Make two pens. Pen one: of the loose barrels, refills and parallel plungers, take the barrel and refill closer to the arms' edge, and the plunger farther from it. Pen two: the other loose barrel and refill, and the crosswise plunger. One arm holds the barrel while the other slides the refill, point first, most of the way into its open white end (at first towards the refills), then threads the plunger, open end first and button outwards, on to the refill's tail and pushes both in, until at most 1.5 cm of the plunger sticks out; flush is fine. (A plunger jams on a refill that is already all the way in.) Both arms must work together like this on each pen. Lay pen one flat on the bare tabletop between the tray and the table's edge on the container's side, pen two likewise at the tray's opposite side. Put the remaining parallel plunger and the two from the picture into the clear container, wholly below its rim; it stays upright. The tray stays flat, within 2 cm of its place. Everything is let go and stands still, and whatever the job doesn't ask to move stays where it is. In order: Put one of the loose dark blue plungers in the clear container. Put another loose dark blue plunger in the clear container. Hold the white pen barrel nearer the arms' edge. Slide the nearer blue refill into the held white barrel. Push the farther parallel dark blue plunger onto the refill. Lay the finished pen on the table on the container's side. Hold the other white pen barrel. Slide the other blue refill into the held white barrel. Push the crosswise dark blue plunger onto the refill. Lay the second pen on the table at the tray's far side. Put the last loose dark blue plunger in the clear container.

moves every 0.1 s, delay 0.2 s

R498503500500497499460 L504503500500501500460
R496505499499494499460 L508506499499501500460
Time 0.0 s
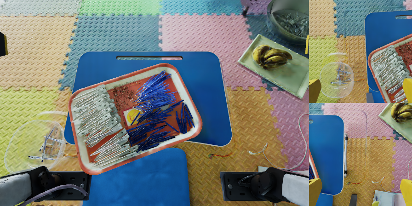C569 R590564304499589546600500500094 L414564303503588547600498496094

R490512498498488497460 L517512498499503500460
R486516498497482495460 L525515497500504501460
R482519497497478495467 L531519495499505501466
R480517496499476494486 L533520494499505501486
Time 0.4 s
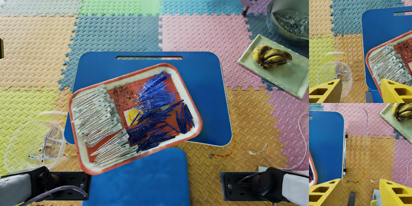C569 R589568304498590543600499508024 L419569304506589544600497492024

R483511496500480496500 L525515495
R482509496500479496500 L524516495499502501500
R482510496501478496500 L527517495500502501500
R483510496501480497500 L524515496500502501500
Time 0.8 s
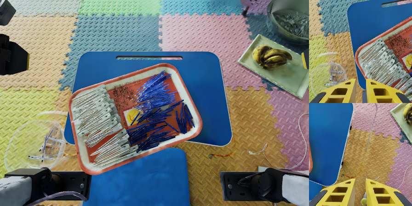C569 R585574304495593538596495527011 L429576302509591541599498484010

R482511496500480497500 L524517495500502501500
R481511496500478496500 L527518496500502501500
R482510496500481497500 L524516495499502501500
R483511496500480497500 L524516496499502501500
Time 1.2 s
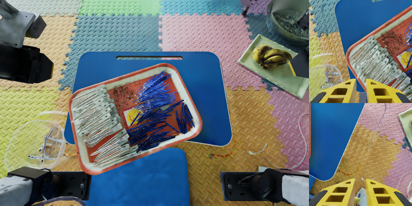C569 R581579303492594533589492545011 L439583301511592538597498477010

R482512497500479496500 L527519497499502501500
R484511497500481497500 L524519497499502501500
R484512496500480497500 L525521497498502501500
R483515496499479496500 L527522498498503502500
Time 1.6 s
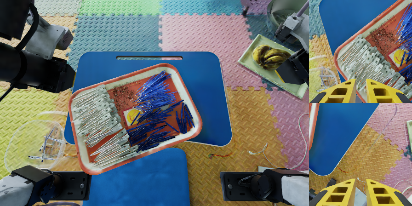C569 R576584302489595529578490561011 L448589299513592536596498471010

R484513496499481497500 L525520498498503502500
R484514497499480496500 L525522497498503502500
R484517498498479496500 L528523497498503501500
R486516497498481496500 L525520497498502501500
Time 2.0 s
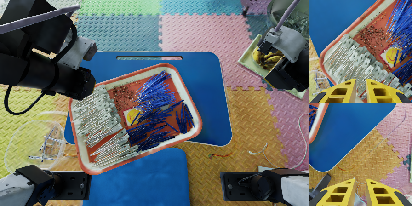C569 R572587302488596526566489574011 L457595299514593533594498466010

R486518497497481495500 L525522496497503502500
R485518497497479495500 L528523497498503502500
R487517498497482495500 L525521497499503502500
R487518498497481495500 L526523496498503502500
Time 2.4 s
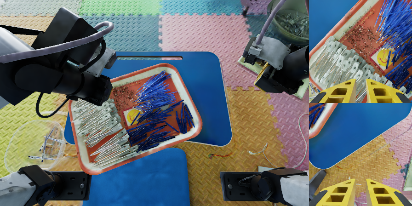C569 R568592301487597520550489586011 L467602298515594530592498460010

R486519497498480495500 L528523496498504502500
R487517497498482495500 L525521497498503501500
R487518496497481495500 L526522496498504502500
R486519497497479495500 L529522496498504501500
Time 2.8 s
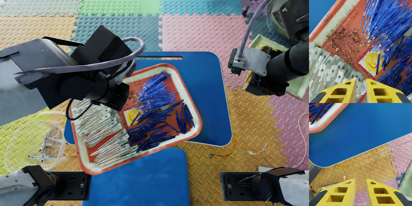C569 R563598301488598514533490594011 L476610297515595526589498455010

R488517497497481495500 L526520496498504501500
R487519496497479495500 L526519497499504501500
R486520497497478495500 L527517498499504500500
R488517496498482496500 L523513499
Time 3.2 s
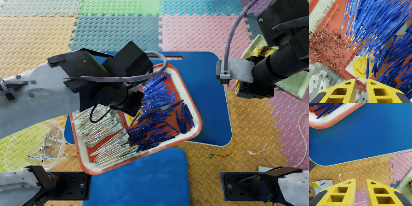C569 R559602301490599509515492599011 L484618295515596523587499451010

R488518496497482495500 L519511501
R488517496498481495500 L518506503502501497500
R488517497497482495500 L516505502501501497500
R490516496497484496500 L510506501
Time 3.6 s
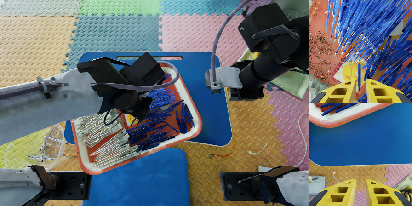C569 R555607300493600505496495600011 L489624295514597521585499448010

R492513497498486496500 L507505500
R492512497498487497500 L506505499
R493511497498488497500 L505506498
R494511497498489497500 L504507498
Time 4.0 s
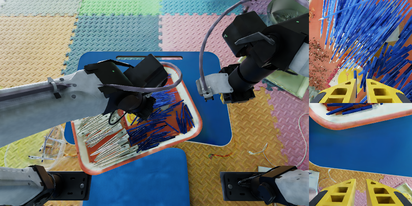C569 R552611300496600502482498598011 L490625296516596522585498448010

R494511497499490497500 L502508497
R494511497499490497500 L502508496
R495509497499492498500 L502507496
R497507497499494498500 L502506496
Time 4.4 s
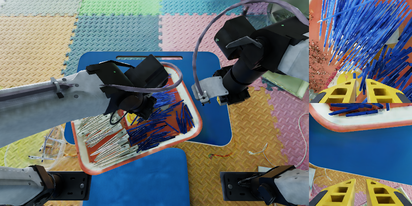C569 R550613300498600501473499596011 L491626296516596522585498448010

R499505497499496499500 L503505497
R499504498499497499500 L503505497
R499504498499497499500 L503504497
R499504498 L503504497
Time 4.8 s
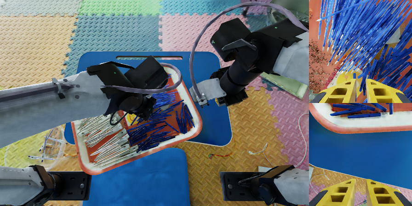C569 R549614299499600500470499596011 L491626296516596522585498448010

R499503498 L502503497
R499502499 L501502498
hold
hold
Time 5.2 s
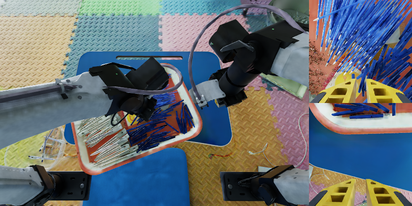C569 R549615299499600499468500595011 L491627295516596522585498448010

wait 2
L501505499
L501511498501501500500
L500516496
L498519495
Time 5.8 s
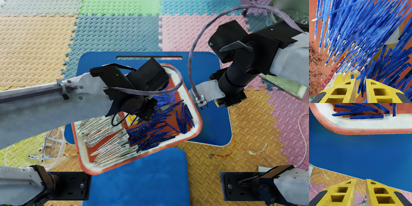C569 R549615299499600499468501595011 L492629295517596522585498447010

L498513497
L498511498
L499509500
L499508500
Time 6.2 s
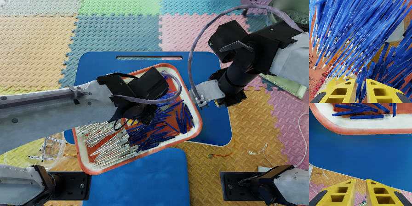C569 R549615299499600499468501595011 L492634294516596522585498447010

L498508500
L499508500
L499506500
L498505500
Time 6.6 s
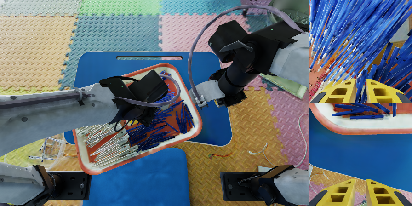C569 R549615299499600499468501595011 L492637294517596522585498447010

L499505500
L499505500
L498506500
L499504500
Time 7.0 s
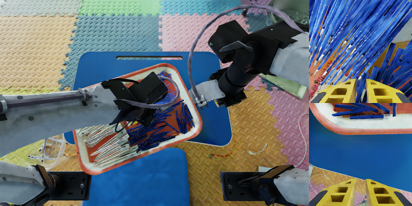C569 R549615299499600499468501595011 L491639294517596522585498447010

hold
hold
hold
L499500501500500501490
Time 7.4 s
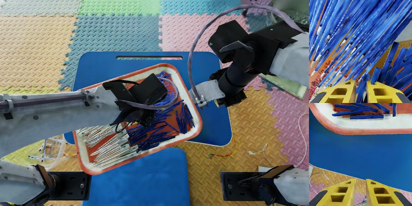C569 R549615299499600499468501595011 L491640293516596522585498447010

L500500500500500501490
hold
hold
hold
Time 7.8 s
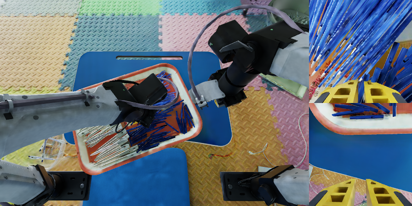C569 R549615299499600499468501595011 L491640293516596522585498447004

hold
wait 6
L501497501
L501495502
L502491502
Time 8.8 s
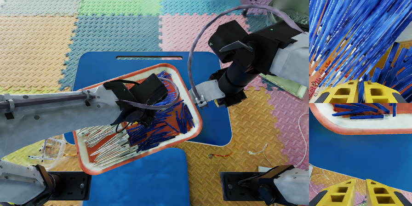C569 R549615299499600499468501595011 L491640293515596522585499447004

L502487503
L504481504
L506476506502500496496
L504473506503500495496
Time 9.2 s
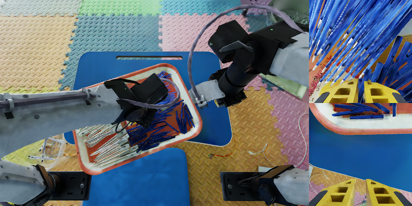C569 R549615299499600499468501595011 L489639292512597519585500447004

L502471505504499494496
L491463502504498494496
L482458499504498494496
L486466500504498494496
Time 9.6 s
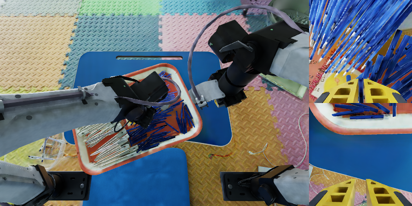C569 R549615299499600499468501595011 L488635291511598518585501447004

L477475498503497495496
L465483494501497498496
L459482491501496498496
L460483493503497497496
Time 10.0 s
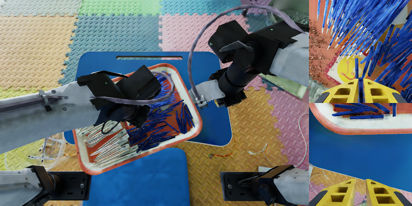C569 R549615299499600499468501595011 L482627289512597520586499449004

L458488492503498497496
L455494491502498498496
L455497490501498499496
L456500490501499498496
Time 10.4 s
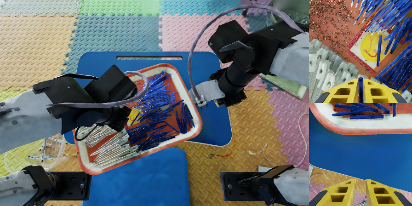C569 R549615299499600499468501595011 L468624286512597522589499454004

L456502490502499498496
L469501492
L470501492502501499496
L465503491
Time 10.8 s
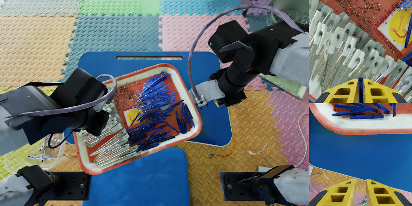C569 R549615299499600499468501595011 L455624283511597523591499458004

L457505489501500499496
L471503492
L472503491502503499496
L468504489502502499496
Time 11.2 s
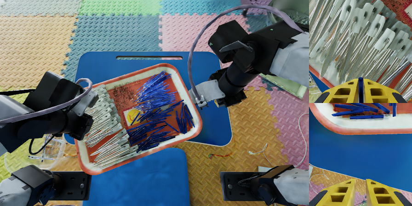C569 R549615299499600499468501595011 L443625281510597523592499462004

L460505487502501499496
L473504492502503499496
L474505491502505499496
L470506490502504499496
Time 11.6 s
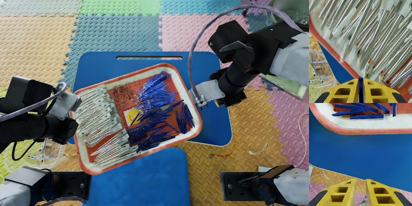C569 R549615299499600499468501595011 L432626278509597523594500466004

L462506487502503499496
L475504491503506499496
R498501499 L476506491503507499496
R495501498 L472507491503506499496
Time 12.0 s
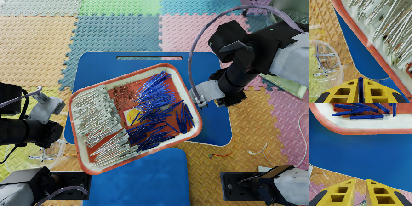C569 R549615299499600499468501595011 L420627275508597522596499471004

R493501497 L465509489502505499496
R495501497 L478507492503507499496
R491502496 L478510496504508500496
R486502495 L473512498505506501496
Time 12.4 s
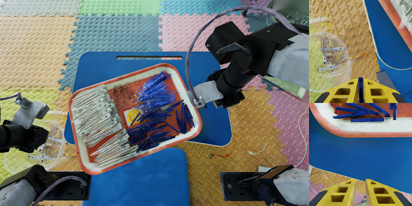C569 R547615298500600499466500594011 L409630271509598520596497473004

R481503493 L466516495504504500496
R478503492 L467520494503505500496
R474502492500503501500 L467522497504505501496
R472501492500504501500 L468522499504505501496
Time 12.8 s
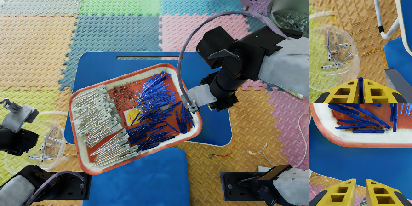C569 R541616296500600499465501594011 L398635270509597521597497474004

R479499497501504501500 L480514500504505500496
R477497499502504502500 L478512501504504501496
R473496499503504503500 L469513504506503503496
R467496497503503503500 L461517504506501503496
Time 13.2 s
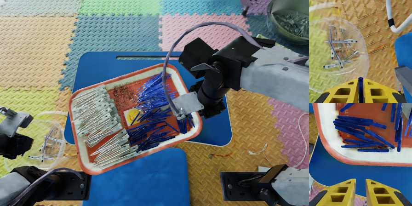C569 R535619292502600497465504594011 L391643268511597520596494472004

R475495500502504503500 L471510504505502503496
R474494501502504503500 L470510505505502503496
R470494500502504503500 L466513505505501503496
R464495496502503503500 L460518504505500503496
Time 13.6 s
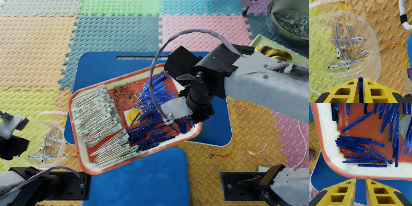C569 R528620289502600497466503594011 L382650268511597520596494473004

R463497495502503503500 L465523503505501503496
R463497495502504503500 L469527503505501503496
R466496496502504503500 L474527502504501502496
R470497498502504503500 L481529502504501502496
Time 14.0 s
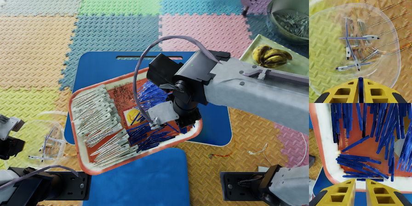C569 R518621286502600498465503593011 L371660269510597521596496474004

R473498499502504503500 L484532503505501503496
R475499500501504503500 L489534502504501502496
R479500501501503503500 L493535501504500501496
R483501503502503504500 L493535501504500501496
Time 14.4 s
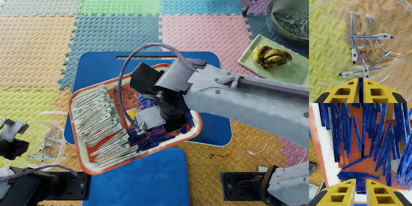C569 R510623283502600498466503594011 L368673269510597521596496473004

R486501503502503504500 L493533501504500501496
R489499502501502503500 L494522502504500501496
R494501501 L493517502504500502496
R495502502 L491515503504500502496
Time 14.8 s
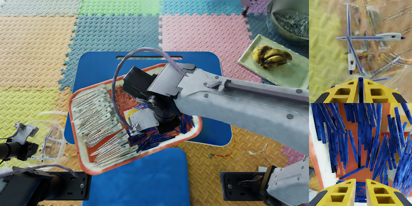C569 R507624283500600499467501594011 L368686268511597521596495473004

R495501502 L492515503504500502496
R497502501 L494512502504500502496
R497503501 L494508502504500502496
R498503500 L493505503504500502496
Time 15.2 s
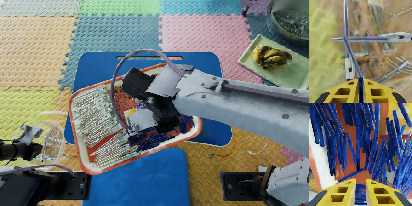C569 R506625283500600500467500594011 L368692268510597521596496473004

R499503500 L492504503504500502496
R499503499 L492504503504500502496
R499503499 L493505503504500502496
R500504499 L493505503504500502496
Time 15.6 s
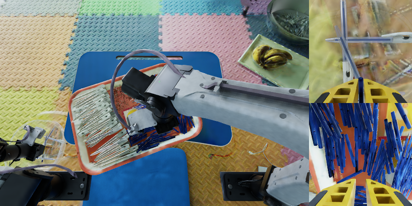C569 R506625284499600500467500594011 L368695268510597521596496473004

R500503499 L493502502504500501496
R500502499 L493499503504500502496
R500502499 L492496503504500502496
L494496502504500502496
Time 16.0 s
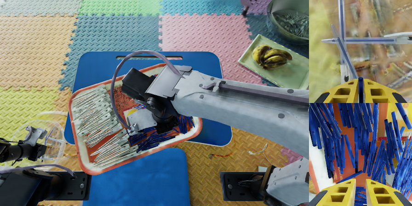C569 R506626284499600500467500594011 L368698268510597521596496473004

L494496502504500501496
L494496502504500501496
L495496502503500501496
L495497502
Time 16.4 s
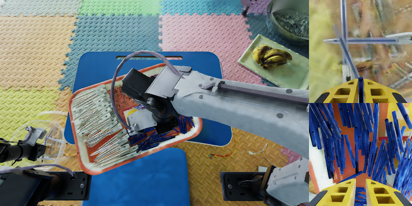C569 R506626283499600500468500595011 L367698268510597523596496474004

L496497502
L496497502
L496497502
L496498501
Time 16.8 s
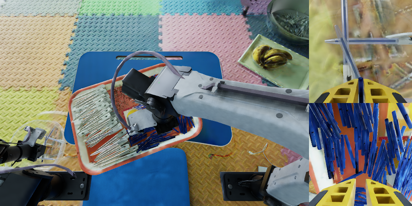C569 R506626283499600500468500595011 L367697268511596524596496473004

L496498501
L496498501
L496498501
L497498501
L497498501
L498499500
hold
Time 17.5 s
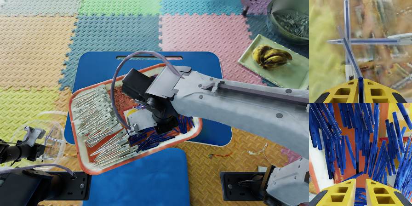C569 R506626283499600499468500595011 L367697269510596525596497473004

hold
hold
R499505499 L501500500500500500514
R499510498 L501500500500500500511
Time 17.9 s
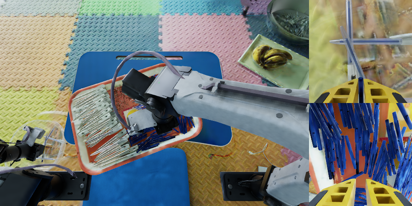C569 R506626283499600499468500595011 L366697269510596525596497473004

R500516497 L501500499500500500508
R501518495
R501512496
R501510496
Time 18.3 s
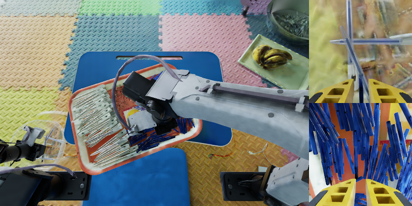C569 R506631283498600500468500595011 L366697269509596525596498473015

R499509498
R500508498
R501508497
R500507498
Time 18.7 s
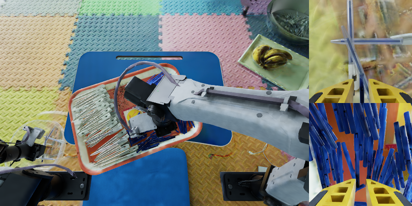C569 R506634283499600500468500595011 L366697269509596525596498473015

R499505498
R500505498
R500505498
R500505498
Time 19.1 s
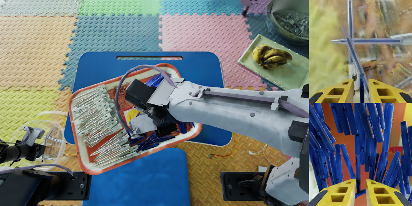C569 R506636283499600499468500595011 L366697269509596525596498473015

R500505498
R499503498
R499502498
hold
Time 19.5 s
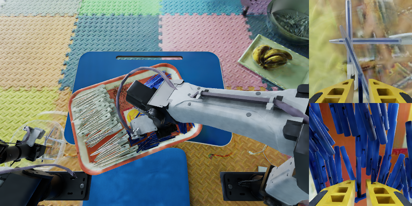C569 R506638282499600499468500595011 L366697269509596525596498473015

hold
R500501499500500499489 L500494500
R500501499500500499489 L500487500499500500500
L499474501498500501500
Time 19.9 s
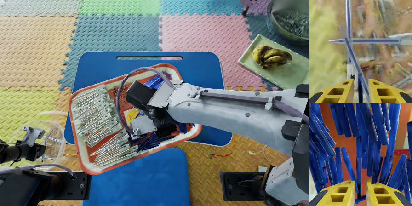C569 R506638282499600499468500595005 L366696269509596525596498473015

L499465500
L500472500497500501500
L499471499496499501500
L503469498495499500500
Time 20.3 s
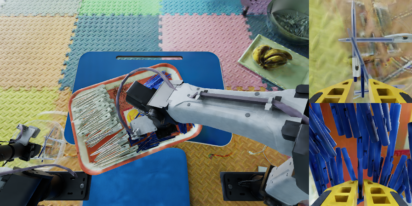C569 R506638282499600499468500595005 L365686269507596525596500473015

L503462498495499500500
L499473501496500502500
L502474501496500501500
L509471499495500499500
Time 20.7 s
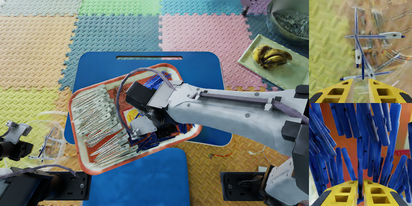C569 R506638282499600500468500595005 L364674269505597523596501474015

L509464500495500500500
R499498500 L510462502496500502500
R498497501 L517465501496500501500
R498495501 L521470499496499500500
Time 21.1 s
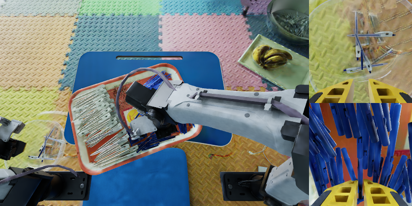C569 R506638282500600499468500595005 L366662269506598521596500473015

R497493501 L526475499497499500500
R497490502 L531477499497500500500
R496488502 L537478499497500499500
R496488502 L525487499497499499500
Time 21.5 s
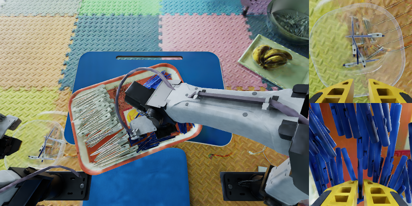C569 R506638282501600499468501595005 L374651269505598520596501471015

R495485504502500503496 L524487499497499499500
R495481505502500504496 L530486498496499498500
R494478506502501504496 L537480498497500498500
R493479506503501505496 L525486499
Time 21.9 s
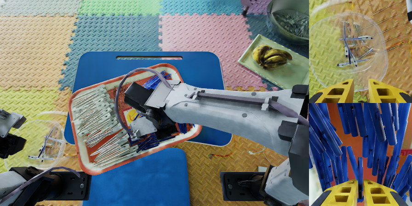C569 R507638281503600498468503595005 L384644269506598519595500469015

R494478508503501505496 L525487499498498499500
R497476508503502505496 L532487498497498498500
R498474509503503506496 L538482499497499499500
R497475510504503507496 L525488499497498499500
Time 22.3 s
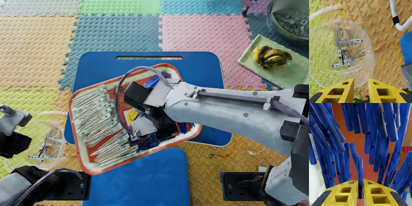C569 R508636281505600496468505595005 L394637269507598519594500467015

R504471515504506507496 L525491500497497499500
R512468518504509507496 L532492500496497499500
R519466522504512507496 L539489501496498499500
R515472517504509506496 L525494499496496499500
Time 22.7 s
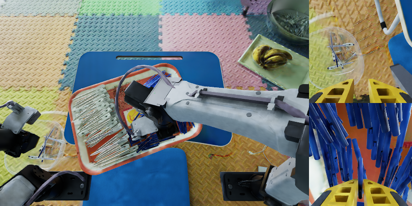C569 R510634282504600496471505596005 L404632270507598520593501463015

R522477516503510505496 L524497501496494499500
R530481517502512504496 L530498504495496500500
R538480522503516503496 L538496506496497500500
R527480517503512504496 L525498503496494500500
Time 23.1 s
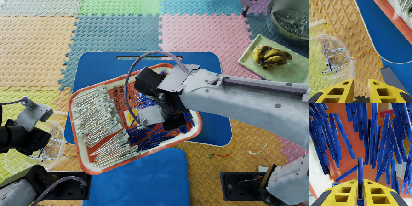C569 R516631287502600497481503598005 L415629272509598519591500459015

R526481516503512504496 L524497504497493501500
R529481517503513503496 L529496507497495501500
R535481519503516503496 L536495511498496501500
R527482515504512504496 L524494512499494502500
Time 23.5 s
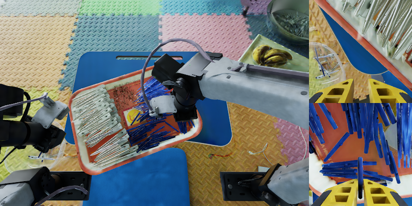C569 R525629293502600497494503600005 L426629273511598517590498456015

R522482512504512503496 L525492515500493502500
R520482510503513503496 L530491517500495502500
R521482512504516503496 L537489520501497502500
R516482511505513504496 L527491517501496502500
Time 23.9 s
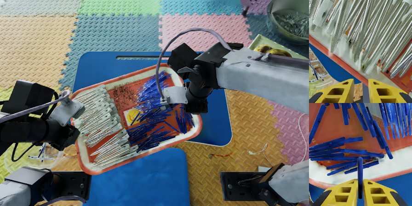C569 R532627296502600496507503600005 L437628275512598514589496454015

R511482508505513503496 L528492516502495502500
R509482506504515503496 L532492517502497502500
R509482506504517503496 L540492519502498502500
R508482507505514503496 L529493517502497502500
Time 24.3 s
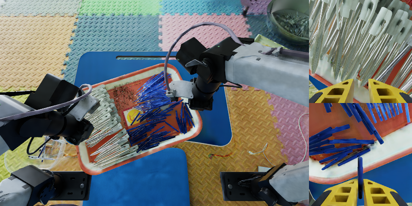C569 R536626298502600496520503598005 L448627278512598513588495452015

R506481508505515504496 L529493516502497502500
R506480508505516504496 L534493517502499503500
R507479510505518504496 L542492519502500502500
R504479509506514504496 L532494516502499502500
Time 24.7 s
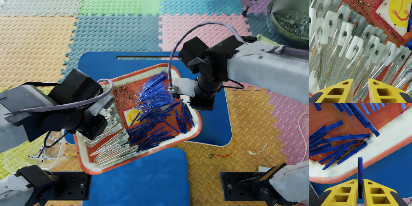C569 R538626298502600495533504594005 L458626281512598512587495451015

R503478511507516504496 L532495516503499502500
R503477512507517504496 L534496516503500502500
R504476512507517504496 L536496516503500502500
R503476513507514505496 L527497514502499502500
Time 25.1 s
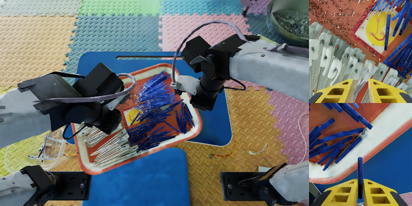C569 R539626298503600495545504589005 L469624284513598512585495448015

R503476513507515505496 L523500512502499502500
R503476513507515504496 L521503511502499502500
R503476512507515504496 L521504510502500502500
R503477512507514505496 L519503510503500502500
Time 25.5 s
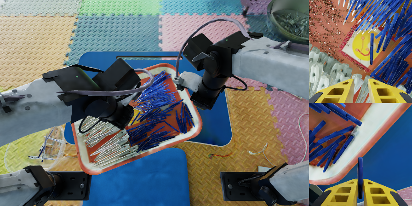C569 R540625299503600495557503582005 L476624287513598512585495447015

R503478511507511505496 L514502509503500502500
R503478511507512504496 L511504508503499502500
R502477511507513504496 L509506507503499503500
R503476512508515504496 L509508507502499503500
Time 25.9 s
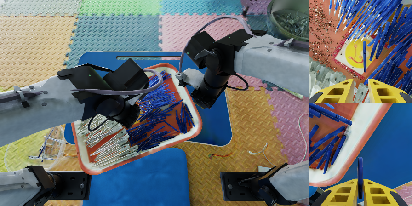C569 R541625300503600495565502576005 L479625288514598512584495446015

R503477512508513505496 L508508506502499503500
R503477512507512504496 L507507506502499503500
R503477512507511504496 L506507505502499503500
R502477511507509504496 L505507504502499503500
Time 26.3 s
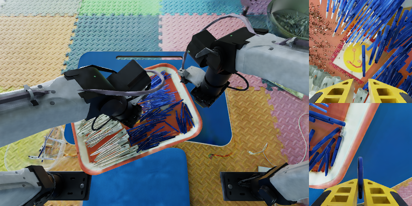C569 R542624300503600495573502569005 L481627288514598512584495446015

R502479510507506504496 L504506504502499503500
R502480509507504504496 L503505503501499503500
R501480510507503504496 L502506502501499504500
R501480509507503504496 L502506502501499504500
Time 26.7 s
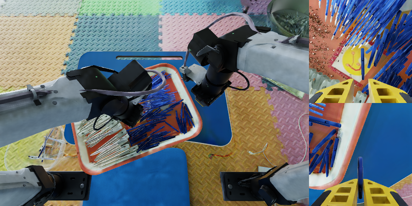C569 R542623301503600495576501565005 L481627289514598513584495446015

R501482508506502504496 L502506502501499503500
R500488505504501503496 L502503503
R500495502 L503499504
L503498503
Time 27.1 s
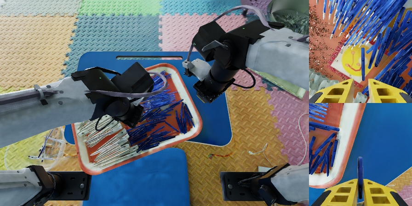C569 R542618303499600501578500563005 L481629289512598513585497447015

L503498502
L501499501
hold
hold
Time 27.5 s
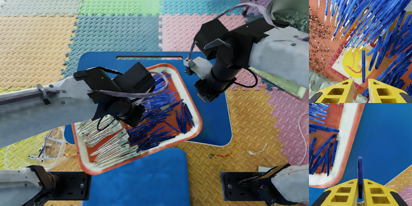C569 R542618303499600501578500563005 L482629289511598514585498447015

L502504501
L504509500
L503515499500501500500
L500518496
L495516494
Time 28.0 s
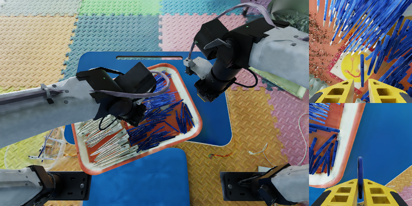C569 R542618303498600501578501563005 L484630291513598516585497447015

L490519490497500504500
L489520490497500504500
L490519491497500504500
L489518491497500504500
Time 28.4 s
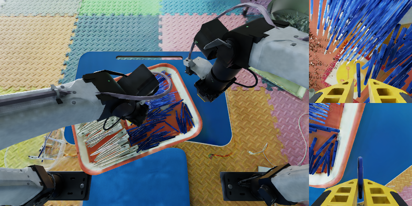C569 R542618303498600501578501563005 L485633291515597517584497446015

L490518491497500503500
L489517490497500503500
L489517490497500504500
L489516490497500504500
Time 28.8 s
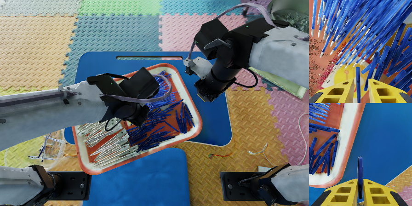C569 R542618303498600501578501563005 L485635292514597517584497447015

L489515490497500504500
L489513490497500503500
L489512491497500503500
L490511491497500503500
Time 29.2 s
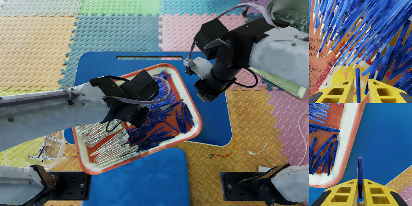C569 R542618303498600501578501563005 L485637291514598517584497447015

L489510491497500503500
L490510491497500503500
L490510491497500503500
L492507493497500502500
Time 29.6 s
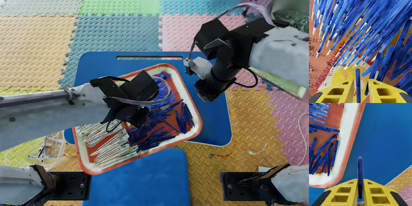C569 R542618303498600501578501563005 L484638291513598516584497447015

L495504496
L497502498
L498501498
hold
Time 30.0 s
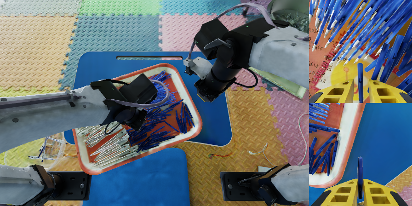C569 R542618303498600501578501563005 L483640289511598515585498447015

L500500499499500500485
L500500500500501500485
hold
hold
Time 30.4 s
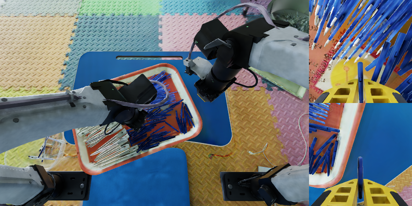C569 R542618303498600501578501563005 L483640289511598515585498447005

hold
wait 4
L501497500
L501495501
L502491502
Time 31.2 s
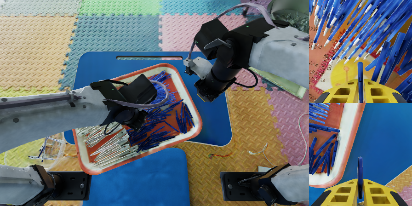C569 R542618303498600501578501563005 L482640289511598515584498446005

L503486502
L504481503
L506476505502499497496
L506472507503499496496
L506469508505499494496
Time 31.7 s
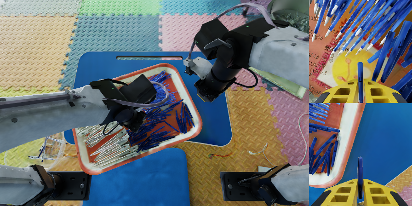C569 R542618303498600501578501563005 L480639287506599510584500446005

R494501498500504500496 L497464506505498494496
R487502497500508500496 L487460502505497494496
R479503495500513500496 L477463500504496495496
R471505493500517500496 L470470497504496496496
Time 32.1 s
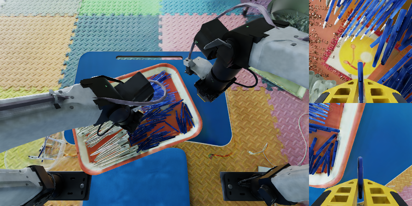C569 R542618303498600501579501561005 L477631286507599511585500447005

R470506493499518500496 L467479493502497498496
R471509493498520499496 L464486492502497498496
R471511494498521499496 L463490493502497498496
R470511493498521499496 L461493492502497498496
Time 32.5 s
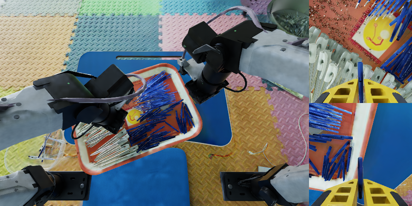C569 R534618300498600502587501549005 L466624284508599514587499451005

R470511493498522499496 L462497491501497498496
R470511494498522499496 L461500491501498498496
R470511494499522499496 L461502491501498499496
R478510495499516499496 L475501494
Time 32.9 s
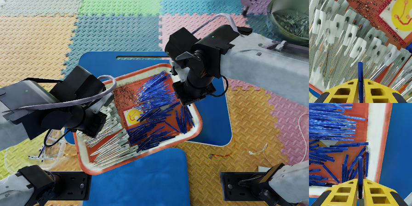C569 R524619298498600502594501533005 L451624280508599514590499457005

R479510495499516499496 L475501494502501499496
R476511495499517499496 L470502493502500498496
R471512493498518499496 L462502491502499499496
R478511494498515499496 L475500494
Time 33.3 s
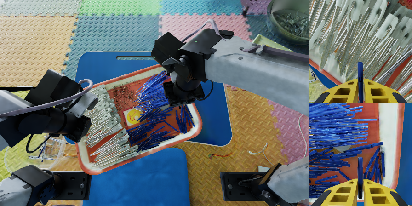C569 R518620297498600502598502518005 L440626278507599515592499461005

R478511494498516499496 L475501494501502499496
R477511493498517499496 L470503493501501499496
R472512491498518498496 L463504490501500499496
R479512492498514498496 L476502493502503499496
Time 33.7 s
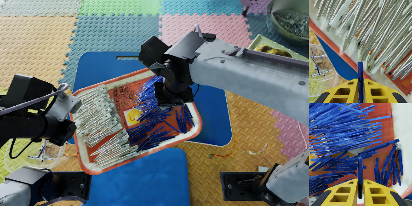C569 R510620296497600503600503504005 L429627275506599515594499466005

R479512492498515498496 L476502494502504499496
R477512492498516498496 L471503494502503499496
R472513491498518498496 L464505492502502499496
R479513492498514498496 L477503495502505499496
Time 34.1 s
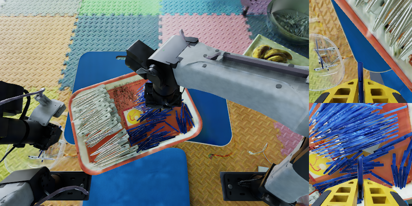C569 R503621294496600503599504490005 L418628272506599515596499471005

R480513492498515498496 L478507497502506499496
R478513492499517498496 L472511499503505499496
R472514490499519498496 L465514497502503500496
R472515488498519497496 L466518497502504500496
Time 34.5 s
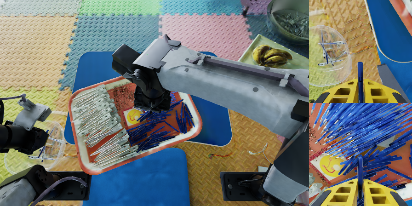C569 R496622293496600503597505476005 L407631270505599516596499473005

R472515490498520497496 L468520499502505500496
R473515491498520498496 L469522500502504499496
R481514493499515498496 L481514500502504499496
R486514492499513497496 L480515501502503499496
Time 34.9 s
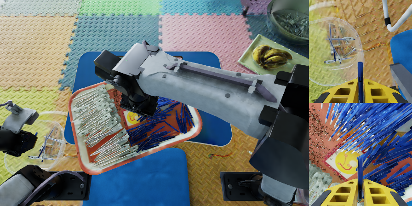C569 R486623290496600502592505460005 L395638269505599515597499474005

R488514493499511497496 L474517504503502500496
R486515493499511497496 L468522503
R490515493499508497496 L476512504
R493517494499505497496 L471511508504501502496
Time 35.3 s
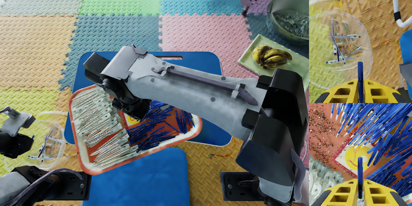C569 R482623289496600503587505450005 L388647267508599513596496474005

R495520494499503497496 L464513511505500503496
R495522494499502497496 L459519510504499502496
R496526493499501497496 L464524508504500502496
R496528493499501497496 L468528508504500502496
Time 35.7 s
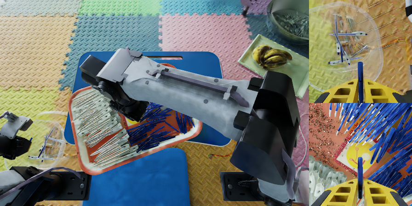C569 R481624289496600502584504447005 L380654267508599513597496474005

R499530491499500496496 L474528507503500501496
R503533490498500494496 L480531507503500501496
R505534490497500494496 L483533507503500502496
R505533491498500494496 L487536506503500501496
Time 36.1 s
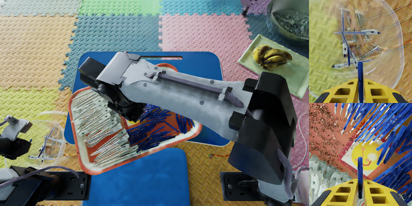C569 R479627289494600504584507447005 L373665267507599514597497474005

R505531491498501494496 L490537505
R505529491498501494496 L490538506
R505528491498500494496 L491535506
R505526491498500494496 L492525506
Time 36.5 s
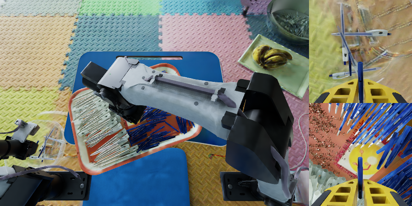C569 R479630289494600503584507446005 L372679267507599514596497474005

R505526491498500494496 L492520506503499501496
R505525491498500494496 L490518507503499501496
R505525492498500494496 L490518506503499501496
R505525492498500495496 L492516506503499501496
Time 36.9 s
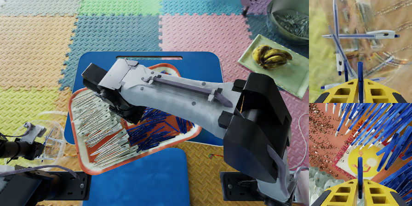C569 R479631289495600503584506446005 L372688267507599514596497474005

R505525492498500495496 L491512506503499501496
R505524491498500495496 L491509506503499501496
R505523491498500495496 L491508506503499501496
R505524491498500494496 L491508506503499502496
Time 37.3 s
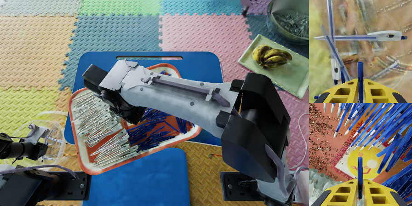C569 R479632289495600503584506446005 L372693267508599514596496474005

R505524491498500494496 L492509506503499501496
R505524492498500495496 L492509506503499501496
R505523492498500495496 L491506506503499501496
R505522491498500495496 L491503506503499501496
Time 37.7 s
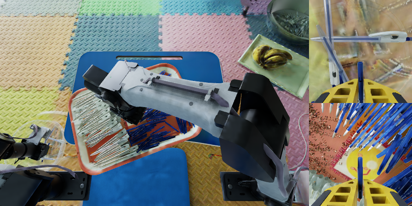C569 R479633289495600503584506446005 L372696267508599514596496474005

R505522491498500495496 L491501506503499502496
R505522491498500495496 L491500506503499501496
R505521491498500495496 L493500506503499501496
R505518493498500495496 L493500505503499501496
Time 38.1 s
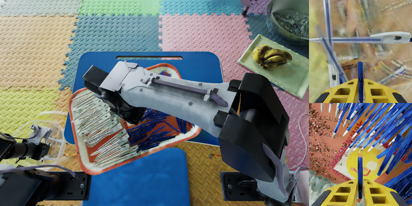C569 R479634288495600503584506446005 L372696267507599514596497474005

R503511496499500497496 L495500504
R501504499 L496500503
L498500502
L499500502
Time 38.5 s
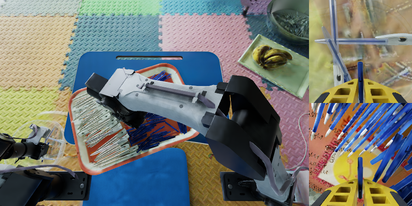C569 R480638286499600500585501447005 L371696268507598516597497474005

L500500501
L500500500
hold
R500500501501500500514 L500500500500500500514
R500500501501500500508 L500500500500500500511
L500500500500500500507
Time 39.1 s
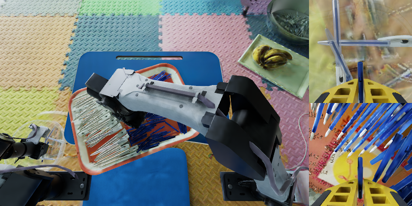C569 R480638287499600501584501446007 L370696269507598517597498474007

R503500499
R503500499
R502500500
R502500500
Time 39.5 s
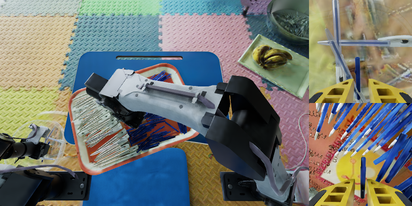C569 R479638287498600502584502447012 L370696269507598517597498474015

R501498500 L500497500501500500500
R500495501 L500494500502500499500
R499491501 L500487500505500499500
R499487501 L500480500507500498500
R495482503 L499469502511501498500
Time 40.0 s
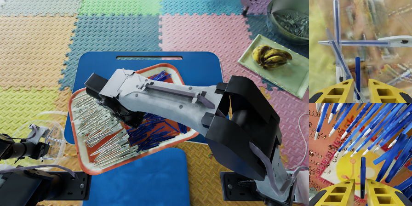C569 R481638286500600501584500447012 L370696269507598518597498475015

R492476505502500503500 L498461504514502498500
R490471506503499505500 L498456506517503498500
R489469507504499506500 L499453507519503498500
R492466508505494507500 L500451507520503498500
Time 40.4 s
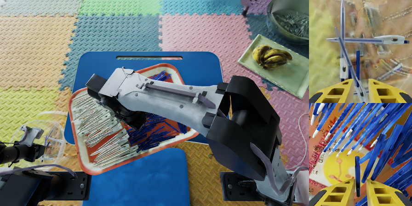C569 R482636285504600499584496447012 L370687268511595529597496477015

R493461510507489510500 L501450508521503499500
R494461512509482512500 L502450508521504499500
R500465513510478512500 L503450508521504499500
R503473514510475511500 L507451508519505500500
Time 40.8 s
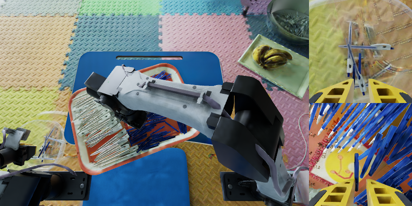C569 R483633285501600501588499453012 L370673268515588546597495477015

R506479513510473509500 L508452509518505502500
R507479514510473509500 L514453509515506503500
R508477516511473510500 L521456508512507502500
R507476517511473510500 L527459507509508502500
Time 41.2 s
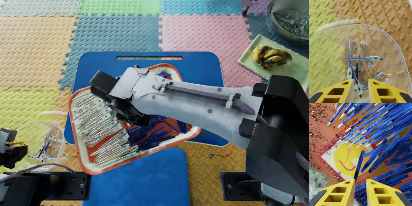C569 R485631286492599507597509476012 L372660269520579559596495474015

R506476516510474510500 L530462506506508503500
R502478512508479508500 L524472505505507503500
R502479511508480508500 L526474505503507503500
R501478510508478510500 L532473505502508501500
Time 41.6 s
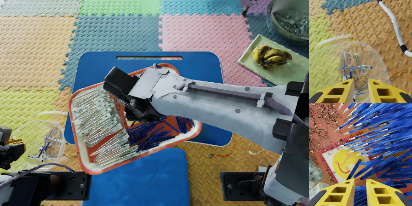C569 R489630289484598512599516500012 L380648270522575562595497469015

R501478510506482509500 L529477505502508501500
R501477510506480509500 L528477505502508502500
R500478510507478510500 L534476505502509501500
R499478508506481510500 L530479504502508501500
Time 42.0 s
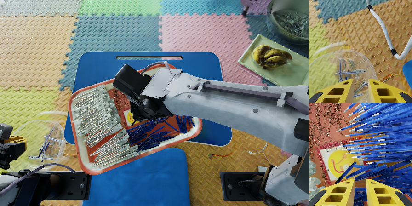C569 R492629291478597514597519517012 L387640271526575561593497464015

R500477509507480510500 L530481505502509502500
R500477510508478511500 L536481505501510501500
R499478508507482510500 L531485504501509501500
R500478508507480510500 L531487505501510501500
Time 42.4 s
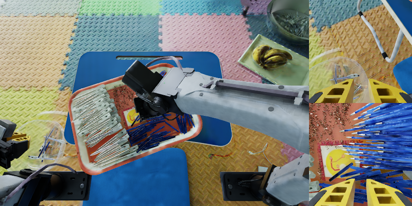C569 R494629293471595514591522535012 L397633272531575559589498455015

R500478508508477511500 L538489505500511498500
R502477510509474512500 L546489506500514498500
R502476510510472512500 L547490506500515498500
R501476509510471513500 L548492506500516498500
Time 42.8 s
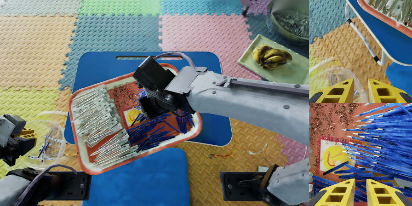C569 R498629295464593513582524552012 L406628274537575555582501443015

R501476508510470513500 L548493506499515497500
R501476508510470513500 L548493504499514496500
R500475508511469514500 L548494503498513495500
R500474508512469514500 L548494498497513495500
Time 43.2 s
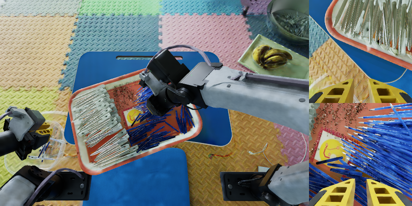C569 R501628297456590508565525572012 L420625278547575547568503427015

R500474508512469514500 L547494494497513496500
R500474507512469515500 L545495488497512496500
R501475507511469514500 L544496484496512497500
R499476505509477512500 L529500486496507498500
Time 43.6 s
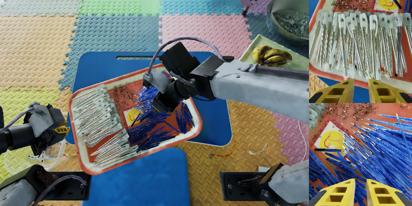C569 R504627300449586501542524588012 L436622278556574537552503414015

R496476507510477513500 L526501483496506499500
R496476509510477514500 L529501478496508500500
R496476510509480513500 L525502479496507500500
R495476513510479513500 L524503481496506500500
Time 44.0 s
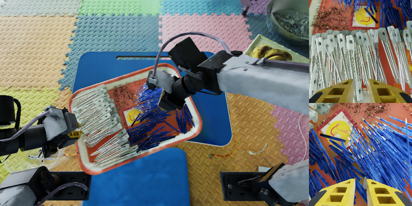C569 R508626300445583493521521595012 L447619273563573528539502408015

R495478513509477513500 L523505481496506501500
R495480513508481512500 L518506483496504501500
R496481514509479513500 L513508485496501502500
R497479513510478514500 L512511487496501502500
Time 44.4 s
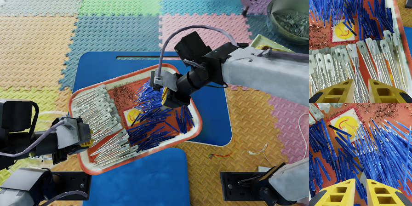C569 R510625301443581487503518598012 L456618268566572521527502404015

R495480514509482514500 L508511489497501502500
R495484514509483513500 L504513492497499502500
R495487512509483513500 L503514493498499502500
R495491512507487512500 L502514494
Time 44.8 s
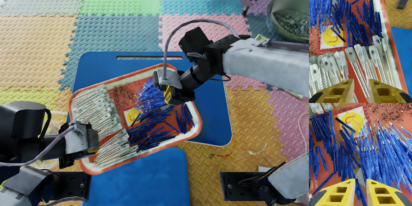C569 R511624303442579480485513598012 L460619266567572517524501403015

R494492511506491510500 L499513495498499502500
R493492511505494509500 L498511497
R492492510504496509500 L498511497
R493493510503497508500 L498511497
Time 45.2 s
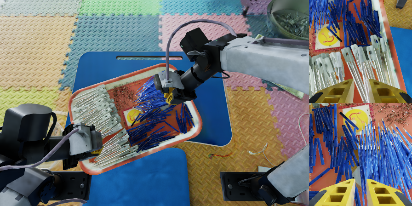C569 R512626303442578477475509596012 L461621265567572516524500403015

R493494510502498508500 L497511496
R494493509501499507500 L498509496
R494491509502499507500 L498508497
R494489509502500508500 L498507497
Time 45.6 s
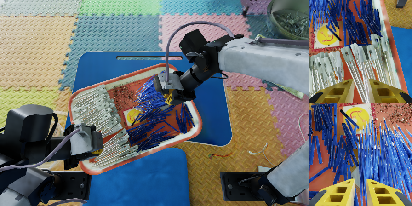C569 R511628303442578476473509596012 L461622265567572516524499403015

R494489509502500508500 L498508497
R495489508501500507500 L498508497
R495489506500500507500 L498505498
R495490506501499506500 L499502499
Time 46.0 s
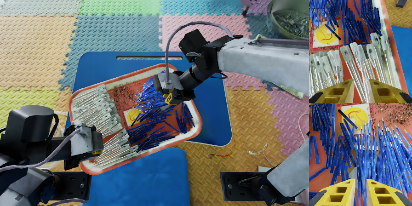C569 R511628304440577477473507596012 L460624264566573516524499403015

R495492505501499504500
R496494505502499503500
R497496505
R499498503
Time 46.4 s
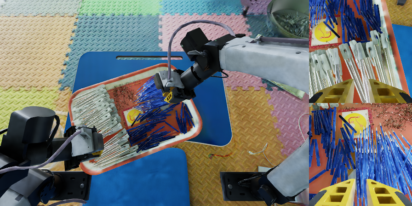C569 R510626305437574477472506596012 L460624264566574516525499403015

R500499502
hold
hold
hold
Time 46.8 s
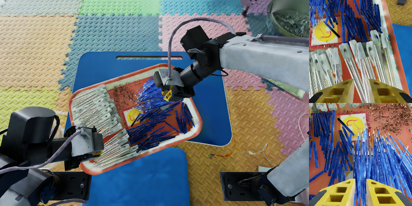C569 R510625306436574477472505596012 L460624264566574516525500403015

R502506502 L501505499
R503511504 L503509499
R504517505 L503514499501500500500
R504519504 L503516498
R503514500 L501512499
R503513497 L499511500
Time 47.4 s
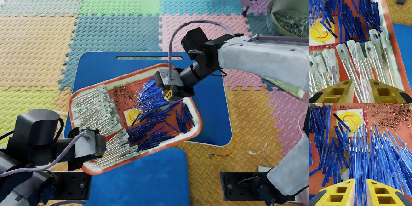C569 R510629308436574478472504596012 L461628264567573516523501403015

R502513495 L499510501
R503514494 L499509500
R504515491497500498500 L499508500
R505516490497500498500 L499508501
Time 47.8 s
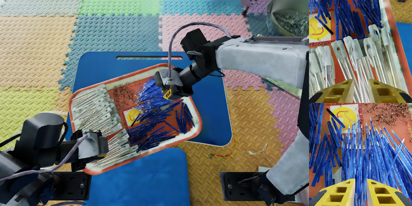C569 R510631310435574479472502596012 L461632263566573517524501403015

R505514490497500498500 L499507500
R505514490497500498500 L499507499
R505513490497500498500 L499506500
R505514490496500498500 L499507500499500501500
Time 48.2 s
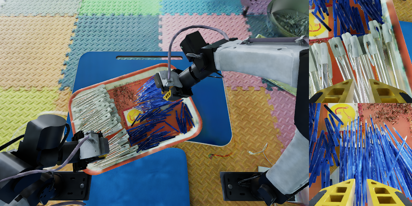C569 R510633310435574480472502596012 L461633263566573517524501403015

R505514490496500498500 L499507500
R505512490497500498500 L499505500
R505509491497500498500 L499503500
R505508491497500498500
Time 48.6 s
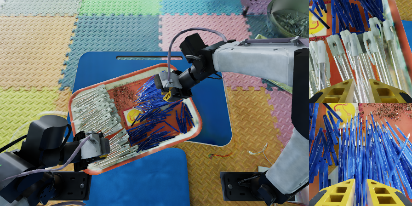C569 R510635309436574479472502596012 L461635263566573516524500403015

R505508491497500498500
R504507491497500498500
R504506493
R502504495
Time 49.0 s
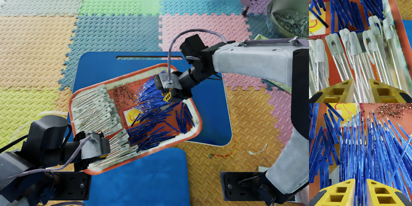C569 R511636308436574478472504596012 L461636263566574516524500403015

R502503497
R501502498
R501501498
R501501498
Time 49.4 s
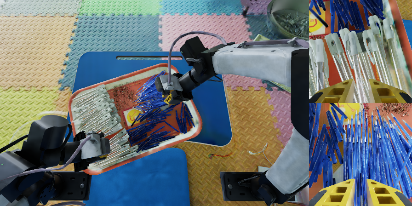C569 R511637307436574477472505596012 L461636263566574516524500403015

R501502498
R501501499
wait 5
R501503499 L500500500499500500495
R501505500 L500500500499500500495
R501505499 L501499500500500500495
R501504499 L500499500500500500495
R501504499500500499495 L500499500500500500495
R501504500500500499495 L500499500500500500495
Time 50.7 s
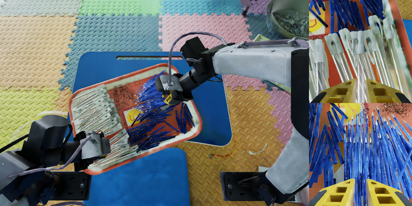C569 R511637307436573477472505596012 L461636263566574516524500403009

R501504499500500499495 L500499500500500500495
R501504499500500499495 L500499500500500500506
R502504499
R502504499
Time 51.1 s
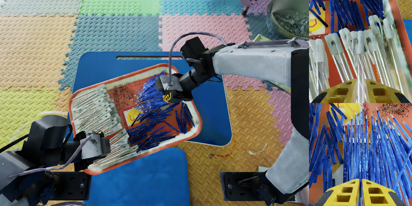C569 R511637308435573478472504596001 L461636263566574516524500403008

R502504499
R502504499
R502504499499500498506
R502504499
R501504500
R501503500
R501503500
R501503500
R501503500
R501503500
R501503500
R501502500
R500502500
R500502500
R501502500
R500499501 L502496501
R499497502 L502494502
R499493502 L502490503
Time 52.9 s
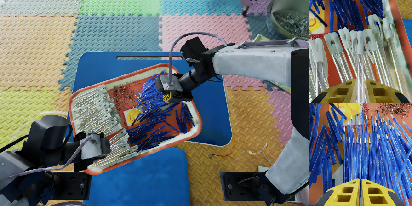C569 R511637308435573478472504596001 L461636263565574515524499403009

R499489502 L502487503
R499483504 L503483503
R498478505 L503481503
R495474508505500502500 L501482504
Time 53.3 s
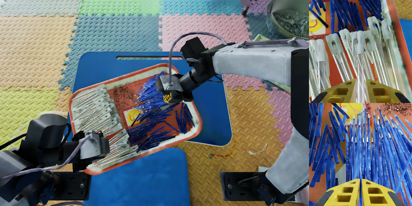C569 R512637306437574475472508596001 L461633263565575515524499403009

R492470511508500504500 L500484504
R485463515513499507500 L494483509501498498500
R479455517518497509500 L488479515502497498500
R471452518523496511500 L483475521503497498500
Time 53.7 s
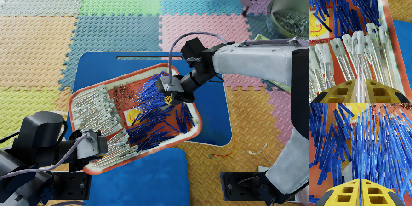C569 R512636305439575474472510596001 L460629263564576515526498403009

R464450519525494514500 L481474524504499497500
R470454513520495513500 L487480519505501497500
R472457509518495513500 L486481520505502497500
R470456510520494514500 L482480522504501497500
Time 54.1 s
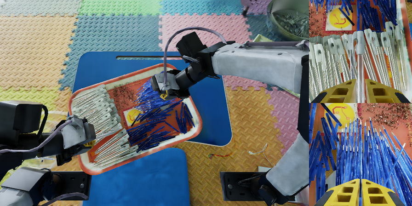C569 R506632310436576486468490594001 L452622270561576521535497407009

R471455509518494514500 L484482522505500497500
R470453508519494514500 L483481523506501497500
R469452509520493514500 L481481523505499498500
R471453507518493513500 L483482523505499498500
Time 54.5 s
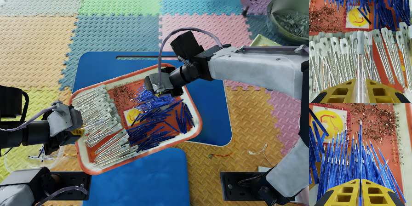C569 R500630313432573495466475591001 L445618276560576523539496408009

R470452507519493514500 L482483523505499498500
R468449509522492515500 L479481525504497498500
R472452506519493513500 L482483523504498498500
R471452505520492513500 L483484522504498498500
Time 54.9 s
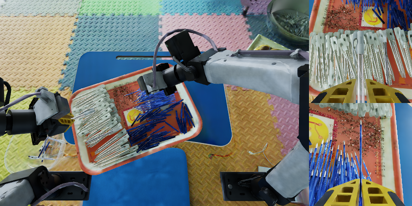C569 R493626316427568503465458583001 L437613284559576526544497410009

R467449507523492515500 L482484521503497497500
R464449505523491515500 L484486519503497497500
R466455501520491513500 L489489515503498497500
R474462499514493510500 L496493509502499497500
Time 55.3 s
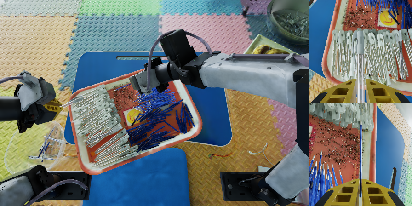C569 R485620319421560512465440571001 L430608291557576531548499412009

R476466497510495508500 L504498508502500497500
R477469495508496507500 L509501508502500497500
R475469495508496508500 L511503507501500497500
R478470496506496508500 L513505505499499496500
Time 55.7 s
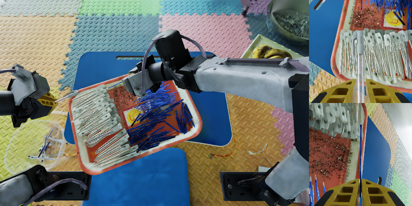C569 R480618318419556514464432564001 L429607293557576532549501413009

R481471497504497507500 L513507502498499496500
R483470498504497507500 L513509500497499496500
R484468499504497508500 L513511499496499496500
R485467500504497508500 L512511499497499496500
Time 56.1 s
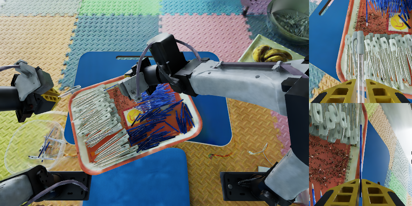C569 R477619317419556515463431562001 L431607296557575534548503412009

R486467501503497508500 L510511497496499496500
R486468501503497508500 L509510496496499497500
R486467501503497508500 L507509496497499497500
R487470500503497507500 L506509496497499497500
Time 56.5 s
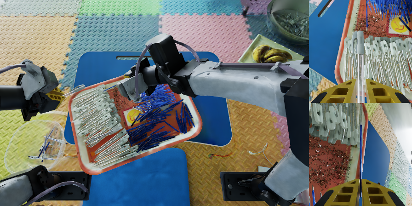C569 R477618317419556515464431562001 L433608297557575534549502413009

R490476498502497506500 L505508495497499497500
R494482498502498504500 L505507495497500498500
R498487498501499503500 L505507495497500498500
R499488499 L505505497
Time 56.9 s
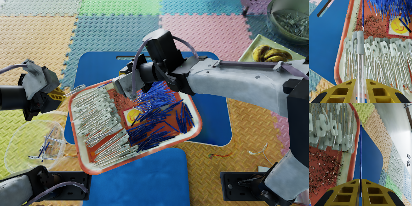C569 R474614317416552514466428561001 L433609297558574534549501413009

R500489500 L503503498
R500491501 L502502499
R500495501
hold
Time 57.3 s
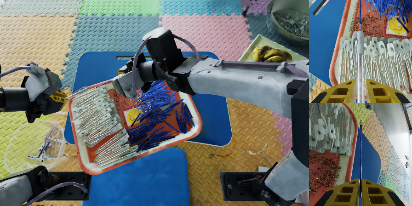C569 R473611317415551514467427560001 L434610296558575532549499413009

hold
hold
L503501502501500499490
L505502504
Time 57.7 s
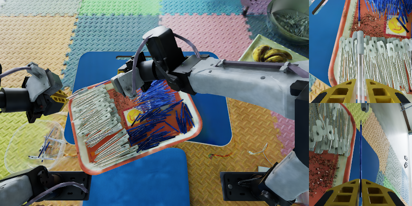C569 R473611317415550514467427560001 L434610296558575532549499413009

L506503503
L505503502
L502502501
hold
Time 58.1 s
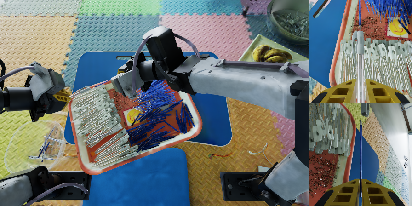C569 R473611317415550514467427560001 L436611297559574533549500413008

hold
hold
L501503500
L501504501
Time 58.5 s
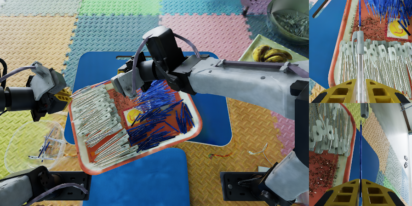C569 R473611317415550514467427560001 L436611297559574533549499413008

L501503500
L500502500
hold
hold
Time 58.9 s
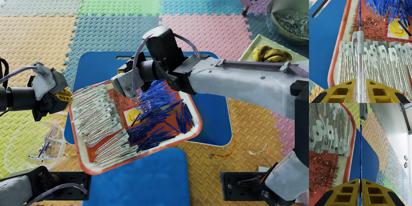C569 R473611317415550514467427560001 L437611297559574533549499413008

L502503501
L504505502
L505505502
L504504500
L501503499
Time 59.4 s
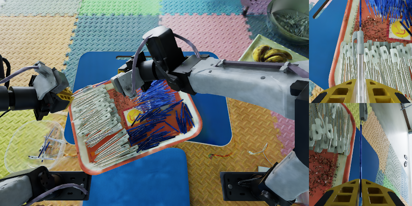C569 R474611317415551515467427560001 L438612298559573533549500413008

L499502499
hold
hold
hold
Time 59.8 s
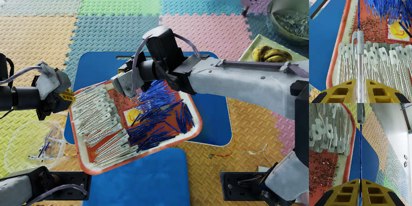C569 R474611317415551515467427560001 L438613298559573533549499413008

hold
R499500499
R497500499
R493500497
R489500495
R485501493
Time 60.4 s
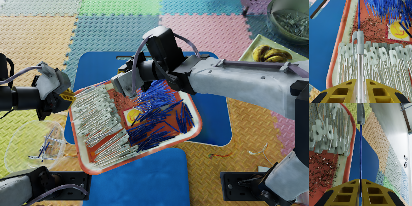C569 R473611317415550514467427560001 L438613298559573533549499413008

R484502493
R483504492
R482505492
R481506492
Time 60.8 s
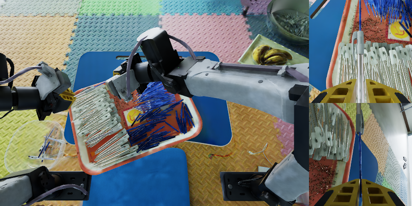C569 R469610314415550514466426559001 L438613298559574533549499413008

R480508492
R483514494498502498500
R488521496497503496500
R492525499497503495500
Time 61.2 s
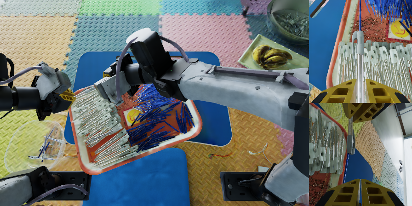C569 R463605310412546513468424556000 L438613298559574533550499413008

R493525500497503495500
R493524500497503495500
R493524499497503495500
R494524499497503495500
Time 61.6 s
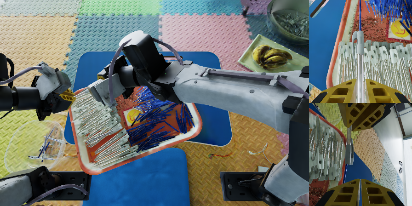C569 R460605309412546513468424557000 L438613298559574533550499413008

R495525500497502495500
R496525500498502495500
R497525501498502495500
R498526501498502495500
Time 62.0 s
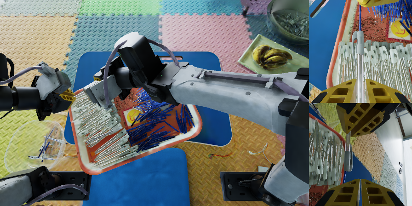C569 R458605308412546513468424557000 L438613298559574533550499413008

R499525502497502495500
R500525503497503495500
R500524503498503495500
R500524503498503495500
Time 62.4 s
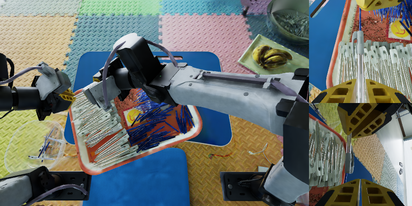C569 R458605308412546513468424557000 L438613298559574533550499413008

R500521502498502496500
R501513501499501497500
R501505500
hold
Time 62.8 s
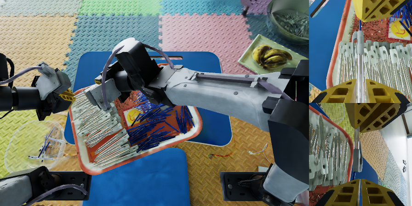C569 R458611308414550514466426559000 L438613298559574533550499413008

hold
R500501499499500500520
R500500499499500500520
R500501499499500500511
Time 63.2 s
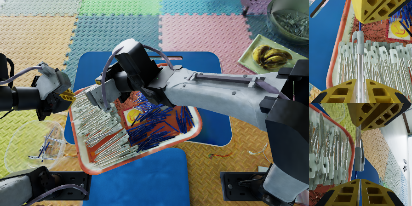C569 R458611308415550514466426559008 L438613298559574533549499413008

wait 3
R504500502
R508501504
R516501507500499499500
R523502510499498498500
R529503506497496494493
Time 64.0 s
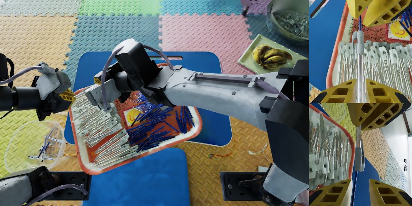C569 R458611308415550513466427559019 L438613298559574533549499413008

R530502501496494491493
R525497491495491489500
R521493486495489488500 L499496503
R517491485495488488500 L497490502
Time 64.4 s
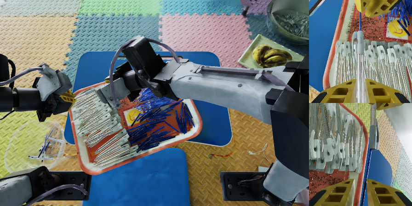C569 R467617308423564505454440565013 L438614297559574531549497413008

R512485489496487490500 L495486501
R511488490495487489500 L493478499
R512498489494487488500 L490471501505501501492
R513507488493487487500 L491473503506501502492
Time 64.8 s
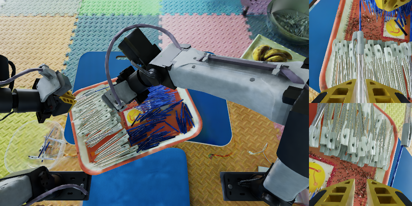C569 R473616301439578489436460566013 L438613295560575529550494413008

R514509486492487486500 L492477504506502502492
R513507487492488486500 L495485504505502502492
R513506489493488487500 L496488504505501502492
R506505494497491493500 L497491504504501501492
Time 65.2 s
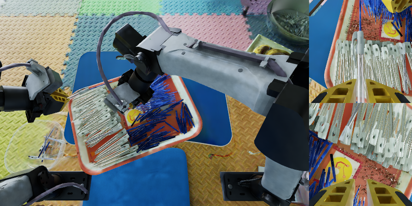C569 R479619296459586471424484563013 L436607295560575530549495413008

R504508495498491495500 L497491504504501501492
R505510493497492494500 L497491504504500501492
R505510494497493495500 L497492504503500501492
R503511497499495497500 L498493503
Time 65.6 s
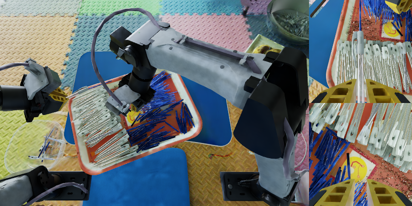C569 R482620294470588463418497558013 L436607295560574530549496413008

R501510499500496499500 L499496501
R501509500500497500500 L500498500
R501510499500497500500
R501509499
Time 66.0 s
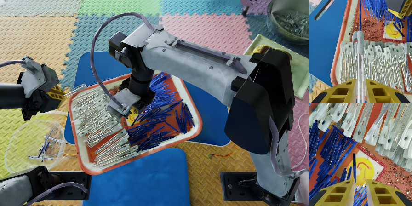C569 R482623293474588461417500555013 L435605296559574532549498413008

R502511498
R502513498
R503513497
R504512496498497499500
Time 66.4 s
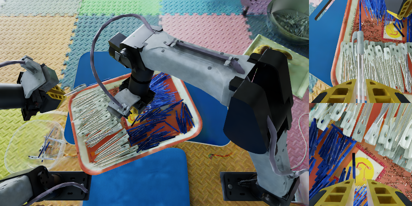C569 R482624293474589462417499555013 L435605296559574532549498413008

R504511496498497499500
R504509496498498499500
R504508496
R504507496
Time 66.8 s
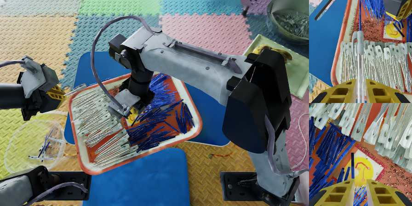C569 R482625293474589461416500555013 L435605296559574532549498413008

R503506497
R502504498
R501503499
hold
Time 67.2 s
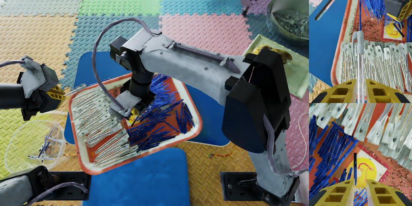C569 R483626292476588460416501554013 L435605296559574532549499413008

hold
hold
hold
R499498502500501502511
R498495503501502505511
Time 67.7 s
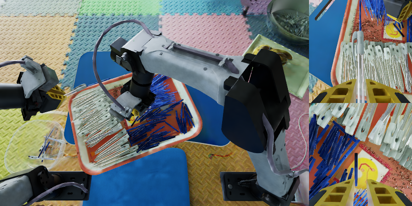C569 R483627292476588460415501553013 L435605296559574532549499413008

R497489507503505509506
R497480510505507514500
R496465513507509519500
R495453517508512522500
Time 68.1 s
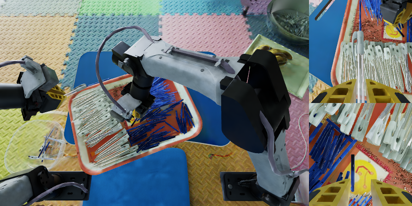C569 R482632292470587461416495554023 L435605296559574532549499413008

R495451518507513522500
R496456515505513521500
R497460513504512521500
R498461513504512521500
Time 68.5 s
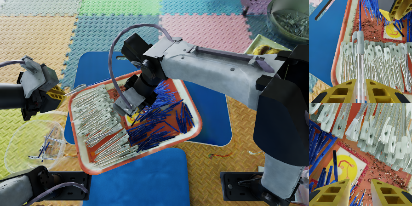C569 R480624298446581475426470560023 L435605296559574532549499413008

R498459513504512521500
R499458513504512521500
R499459513503512521500
R500460513502513520500
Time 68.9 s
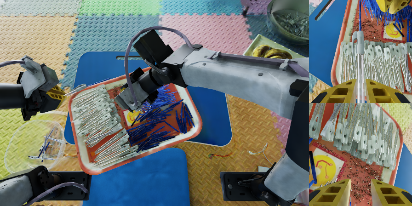C569 R478617303427567488442449563023 L435605296559574532549499413008

R500461513502513520500
R500462513502512520500
R497467512501511517500
R494473511499509514500
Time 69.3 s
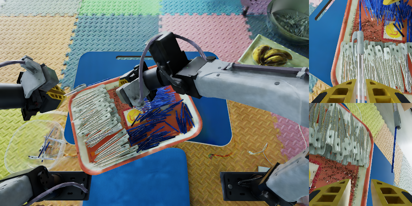C569 R476610307413549501463432563023 L435605296559574532549499413008

R496478508498507509500
R495485506497506505500
R494492505497505502500
R492494506499504502500
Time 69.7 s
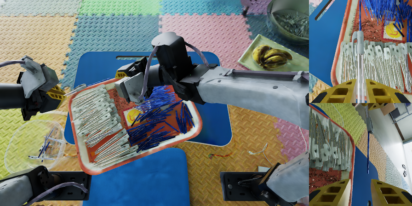C569 R474606309408538506475428565023 L435605296559574532549499413008

R490496506500504502500
R489495506500504501500
R489493507500504501500
R488491509501504502500
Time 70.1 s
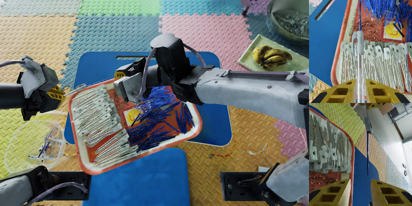C569 R473608309408538506475429566023 L435605296559574532549499413008

R488488509501504502500
R490486509502504502500
R492483509502503503500
R493483509502503503500
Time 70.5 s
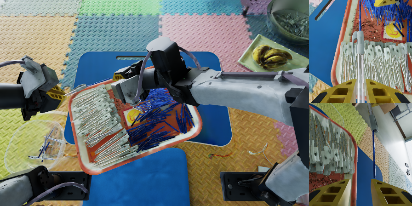C569 R471610309408539506475430567023 L435605296559574532549499413008

R494484509502503503500
R494484509502503503500
R495487507502503502500
R497492504
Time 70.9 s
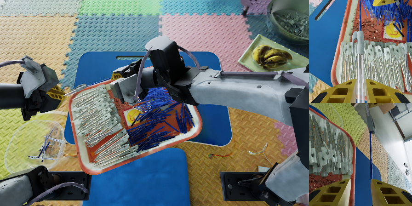C569 R470608310408537508477429566023 L435605296559574532549499413008

R498495502
R499496501
R500497501
R500498500
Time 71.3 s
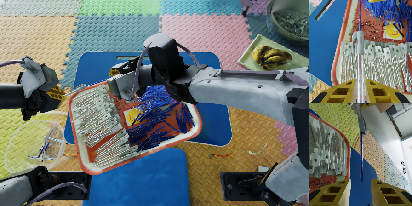C569 R469606311408537510478428566023 L435605296559574532549499413008

R500498500
R500498500
R500498499
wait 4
R499499500
R497500501
R493502502
R491504502
R492507502
R493513502
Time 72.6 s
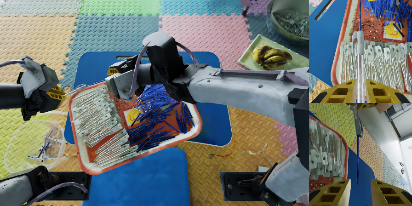C569 R468604311407535510479427565023 L435605296559574532549499413008

R492515503498501497500
R491515503498501497500
R494513502498501498500
R496515501497501498500
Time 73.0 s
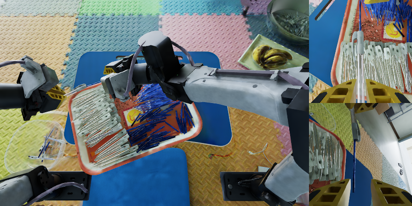C569 R465604312407535510479426564023 L435605296559574532549499413008

R496516502497501497500
R497515502497501498500
R498513502
R500513501498500498500
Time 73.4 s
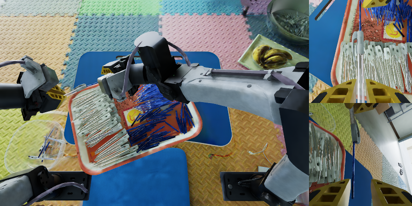C569 R464605312407535510479426564023 L435605296559574532549499413008

R500513501
R500512501
R500512501
R500510501
R500506501
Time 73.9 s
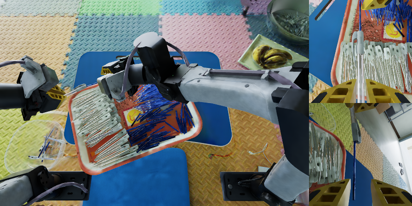C569 R463607312407536510479427565023 L435605296559574532549499413008

hold
hold
R500499501500500500495
R500500500500500500495
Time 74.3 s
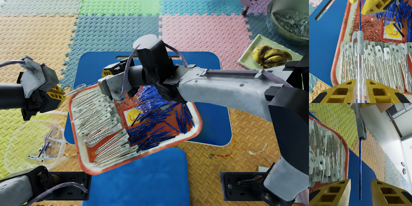C569 R463608312408537510478428566023 L435605296559574532549499413008

R500500500500500500493
R501501500500500500493
R501501500500500500493
R501501500500500500494
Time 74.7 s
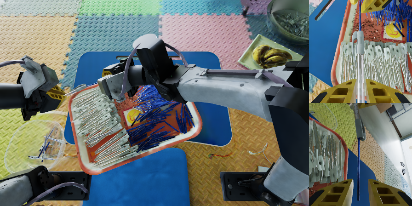C569 R463608312408537510478428566014 L435605296559574532549499413008

R501501500500500500495
R501501500500500500495
R501501500500500500495
hold
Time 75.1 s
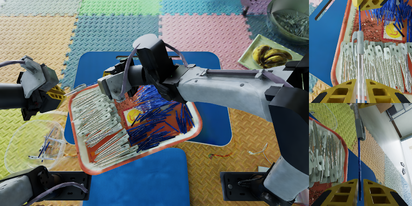C569 R463608312408537510478428566002 L435605296559574532549498413008

hold
hold
R501501500499501500506
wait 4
R502503500500501495500
R504505499501501491500
R503500500504501489500
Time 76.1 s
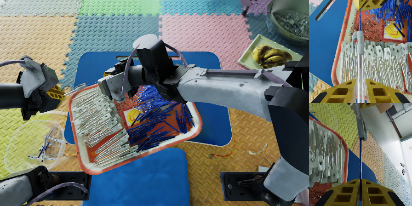C569 R463608312408537509478428566001 L435605296559574532549499413008

R502495500508501489500
R499491500510500491500 L502499501
R497490499510500492500 L502499501
R494490497509500494500 L502499501
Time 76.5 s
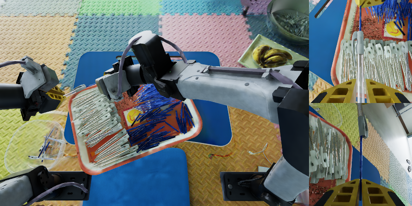C569 R464608312412546510472431567001 L435605296558575532549499413008

R491489496509500495500 L502498501
R488488494508499497500 L503498501
R486488492507498498500 L503498501
R486489492506498499500 L502499500
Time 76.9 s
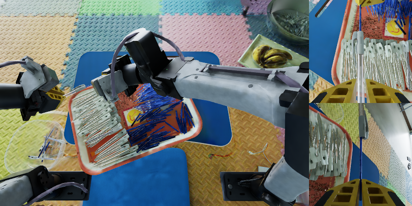C569 R462607311414550513469430564001 L435605296558575532549499413008

R486491492505498499500
R490494494504499499500
R490495495503499499500 L498502499
R490497495503499499500 L497503499
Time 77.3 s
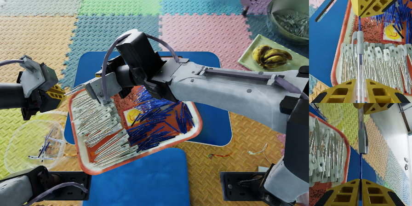C569 R459605309414549514469428562001 L436604296560573532549498413008

R490497495 L497503499
R490498495 L498503499
R489497495 L497503499
R489497495 L498503500
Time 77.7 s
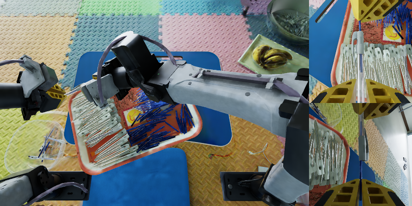C569 R457605308414550515469427561001 L436604296560573532549498413008

R490497495501498499500 L498502500
R492497497 L498502499
R494497497 L498502500
R494497498 L498502500
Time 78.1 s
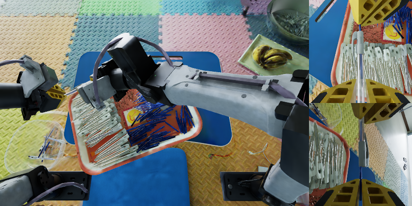C569 R456605307415550515468427561001 L436604296560573532549498413008

R495497497 L499502500
R495497497
R496496498
R497497498
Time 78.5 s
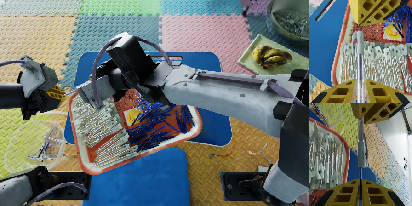C569 R455605307415551515468428561001 L435605296560574532549498413008

R498497499
R498497499
R498497499
R499498498
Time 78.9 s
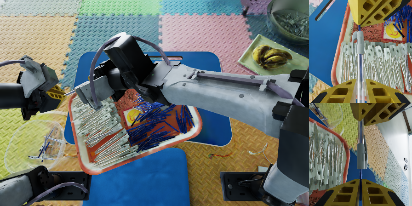C569 R455605307415551515467427560001 L435605296559574532549498413008

R499498498
R499498498
R499498498
R499498498
R499498499
R499498499
R499498499
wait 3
R500499499500499501519
R500499499500499501519
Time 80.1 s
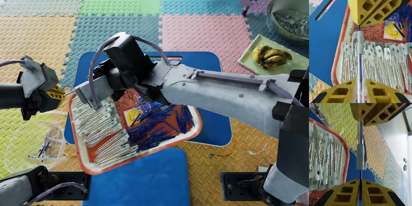C569 R455605307415551515467427560001 L435605296559574532549499413008

R501500500500500500511
R503501504
R503501505
R503501504
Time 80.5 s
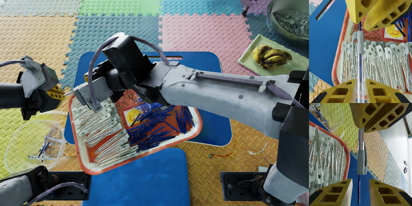C569 R454604306414550512466427560019 L435605296559574532549499413008

R506501506
R510501508
R518502510
R525503512499500498500
R531507508496498494492
R533508499494495490492
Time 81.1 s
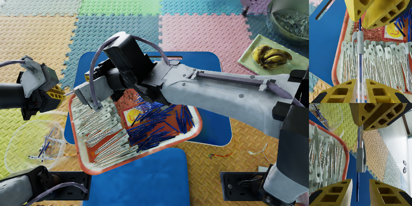C569 R456605308415550513466427559019 L435605296559574532549499413008

R529507488493492487500
R523502484493489486500
R518496484494488487500
R516495487494488488500
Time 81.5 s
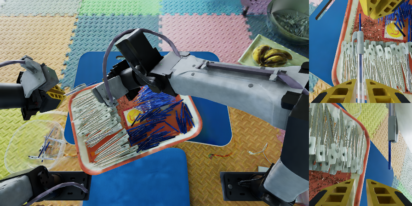C569 R467613305427568501449444566012 L435605296559574532549499413008

R518505487493489486500
R518514487491489484500
R519522487490489483500
R519524487490489482500
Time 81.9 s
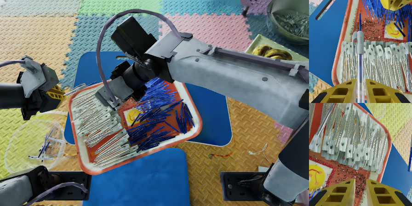C569 R472611300440579486433461564012 L435605296559574532549499413008

R519522487490489483500
R518520488491489484500
R513516492494492489500
R511517495496493491500
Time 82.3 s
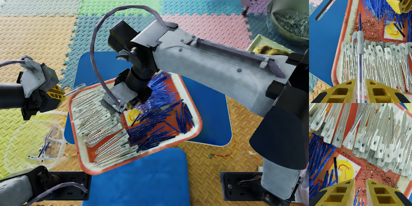C569 R478616294460586469421485559012 L435605296559574532549499413008

R511518495496494490500
R511518495496495490500
R509520498497497493500
R507519498498498495500
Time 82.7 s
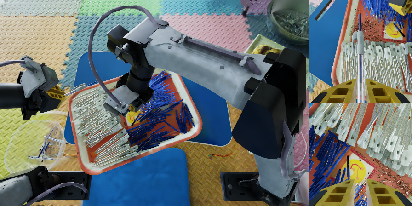C569 R481619293470588462417495555012 L435605296559574532549499413008

R506517498498498496500
R507519497498499495500
R507519497498499495500
R507519497498499495500
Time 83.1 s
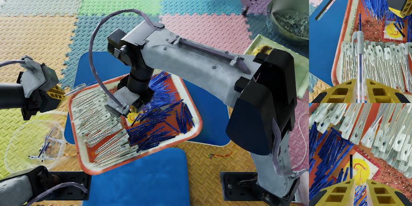C569 R481621293472588461416497554012 L435605296559574532549499413008

R507521496498499496500
R507520496497499496500
R509519494497499495500
R510517494497500495500
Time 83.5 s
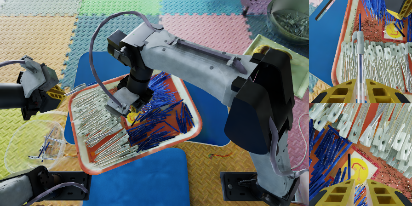C569 R481623294471588462416495553012 L435605296559574532549499413008

R510516494497500495500
R509515494497500495500
R508513495497500495500
R507511496497500496500
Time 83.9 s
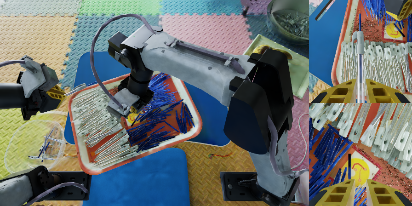C569 R481624293472588462416497553012 L435605296559574532549499413008

R505509497498500497500
R504506498
R502502500
hold
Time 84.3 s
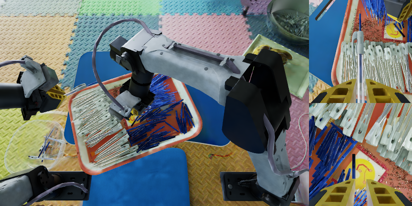C569 R482627292475588460415500553012 L435605296559574532549499413008

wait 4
R502504501
R504509501
R507515499
R507516498
R506511500
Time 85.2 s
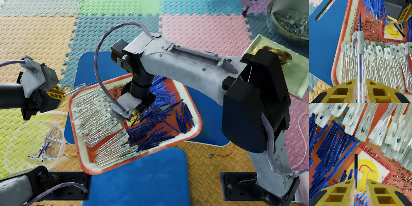C569 R483630292476588459415501553012 L435605296559574532549499413008

R505509501
R503508502
R503507501
R503508501
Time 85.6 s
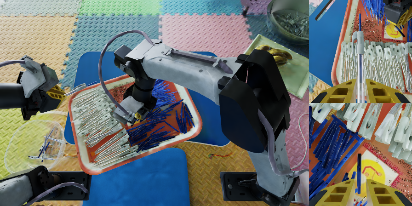C569 R484634291476588459415501552012 L435605296559574532549499413008

R503509501
R503510501
R504510500
R504509500
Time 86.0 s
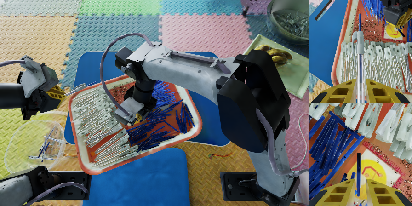C569 R484636291475588460415500552012 L435605296559574532549499413008

R504507500
R503505501
R503504501
R502503501
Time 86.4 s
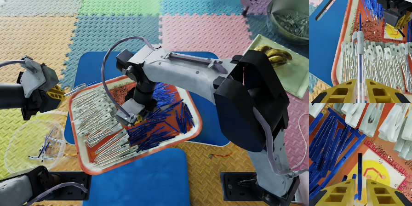C569 R484637291475588459415500552012 L435605296559574532549499413008

R502503501
R503503501
R503503501
R502501501
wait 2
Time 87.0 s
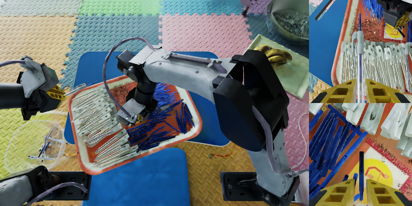C569 R485638291476588459415501553012 L435605296559574532549499413008

R500500500500499500488
R500500500500499500488
hold
hold
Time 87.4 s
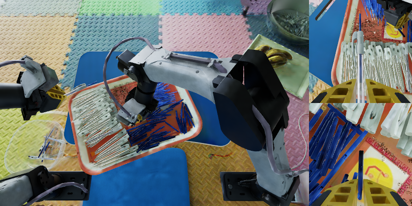C569 R485638291476588459415501553005 L435605296559574532549499413008

hold
hold
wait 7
R498497501
R498495501
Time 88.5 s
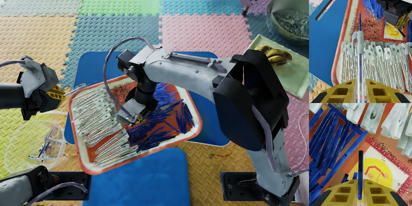C569 R485638291476588459415500552005 L435605296559574532549499413008

R498491501
R498487501
R498482500
R498479501
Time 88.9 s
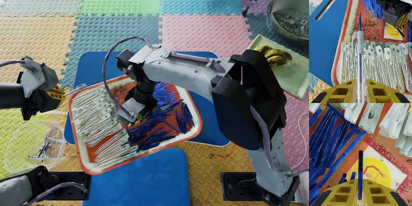C569 R485638292476588459415501552005 L435605296559574532549499413008

R498477501502501502496
R497475502503502504496
R495470508505505508496
R493464513508508513496
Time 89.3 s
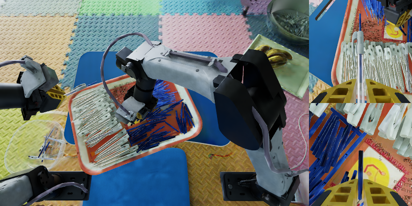C569 R485636292477588459415502552005 L435605296559574532549499413008

R492462517510512517496
R493462517510515519496
R494465515509515519496
R495468512507515519496
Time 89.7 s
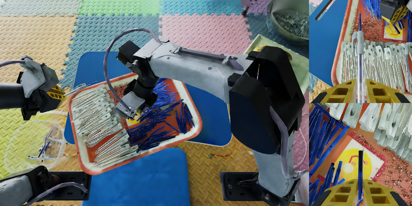C569 R482631299461588473420482558005 L435605296559574532549499413008

R495469512506515519496
R495469512506515520496
R495469512505515520496
R496470511505515520496
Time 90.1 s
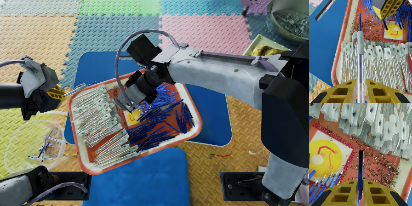C569 R479627306440580492436458564005 L435605296559574532549499413008

R496470511505515520496
R497471511505515519496
R498472512505515519496
R499473514505516518496
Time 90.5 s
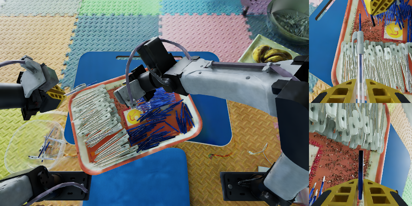C569 R476623312424564510456438565005 L435605296559574532549499413008

R503478508502512512496
R501480504500510509496 L503504502
R498480502501508509496 L505507503
R497481501502507508496 L506509503
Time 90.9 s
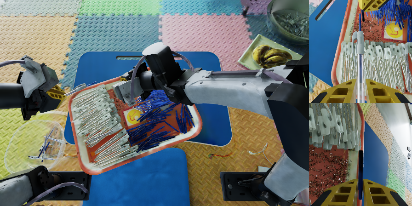C569 R474620316417551522474429565005 L435605296559574532549499413008

R499487498500505505496 L507509502
R499491494499504502496 L506508503
R498492492499502502496 L506508503
R498492491 L505508503
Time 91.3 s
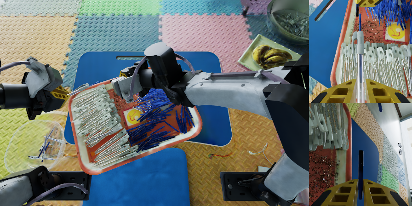C569 R474618319416546529481426564005 L437607297560573533549499413008

R498491491 L505509502
R499492492 L504508502
R499492492 L503507502
R499492492 L501505501
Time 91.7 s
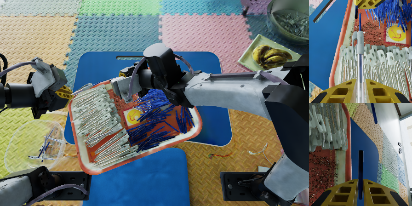C569 R473618319416546529482426564005 L439609298560573533549499413008

R499492492 L500504501
R500491493 L500504501
R500489496 L500504501
R500487499 L500504500
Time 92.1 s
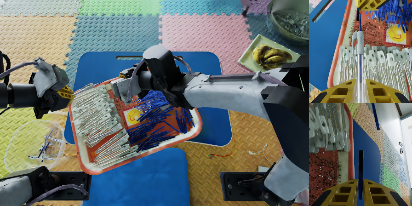C569 R473619317416547528482427566005 L439609298560573533550498413008

R499488500 L500503500
R500494500
hold
hold
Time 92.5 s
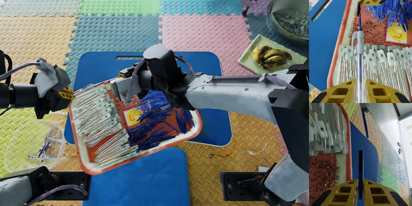C569 R473615317415544529483426565005 L439610298559574532549498413008

hold
hold
L502501502
L504503503
L504503503
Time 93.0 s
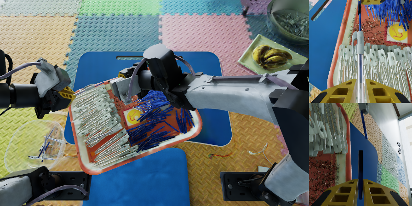C569 R473616317415545529483426565005 L439610299559574532549499413008

L502502501
hold
hold
hold
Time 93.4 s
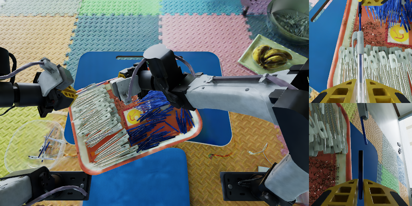C569 R473616317415545529483426565005 L440611300559574532549499413008

L501501500
L501503501
L501503500
L500502499
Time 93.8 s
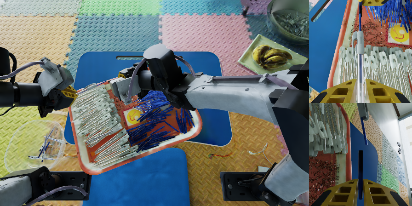C569 R473616317415545529483426565005 L440611300559574533549499413008

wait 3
L501501500
L501502500
hold
hold
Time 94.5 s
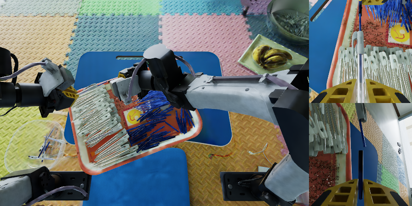C569 R473616317415545529483426565005 L440612300559574532549499413008

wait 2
L501501500
L501502501
L501501501
hold
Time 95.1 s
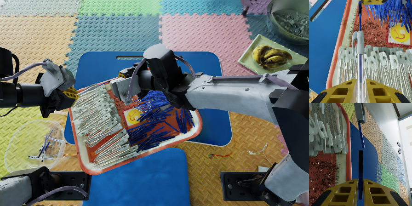C569 R473616317415545529483426565005 L441612300559574532549499413008

hold
hold
L501501500
L501501501
hold
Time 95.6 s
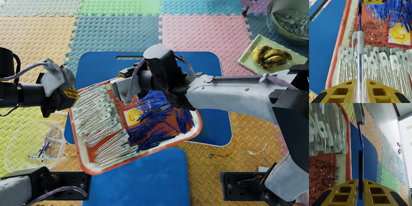C569 R473616317415545529483426565005 L441613300559574532549499413008

hold
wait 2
L501501500
L502502500
L501502500
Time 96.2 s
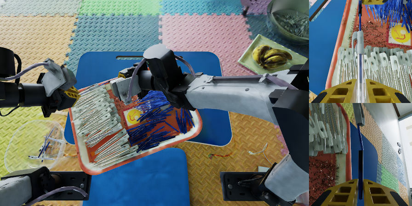C569 R473616317415545529483426565005 L441613300559574532549499413008

hold
hold
hold
hold
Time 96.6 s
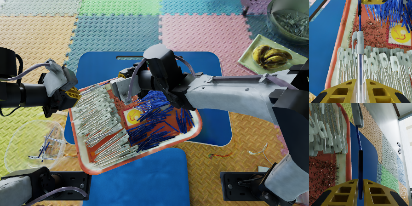C569 R473616317415545529483426565005 L442613300559574532549498413008

L500501500
L501501501
hold
hold
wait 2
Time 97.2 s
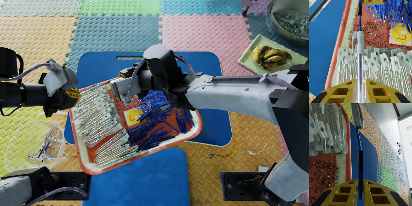C569 R473616317415545529483426565005 L442614300559574532550498413008

L501501500
L502501501
L501502500
hold
hold
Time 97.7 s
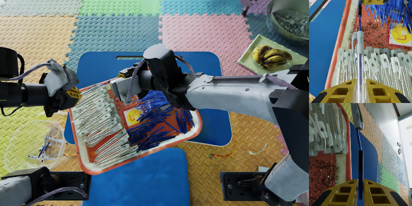C569 R473616317415545529483426565005 L442614301559574532549499413008

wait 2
L502500502
L505500503
L507500504
L505500503
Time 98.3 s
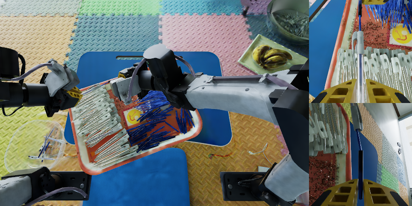C569 R473616317415545529483426565005 L443614301559574532549499413008

L502500502
hold
hold
hold
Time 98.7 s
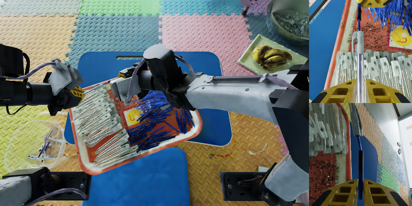C569 R473616317415545529483426565005 L444614302559574532549498413008

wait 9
L503498502
L506498503
L505498503
L501499502
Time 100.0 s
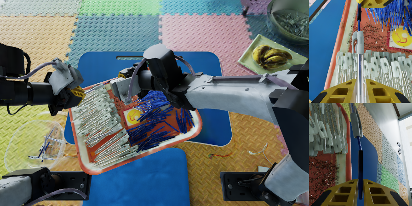C569 R473616317415545529483426565005 L445614302559574532549499413008

hold
L500498502
L500498502
L500498502
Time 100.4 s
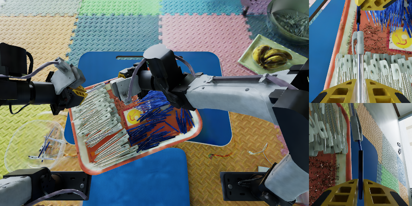C569 R473616317415545529483426565005 L445614302559574532549498413008

L500498502
L500498502
L500498501
L500498501
L500498501
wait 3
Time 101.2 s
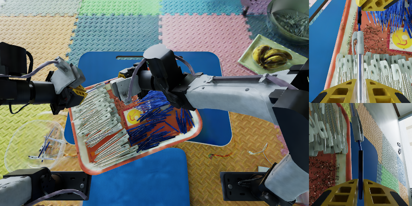C569 R473616317415545529483426565005 L445614303559574532550498413008

hold
L501500501
L503500502
L503500502
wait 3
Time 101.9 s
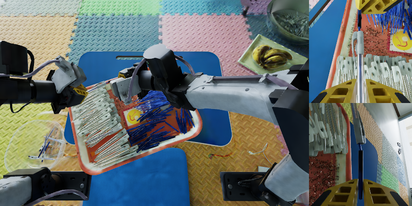C569 R473616317415545529483426565005 L446614303559574532549499413008

hold
L501501501
L502501501
hold
hold
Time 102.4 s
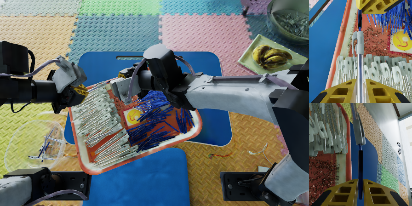C569 R473616317415545529483426565005 L447614303559574532549499413008

hold
hold
L501501501
L502501501
hold
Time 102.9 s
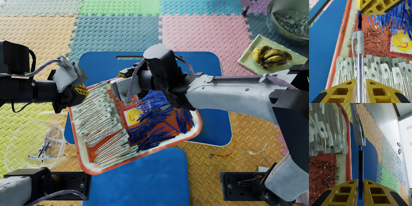C569 R473616317415545529483426565005 L447614303559574532549499413008

hold
hold
hold
L501500501
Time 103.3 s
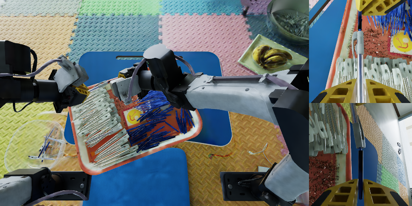C569 R473616317415545529483426565005 L447614304559574532549499413008

L502500501
L502500501
hold
hold
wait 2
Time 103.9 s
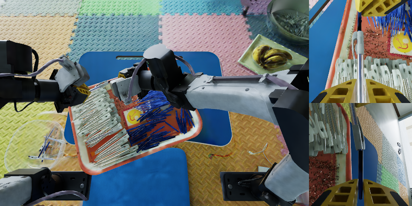C569 R473616317415545529483426565005 L448614304559574532549498413008

hold
L501499501
L501499501
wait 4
L501500501
L502500501
hold
hold
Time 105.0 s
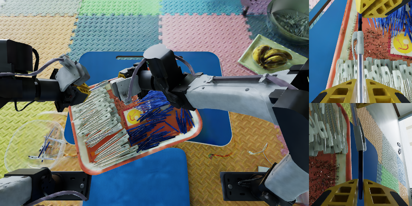C569 R473616317415545529483426565005 L448614304559574532549498413008

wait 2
L501499501
L502499501
L502499501
hold
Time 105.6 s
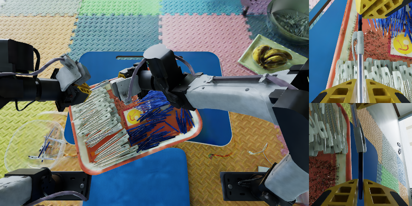C569 R473616317415545529483426565005 L449614305559574532550499413008

hold
hold
R501502500502501495496
R503505500503501490496
R502501500505501488496
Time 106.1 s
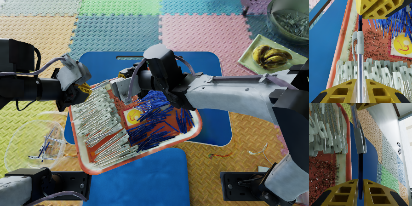C569 R473616317415545529483426565005 L449614305558575532550498413008

R499498500508501488496 L500497501
R496497499508501490496 L500497501
R494496498508500490496 L500497501
R491495497507500492496 L500497501
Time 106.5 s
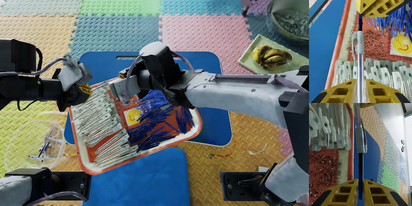C569 R473615317421552531476426563005 L449615304558575531549498413008

R488494496506500494496 L501497500
R488494495505500496496 L502496500502501498492
R488494494503499498496 L503497500502501498492
R488495495 L502498499
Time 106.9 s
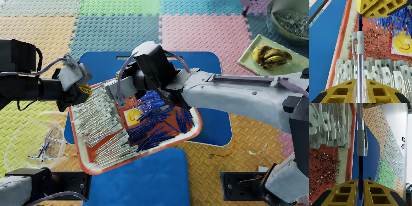C569 R471614316424556534471425559005 L449615305558575532550499413008

R488497494 L501499498
R489498494501499500496 L501500498
R490500495 L501501498
R491501495 L501502498
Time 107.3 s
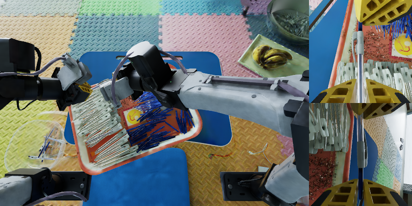C569 R469613315424555534471424558005 L449614305559574533549500413008

R492501496 L500502498
R492501496 L500502498
R493502497 L500503498
R493502497 L500503498
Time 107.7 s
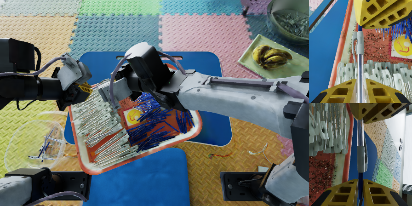C569 R469613314424555535471423557005 L449614305559574533549500413008

R493502497 L500503498
R493502497 L500503498
R495502498 L499503498
R495502498 L499503498
R496502499 L500503498
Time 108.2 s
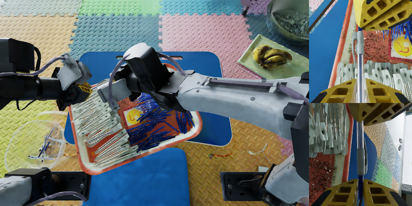C569 R468612314424555535471423557005 L449613305559574533549500413008

R497501499 L500502499
hold
hold
hold
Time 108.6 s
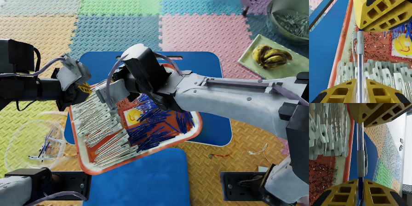C569 R467613314424556535470424557005 L449614305559574533550500413008

R500500500500499500518
R500500500500499500518
R500500500500499500512
R502499501 L498502500
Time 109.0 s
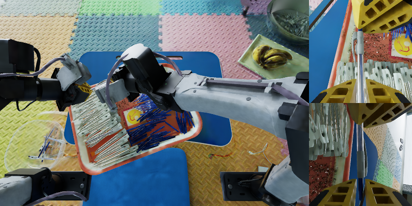C569 R467613313424556534470424557021 L449614305560573533549499413008

R502499502 L498502500
R502499502 L498502500
R508499505 L498502500
R513499509 L498502500
R520500511 L498502500
R527500515 L498502500
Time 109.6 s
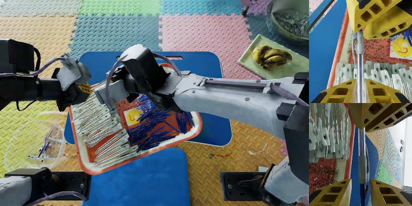C569 R466613313423555533470424558021 L450614305560573533549499413008

R527501512
R523499506
R513502505
R506506507
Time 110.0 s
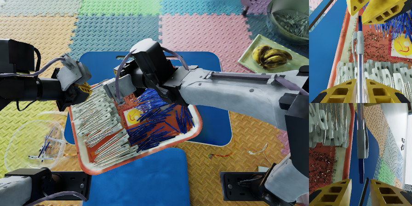C569 R472615318424557533470425559021 L449614305559574533550499413008

R505505506
R506507504
R506507503501500499479
R506506502501500499479
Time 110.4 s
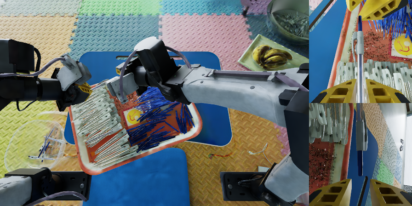C569 R473615319423555533470424558021 L449614305559574533550500413008

R506506502501501499495
R506507502
R506508501
R506508500
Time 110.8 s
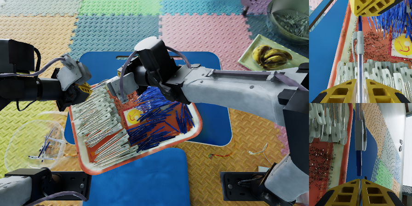C569 R473614320423554533471423556000 L449614305559574533550500413008

R499505497
R493501494
R488499492
R485497492
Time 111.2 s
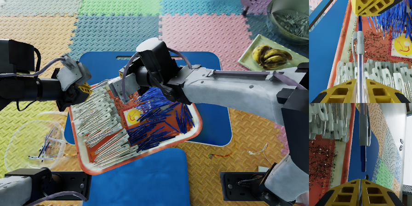C569 R474616320424555533470424557000 L449614305559574533550499413008

R479495489
R477492490
R478489493
R482487496
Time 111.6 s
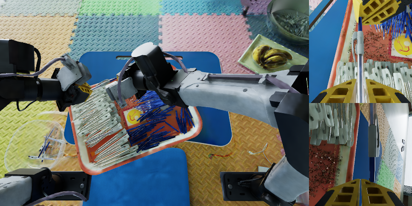C569 R470618316424557532468424557000 L449614305559574533550499413008

R484488498
R487489500
R489489500
R492490501500501502516
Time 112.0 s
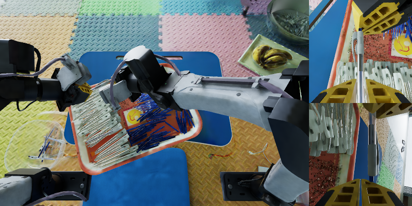C569 R467618315424557533468424557000 L449614305559574533550499413008

R493489501500501502516
R496490503500501502511
R498490504
R500490505
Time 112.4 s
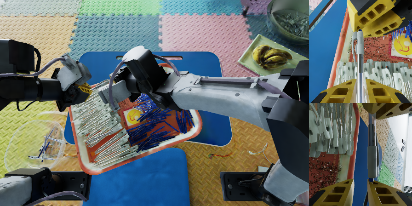C569 R467618315425557533468424557015 L449614305559574533550499413008

R501490504
R502490505
R501490503
R499490501
R498491499
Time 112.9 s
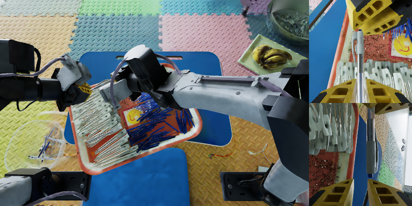C569 R468618317425557534469424558015 L449614305559574533550499413008

R498490499
R498491499
R498491499
R498491500
R498491500
R498491500
R498491500
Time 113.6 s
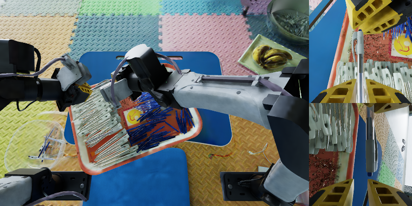C569 R468618316425557533468425558015 L449614305559574533550499413008

R498491501
R498491501
R498491501
R498492501
R498494501
R499496501
R499498500
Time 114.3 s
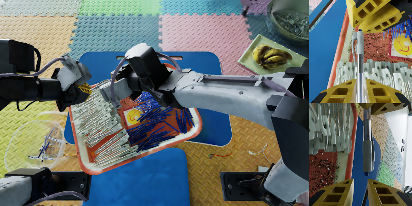C569 R468616316424556533469424557015 L449614305559574533550499413008

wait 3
R504500502 L498500499500498500492
R508500504 L497501497500495500492
R515501505496500499500 L493501494500488500492
R523504505493501498500 L489501493500482501492
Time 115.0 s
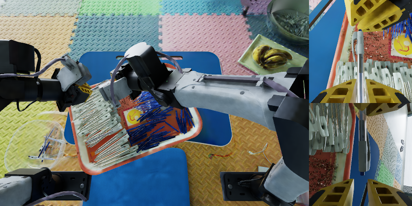C569 R468615317424555533470424557015 L449615304559574533550499413008

R528507503489501497500 L485502492500477502492
R528508498485501497500 L483503491499474502492
R528510494482501497500 L483505491498472502492
R526509492481501498500 L482505491498471502492
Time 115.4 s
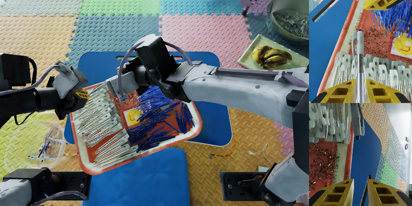C569 R476615319426561529469431565015 L446615299552573544564500424008

R525506492481501498500 L480505492499470502492
R524504493481501499500 L479505492499469502492
R522501495481501500500 L478505492499469503492
R521500495481501500500 L477505491498468503492
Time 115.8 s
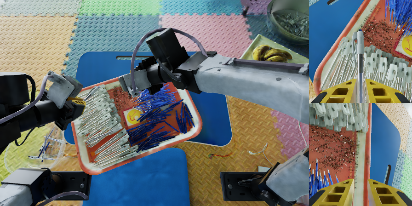C569 R486618316431570517467448579015 L443616294539574555581500442008

R521500494481501500500 L475506490499467503492
R521501494482501500500 L474505491500467503492
R521502494481501500500 L473505491500466503492
R521503494481501499500 L473503492501466503492
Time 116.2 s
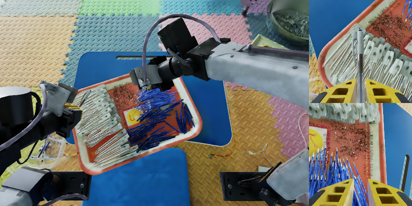C569 R494618315434575503468468589015 L439618289524575561593500464008

R521505494481501499500 L472503492501465503492
R521509494481501499500 L472502492502465503492
R520516494481500499500 L471500492504465503492
R518521495482500499500 L472499492505465503492
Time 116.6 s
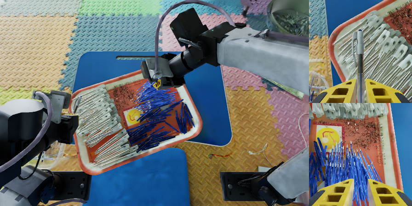C569 R503615313435576491471487595015 L435620284506578562599501489008

R513526495485499499500 L474500494506466503492
R508527495489498499500 L476502496506469503492
R504524496492498500500 L480500500507476503492
R502523496494498500500 L484502502507483502492
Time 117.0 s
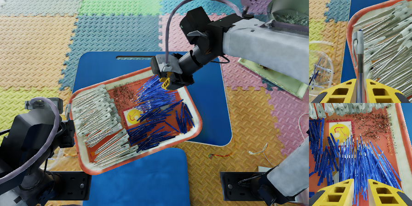C569 R508617313436575482473500596015 L430623279488579560599504516008

R502522497495498500500 L488504503506488503492
R502523497495498499500 L490505502505492503492
R502525497495499499500 L492504503504494504492
R502524497495499499500 L493502504504495504492
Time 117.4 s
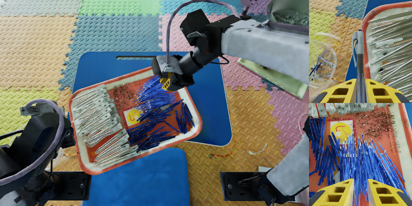C569 R508619313436574481473501596015 L428625278481578559596503528008

R502524496495499499500 L494502505504496504492
R503525495495499499500 L494504504504496504492
R503525495495499499500 L494503504504497504492
R504525493494499498500 L494500504504497504492
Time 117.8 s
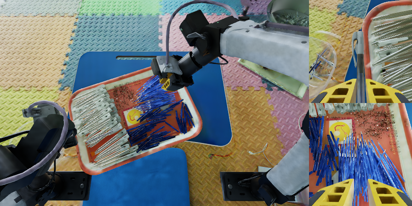C569 R508619313436574482472500596015 L428628278480578559595502530008

R504526492493499498500 L494497504504497504492
R504526492494499498500 L494496504504498504492
R504525492494499498500 L495496504503498504492
R504525492493499498500 L495496504503498504492
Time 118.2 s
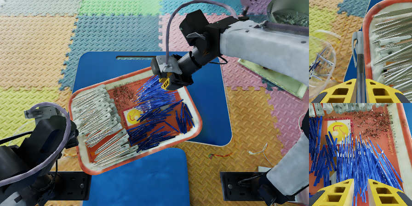C569 R508619314435574482473499596015 L428629278479578559595502530008

R505522492494499498500 L495496504503498503492
R503513495496499499500 L497497503503498502492
R501504498 L498498502
hold
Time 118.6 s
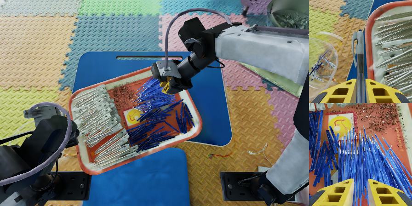C569 R509626312437574477472506596015 L426628279476576561595504532008

hold
hold
hold
L500505499
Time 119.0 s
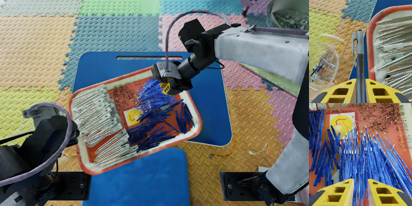C569 R508626312437574477471505596015 L426628279475575561594504533008

L501509499
L500512498500500499492
L499512498
L499510498
L500509498
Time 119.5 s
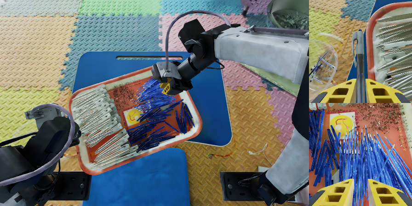C569 R508626312437574477471505596015 L426631279476575562594504533008

L500508498
L500507498
L500507498
L500506499
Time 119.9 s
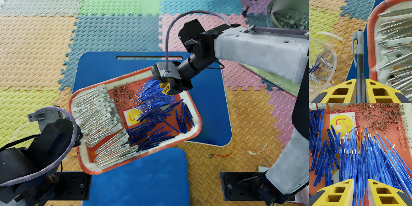C569 R508626312437574477471505596015 L426634279476575562594503533008

L500505499
L500503499
L500502498
L500502498
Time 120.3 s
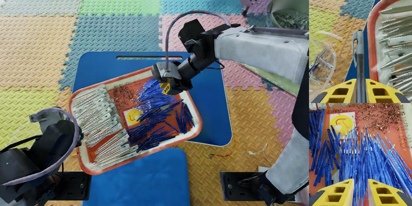C569 R509626312437574477471506596015 L426635279476574562594503533008

L500502498
L500502498
L500502498
L500502498
L500502498
L501502499
L501502499
L501502498
L501502499
L501503498
L501504498
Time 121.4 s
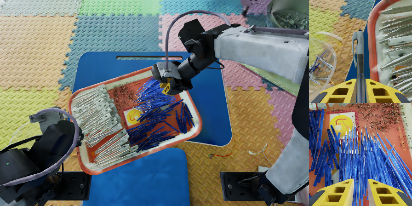C569 R508626312437574477471505596015 L426635279476574562594503533008

L501504498
L501505498
L501505498498500500514
L501505498498500500505
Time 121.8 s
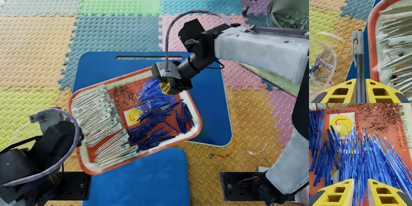C569 R508626312437574477471505596015 L426635279475574563594503533008

L502505497
L503505497498501498500
L503505498498501498500
L502504498498501498500
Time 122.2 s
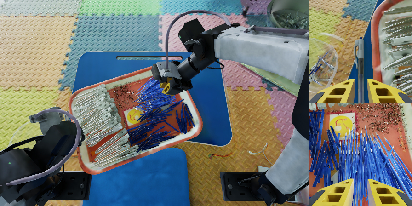C569 R508626312437574477471505596015 L425635279474573563594505534013

L502505497498501498500
L503504498
L502504498498501498500
L502504498
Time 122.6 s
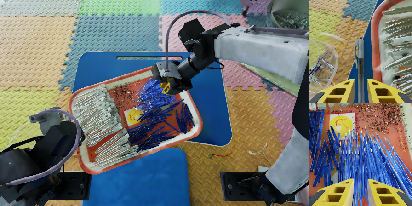C569 R508626312437574477471505596015 L425635279474573563594505534013

L502504498
L502504498
L502504498
L502504498
L502504498
L502504498
L503504498
L502504498
L502504498
L502504498
L502501499
L502497501
L503493501498501498500
L503489501498502498500
L504483502
L505477505
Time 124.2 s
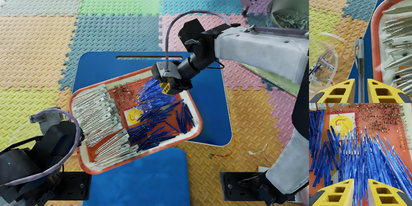C569 R508626312437574477471505596015 L425635278474575561594506533013

L507471508503501498500
L507466512506501498500
L511463515508506498505
L515463516508511497505
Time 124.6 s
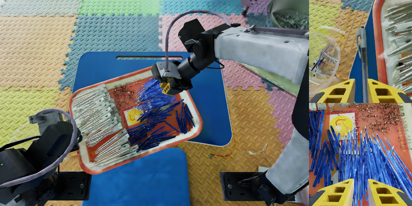C569 R508626312437574477471505596015 L425633275476579556595507531013

L519467517507518498500
L522472518507523499500
L524475518506526500500
L523476517506526500500
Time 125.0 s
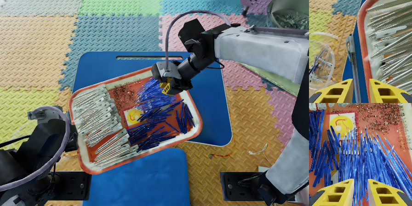C569 R508626312437574477471505596015 L431629278489578561599502516017

L521478513505527501500
L521478510505528501500
L520478506505529501500
L520478503506529500500
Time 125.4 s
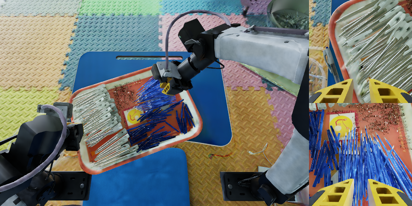C569 R508626312437574477471505596015 L437627280506578562599500490017

L520477502507529499500
L519477501507529499500
L519478500506529499500
L520477499507530499500
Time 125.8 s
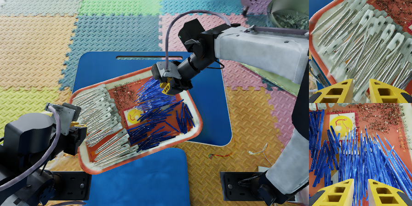C569 R508626312437574477471505596015 L442626279524578558593499464017

L521476500508531498500
L520474500508531498500
L520474500508531498500
L521473501509531498500
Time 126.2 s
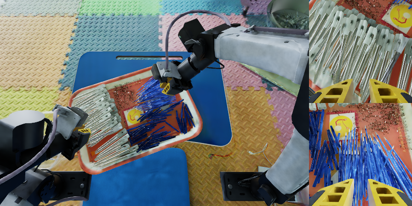C569 R508626312437574477471505596015 L446626276540578548580496440017

L521473501509530498500
L519474502509530498500
L516477504510526497500
L514481505510523497500
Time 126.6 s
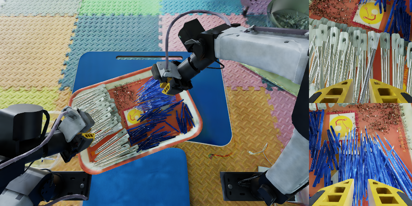C569 R508626312437574477471505596015 L452625273554578532558493419017

L510485508511516498500
L507487511510510498500
L504489513510505499500
L502493511508503499500
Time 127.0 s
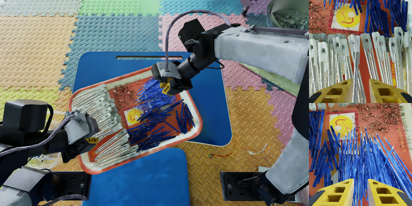C569 R508626312437574477471505596015 L455625272561576523542494409017

L500496509506501500500
L499500506504501500500
L499499506504500500500
L499496507504500500500
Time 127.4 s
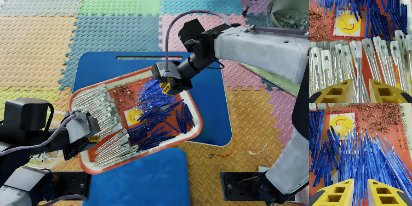C569 R508626312437574477471505596015 L456625273562574524540496408017

L499494508504500500500
L499493508504500500500
L499493508505499500500
L498492509505499500500
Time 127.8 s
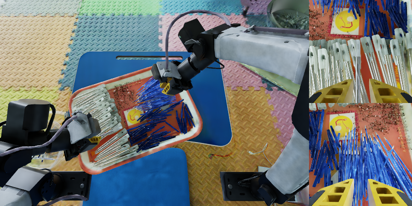C569 R508626312437574477471505596015 L456626272563575523539495408017

L498493508504499501500
L499494506503500501500
L499494505503500500500
L500494505503500500500
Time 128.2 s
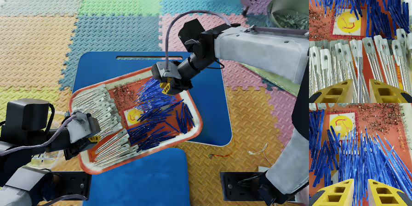C569 R508626312437574477471505596015 L456626273563574524539497408017

L500494505
L500495504
L500496503
hold
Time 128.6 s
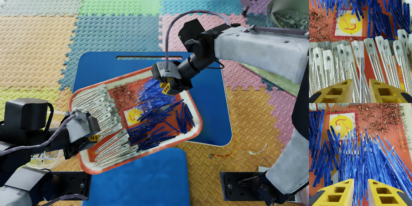C569 R508626312437574477471505596015 L455625274563574526539499408017

hold
hold
hold
R502505502 L501505500
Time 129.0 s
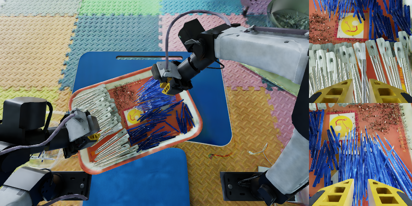C569 R508626312437574477471505596015 L455624274563573526539500408017

R503510503501501500500 L502510501501499500500
R504515503 L503517498
R505519502 L501527492496499501500
R506519496 L500527487493499502500
R505520494 L499526487492499502500
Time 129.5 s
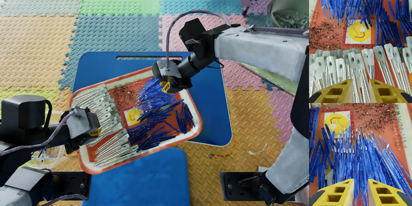C569 R509627315436574480473502596015 L456624278564570532540506408017

R504519493 L499525488494499501500
R503516493 L499524488494500501500
R504516492 L499524487493500502500
R504516493 L499522488494500501500
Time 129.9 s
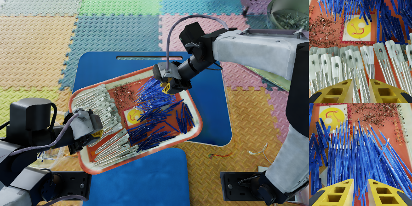C569 R509631315436574479473503596015 L456628277563571531540505409017

R504514493 L499520487494500501500
R504514492 L499520487494500501500
R503513493 L499519488494500501500
R503513493 L499520487494500501500
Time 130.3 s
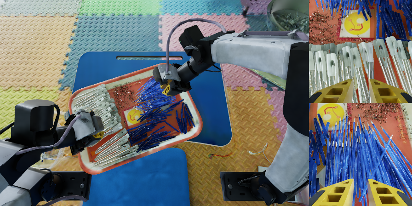C569 R509633315436574479473503596015 L456630277563571531540504408017

R504514492 L498520486494500501500
R504512492 L499518487494500501500
R504510492 L499516487494500501500
R503509493 L499514487494500501500
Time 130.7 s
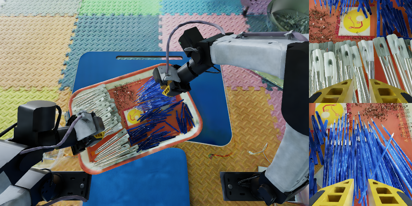C569 R509635315436574479473503596015 L456632277563572530540504408017

R503508493 L499513487495500501500
R503508493 L499513488495500501500
R503508493 L499514487494500501500
R503507495 L499510490496500501500
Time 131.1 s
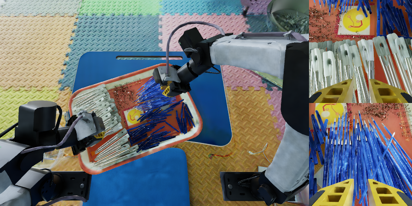C569 R509635314436574479473504596015 L456633277563572529540503408017

R501504497 L499509492496500501500
R501502498 L499508492497500501500
L498508493497500501500
L498508493497500501500
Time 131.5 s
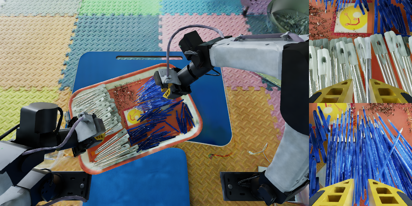C569 R510637313436574478472505596015 L457634276563572529540502408017

L498508493497500501500
L498508493497500501500
L498508494497500502500
L498508494496500502500
L498508494497500502500
L497508494497500502500
L497508494497500502500
L497508494497500502500
L497508494497500502500
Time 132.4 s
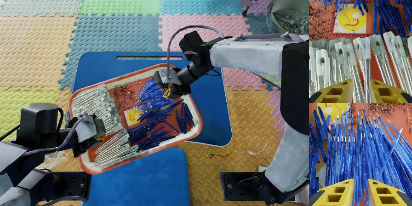C569 R510637313436574478472504596015 L457634276563572529540502408017

L497507494497500502500
L497507495497500502500
L497507495497500502500
L498507495
L498506496
L497506496
L497507495497500502500
L497506496
L497506496
L497506496
L497506496
L497506496
L498502497
L499498499
L498497498498499501505
L498496498499499501505
L498495500
L501490507505500499500
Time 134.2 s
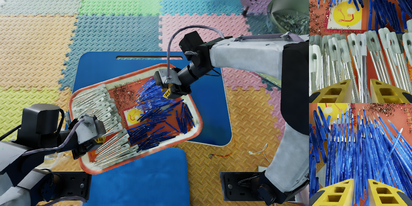C569 R510637313436574478472504596015 L456636272561575523540496408022

L501493507504500499500
L502495507504500499500
L502496508505500498500
L502497507504500499500
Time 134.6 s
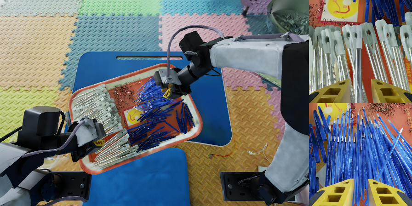C569 R510637313436574478472504596015 L456636272561575524540497408022

L501497506503500499500
L501498505
L500498505
L500498504
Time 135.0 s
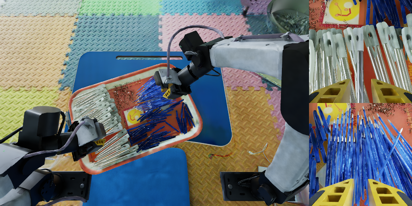C569 R510637313436574478472504596015 L456636273562574526540499408022

L500498504
L500498504
L499498504
L499498503
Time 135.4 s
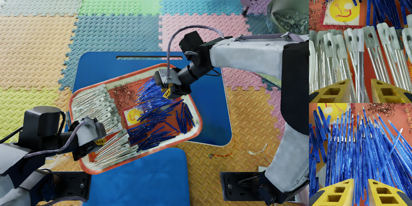C569 R510637313436574478472504596015 L456636273563574526539499408022

L499498503
L499498503
L499498503
L500498503
L500498502
L500498502
L500498502
L500498502
L500498502
L500498502
L500498502
L500498502
R500501501 L500498502501499500495
R500503501 L500498502501500500495
R499503500 L500498502501500500493
R500503499 L501498501500500500493
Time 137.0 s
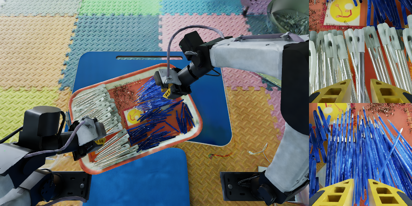C569 R510637313436574478472504596015 L456636273562574526540499408017

R500503500499500500495 L501498501500500500494
R500503500499501500495 L501498501500500499495
R500503500499500500494 L501498501500500499495
R500503499499500499495 L501498501500500499495
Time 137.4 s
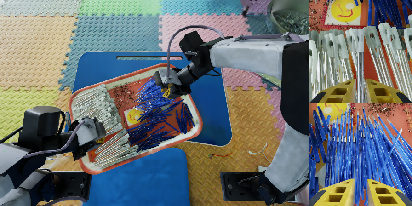C569 R510637313436574479472504596011 L456636273562574527540500408010

R500503499499500499495 L501498501500500499495
R500503500499500500495 L501498501500500499506
R500503500
R500502500
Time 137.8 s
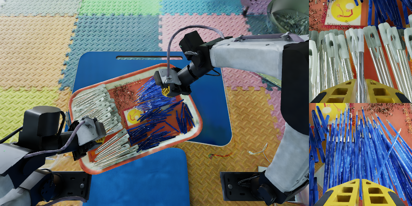C569 R510637314436574479472503596001 L456636273562574527540500408009

R500503500
R500502500499500500506
R500502500
R500502500
R500502500
R500502500
R500502500
R500502500
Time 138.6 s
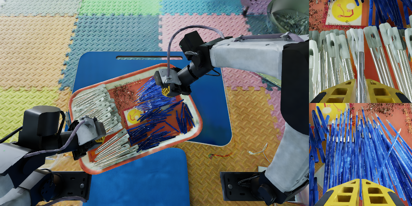C569 R510637314435573479472504596001 L456636273562574527540500408010

R500502500
R500502500
R500502500
R500502500
R500502500
R501502500
R501502500
R500499501 L501498501
R499496502 L501495501
R499492502 L501492501
R499489502 L501490500
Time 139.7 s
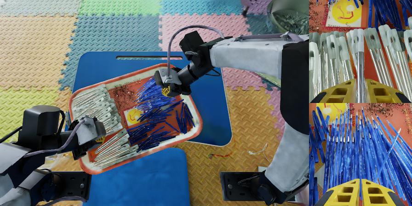C569 R510637314435573478472504596001 L456635274563573526540499408010

R499484503 L501487500
R498478505 L501484500
R496474507505500502500 L500486501
R493470509508500504500 L499488502
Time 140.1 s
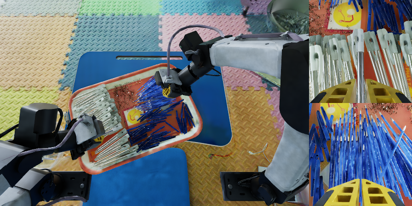C569 R511637312438574475473510596001 L456632273562574525540498408010

R486463512513499506500 L494487504
R480456513518497508500 L489485506501499501500
R472451514523496511500 L484480511
R465448513527494515500 L480477514503501500500
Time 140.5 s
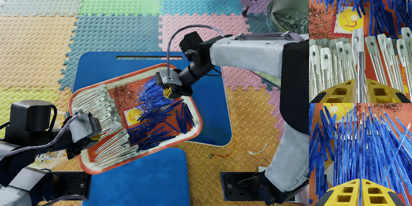C569 R511636312439576476472507596001 L454627275561574527543497410010

R464450508526493516500 L476476518503501500500
R464452505525493515500 L475476520505503500500
R474458502518495512500 L485484514505505500500
R474456502518495512500 L485485514506505501500
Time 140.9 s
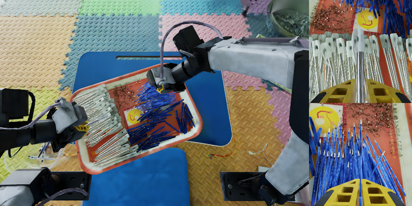C569 R501630316433573491467480592001 L445619280559575529549495413010

R472453505521494514500 L480484514504504501500
R475454504518494513500 L484486513504503501500
R474452502519493513500 L483485514504503501500
R471450503523492514500 L481484514503502500500
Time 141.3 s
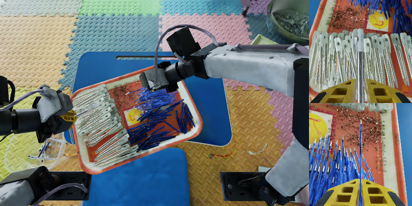C569 R495628317429570499465466587001 L439614286559575530549497413010

R466447503526491515500 L478483517503501500500
R465446501527491516500 L480484515503502500500
R466448500525491515500 L487489510503503500500
R469451497522492513500 L492493507503503500500
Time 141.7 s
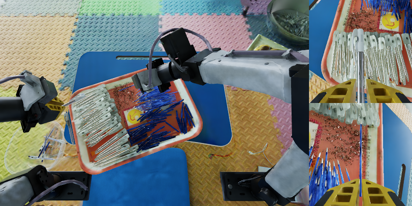C569 R487623319422562508464446576001 L431608291558575532551497414010

R477456496516494510500 L497497503502503500500
R480461493512495508500 L504502503
R481463493510496508500 L509505504
R479463493509496508500 L511507503
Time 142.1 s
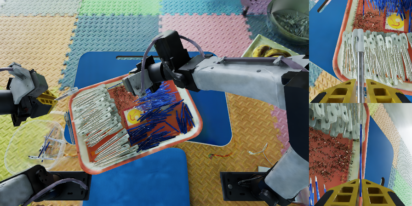C569 R480620319419557513464434566001 L429606293558574533550500413010

R482464493507496508500 L513509500497501498500
R484465494506497508500 L513511498496500498500
R485465496506497508500 L513513497495500498500
R487466497505498508500 L513515495494500498500
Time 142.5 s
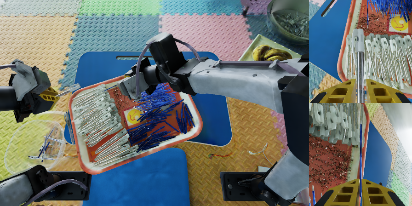C569 R477619317419556513463432563001 L430606297558573536549504413010

R488466498505498508500 L512516494494500498500
R489466499505498508500 L511516493494500498500
R490466498504497508500 L509515493494500499500
R490466498504497508500 L508514492495500499500
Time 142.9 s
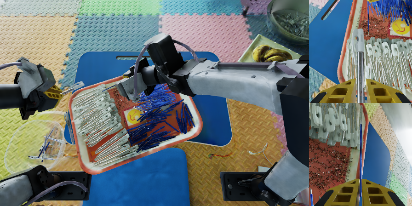C569 R476619317419556514463431563001 L433607298558573536549503413010

R490466498504497508500 L506514492495500499500
R490467498504497508500 L505514491495500500500
R492469498504497507500 L505512491495500500500
R494473499503498506500 L505512491495501500500
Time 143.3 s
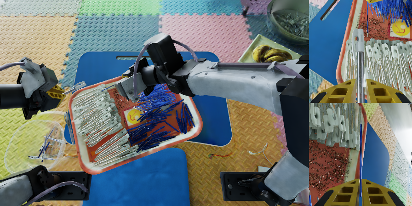C569 R475618317418555514464430562001 L433607298559573536550503413010

R496482500502499504500 L503509493496500500500
R498492501 L502506496
L501504497
R500502500
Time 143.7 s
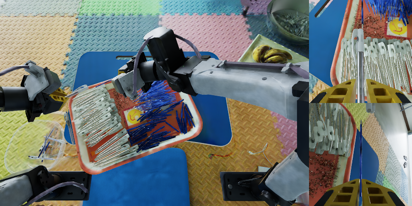C569 R474610317414550514467427559001 L434610296559574533549499413010

R500502500
R500502500
R500502501
R501502501
R501502501
R501502501
R501502501
R501502501
R501502501 L503500501501501500490
R501502501 L505501503
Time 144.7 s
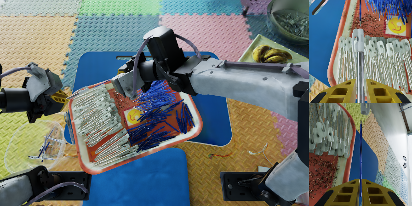C569 R474610316414550514467427559001 L434610296559574532550498413010

R501502501 L505501502
R501502501 L502501500
R501502501
R500502501
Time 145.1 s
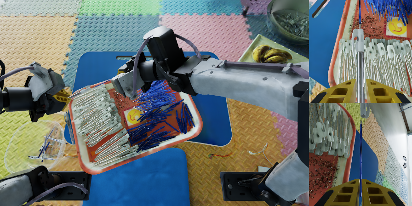C569 R474610316414550514467427559001 L436611296559574532548499413009

R500502500
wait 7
L502502501
L504503503
L506504504
L507505503
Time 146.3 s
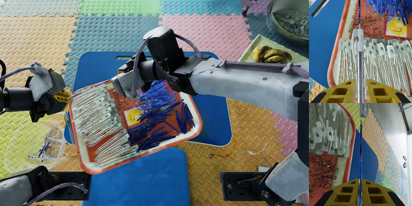C569 R474610317414550514467427559001 L436611297559574533549500413009

L505504501
L502503500
hold
hold
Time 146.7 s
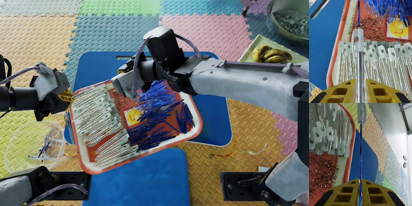C569 R474610317414550514467427559001 L438612297559574533549500413009

R499501500
R497501499
R493501497
R489501495
R486501493500501500500
R484502494
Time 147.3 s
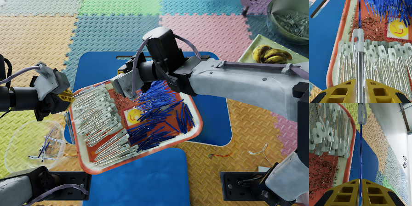C569 R472610316415550514467427559001 L438612298559574533549499413009

R484502494
R484502494
R484502495
R484502495
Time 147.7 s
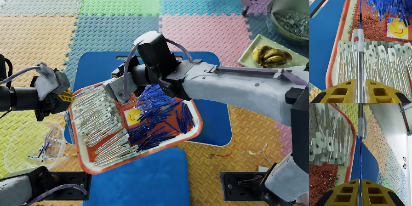C569 R468610312415550514467426559001 L438612298559574532549499413009

R485502495
R486502495
R489501497
R490501498
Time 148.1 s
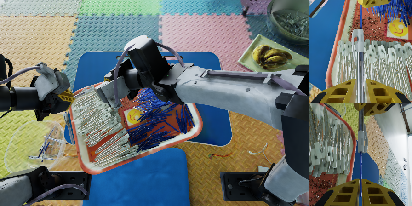C569 R463610310415550514467426559001 L438612298559574532549499413009

R491501499
R490502498
R492502498
R492502498500500499500
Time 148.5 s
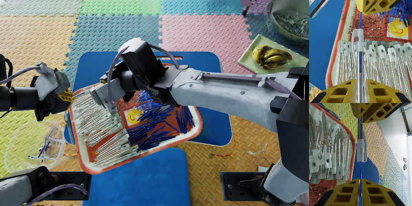C569 R460610309415550515467426559001 L438612298559574532549499413009

R493501499
R494502499
R496503499
R497503500
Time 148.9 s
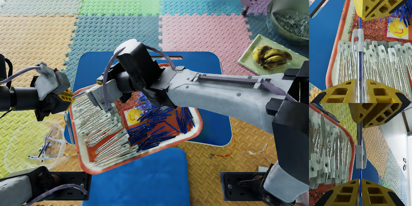C569 R459610308415550515467426559001 L438612298559574532549499413009

R498503500
R498503500
R499502500
R499502500
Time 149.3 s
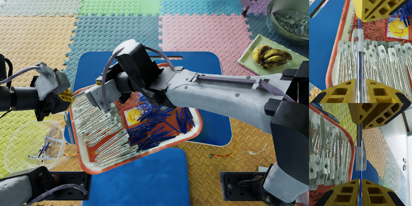C569 R458610308415550515467426559001 L438612298559574532549499413009

hold
hold
hold
hold
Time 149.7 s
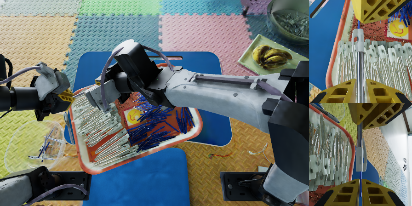C569 R458611308415551515467426559001 L438612298559574532549499413009

hold
R500500500500499500519
R500500500500499500519
R500500500500499501511
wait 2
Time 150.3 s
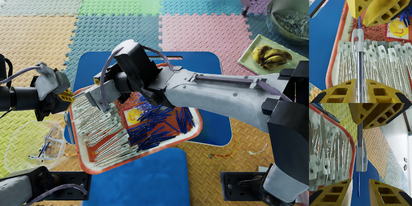C569 R458611308415551515467427559019 L438612298559574532549499413009

hold
R504500501
R508500503
R517502507499500500500
R525503509499501499500
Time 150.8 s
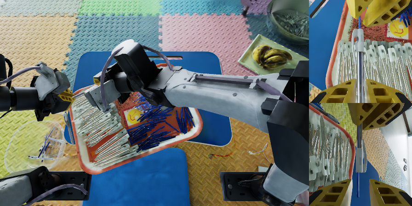C569 R457610308415550514467426559019 L438612298559574532549499413009

R532504508497506500500
R534500503495510501500
R532493494492515502493
R530487492491520503493
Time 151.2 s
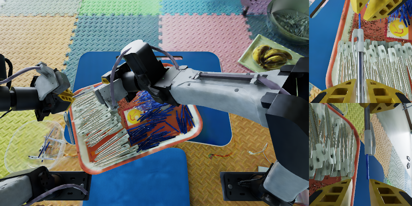C569 R465616309416552515467430563019 L438612298559574532549499413009

R530488493489525504500 L498495499
R531492493488527503500 L496491498
R531496490487527502500 L493483498
R531497489487528503500 L490476501504500501491
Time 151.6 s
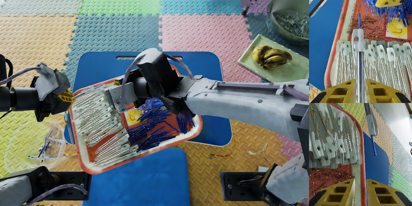C569 R473615307419553526482436575013 L438613296560575530549496413009

R531495491487528504500 L490476503505500501491
R531495492487529504500 L491479504506500501491
R532496492488529503500 L494484504506500501491
R533498491487529503500 L496488504506500501491
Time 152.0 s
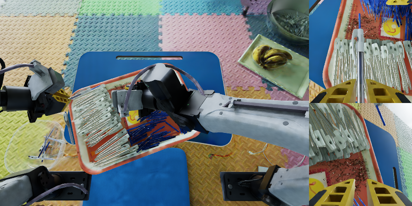C569 R480616301425556536502448585013 L436608295559575528549494413009

R534500491487529503500 L497490503505500500492
R534500491488529503500 L497491503504500500492
R535499491488529503500 L497491503504500500492
R535499491489529504500 L497491504504500500492
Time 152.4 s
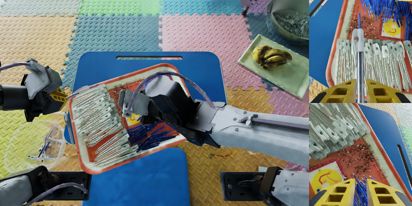C569 R488617296436562545524460589013 L436607295559575529549496413009

R535498491489529504500 L498492503504500500491
R534499490489529504500 L499495502
R534499490489529504500 L500497501
R534499491490530504500
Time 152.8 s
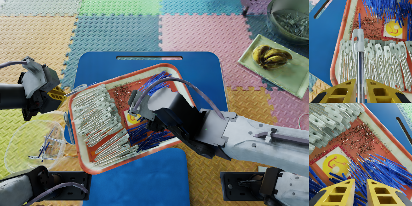C569 R496618292448569550546473585013 L435605296559575532549499413009

R534500491490530504500
R533499491490530505500
R533498491491529506500
R531497491492529506500
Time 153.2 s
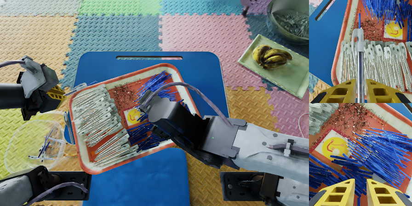C569 R505620287462577552566483573013 L435605296559574532549499413009

R531497490492529505500
R531498490491529505500
R528496491492529506500
R524493493493528507500
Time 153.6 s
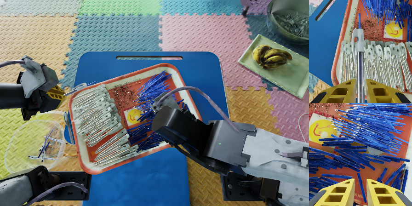C569 R514623281476584549583491555013 L435605296559574532549499413009

R516491497497521507500
R511492499499517507500
R511494499499515506500
R511496498499512504500
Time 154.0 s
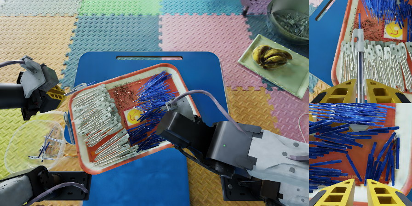C569 R520624278484588545593498536013 L435605296559574532549499413009

R509499499500509503500
R507501500501506502500
R507504500501504501500
R508507500501503500500
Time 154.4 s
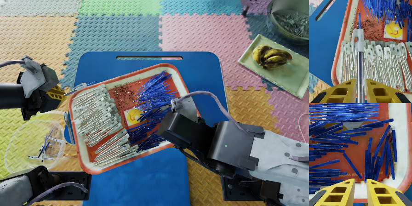C569 R521624277486588545596501527013 L435605296559574532549499413009

R509507499
R510510499
R510512499
R510511499
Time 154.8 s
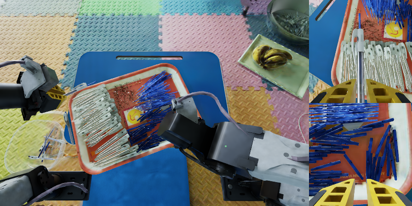C569 R520624278485588545597503526013 L435605296559574532549499413009

R511509499
R510506499
R509505499
R509505499
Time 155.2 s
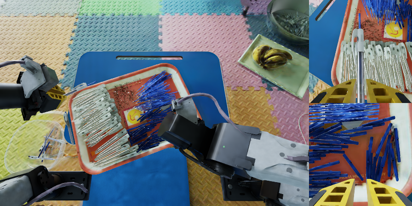C569 R521626278485588545597503526013 L435605296559574532549499413009

R509505499
R508504500
R505501501
R503498502
R501497503
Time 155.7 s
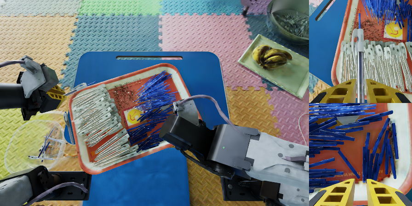C569 R523628277487589544597501525013 L435605296559574532549499413009

R501497502
R501498502
R500498501
R500498501
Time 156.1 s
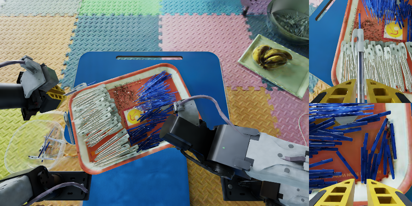C569 R523628277488588545597500525013 L435605296559574532549499413009

hold
hold
hold
hold
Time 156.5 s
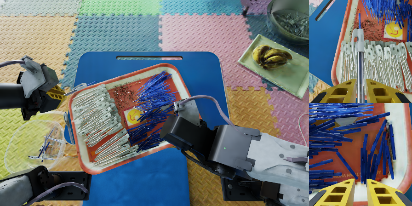C569 R523627277487588546597501525013 L435605296559574532549499413009

hold
R499504502500500501500
R498509504
R500515503
R504520503
R506519500498499496500
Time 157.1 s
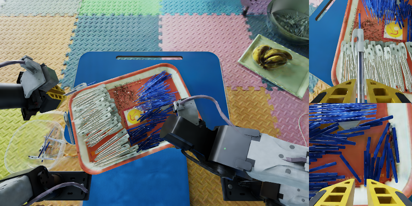C569 R521628278484586548597505524013 L435605296559574532549499413009

R506518499498499496500
R503517498498499497500
R504516498498499496500
R505516498498499496500
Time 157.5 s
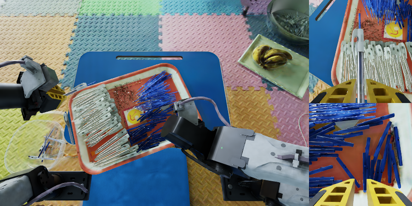C569 R521631279484586548597505524013 L435605296559574532549499413009

R504515498498499497500
R504515498498499496500
R504515498498499496500
R504514498498499496500
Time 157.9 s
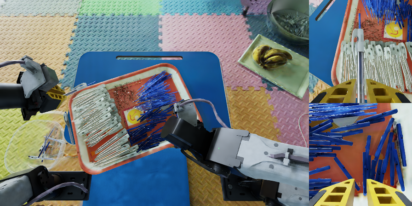C569 R522634279484586548597504524013 L435605296559574532549499413009

R504513498498499496500
R504511498498499496500
R504509498498499497500
R504508498498499497500
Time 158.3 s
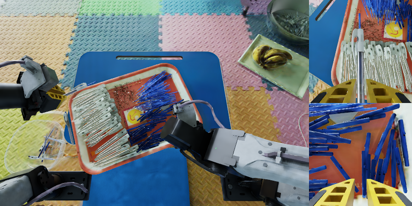C569 R522636279485587547597504524013 L435605296559574532549499413009

R503508498498499497500
R503507499498499497500
R502506499498499498500
R501504499
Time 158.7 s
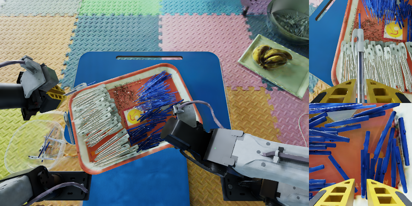C569 R523637278486587547597502524013 L435605296559574532549499413009

R500502499
R500502499
hold
hold
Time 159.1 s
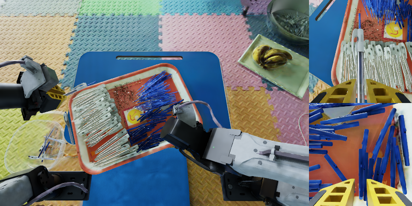C569 R523637279487588546597502525013 L435605296559574532549499413009

R500501499
R500502500
R500502500500500500487
R500501500500500499487
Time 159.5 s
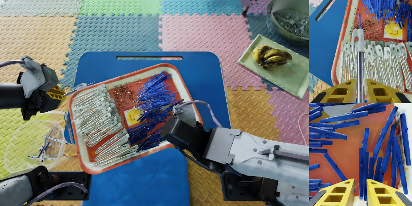C569 R523638278486588546597502525013 L435605296559574532549499413009

hold
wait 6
R499497501
R499495501
R498491501
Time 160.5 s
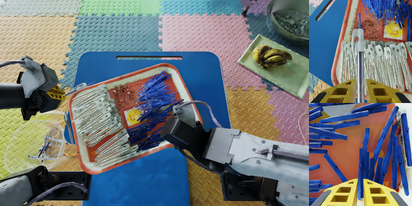C569 R523638279487588546597502525005 L435605296559574532549499413009

R497487502
R496482502
R495477503502500504496
R492474504503499505496
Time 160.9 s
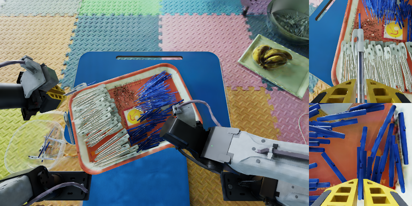C569 R524637278490589544597498525005 L435605296559574532549499413009

R489472505505498506496
R482470510508493506496
R479469514510489505496
R475471519514484504496
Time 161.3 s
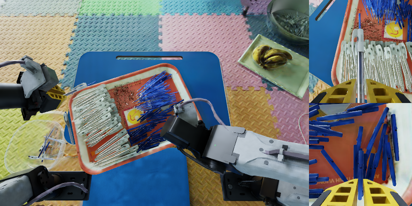C569 R524634278490589544596497526005 L435605296559574532549499413009

R471473522516480503496
R471475523518478502496
R473478522518477499496
R475481520517476497496
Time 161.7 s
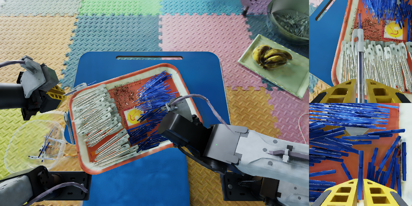C569 R517629283478583552590497543005 L435605296559574532549499413009

R479486519516476495496
R479487520516476495496
R479489518516476495496
R478491515515475495496
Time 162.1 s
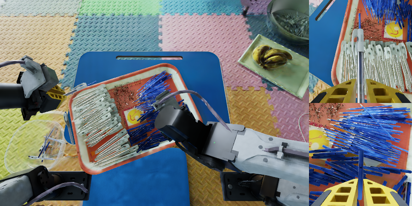C569 R509625290466573559578487561005 L435605296559574532549499413009

R479492513514475495496
R479493512514474495496
R478493512514474495496
R476493512514474495496
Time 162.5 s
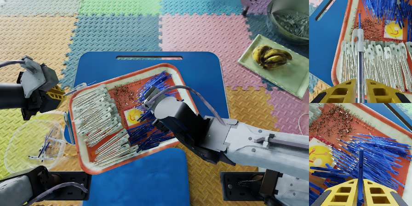C569 R502623296455565561562474574005 L435605296559574532549499413009

R475491512515474496496
R472486513515473497496
R469481514516473499496
R467479515516472500496
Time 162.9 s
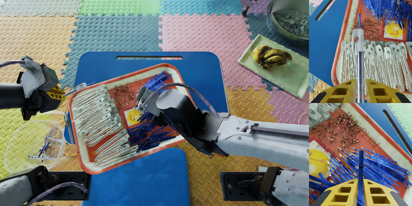C569 R498624301446561558542460581005 L435605296559574532549499413009

R467480514516472500496
R468480513517472500496
R468479513517472500496
R468479512517472500496
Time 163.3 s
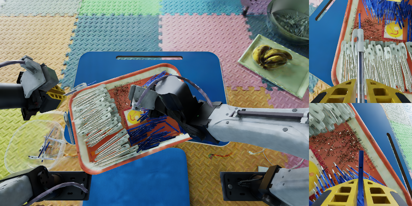C569 R490623307434555551521448583005 L435605296559574532549499413009

R468478513517472501496
R469477512517473501496
R470478510516474502496
R477480505513480502496
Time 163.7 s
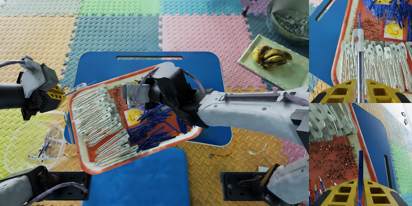C569 R482621313424551541499436577005 L435605296559574532549499413009

R480484501510483502496 L503505501
R481485499508486502496 L505508503
R483485500506488503496 L506510502
R486485499505492503496 L509514498497500499492
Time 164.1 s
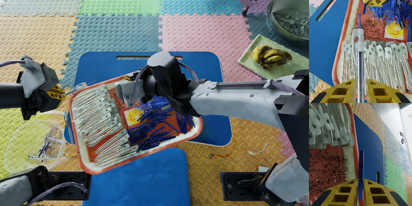C569 R476619316419548533486429569005 L435605298558574535549502413009

R488486498503494503496 L510516496496500499492
R489487498502496503496 L510516495495500499492
R491488498502496503496 L509516495495500499492
R493488499501497503496 L509516496495500499492
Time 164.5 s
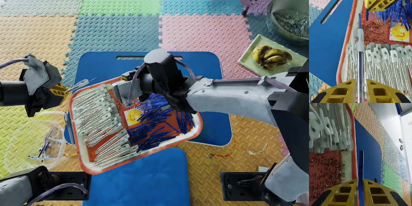C569 R474618316418547531483427566005 L436606299558573535549503413009

R493488499501497503496 L508515495496500499492
R493487499501497504496 L507514494496500499492
R493487499501497504496 L506512493496500500492
R494489499501497503496 L505511493496501500492
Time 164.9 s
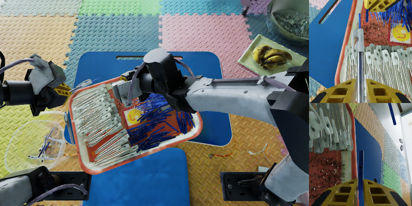C569 R474618316417547531483427566005 L437608300559573535550502413009

R496492499501498502496 L505510494497501500492
R498494499 L505510494497501500492
R499497499 L504510494497501500492
R500497500 L503508494
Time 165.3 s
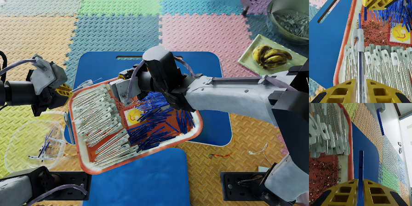C569 R473616316416545529483426565005 L438608300559573534549501413009

R500497500 L502504497
R500497500 L501502499
R500498500
R500498500
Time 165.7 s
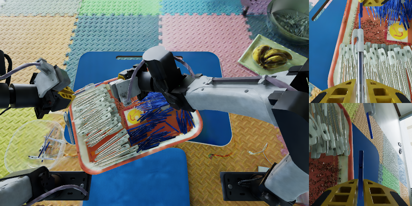C569 R473616316416545529483426565005 L439610298559574532549499413009

R500498500
R500498500
R500498500
R500498500
hold
R500498500 L501503499
L503505499
L503505498
L502502499
hold
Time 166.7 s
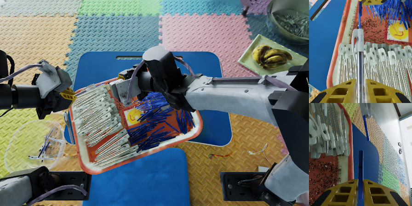C569 R473616316416545529483426565005 L439612298559574532549499413009

hold
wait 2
L501500501
L502501502
L502501501
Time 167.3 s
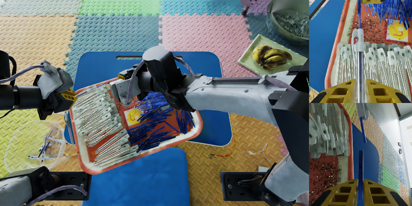C569 R473616316416545529483426565005 L440612298559574532549499413009

hold
hold
hold
hold
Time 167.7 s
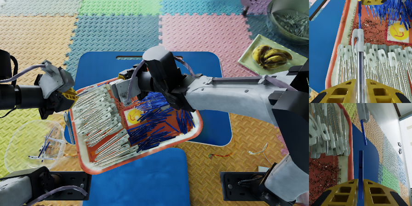C569 R473616316416545529483426565005 L440612299559574532549499413009

hold
hold
L501502500
L501503501
L501502500
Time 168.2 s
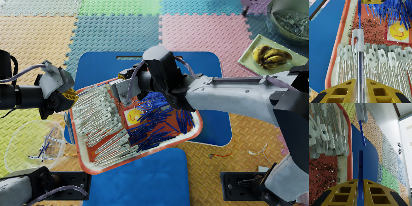C569 R473616316415545529483426565005 L440612299559574532549499413009

hold
hold
hold
L501501501
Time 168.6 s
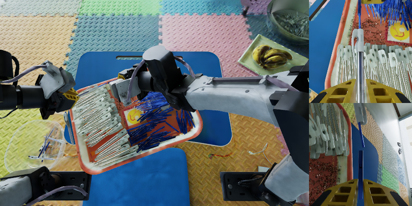C569 R473616316416545529483426565005 L441613299559574532549499413009

L501502501
L501502501
hold
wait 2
L501501500
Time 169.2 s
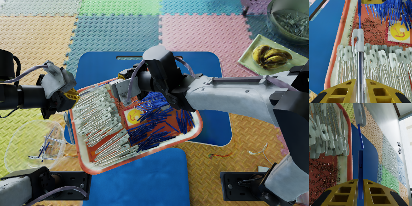C569 R473616316416545529483426565005 L441613299559574532549499413009

L501502501
hold
hold
hold
hold
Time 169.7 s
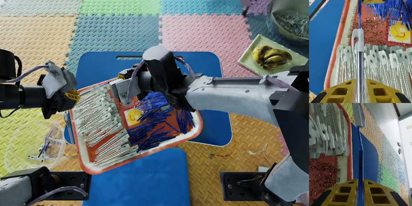C569 R473616316416545529483426565005 L441614299559574532549499413009

L501501500
L502501500
hold
hold
hold
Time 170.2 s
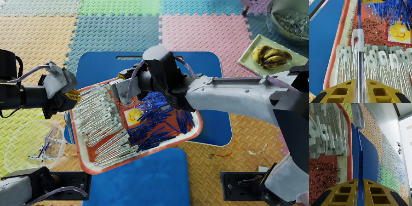C569 R473616316416545529483426565005 L442614299559574532549499413009

hold
L500501501
L501501501
hold
hold
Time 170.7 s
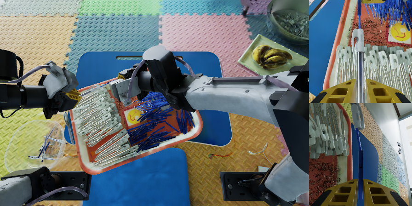C569 R473616316416545529483426565005 L442614300559574532549499413009

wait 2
L500501501
L501502501
L501502501
hold
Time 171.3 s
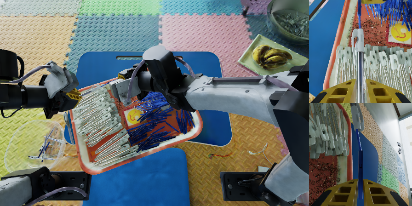C569 R473616316416545529483426565005 L442614300559574532549499413009

hold
hold
L503500501
L505500503
L506500503
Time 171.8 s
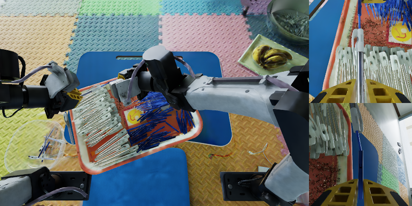C569 R473616316416545529483426565005 L442615300559574532549499413009

L503500502
hold
hold
hold
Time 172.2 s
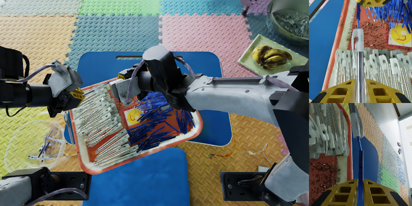C569 R473616316416545529483426565005 L444615301559574532549499413009

L502499502
L505499504
L504499503
L502499502
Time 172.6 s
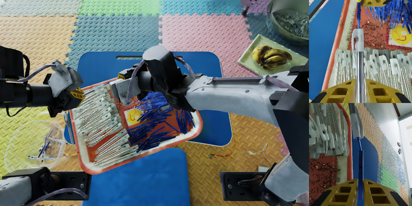C569 R473616316416545529483426565005 L444615301559574532549499413009

L500498502
L500498502
L500498502
L500498502
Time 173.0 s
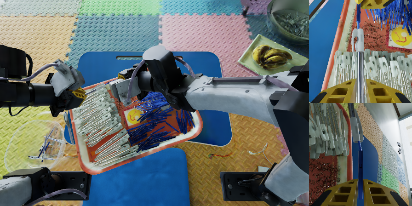C569 R473616316416545529483426565005 L445615301559575532549498413009

L500498502
L500498502
L500498501
L500498501
L500498501
L500498501
L500498501
L501497503
L503497504
L502497504
L501497503
L501497503
L501497503
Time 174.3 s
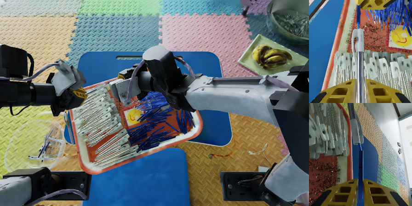C569 R473616316416545529483426565005 L445615301558575532549499413009

L500497503
L500497503
L500497502
L500498501
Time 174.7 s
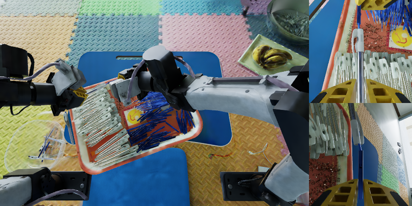C569 R473616316416545529483426565005 L446615302558575532549499413009

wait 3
L501500500
L502500501
L502500501
L502500501
hold
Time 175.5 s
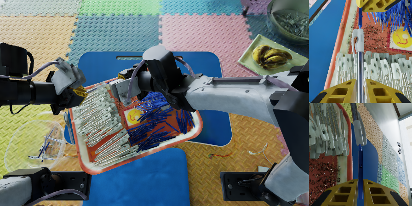C569 R473616316416545529483426565005 L446614302559575532549499413009

hold
hold
hold
hold
L501500501
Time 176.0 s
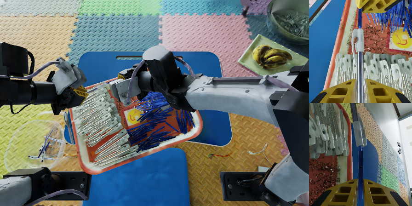C569 R473616316416545529483426565005 L446614302559574532549499413009

L502500501
hold
hold
hold
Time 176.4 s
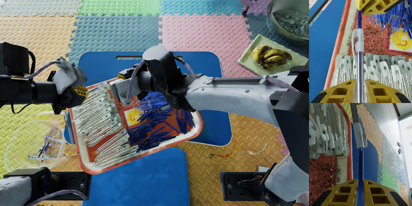C569 R473616316416545529483426565005 L447614303559574532549499413009

hold
hold
L500501501
hold
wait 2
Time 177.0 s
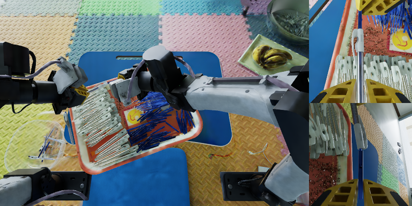C569 R473616316416545529483426565005 L447614303559574532549499413009

hold
L501500501
L502500501
L502500501
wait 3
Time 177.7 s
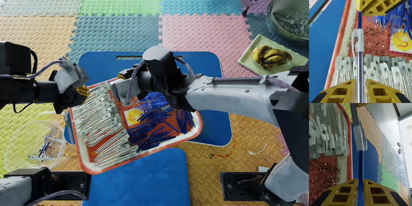C569 R473616316416545529483426565005 L447615303559574532549499413009

hold
L501500501
L502500501
L502500501
hold
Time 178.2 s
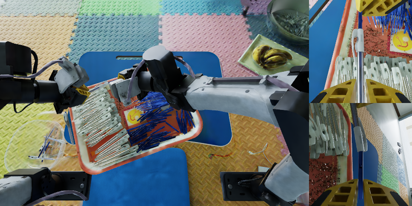C569 R473616316416545529483426565005 L448615303559574532549499413009

hold
hold
hold
R502503500501501495496
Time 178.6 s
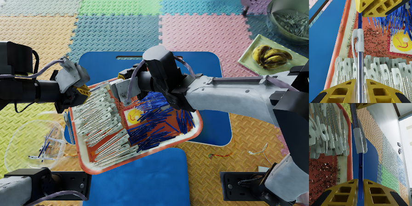C569 R473616316416545529483426565005 L448615303559574532549499413009

R504505500503501490496
R502502500506501488496
R498499501507500489496 L499498501
R495498501507499490496 L498498501
R492497500507499491496 L499498501
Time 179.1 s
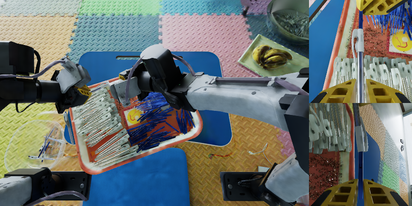C569 R474615315421552532478426564005 L448615303558575531549499413009

R489496498506499493496 L500498500
R487495496505499495496 L501498500
R488495497504499497496 L501497500
R488496497503498499496 L501497500
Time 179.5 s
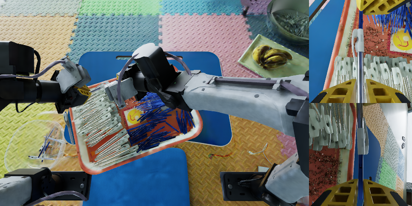C569 R472615315425556535472425560005 L448615303558575531549499413009

R488496497 L501498500
R487497497
R488497498
R490499499
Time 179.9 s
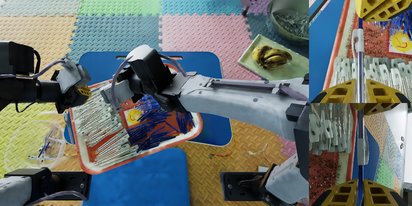C569 R470613313425556536471424558005 L449615303559574531548499412009

R491500500
R491501500
R492501500
R492501501
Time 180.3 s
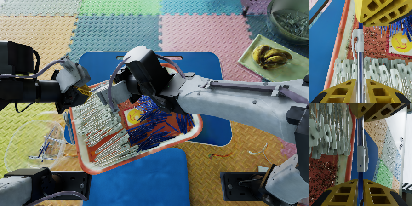C569 R469613313425556536470424557005 L449614303559574532548499412009

R492501501 L499501500
R492501501
R493501501
R493502501 L499502500
R496503501 L499503499
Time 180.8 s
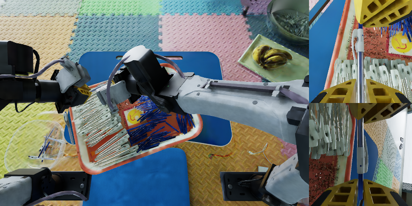C569 R468612312425556536470424557005 L449614304559574532548499412009

R498502501 L499502499
L500502498
L500502498
L500502498
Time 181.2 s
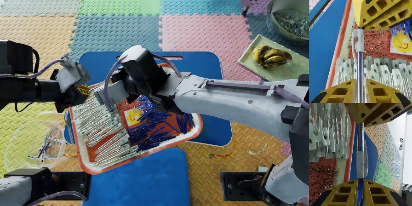C569 R467613313425556535470424557005 L448614304558574532549500413009

L501501498
R500501500499499501518 L501501498
R500501500499499501518 L501501498
R501501500500500500513 L501501498
R502501502 L501501498
R502501502 L501501499
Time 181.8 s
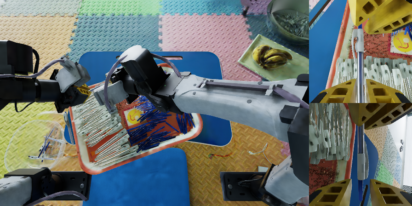C569 R466613312424556534469424557021 L448614304558575533549500413009

R502501502 L501501499
R507501505 L501501499
R513502508
R520502510
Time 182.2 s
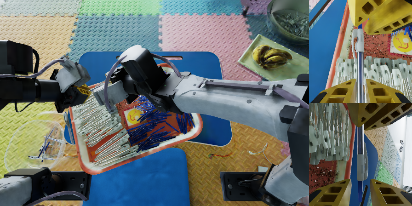C569 R466613312424556534470424557022 L448614304559574532549500413009

R526503513
R526504509
R521500504
R510504503
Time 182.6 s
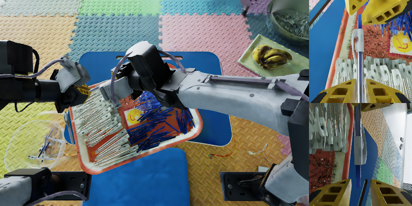C569 R472615317426557535470424558022 L448614304559574532549500413009

R502509505501497501500
R502510503
R504513500
R504508499499499498478
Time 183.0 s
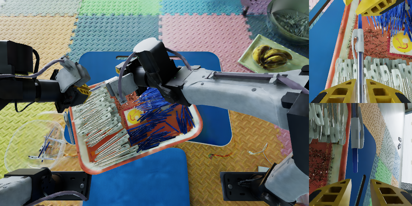C569 R473615320424555535471423557022 L448614304559574532549499413009

R503504499500499499478
R503504499500499499495
R503504499
R503504499
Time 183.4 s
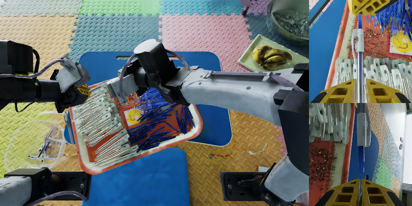C569 R473616320424555535470423557000 L448614304559574532549499413009

R503504499
R498503496
R493501492
R488500490
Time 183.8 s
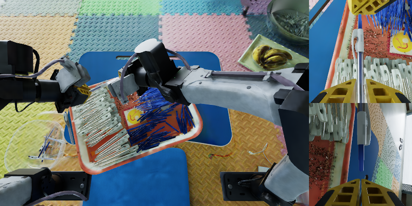C569 R473616320424555535470423556000 L448614304559574532549499413009

R485499490
R479498487
R478496489
R480493493
R485493496500503501500
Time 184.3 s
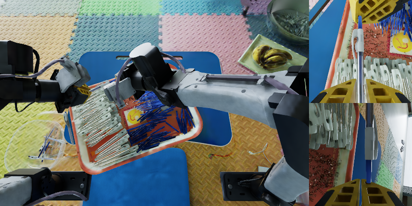C569 R469617316424556533468424556000 L448614304559574532549499413009

R487494498500503501500
R490495499500503501500
R492495500
R494494501500503501516
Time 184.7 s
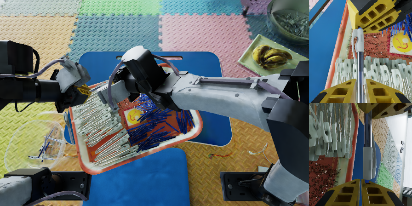C569 R466617315424556533468424556000 L448614304559574532549499413009

R495494501500502501516
R498494502500502501511
R501495503
R504497504
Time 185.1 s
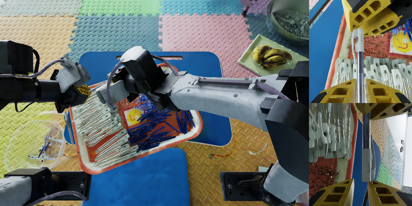C569 R466617315424556534469424557015 L448614304559574532549499413009

R506497505
R506497504
R505497503
R505497502
R503497500
R503497500
R503497500
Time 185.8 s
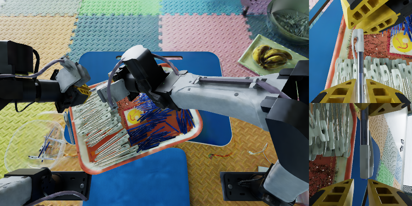C569 R467617316424556534469424557015 L448614304559574532549499413009

R503497500
R503497500
R502497499
R502498499
R502498498
R501497499
R500495500
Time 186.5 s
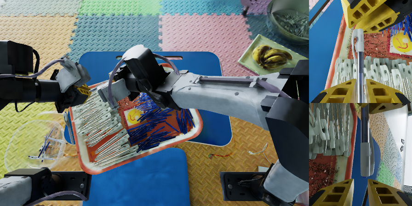C569 R467618316424556534469424557015 L448614304559574532549499413009

R500494500
R500494500
R500496500
hold
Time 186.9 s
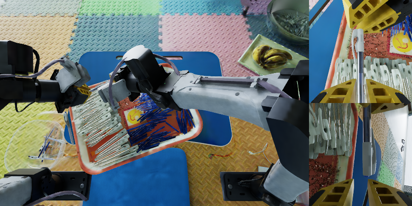C569 R467617316424556534470424557015 L448614304559574532549499413009

hold
hold
R500501500500500499522
R500501500500500499522
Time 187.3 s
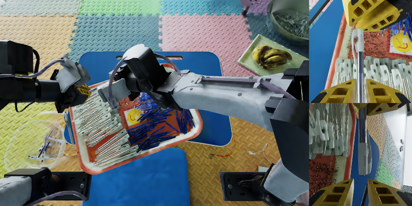C569 R467616316424555534470424557015 L448614304559574532549499413009

R500501500500500499511
hold
hold
hold
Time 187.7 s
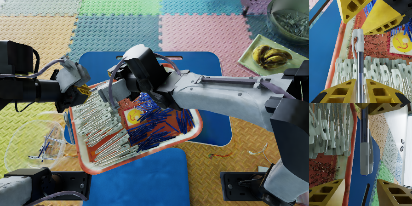C569 R467617315424556533469424557037 L448614304559574532549499413009

R499497499
R498494497
R496489493
R495484490502501501500
R491484490
R488488488
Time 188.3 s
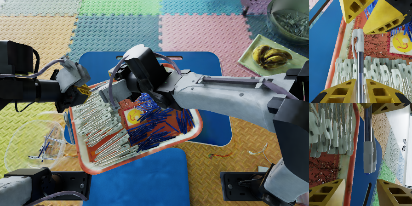C569 R468615315425557534468424557037 L448614304559574532549499413009

R489495490
R489495493
R489494496
R487494496
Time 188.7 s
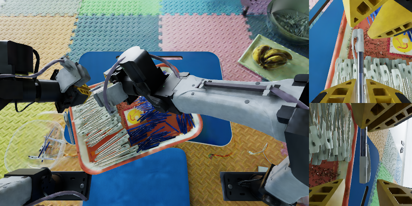C569 R466614311425557533467424556037 L448614304559574532549499413009

R487493497
R486494498
R487496498
R489497499
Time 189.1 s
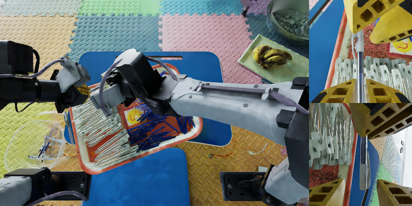C569 R464613310425556534468424556037 L448614304559574532549499413009

R491500500
R492501500
R493501501
R493501501
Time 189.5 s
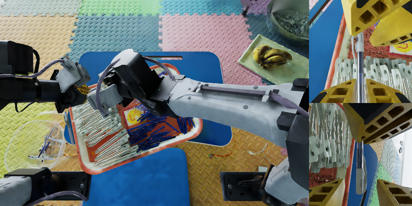C569 R463612309424556534468423556037 L448614304559574532549499413009

R493501500
R494503500
R496506499
R499508500
R500506501
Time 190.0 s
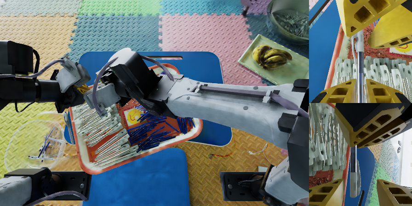C569 R461610309424555535470423556037 L448614304559574532549499413009

R500503500
hold
hold
R500499500500500500469
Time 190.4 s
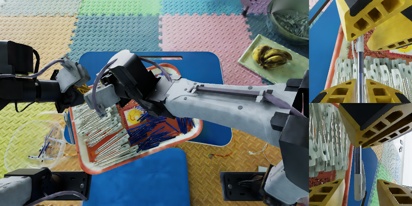C569 R461612309425556535469423557037 L448614304559574532549499413009

R500500500500500500469
R500500500500500500487
R499497501
R499497501
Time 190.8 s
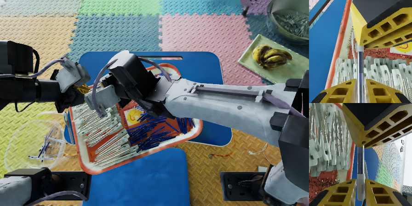C569 R461613309425557534469424557009 L448614304559574532549499413009

R499497501
R499497501
R499498501
R499498501
R499498501
R499498501
R499498501
R499498501
R499498501
R499498501
R500498501
R500498501
R500498501
R500498501
R500498501 L500500499500500499522
R500498501 L500500500500500499522
L500500500500500499516
R504506498
R504508497498500497500
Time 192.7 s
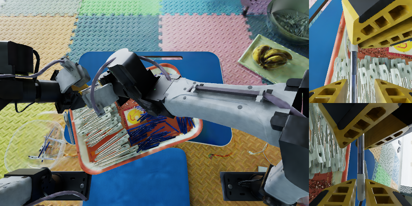C569 R460610310424554535471422556009 L448615303559574531549498413029

R504508497498500497500
R504507498 L497497500
R503505498 L495493498
R502504499 L492485496
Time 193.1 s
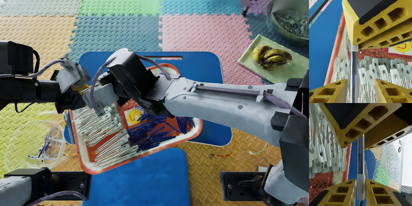C569 R460611310424555535470423556009 L448614303559574532549498413029

R502504499 L489476496503501501500
R506503499499503500500 L490471501506501501500
R511503500498506501500 L493470505509502500500
R522505500495512502500 L497477506508503501481
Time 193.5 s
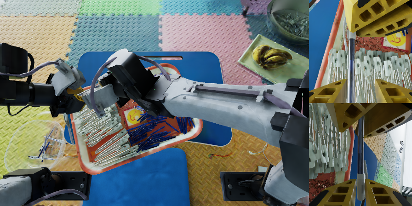C569 R460612309425556534469424557009 L445613299559576528551493414030

R529500499493516505500 L500482506507503501481
R534493499491520508500 L503485506506502502491
R536487501491523510500 L505487504505502503500
R538488501490524510500 L506488502505502504500
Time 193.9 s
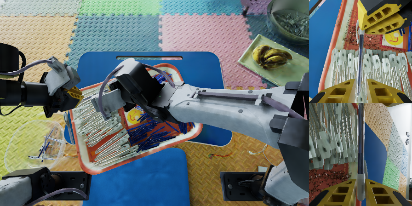C569 R468618307430559539476428566009 L444611299559576528550494413011

R540491502489525509500 L508491500504502505500
R541493503489526509500 L510494498502501506500
R541493504489526510500 L511497496501500507500
R542495503489526510500 L512500494500500508500
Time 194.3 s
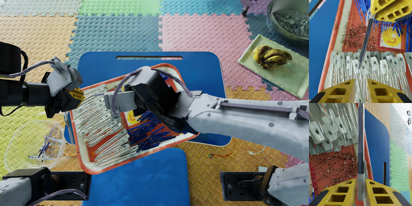C569 R480617306436560548497435576009 L447610298558576528547496412011

R542496503489526509500 L512502492500500508500
R543497502489526509500 L512505491499499509500
R542497502490527509500 L512507490498499510500
R543498502490527509500 L513507490498499510500
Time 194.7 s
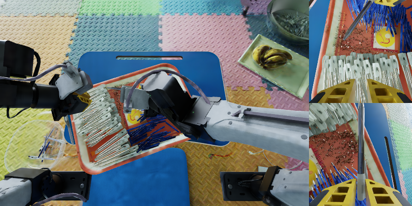C569 R493618305446563556520445581009 L452611294555580524543497410011

R543498502490527509500 L512507490499499510500
R543498502490527509500 L512507490499498510500
R542498502490526510500 L512507490499498510500
R541498501490526510500 L512506491499498510500
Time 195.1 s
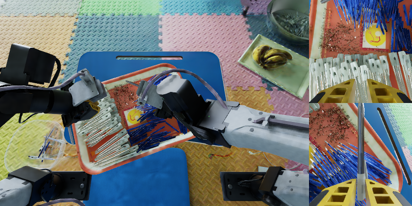C569 R505620304458567561543456579009 L458614290549585518540497408011

R542499500490526510500 L512507491499498510500
R541499500491526510500 L512508491499498510500
R541500500491526509500 L512508492499497510500
R541501499491526509500 L512507492499497510500
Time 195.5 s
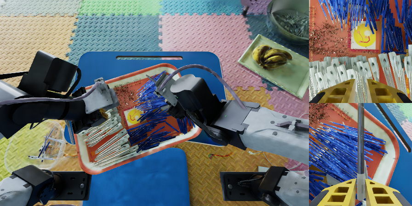C569 R518620304469572562565468569009 L464616285542589514537497407011

R541501499491525509500 L513506493500497510500
R540501499491525509500 L514503494500498510500
R539501498491525509500 L515501496501498509500
R538502497491524509500 L517498498502498508500
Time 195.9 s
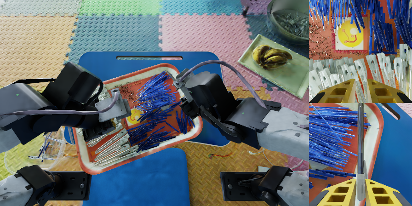C569 R531621303481578560582479553009 L469621279534594508535495407011

R537503496491524509500 L519497499503498507500
R536503496491523510500 L519497498502499507500
R536504495491523510500 L518497498502499507500
R535505495491523510500 L518496499503499506500
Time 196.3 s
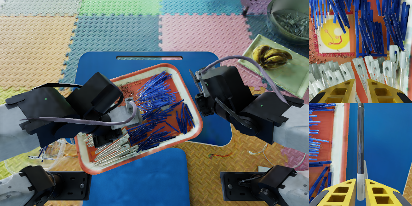C569 R544622303492583555595488531009 L473623274525597504534495406011

R533506494491522509500 L517496500504499506500
R527512495492518508500 L516495501504499505500
R520515496494514507500 L514495503504499504500
R511514495496508506500 L512493505504498502500
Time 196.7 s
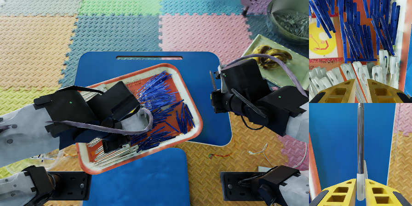C569 R556624302500588548600496507009 L478625271519598500532494405011

R504518496497504504500 L510493506505498501500
R500520497498502503500 L509492506505499501500
R500521496497501502500 L509492506505500501500
R501519495497501501500 L509492507505500501500
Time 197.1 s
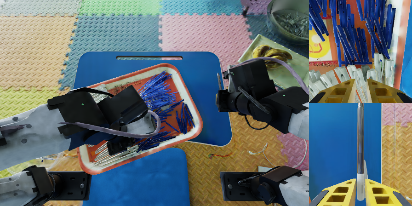C569 R559628302500589546600500500009 L479626270516599499533494406011

R501516496 L508492507505500501500
R501513496 L508492507505500501500
R501512496 L508492507505500500500
R501512496 L508492506505500500500
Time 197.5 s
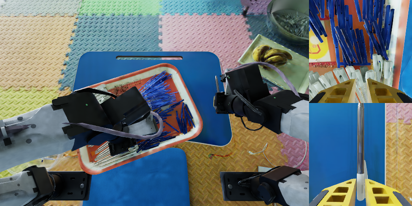C569 R559632302500589545600501499009 L480626270515599499533494406011

R501514496 L508492506505500500500
R501513496 L508492506505500500500
R501510496 L508492507505500500500
R501506496 L508492508505500500500
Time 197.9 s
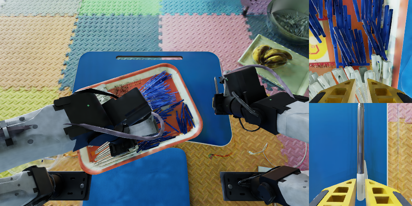C569 R559635302500589545600501499009 L480626269515599499532494406011

R501505497 L508492508505500500500
R501505497 L507492508505500500500
R501504497 L505494506504499500500
R500502498 L502497504
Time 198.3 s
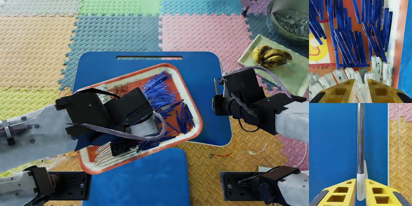C569 R559636301500589545600501499009 L481625270515599501532496405011

L501498502
hold
hold
hold
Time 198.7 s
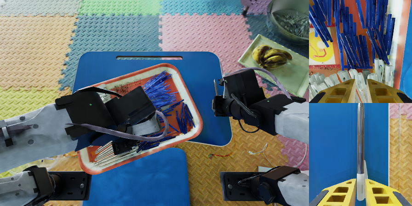C569 R559636301499590544600501499009 L482624271515599503533498406011

hold
R500500500500500500513
R500500500500500500513
R500500500500500500508
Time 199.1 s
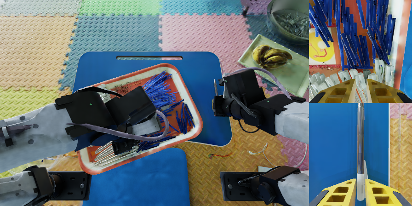C569 R559636301499590544600501499013 L482624271515599503533498406011

hold
hold
hold
R500498501
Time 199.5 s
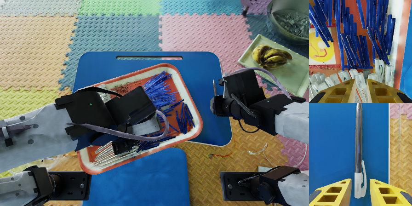C569 R559636301499590544600501499021 L482624271515599503533498406011

R500495502
R500491502
R499487502
R497480506
R496472510505500502500
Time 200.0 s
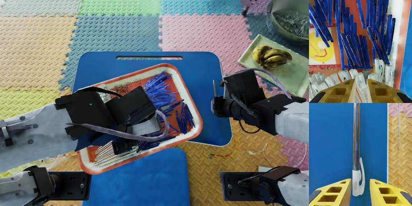C569 R560637299501591541600500499021 L482624271515599503533498406011

R497466512506500502500 L507500502
R500463510506500502500 L514500503
R507458507506499502500 L524499505
R513452505506499502500 L531498507
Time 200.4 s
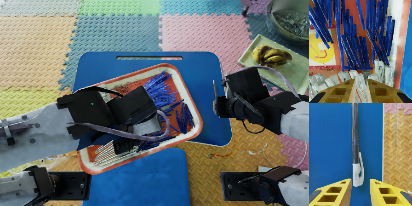C569 R561632298501592540600500498021 L484624272514599503533498406011

R514451505506498502500 L532498508
R515451505506496501500 L533499508
R516453503506496501500 L533499508
R516456502506495501500 L532499508
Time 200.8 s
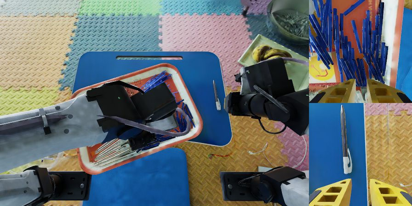C569 R567621296502592539600501495021 L495623274515599502532498405011

R510464504506495501500 L523499507
R506470504506494500500 L518502506
R504474503505495500500 L516504505
R504475503505496500500 L515506505
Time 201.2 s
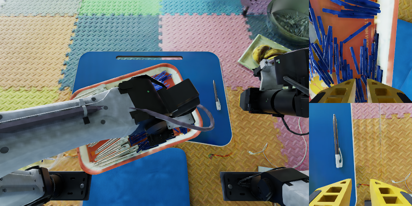C569 R573613295501591541600501495021 L505623276515599502532497405011

R503475505505496500500 L512506504
R501479505505496500500 L507507503
R500482505505497500500 L503508502
R499484504504497500500 L501509502
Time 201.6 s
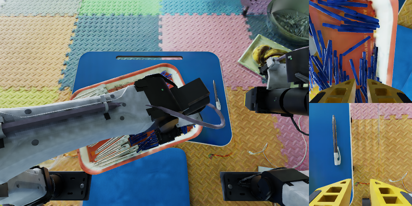C569 R575610295501591541600501496021 L510625277515599502533497405011

R499485504504497500500 L502510502
R498485505504497500500 L500511501
R498485505504498500500 L498512500
R499487504504498500500 L496511500
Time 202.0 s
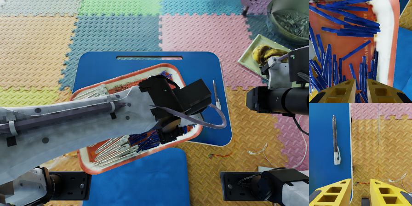C569 R575609295500591541600501497021 L511626278516599503533497406011

R499493502 L495510499
R499497501 L494510499
L494510499
L494509499
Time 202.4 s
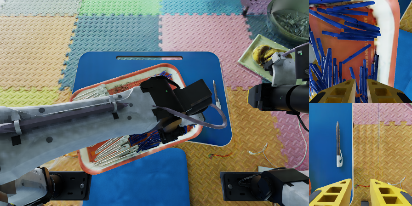C569 R575607296500590544600501499021 L512626278517599503533497406011

L494509499
L493508498
L494507498
L497503499
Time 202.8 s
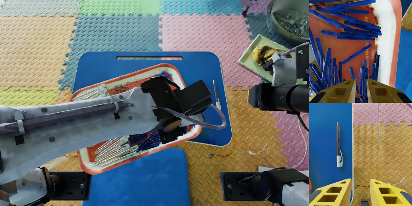C569 R575606296500589545600501499021 L511628278515599503533498406011

hold
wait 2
L501505499500501499500
L502510497
L501515495
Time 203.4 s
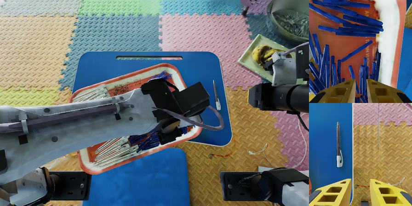C569 R575606296500589545600501499021 L510629278515599503533498406011

L500517494
L500512495
L499510497
L500508499
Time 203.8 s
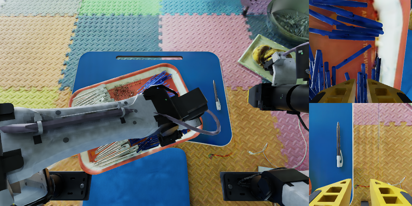C569 R575606296500589545600501499021 L510634276515599503532498405011

L500508499
L499508498
L500508499
L500507499
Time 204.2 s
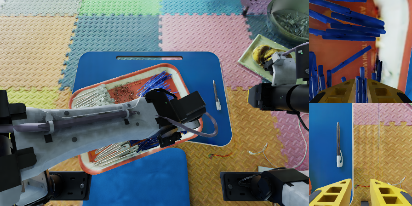C569 R575606296500590545600501499021 L511637276515599503532498405011

L499507498
L499506498
L499505499500501501500
L500503499
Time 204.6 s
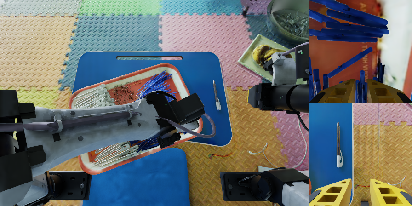C569 R575606296500590544600501499021 L510639276515599503533498405011

L500502499
hold
hold
L501500499500501500488
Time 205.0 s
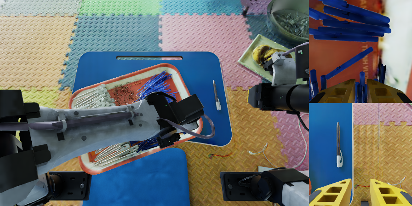C569 R575606296500590544600501499021 L510640276515599503532498405011

L501500499500501500488
hold
hold
hold
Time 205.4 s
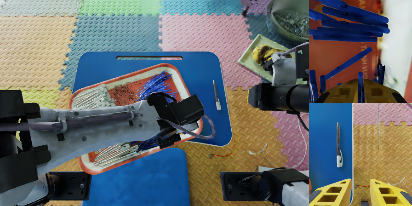C569 R575606296500590544600501499021 L510640276515599503532498405004

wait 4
L501498500
L502495501
L502491501
L502487501
L505481502
L507476503
L506473504502500496496
L503471504502499495496
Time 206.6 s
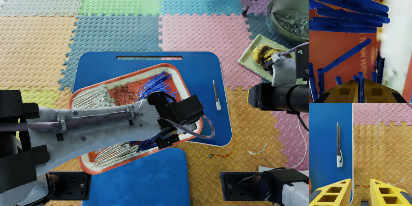C569 R575606296500590544600501499021 L508639275510599501532498405004

L492464503502496494496
L483456503503493494496
L471458502503489494496
L463466502502487496496
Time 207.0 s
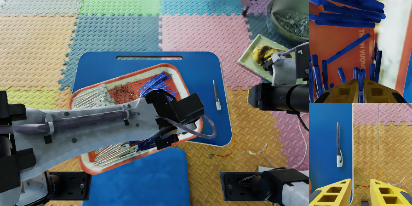C569 R575606296500590544600501499021 L506633274511599502533498405004

L460475504501486498496
L458481504501486498496
L456486504501486498496
L454488504501486498496
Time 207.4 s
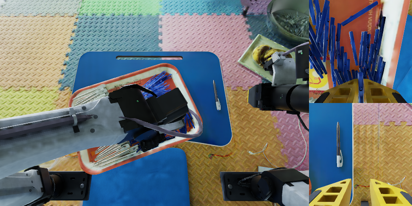C569 R575606296500590544600501499021 L494626273512599503542498409004

L454491504502487498496
L454494504502487498496
L454496503502487498496
L468496504502491498496
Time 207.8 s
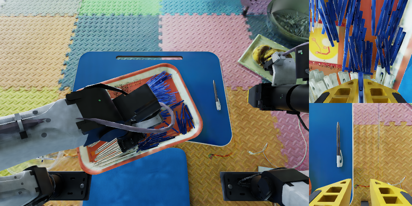C569 R575606296500590544600501499021 L479625273512599505552498415004

L469496503502491498496
L464498503501491499496
L456498502501490499496
L468497502501494499496
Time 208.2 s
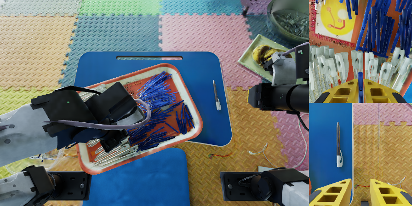C569 R575606296500590544600501499021 L468626273512599506561498421004

L469498501501494498496
L464499501501494498496
L456500499501492498496
L470499499502495498496
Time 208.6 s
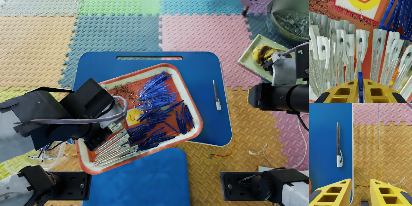C569 R575606296500590544600501499021 L456626274510599508569499427004

L472499498501496498496
L467500498500495498496
L459501498500493498496
L472500498501497498496
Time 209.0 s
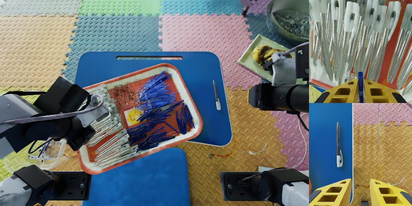C569 R575606296500590544600501499021 L444627274509599509575500434004

L473501496501498498496
L469501495501497497496
L461502494501495498496
L475500496
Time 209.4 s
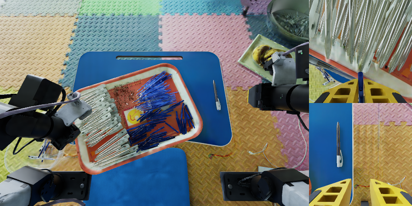C569 R575606296500590544600501499021 L432628274508599510581500441004

L475501494501500498496
L471502492501498497496
L463503490501496498496
L477501493502500498496
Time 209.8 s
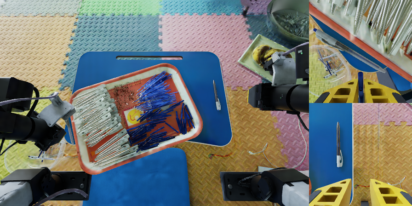C569 R575606296500590544600501499021 L420629273507599510586500448004

L478505493502501498496
L473509492502499497496
L467512492502496497496
L467516494502498498496
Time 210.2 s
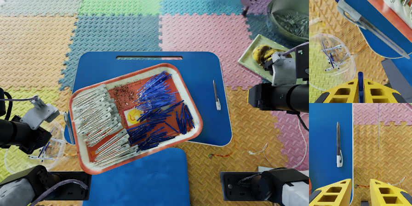C569 R575606296500590544600501499021 L410631270506599510589499455004

L469519497502499498496
L471522497502498498496
L472524497502498498496
L473525498503497497496
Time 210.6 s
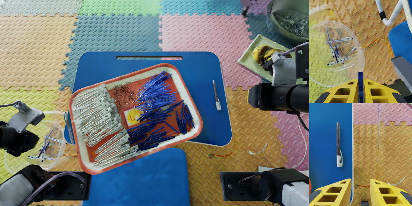C569 R575606296500590544600501499021 L397637269505599510592499461004

L473526498502497497496
L484516499502498497496
L482515502503498498496
L474517505505496500496
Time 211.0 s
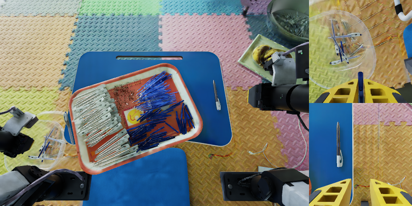C569 R575606296500590544600501499021 L388647267507599509594496465004

L468523505504495500496
L470525506504496500496
L471528508505496501496
L476527506504496501496
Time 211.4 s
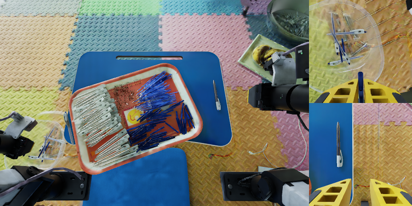C569 R575606296500590544600501499021 L381657267507599509595496469004

L483530505504497500496
L486532506504498500496
L489535505504498500496
L492536504503498499496
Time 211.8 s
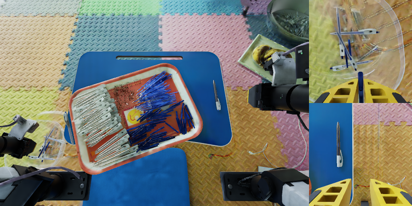C569 R575606296500590544600501499021 L376669268506599510596498471004

L493536504503498499496
L494534505504498499496
L493523505504498500496
L494518505504498500496
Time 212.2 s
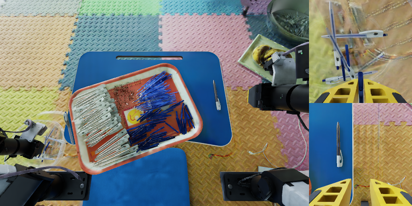C569 R575606296500590544600501499021 L376683268506599510596497471004

L492516506504498500496
L492516505504498500496
L493513505504498500496
L493510505504498500496
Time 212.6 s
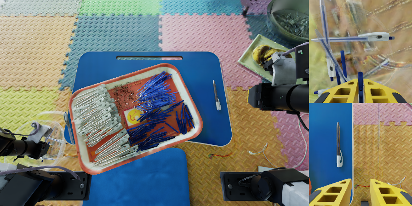C569 R575606296500590544600501499021 L376691267506599510596497471004

L493507506504498500496
L493506506504498500496
L492505506504498500496
L492506506504498500496
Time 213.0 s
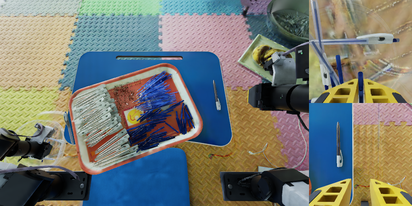C569 R575606296500590544600501499021 L376694267506599510596497471004

L493506506504498500496
L493504505504498500496
L494501505504498500496
L493499506504498500496
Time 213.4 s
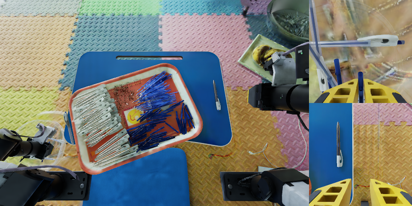C569 R575606296500590544600501499021 L376697267507599510596496471004

L492498506504498500496
L493498506504498500496
L494498505504498500496
L495498504503499500496
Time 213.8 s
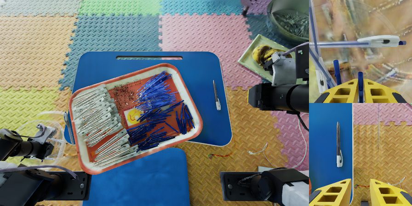C569 R575606296500590544600501499021 L375697268506599510596497472004

L496498503
L497498503
L498498501
L498499501
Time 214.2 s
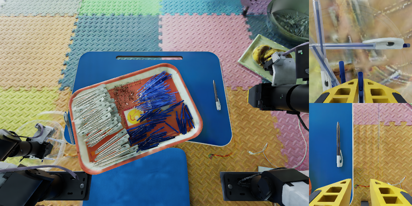C569 R575606296500590544600501499021 L375697268507599513596497473004

L498499500
L498499500
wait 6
L499499501500500501516
L499499501500500501516
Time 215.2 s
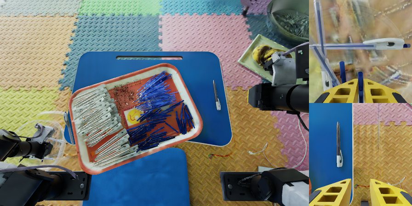C569 R575606296500590544600501499021 L375697268507599513596497472004

L499499500500500500512
hold
hold
L498499501
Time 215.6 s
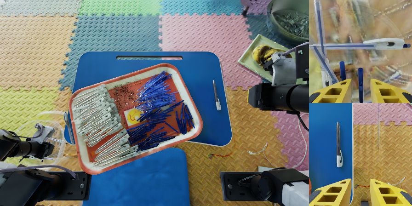C569 R575606296500590544600501499021 L375697268507599513596497472019

L499491501
L498484500
L497465500
L500452498
L500441498
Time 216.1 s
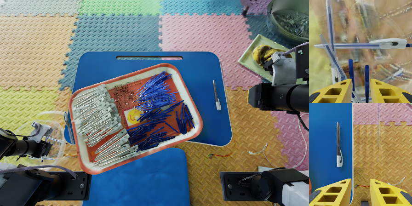C569 R575606296500590544600501499021 L372692270505599514596499472019

L499439499
L498440499
L498443498
L499458498
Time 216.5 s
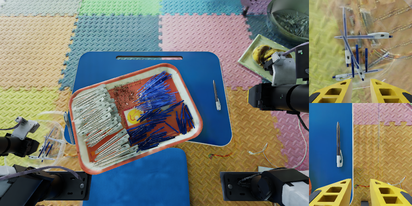C569 R575606296500590544600501499021 L371669270506599513596498472019

L495470501
L494486503
L496495502
L498499501
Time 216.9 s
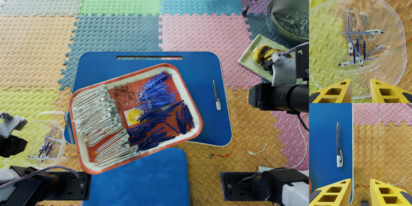C569 R575606296500590544600501499021 L372657269506599513596498472019

hold
hold
L498500501
hold
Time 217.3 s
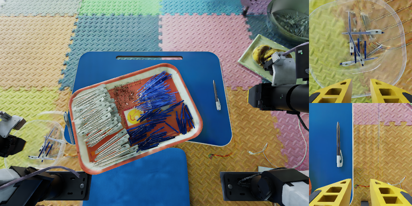C569 R575606296500590544600501499021 L371657269506599513596498472019

hold
hold
hold
hold
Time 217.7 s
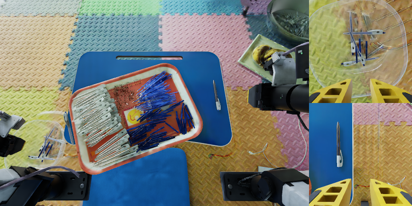C569 R575606296500590544600501499021 L371657269505599514596499472019

hold
hold
hold
hold
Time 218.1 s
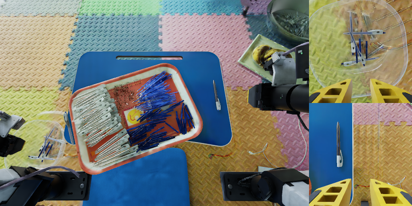C569 R575606296500590544600501499021 L371657269505599514596499472019

hold
hold
hold
hold
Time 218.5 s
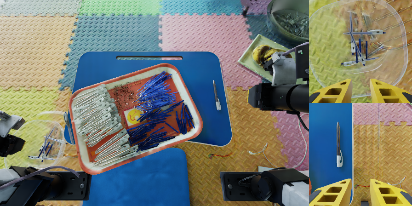C569 R575606296500590544600501499021 L371657269505599514596499472019

hold
hold
hold
hold
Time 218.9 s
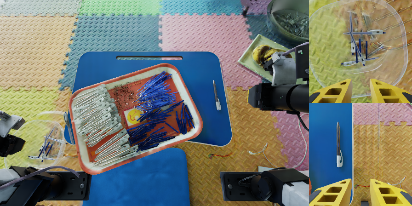C569 R575606296500590544600501499021 L371657269505599514596499472019

done
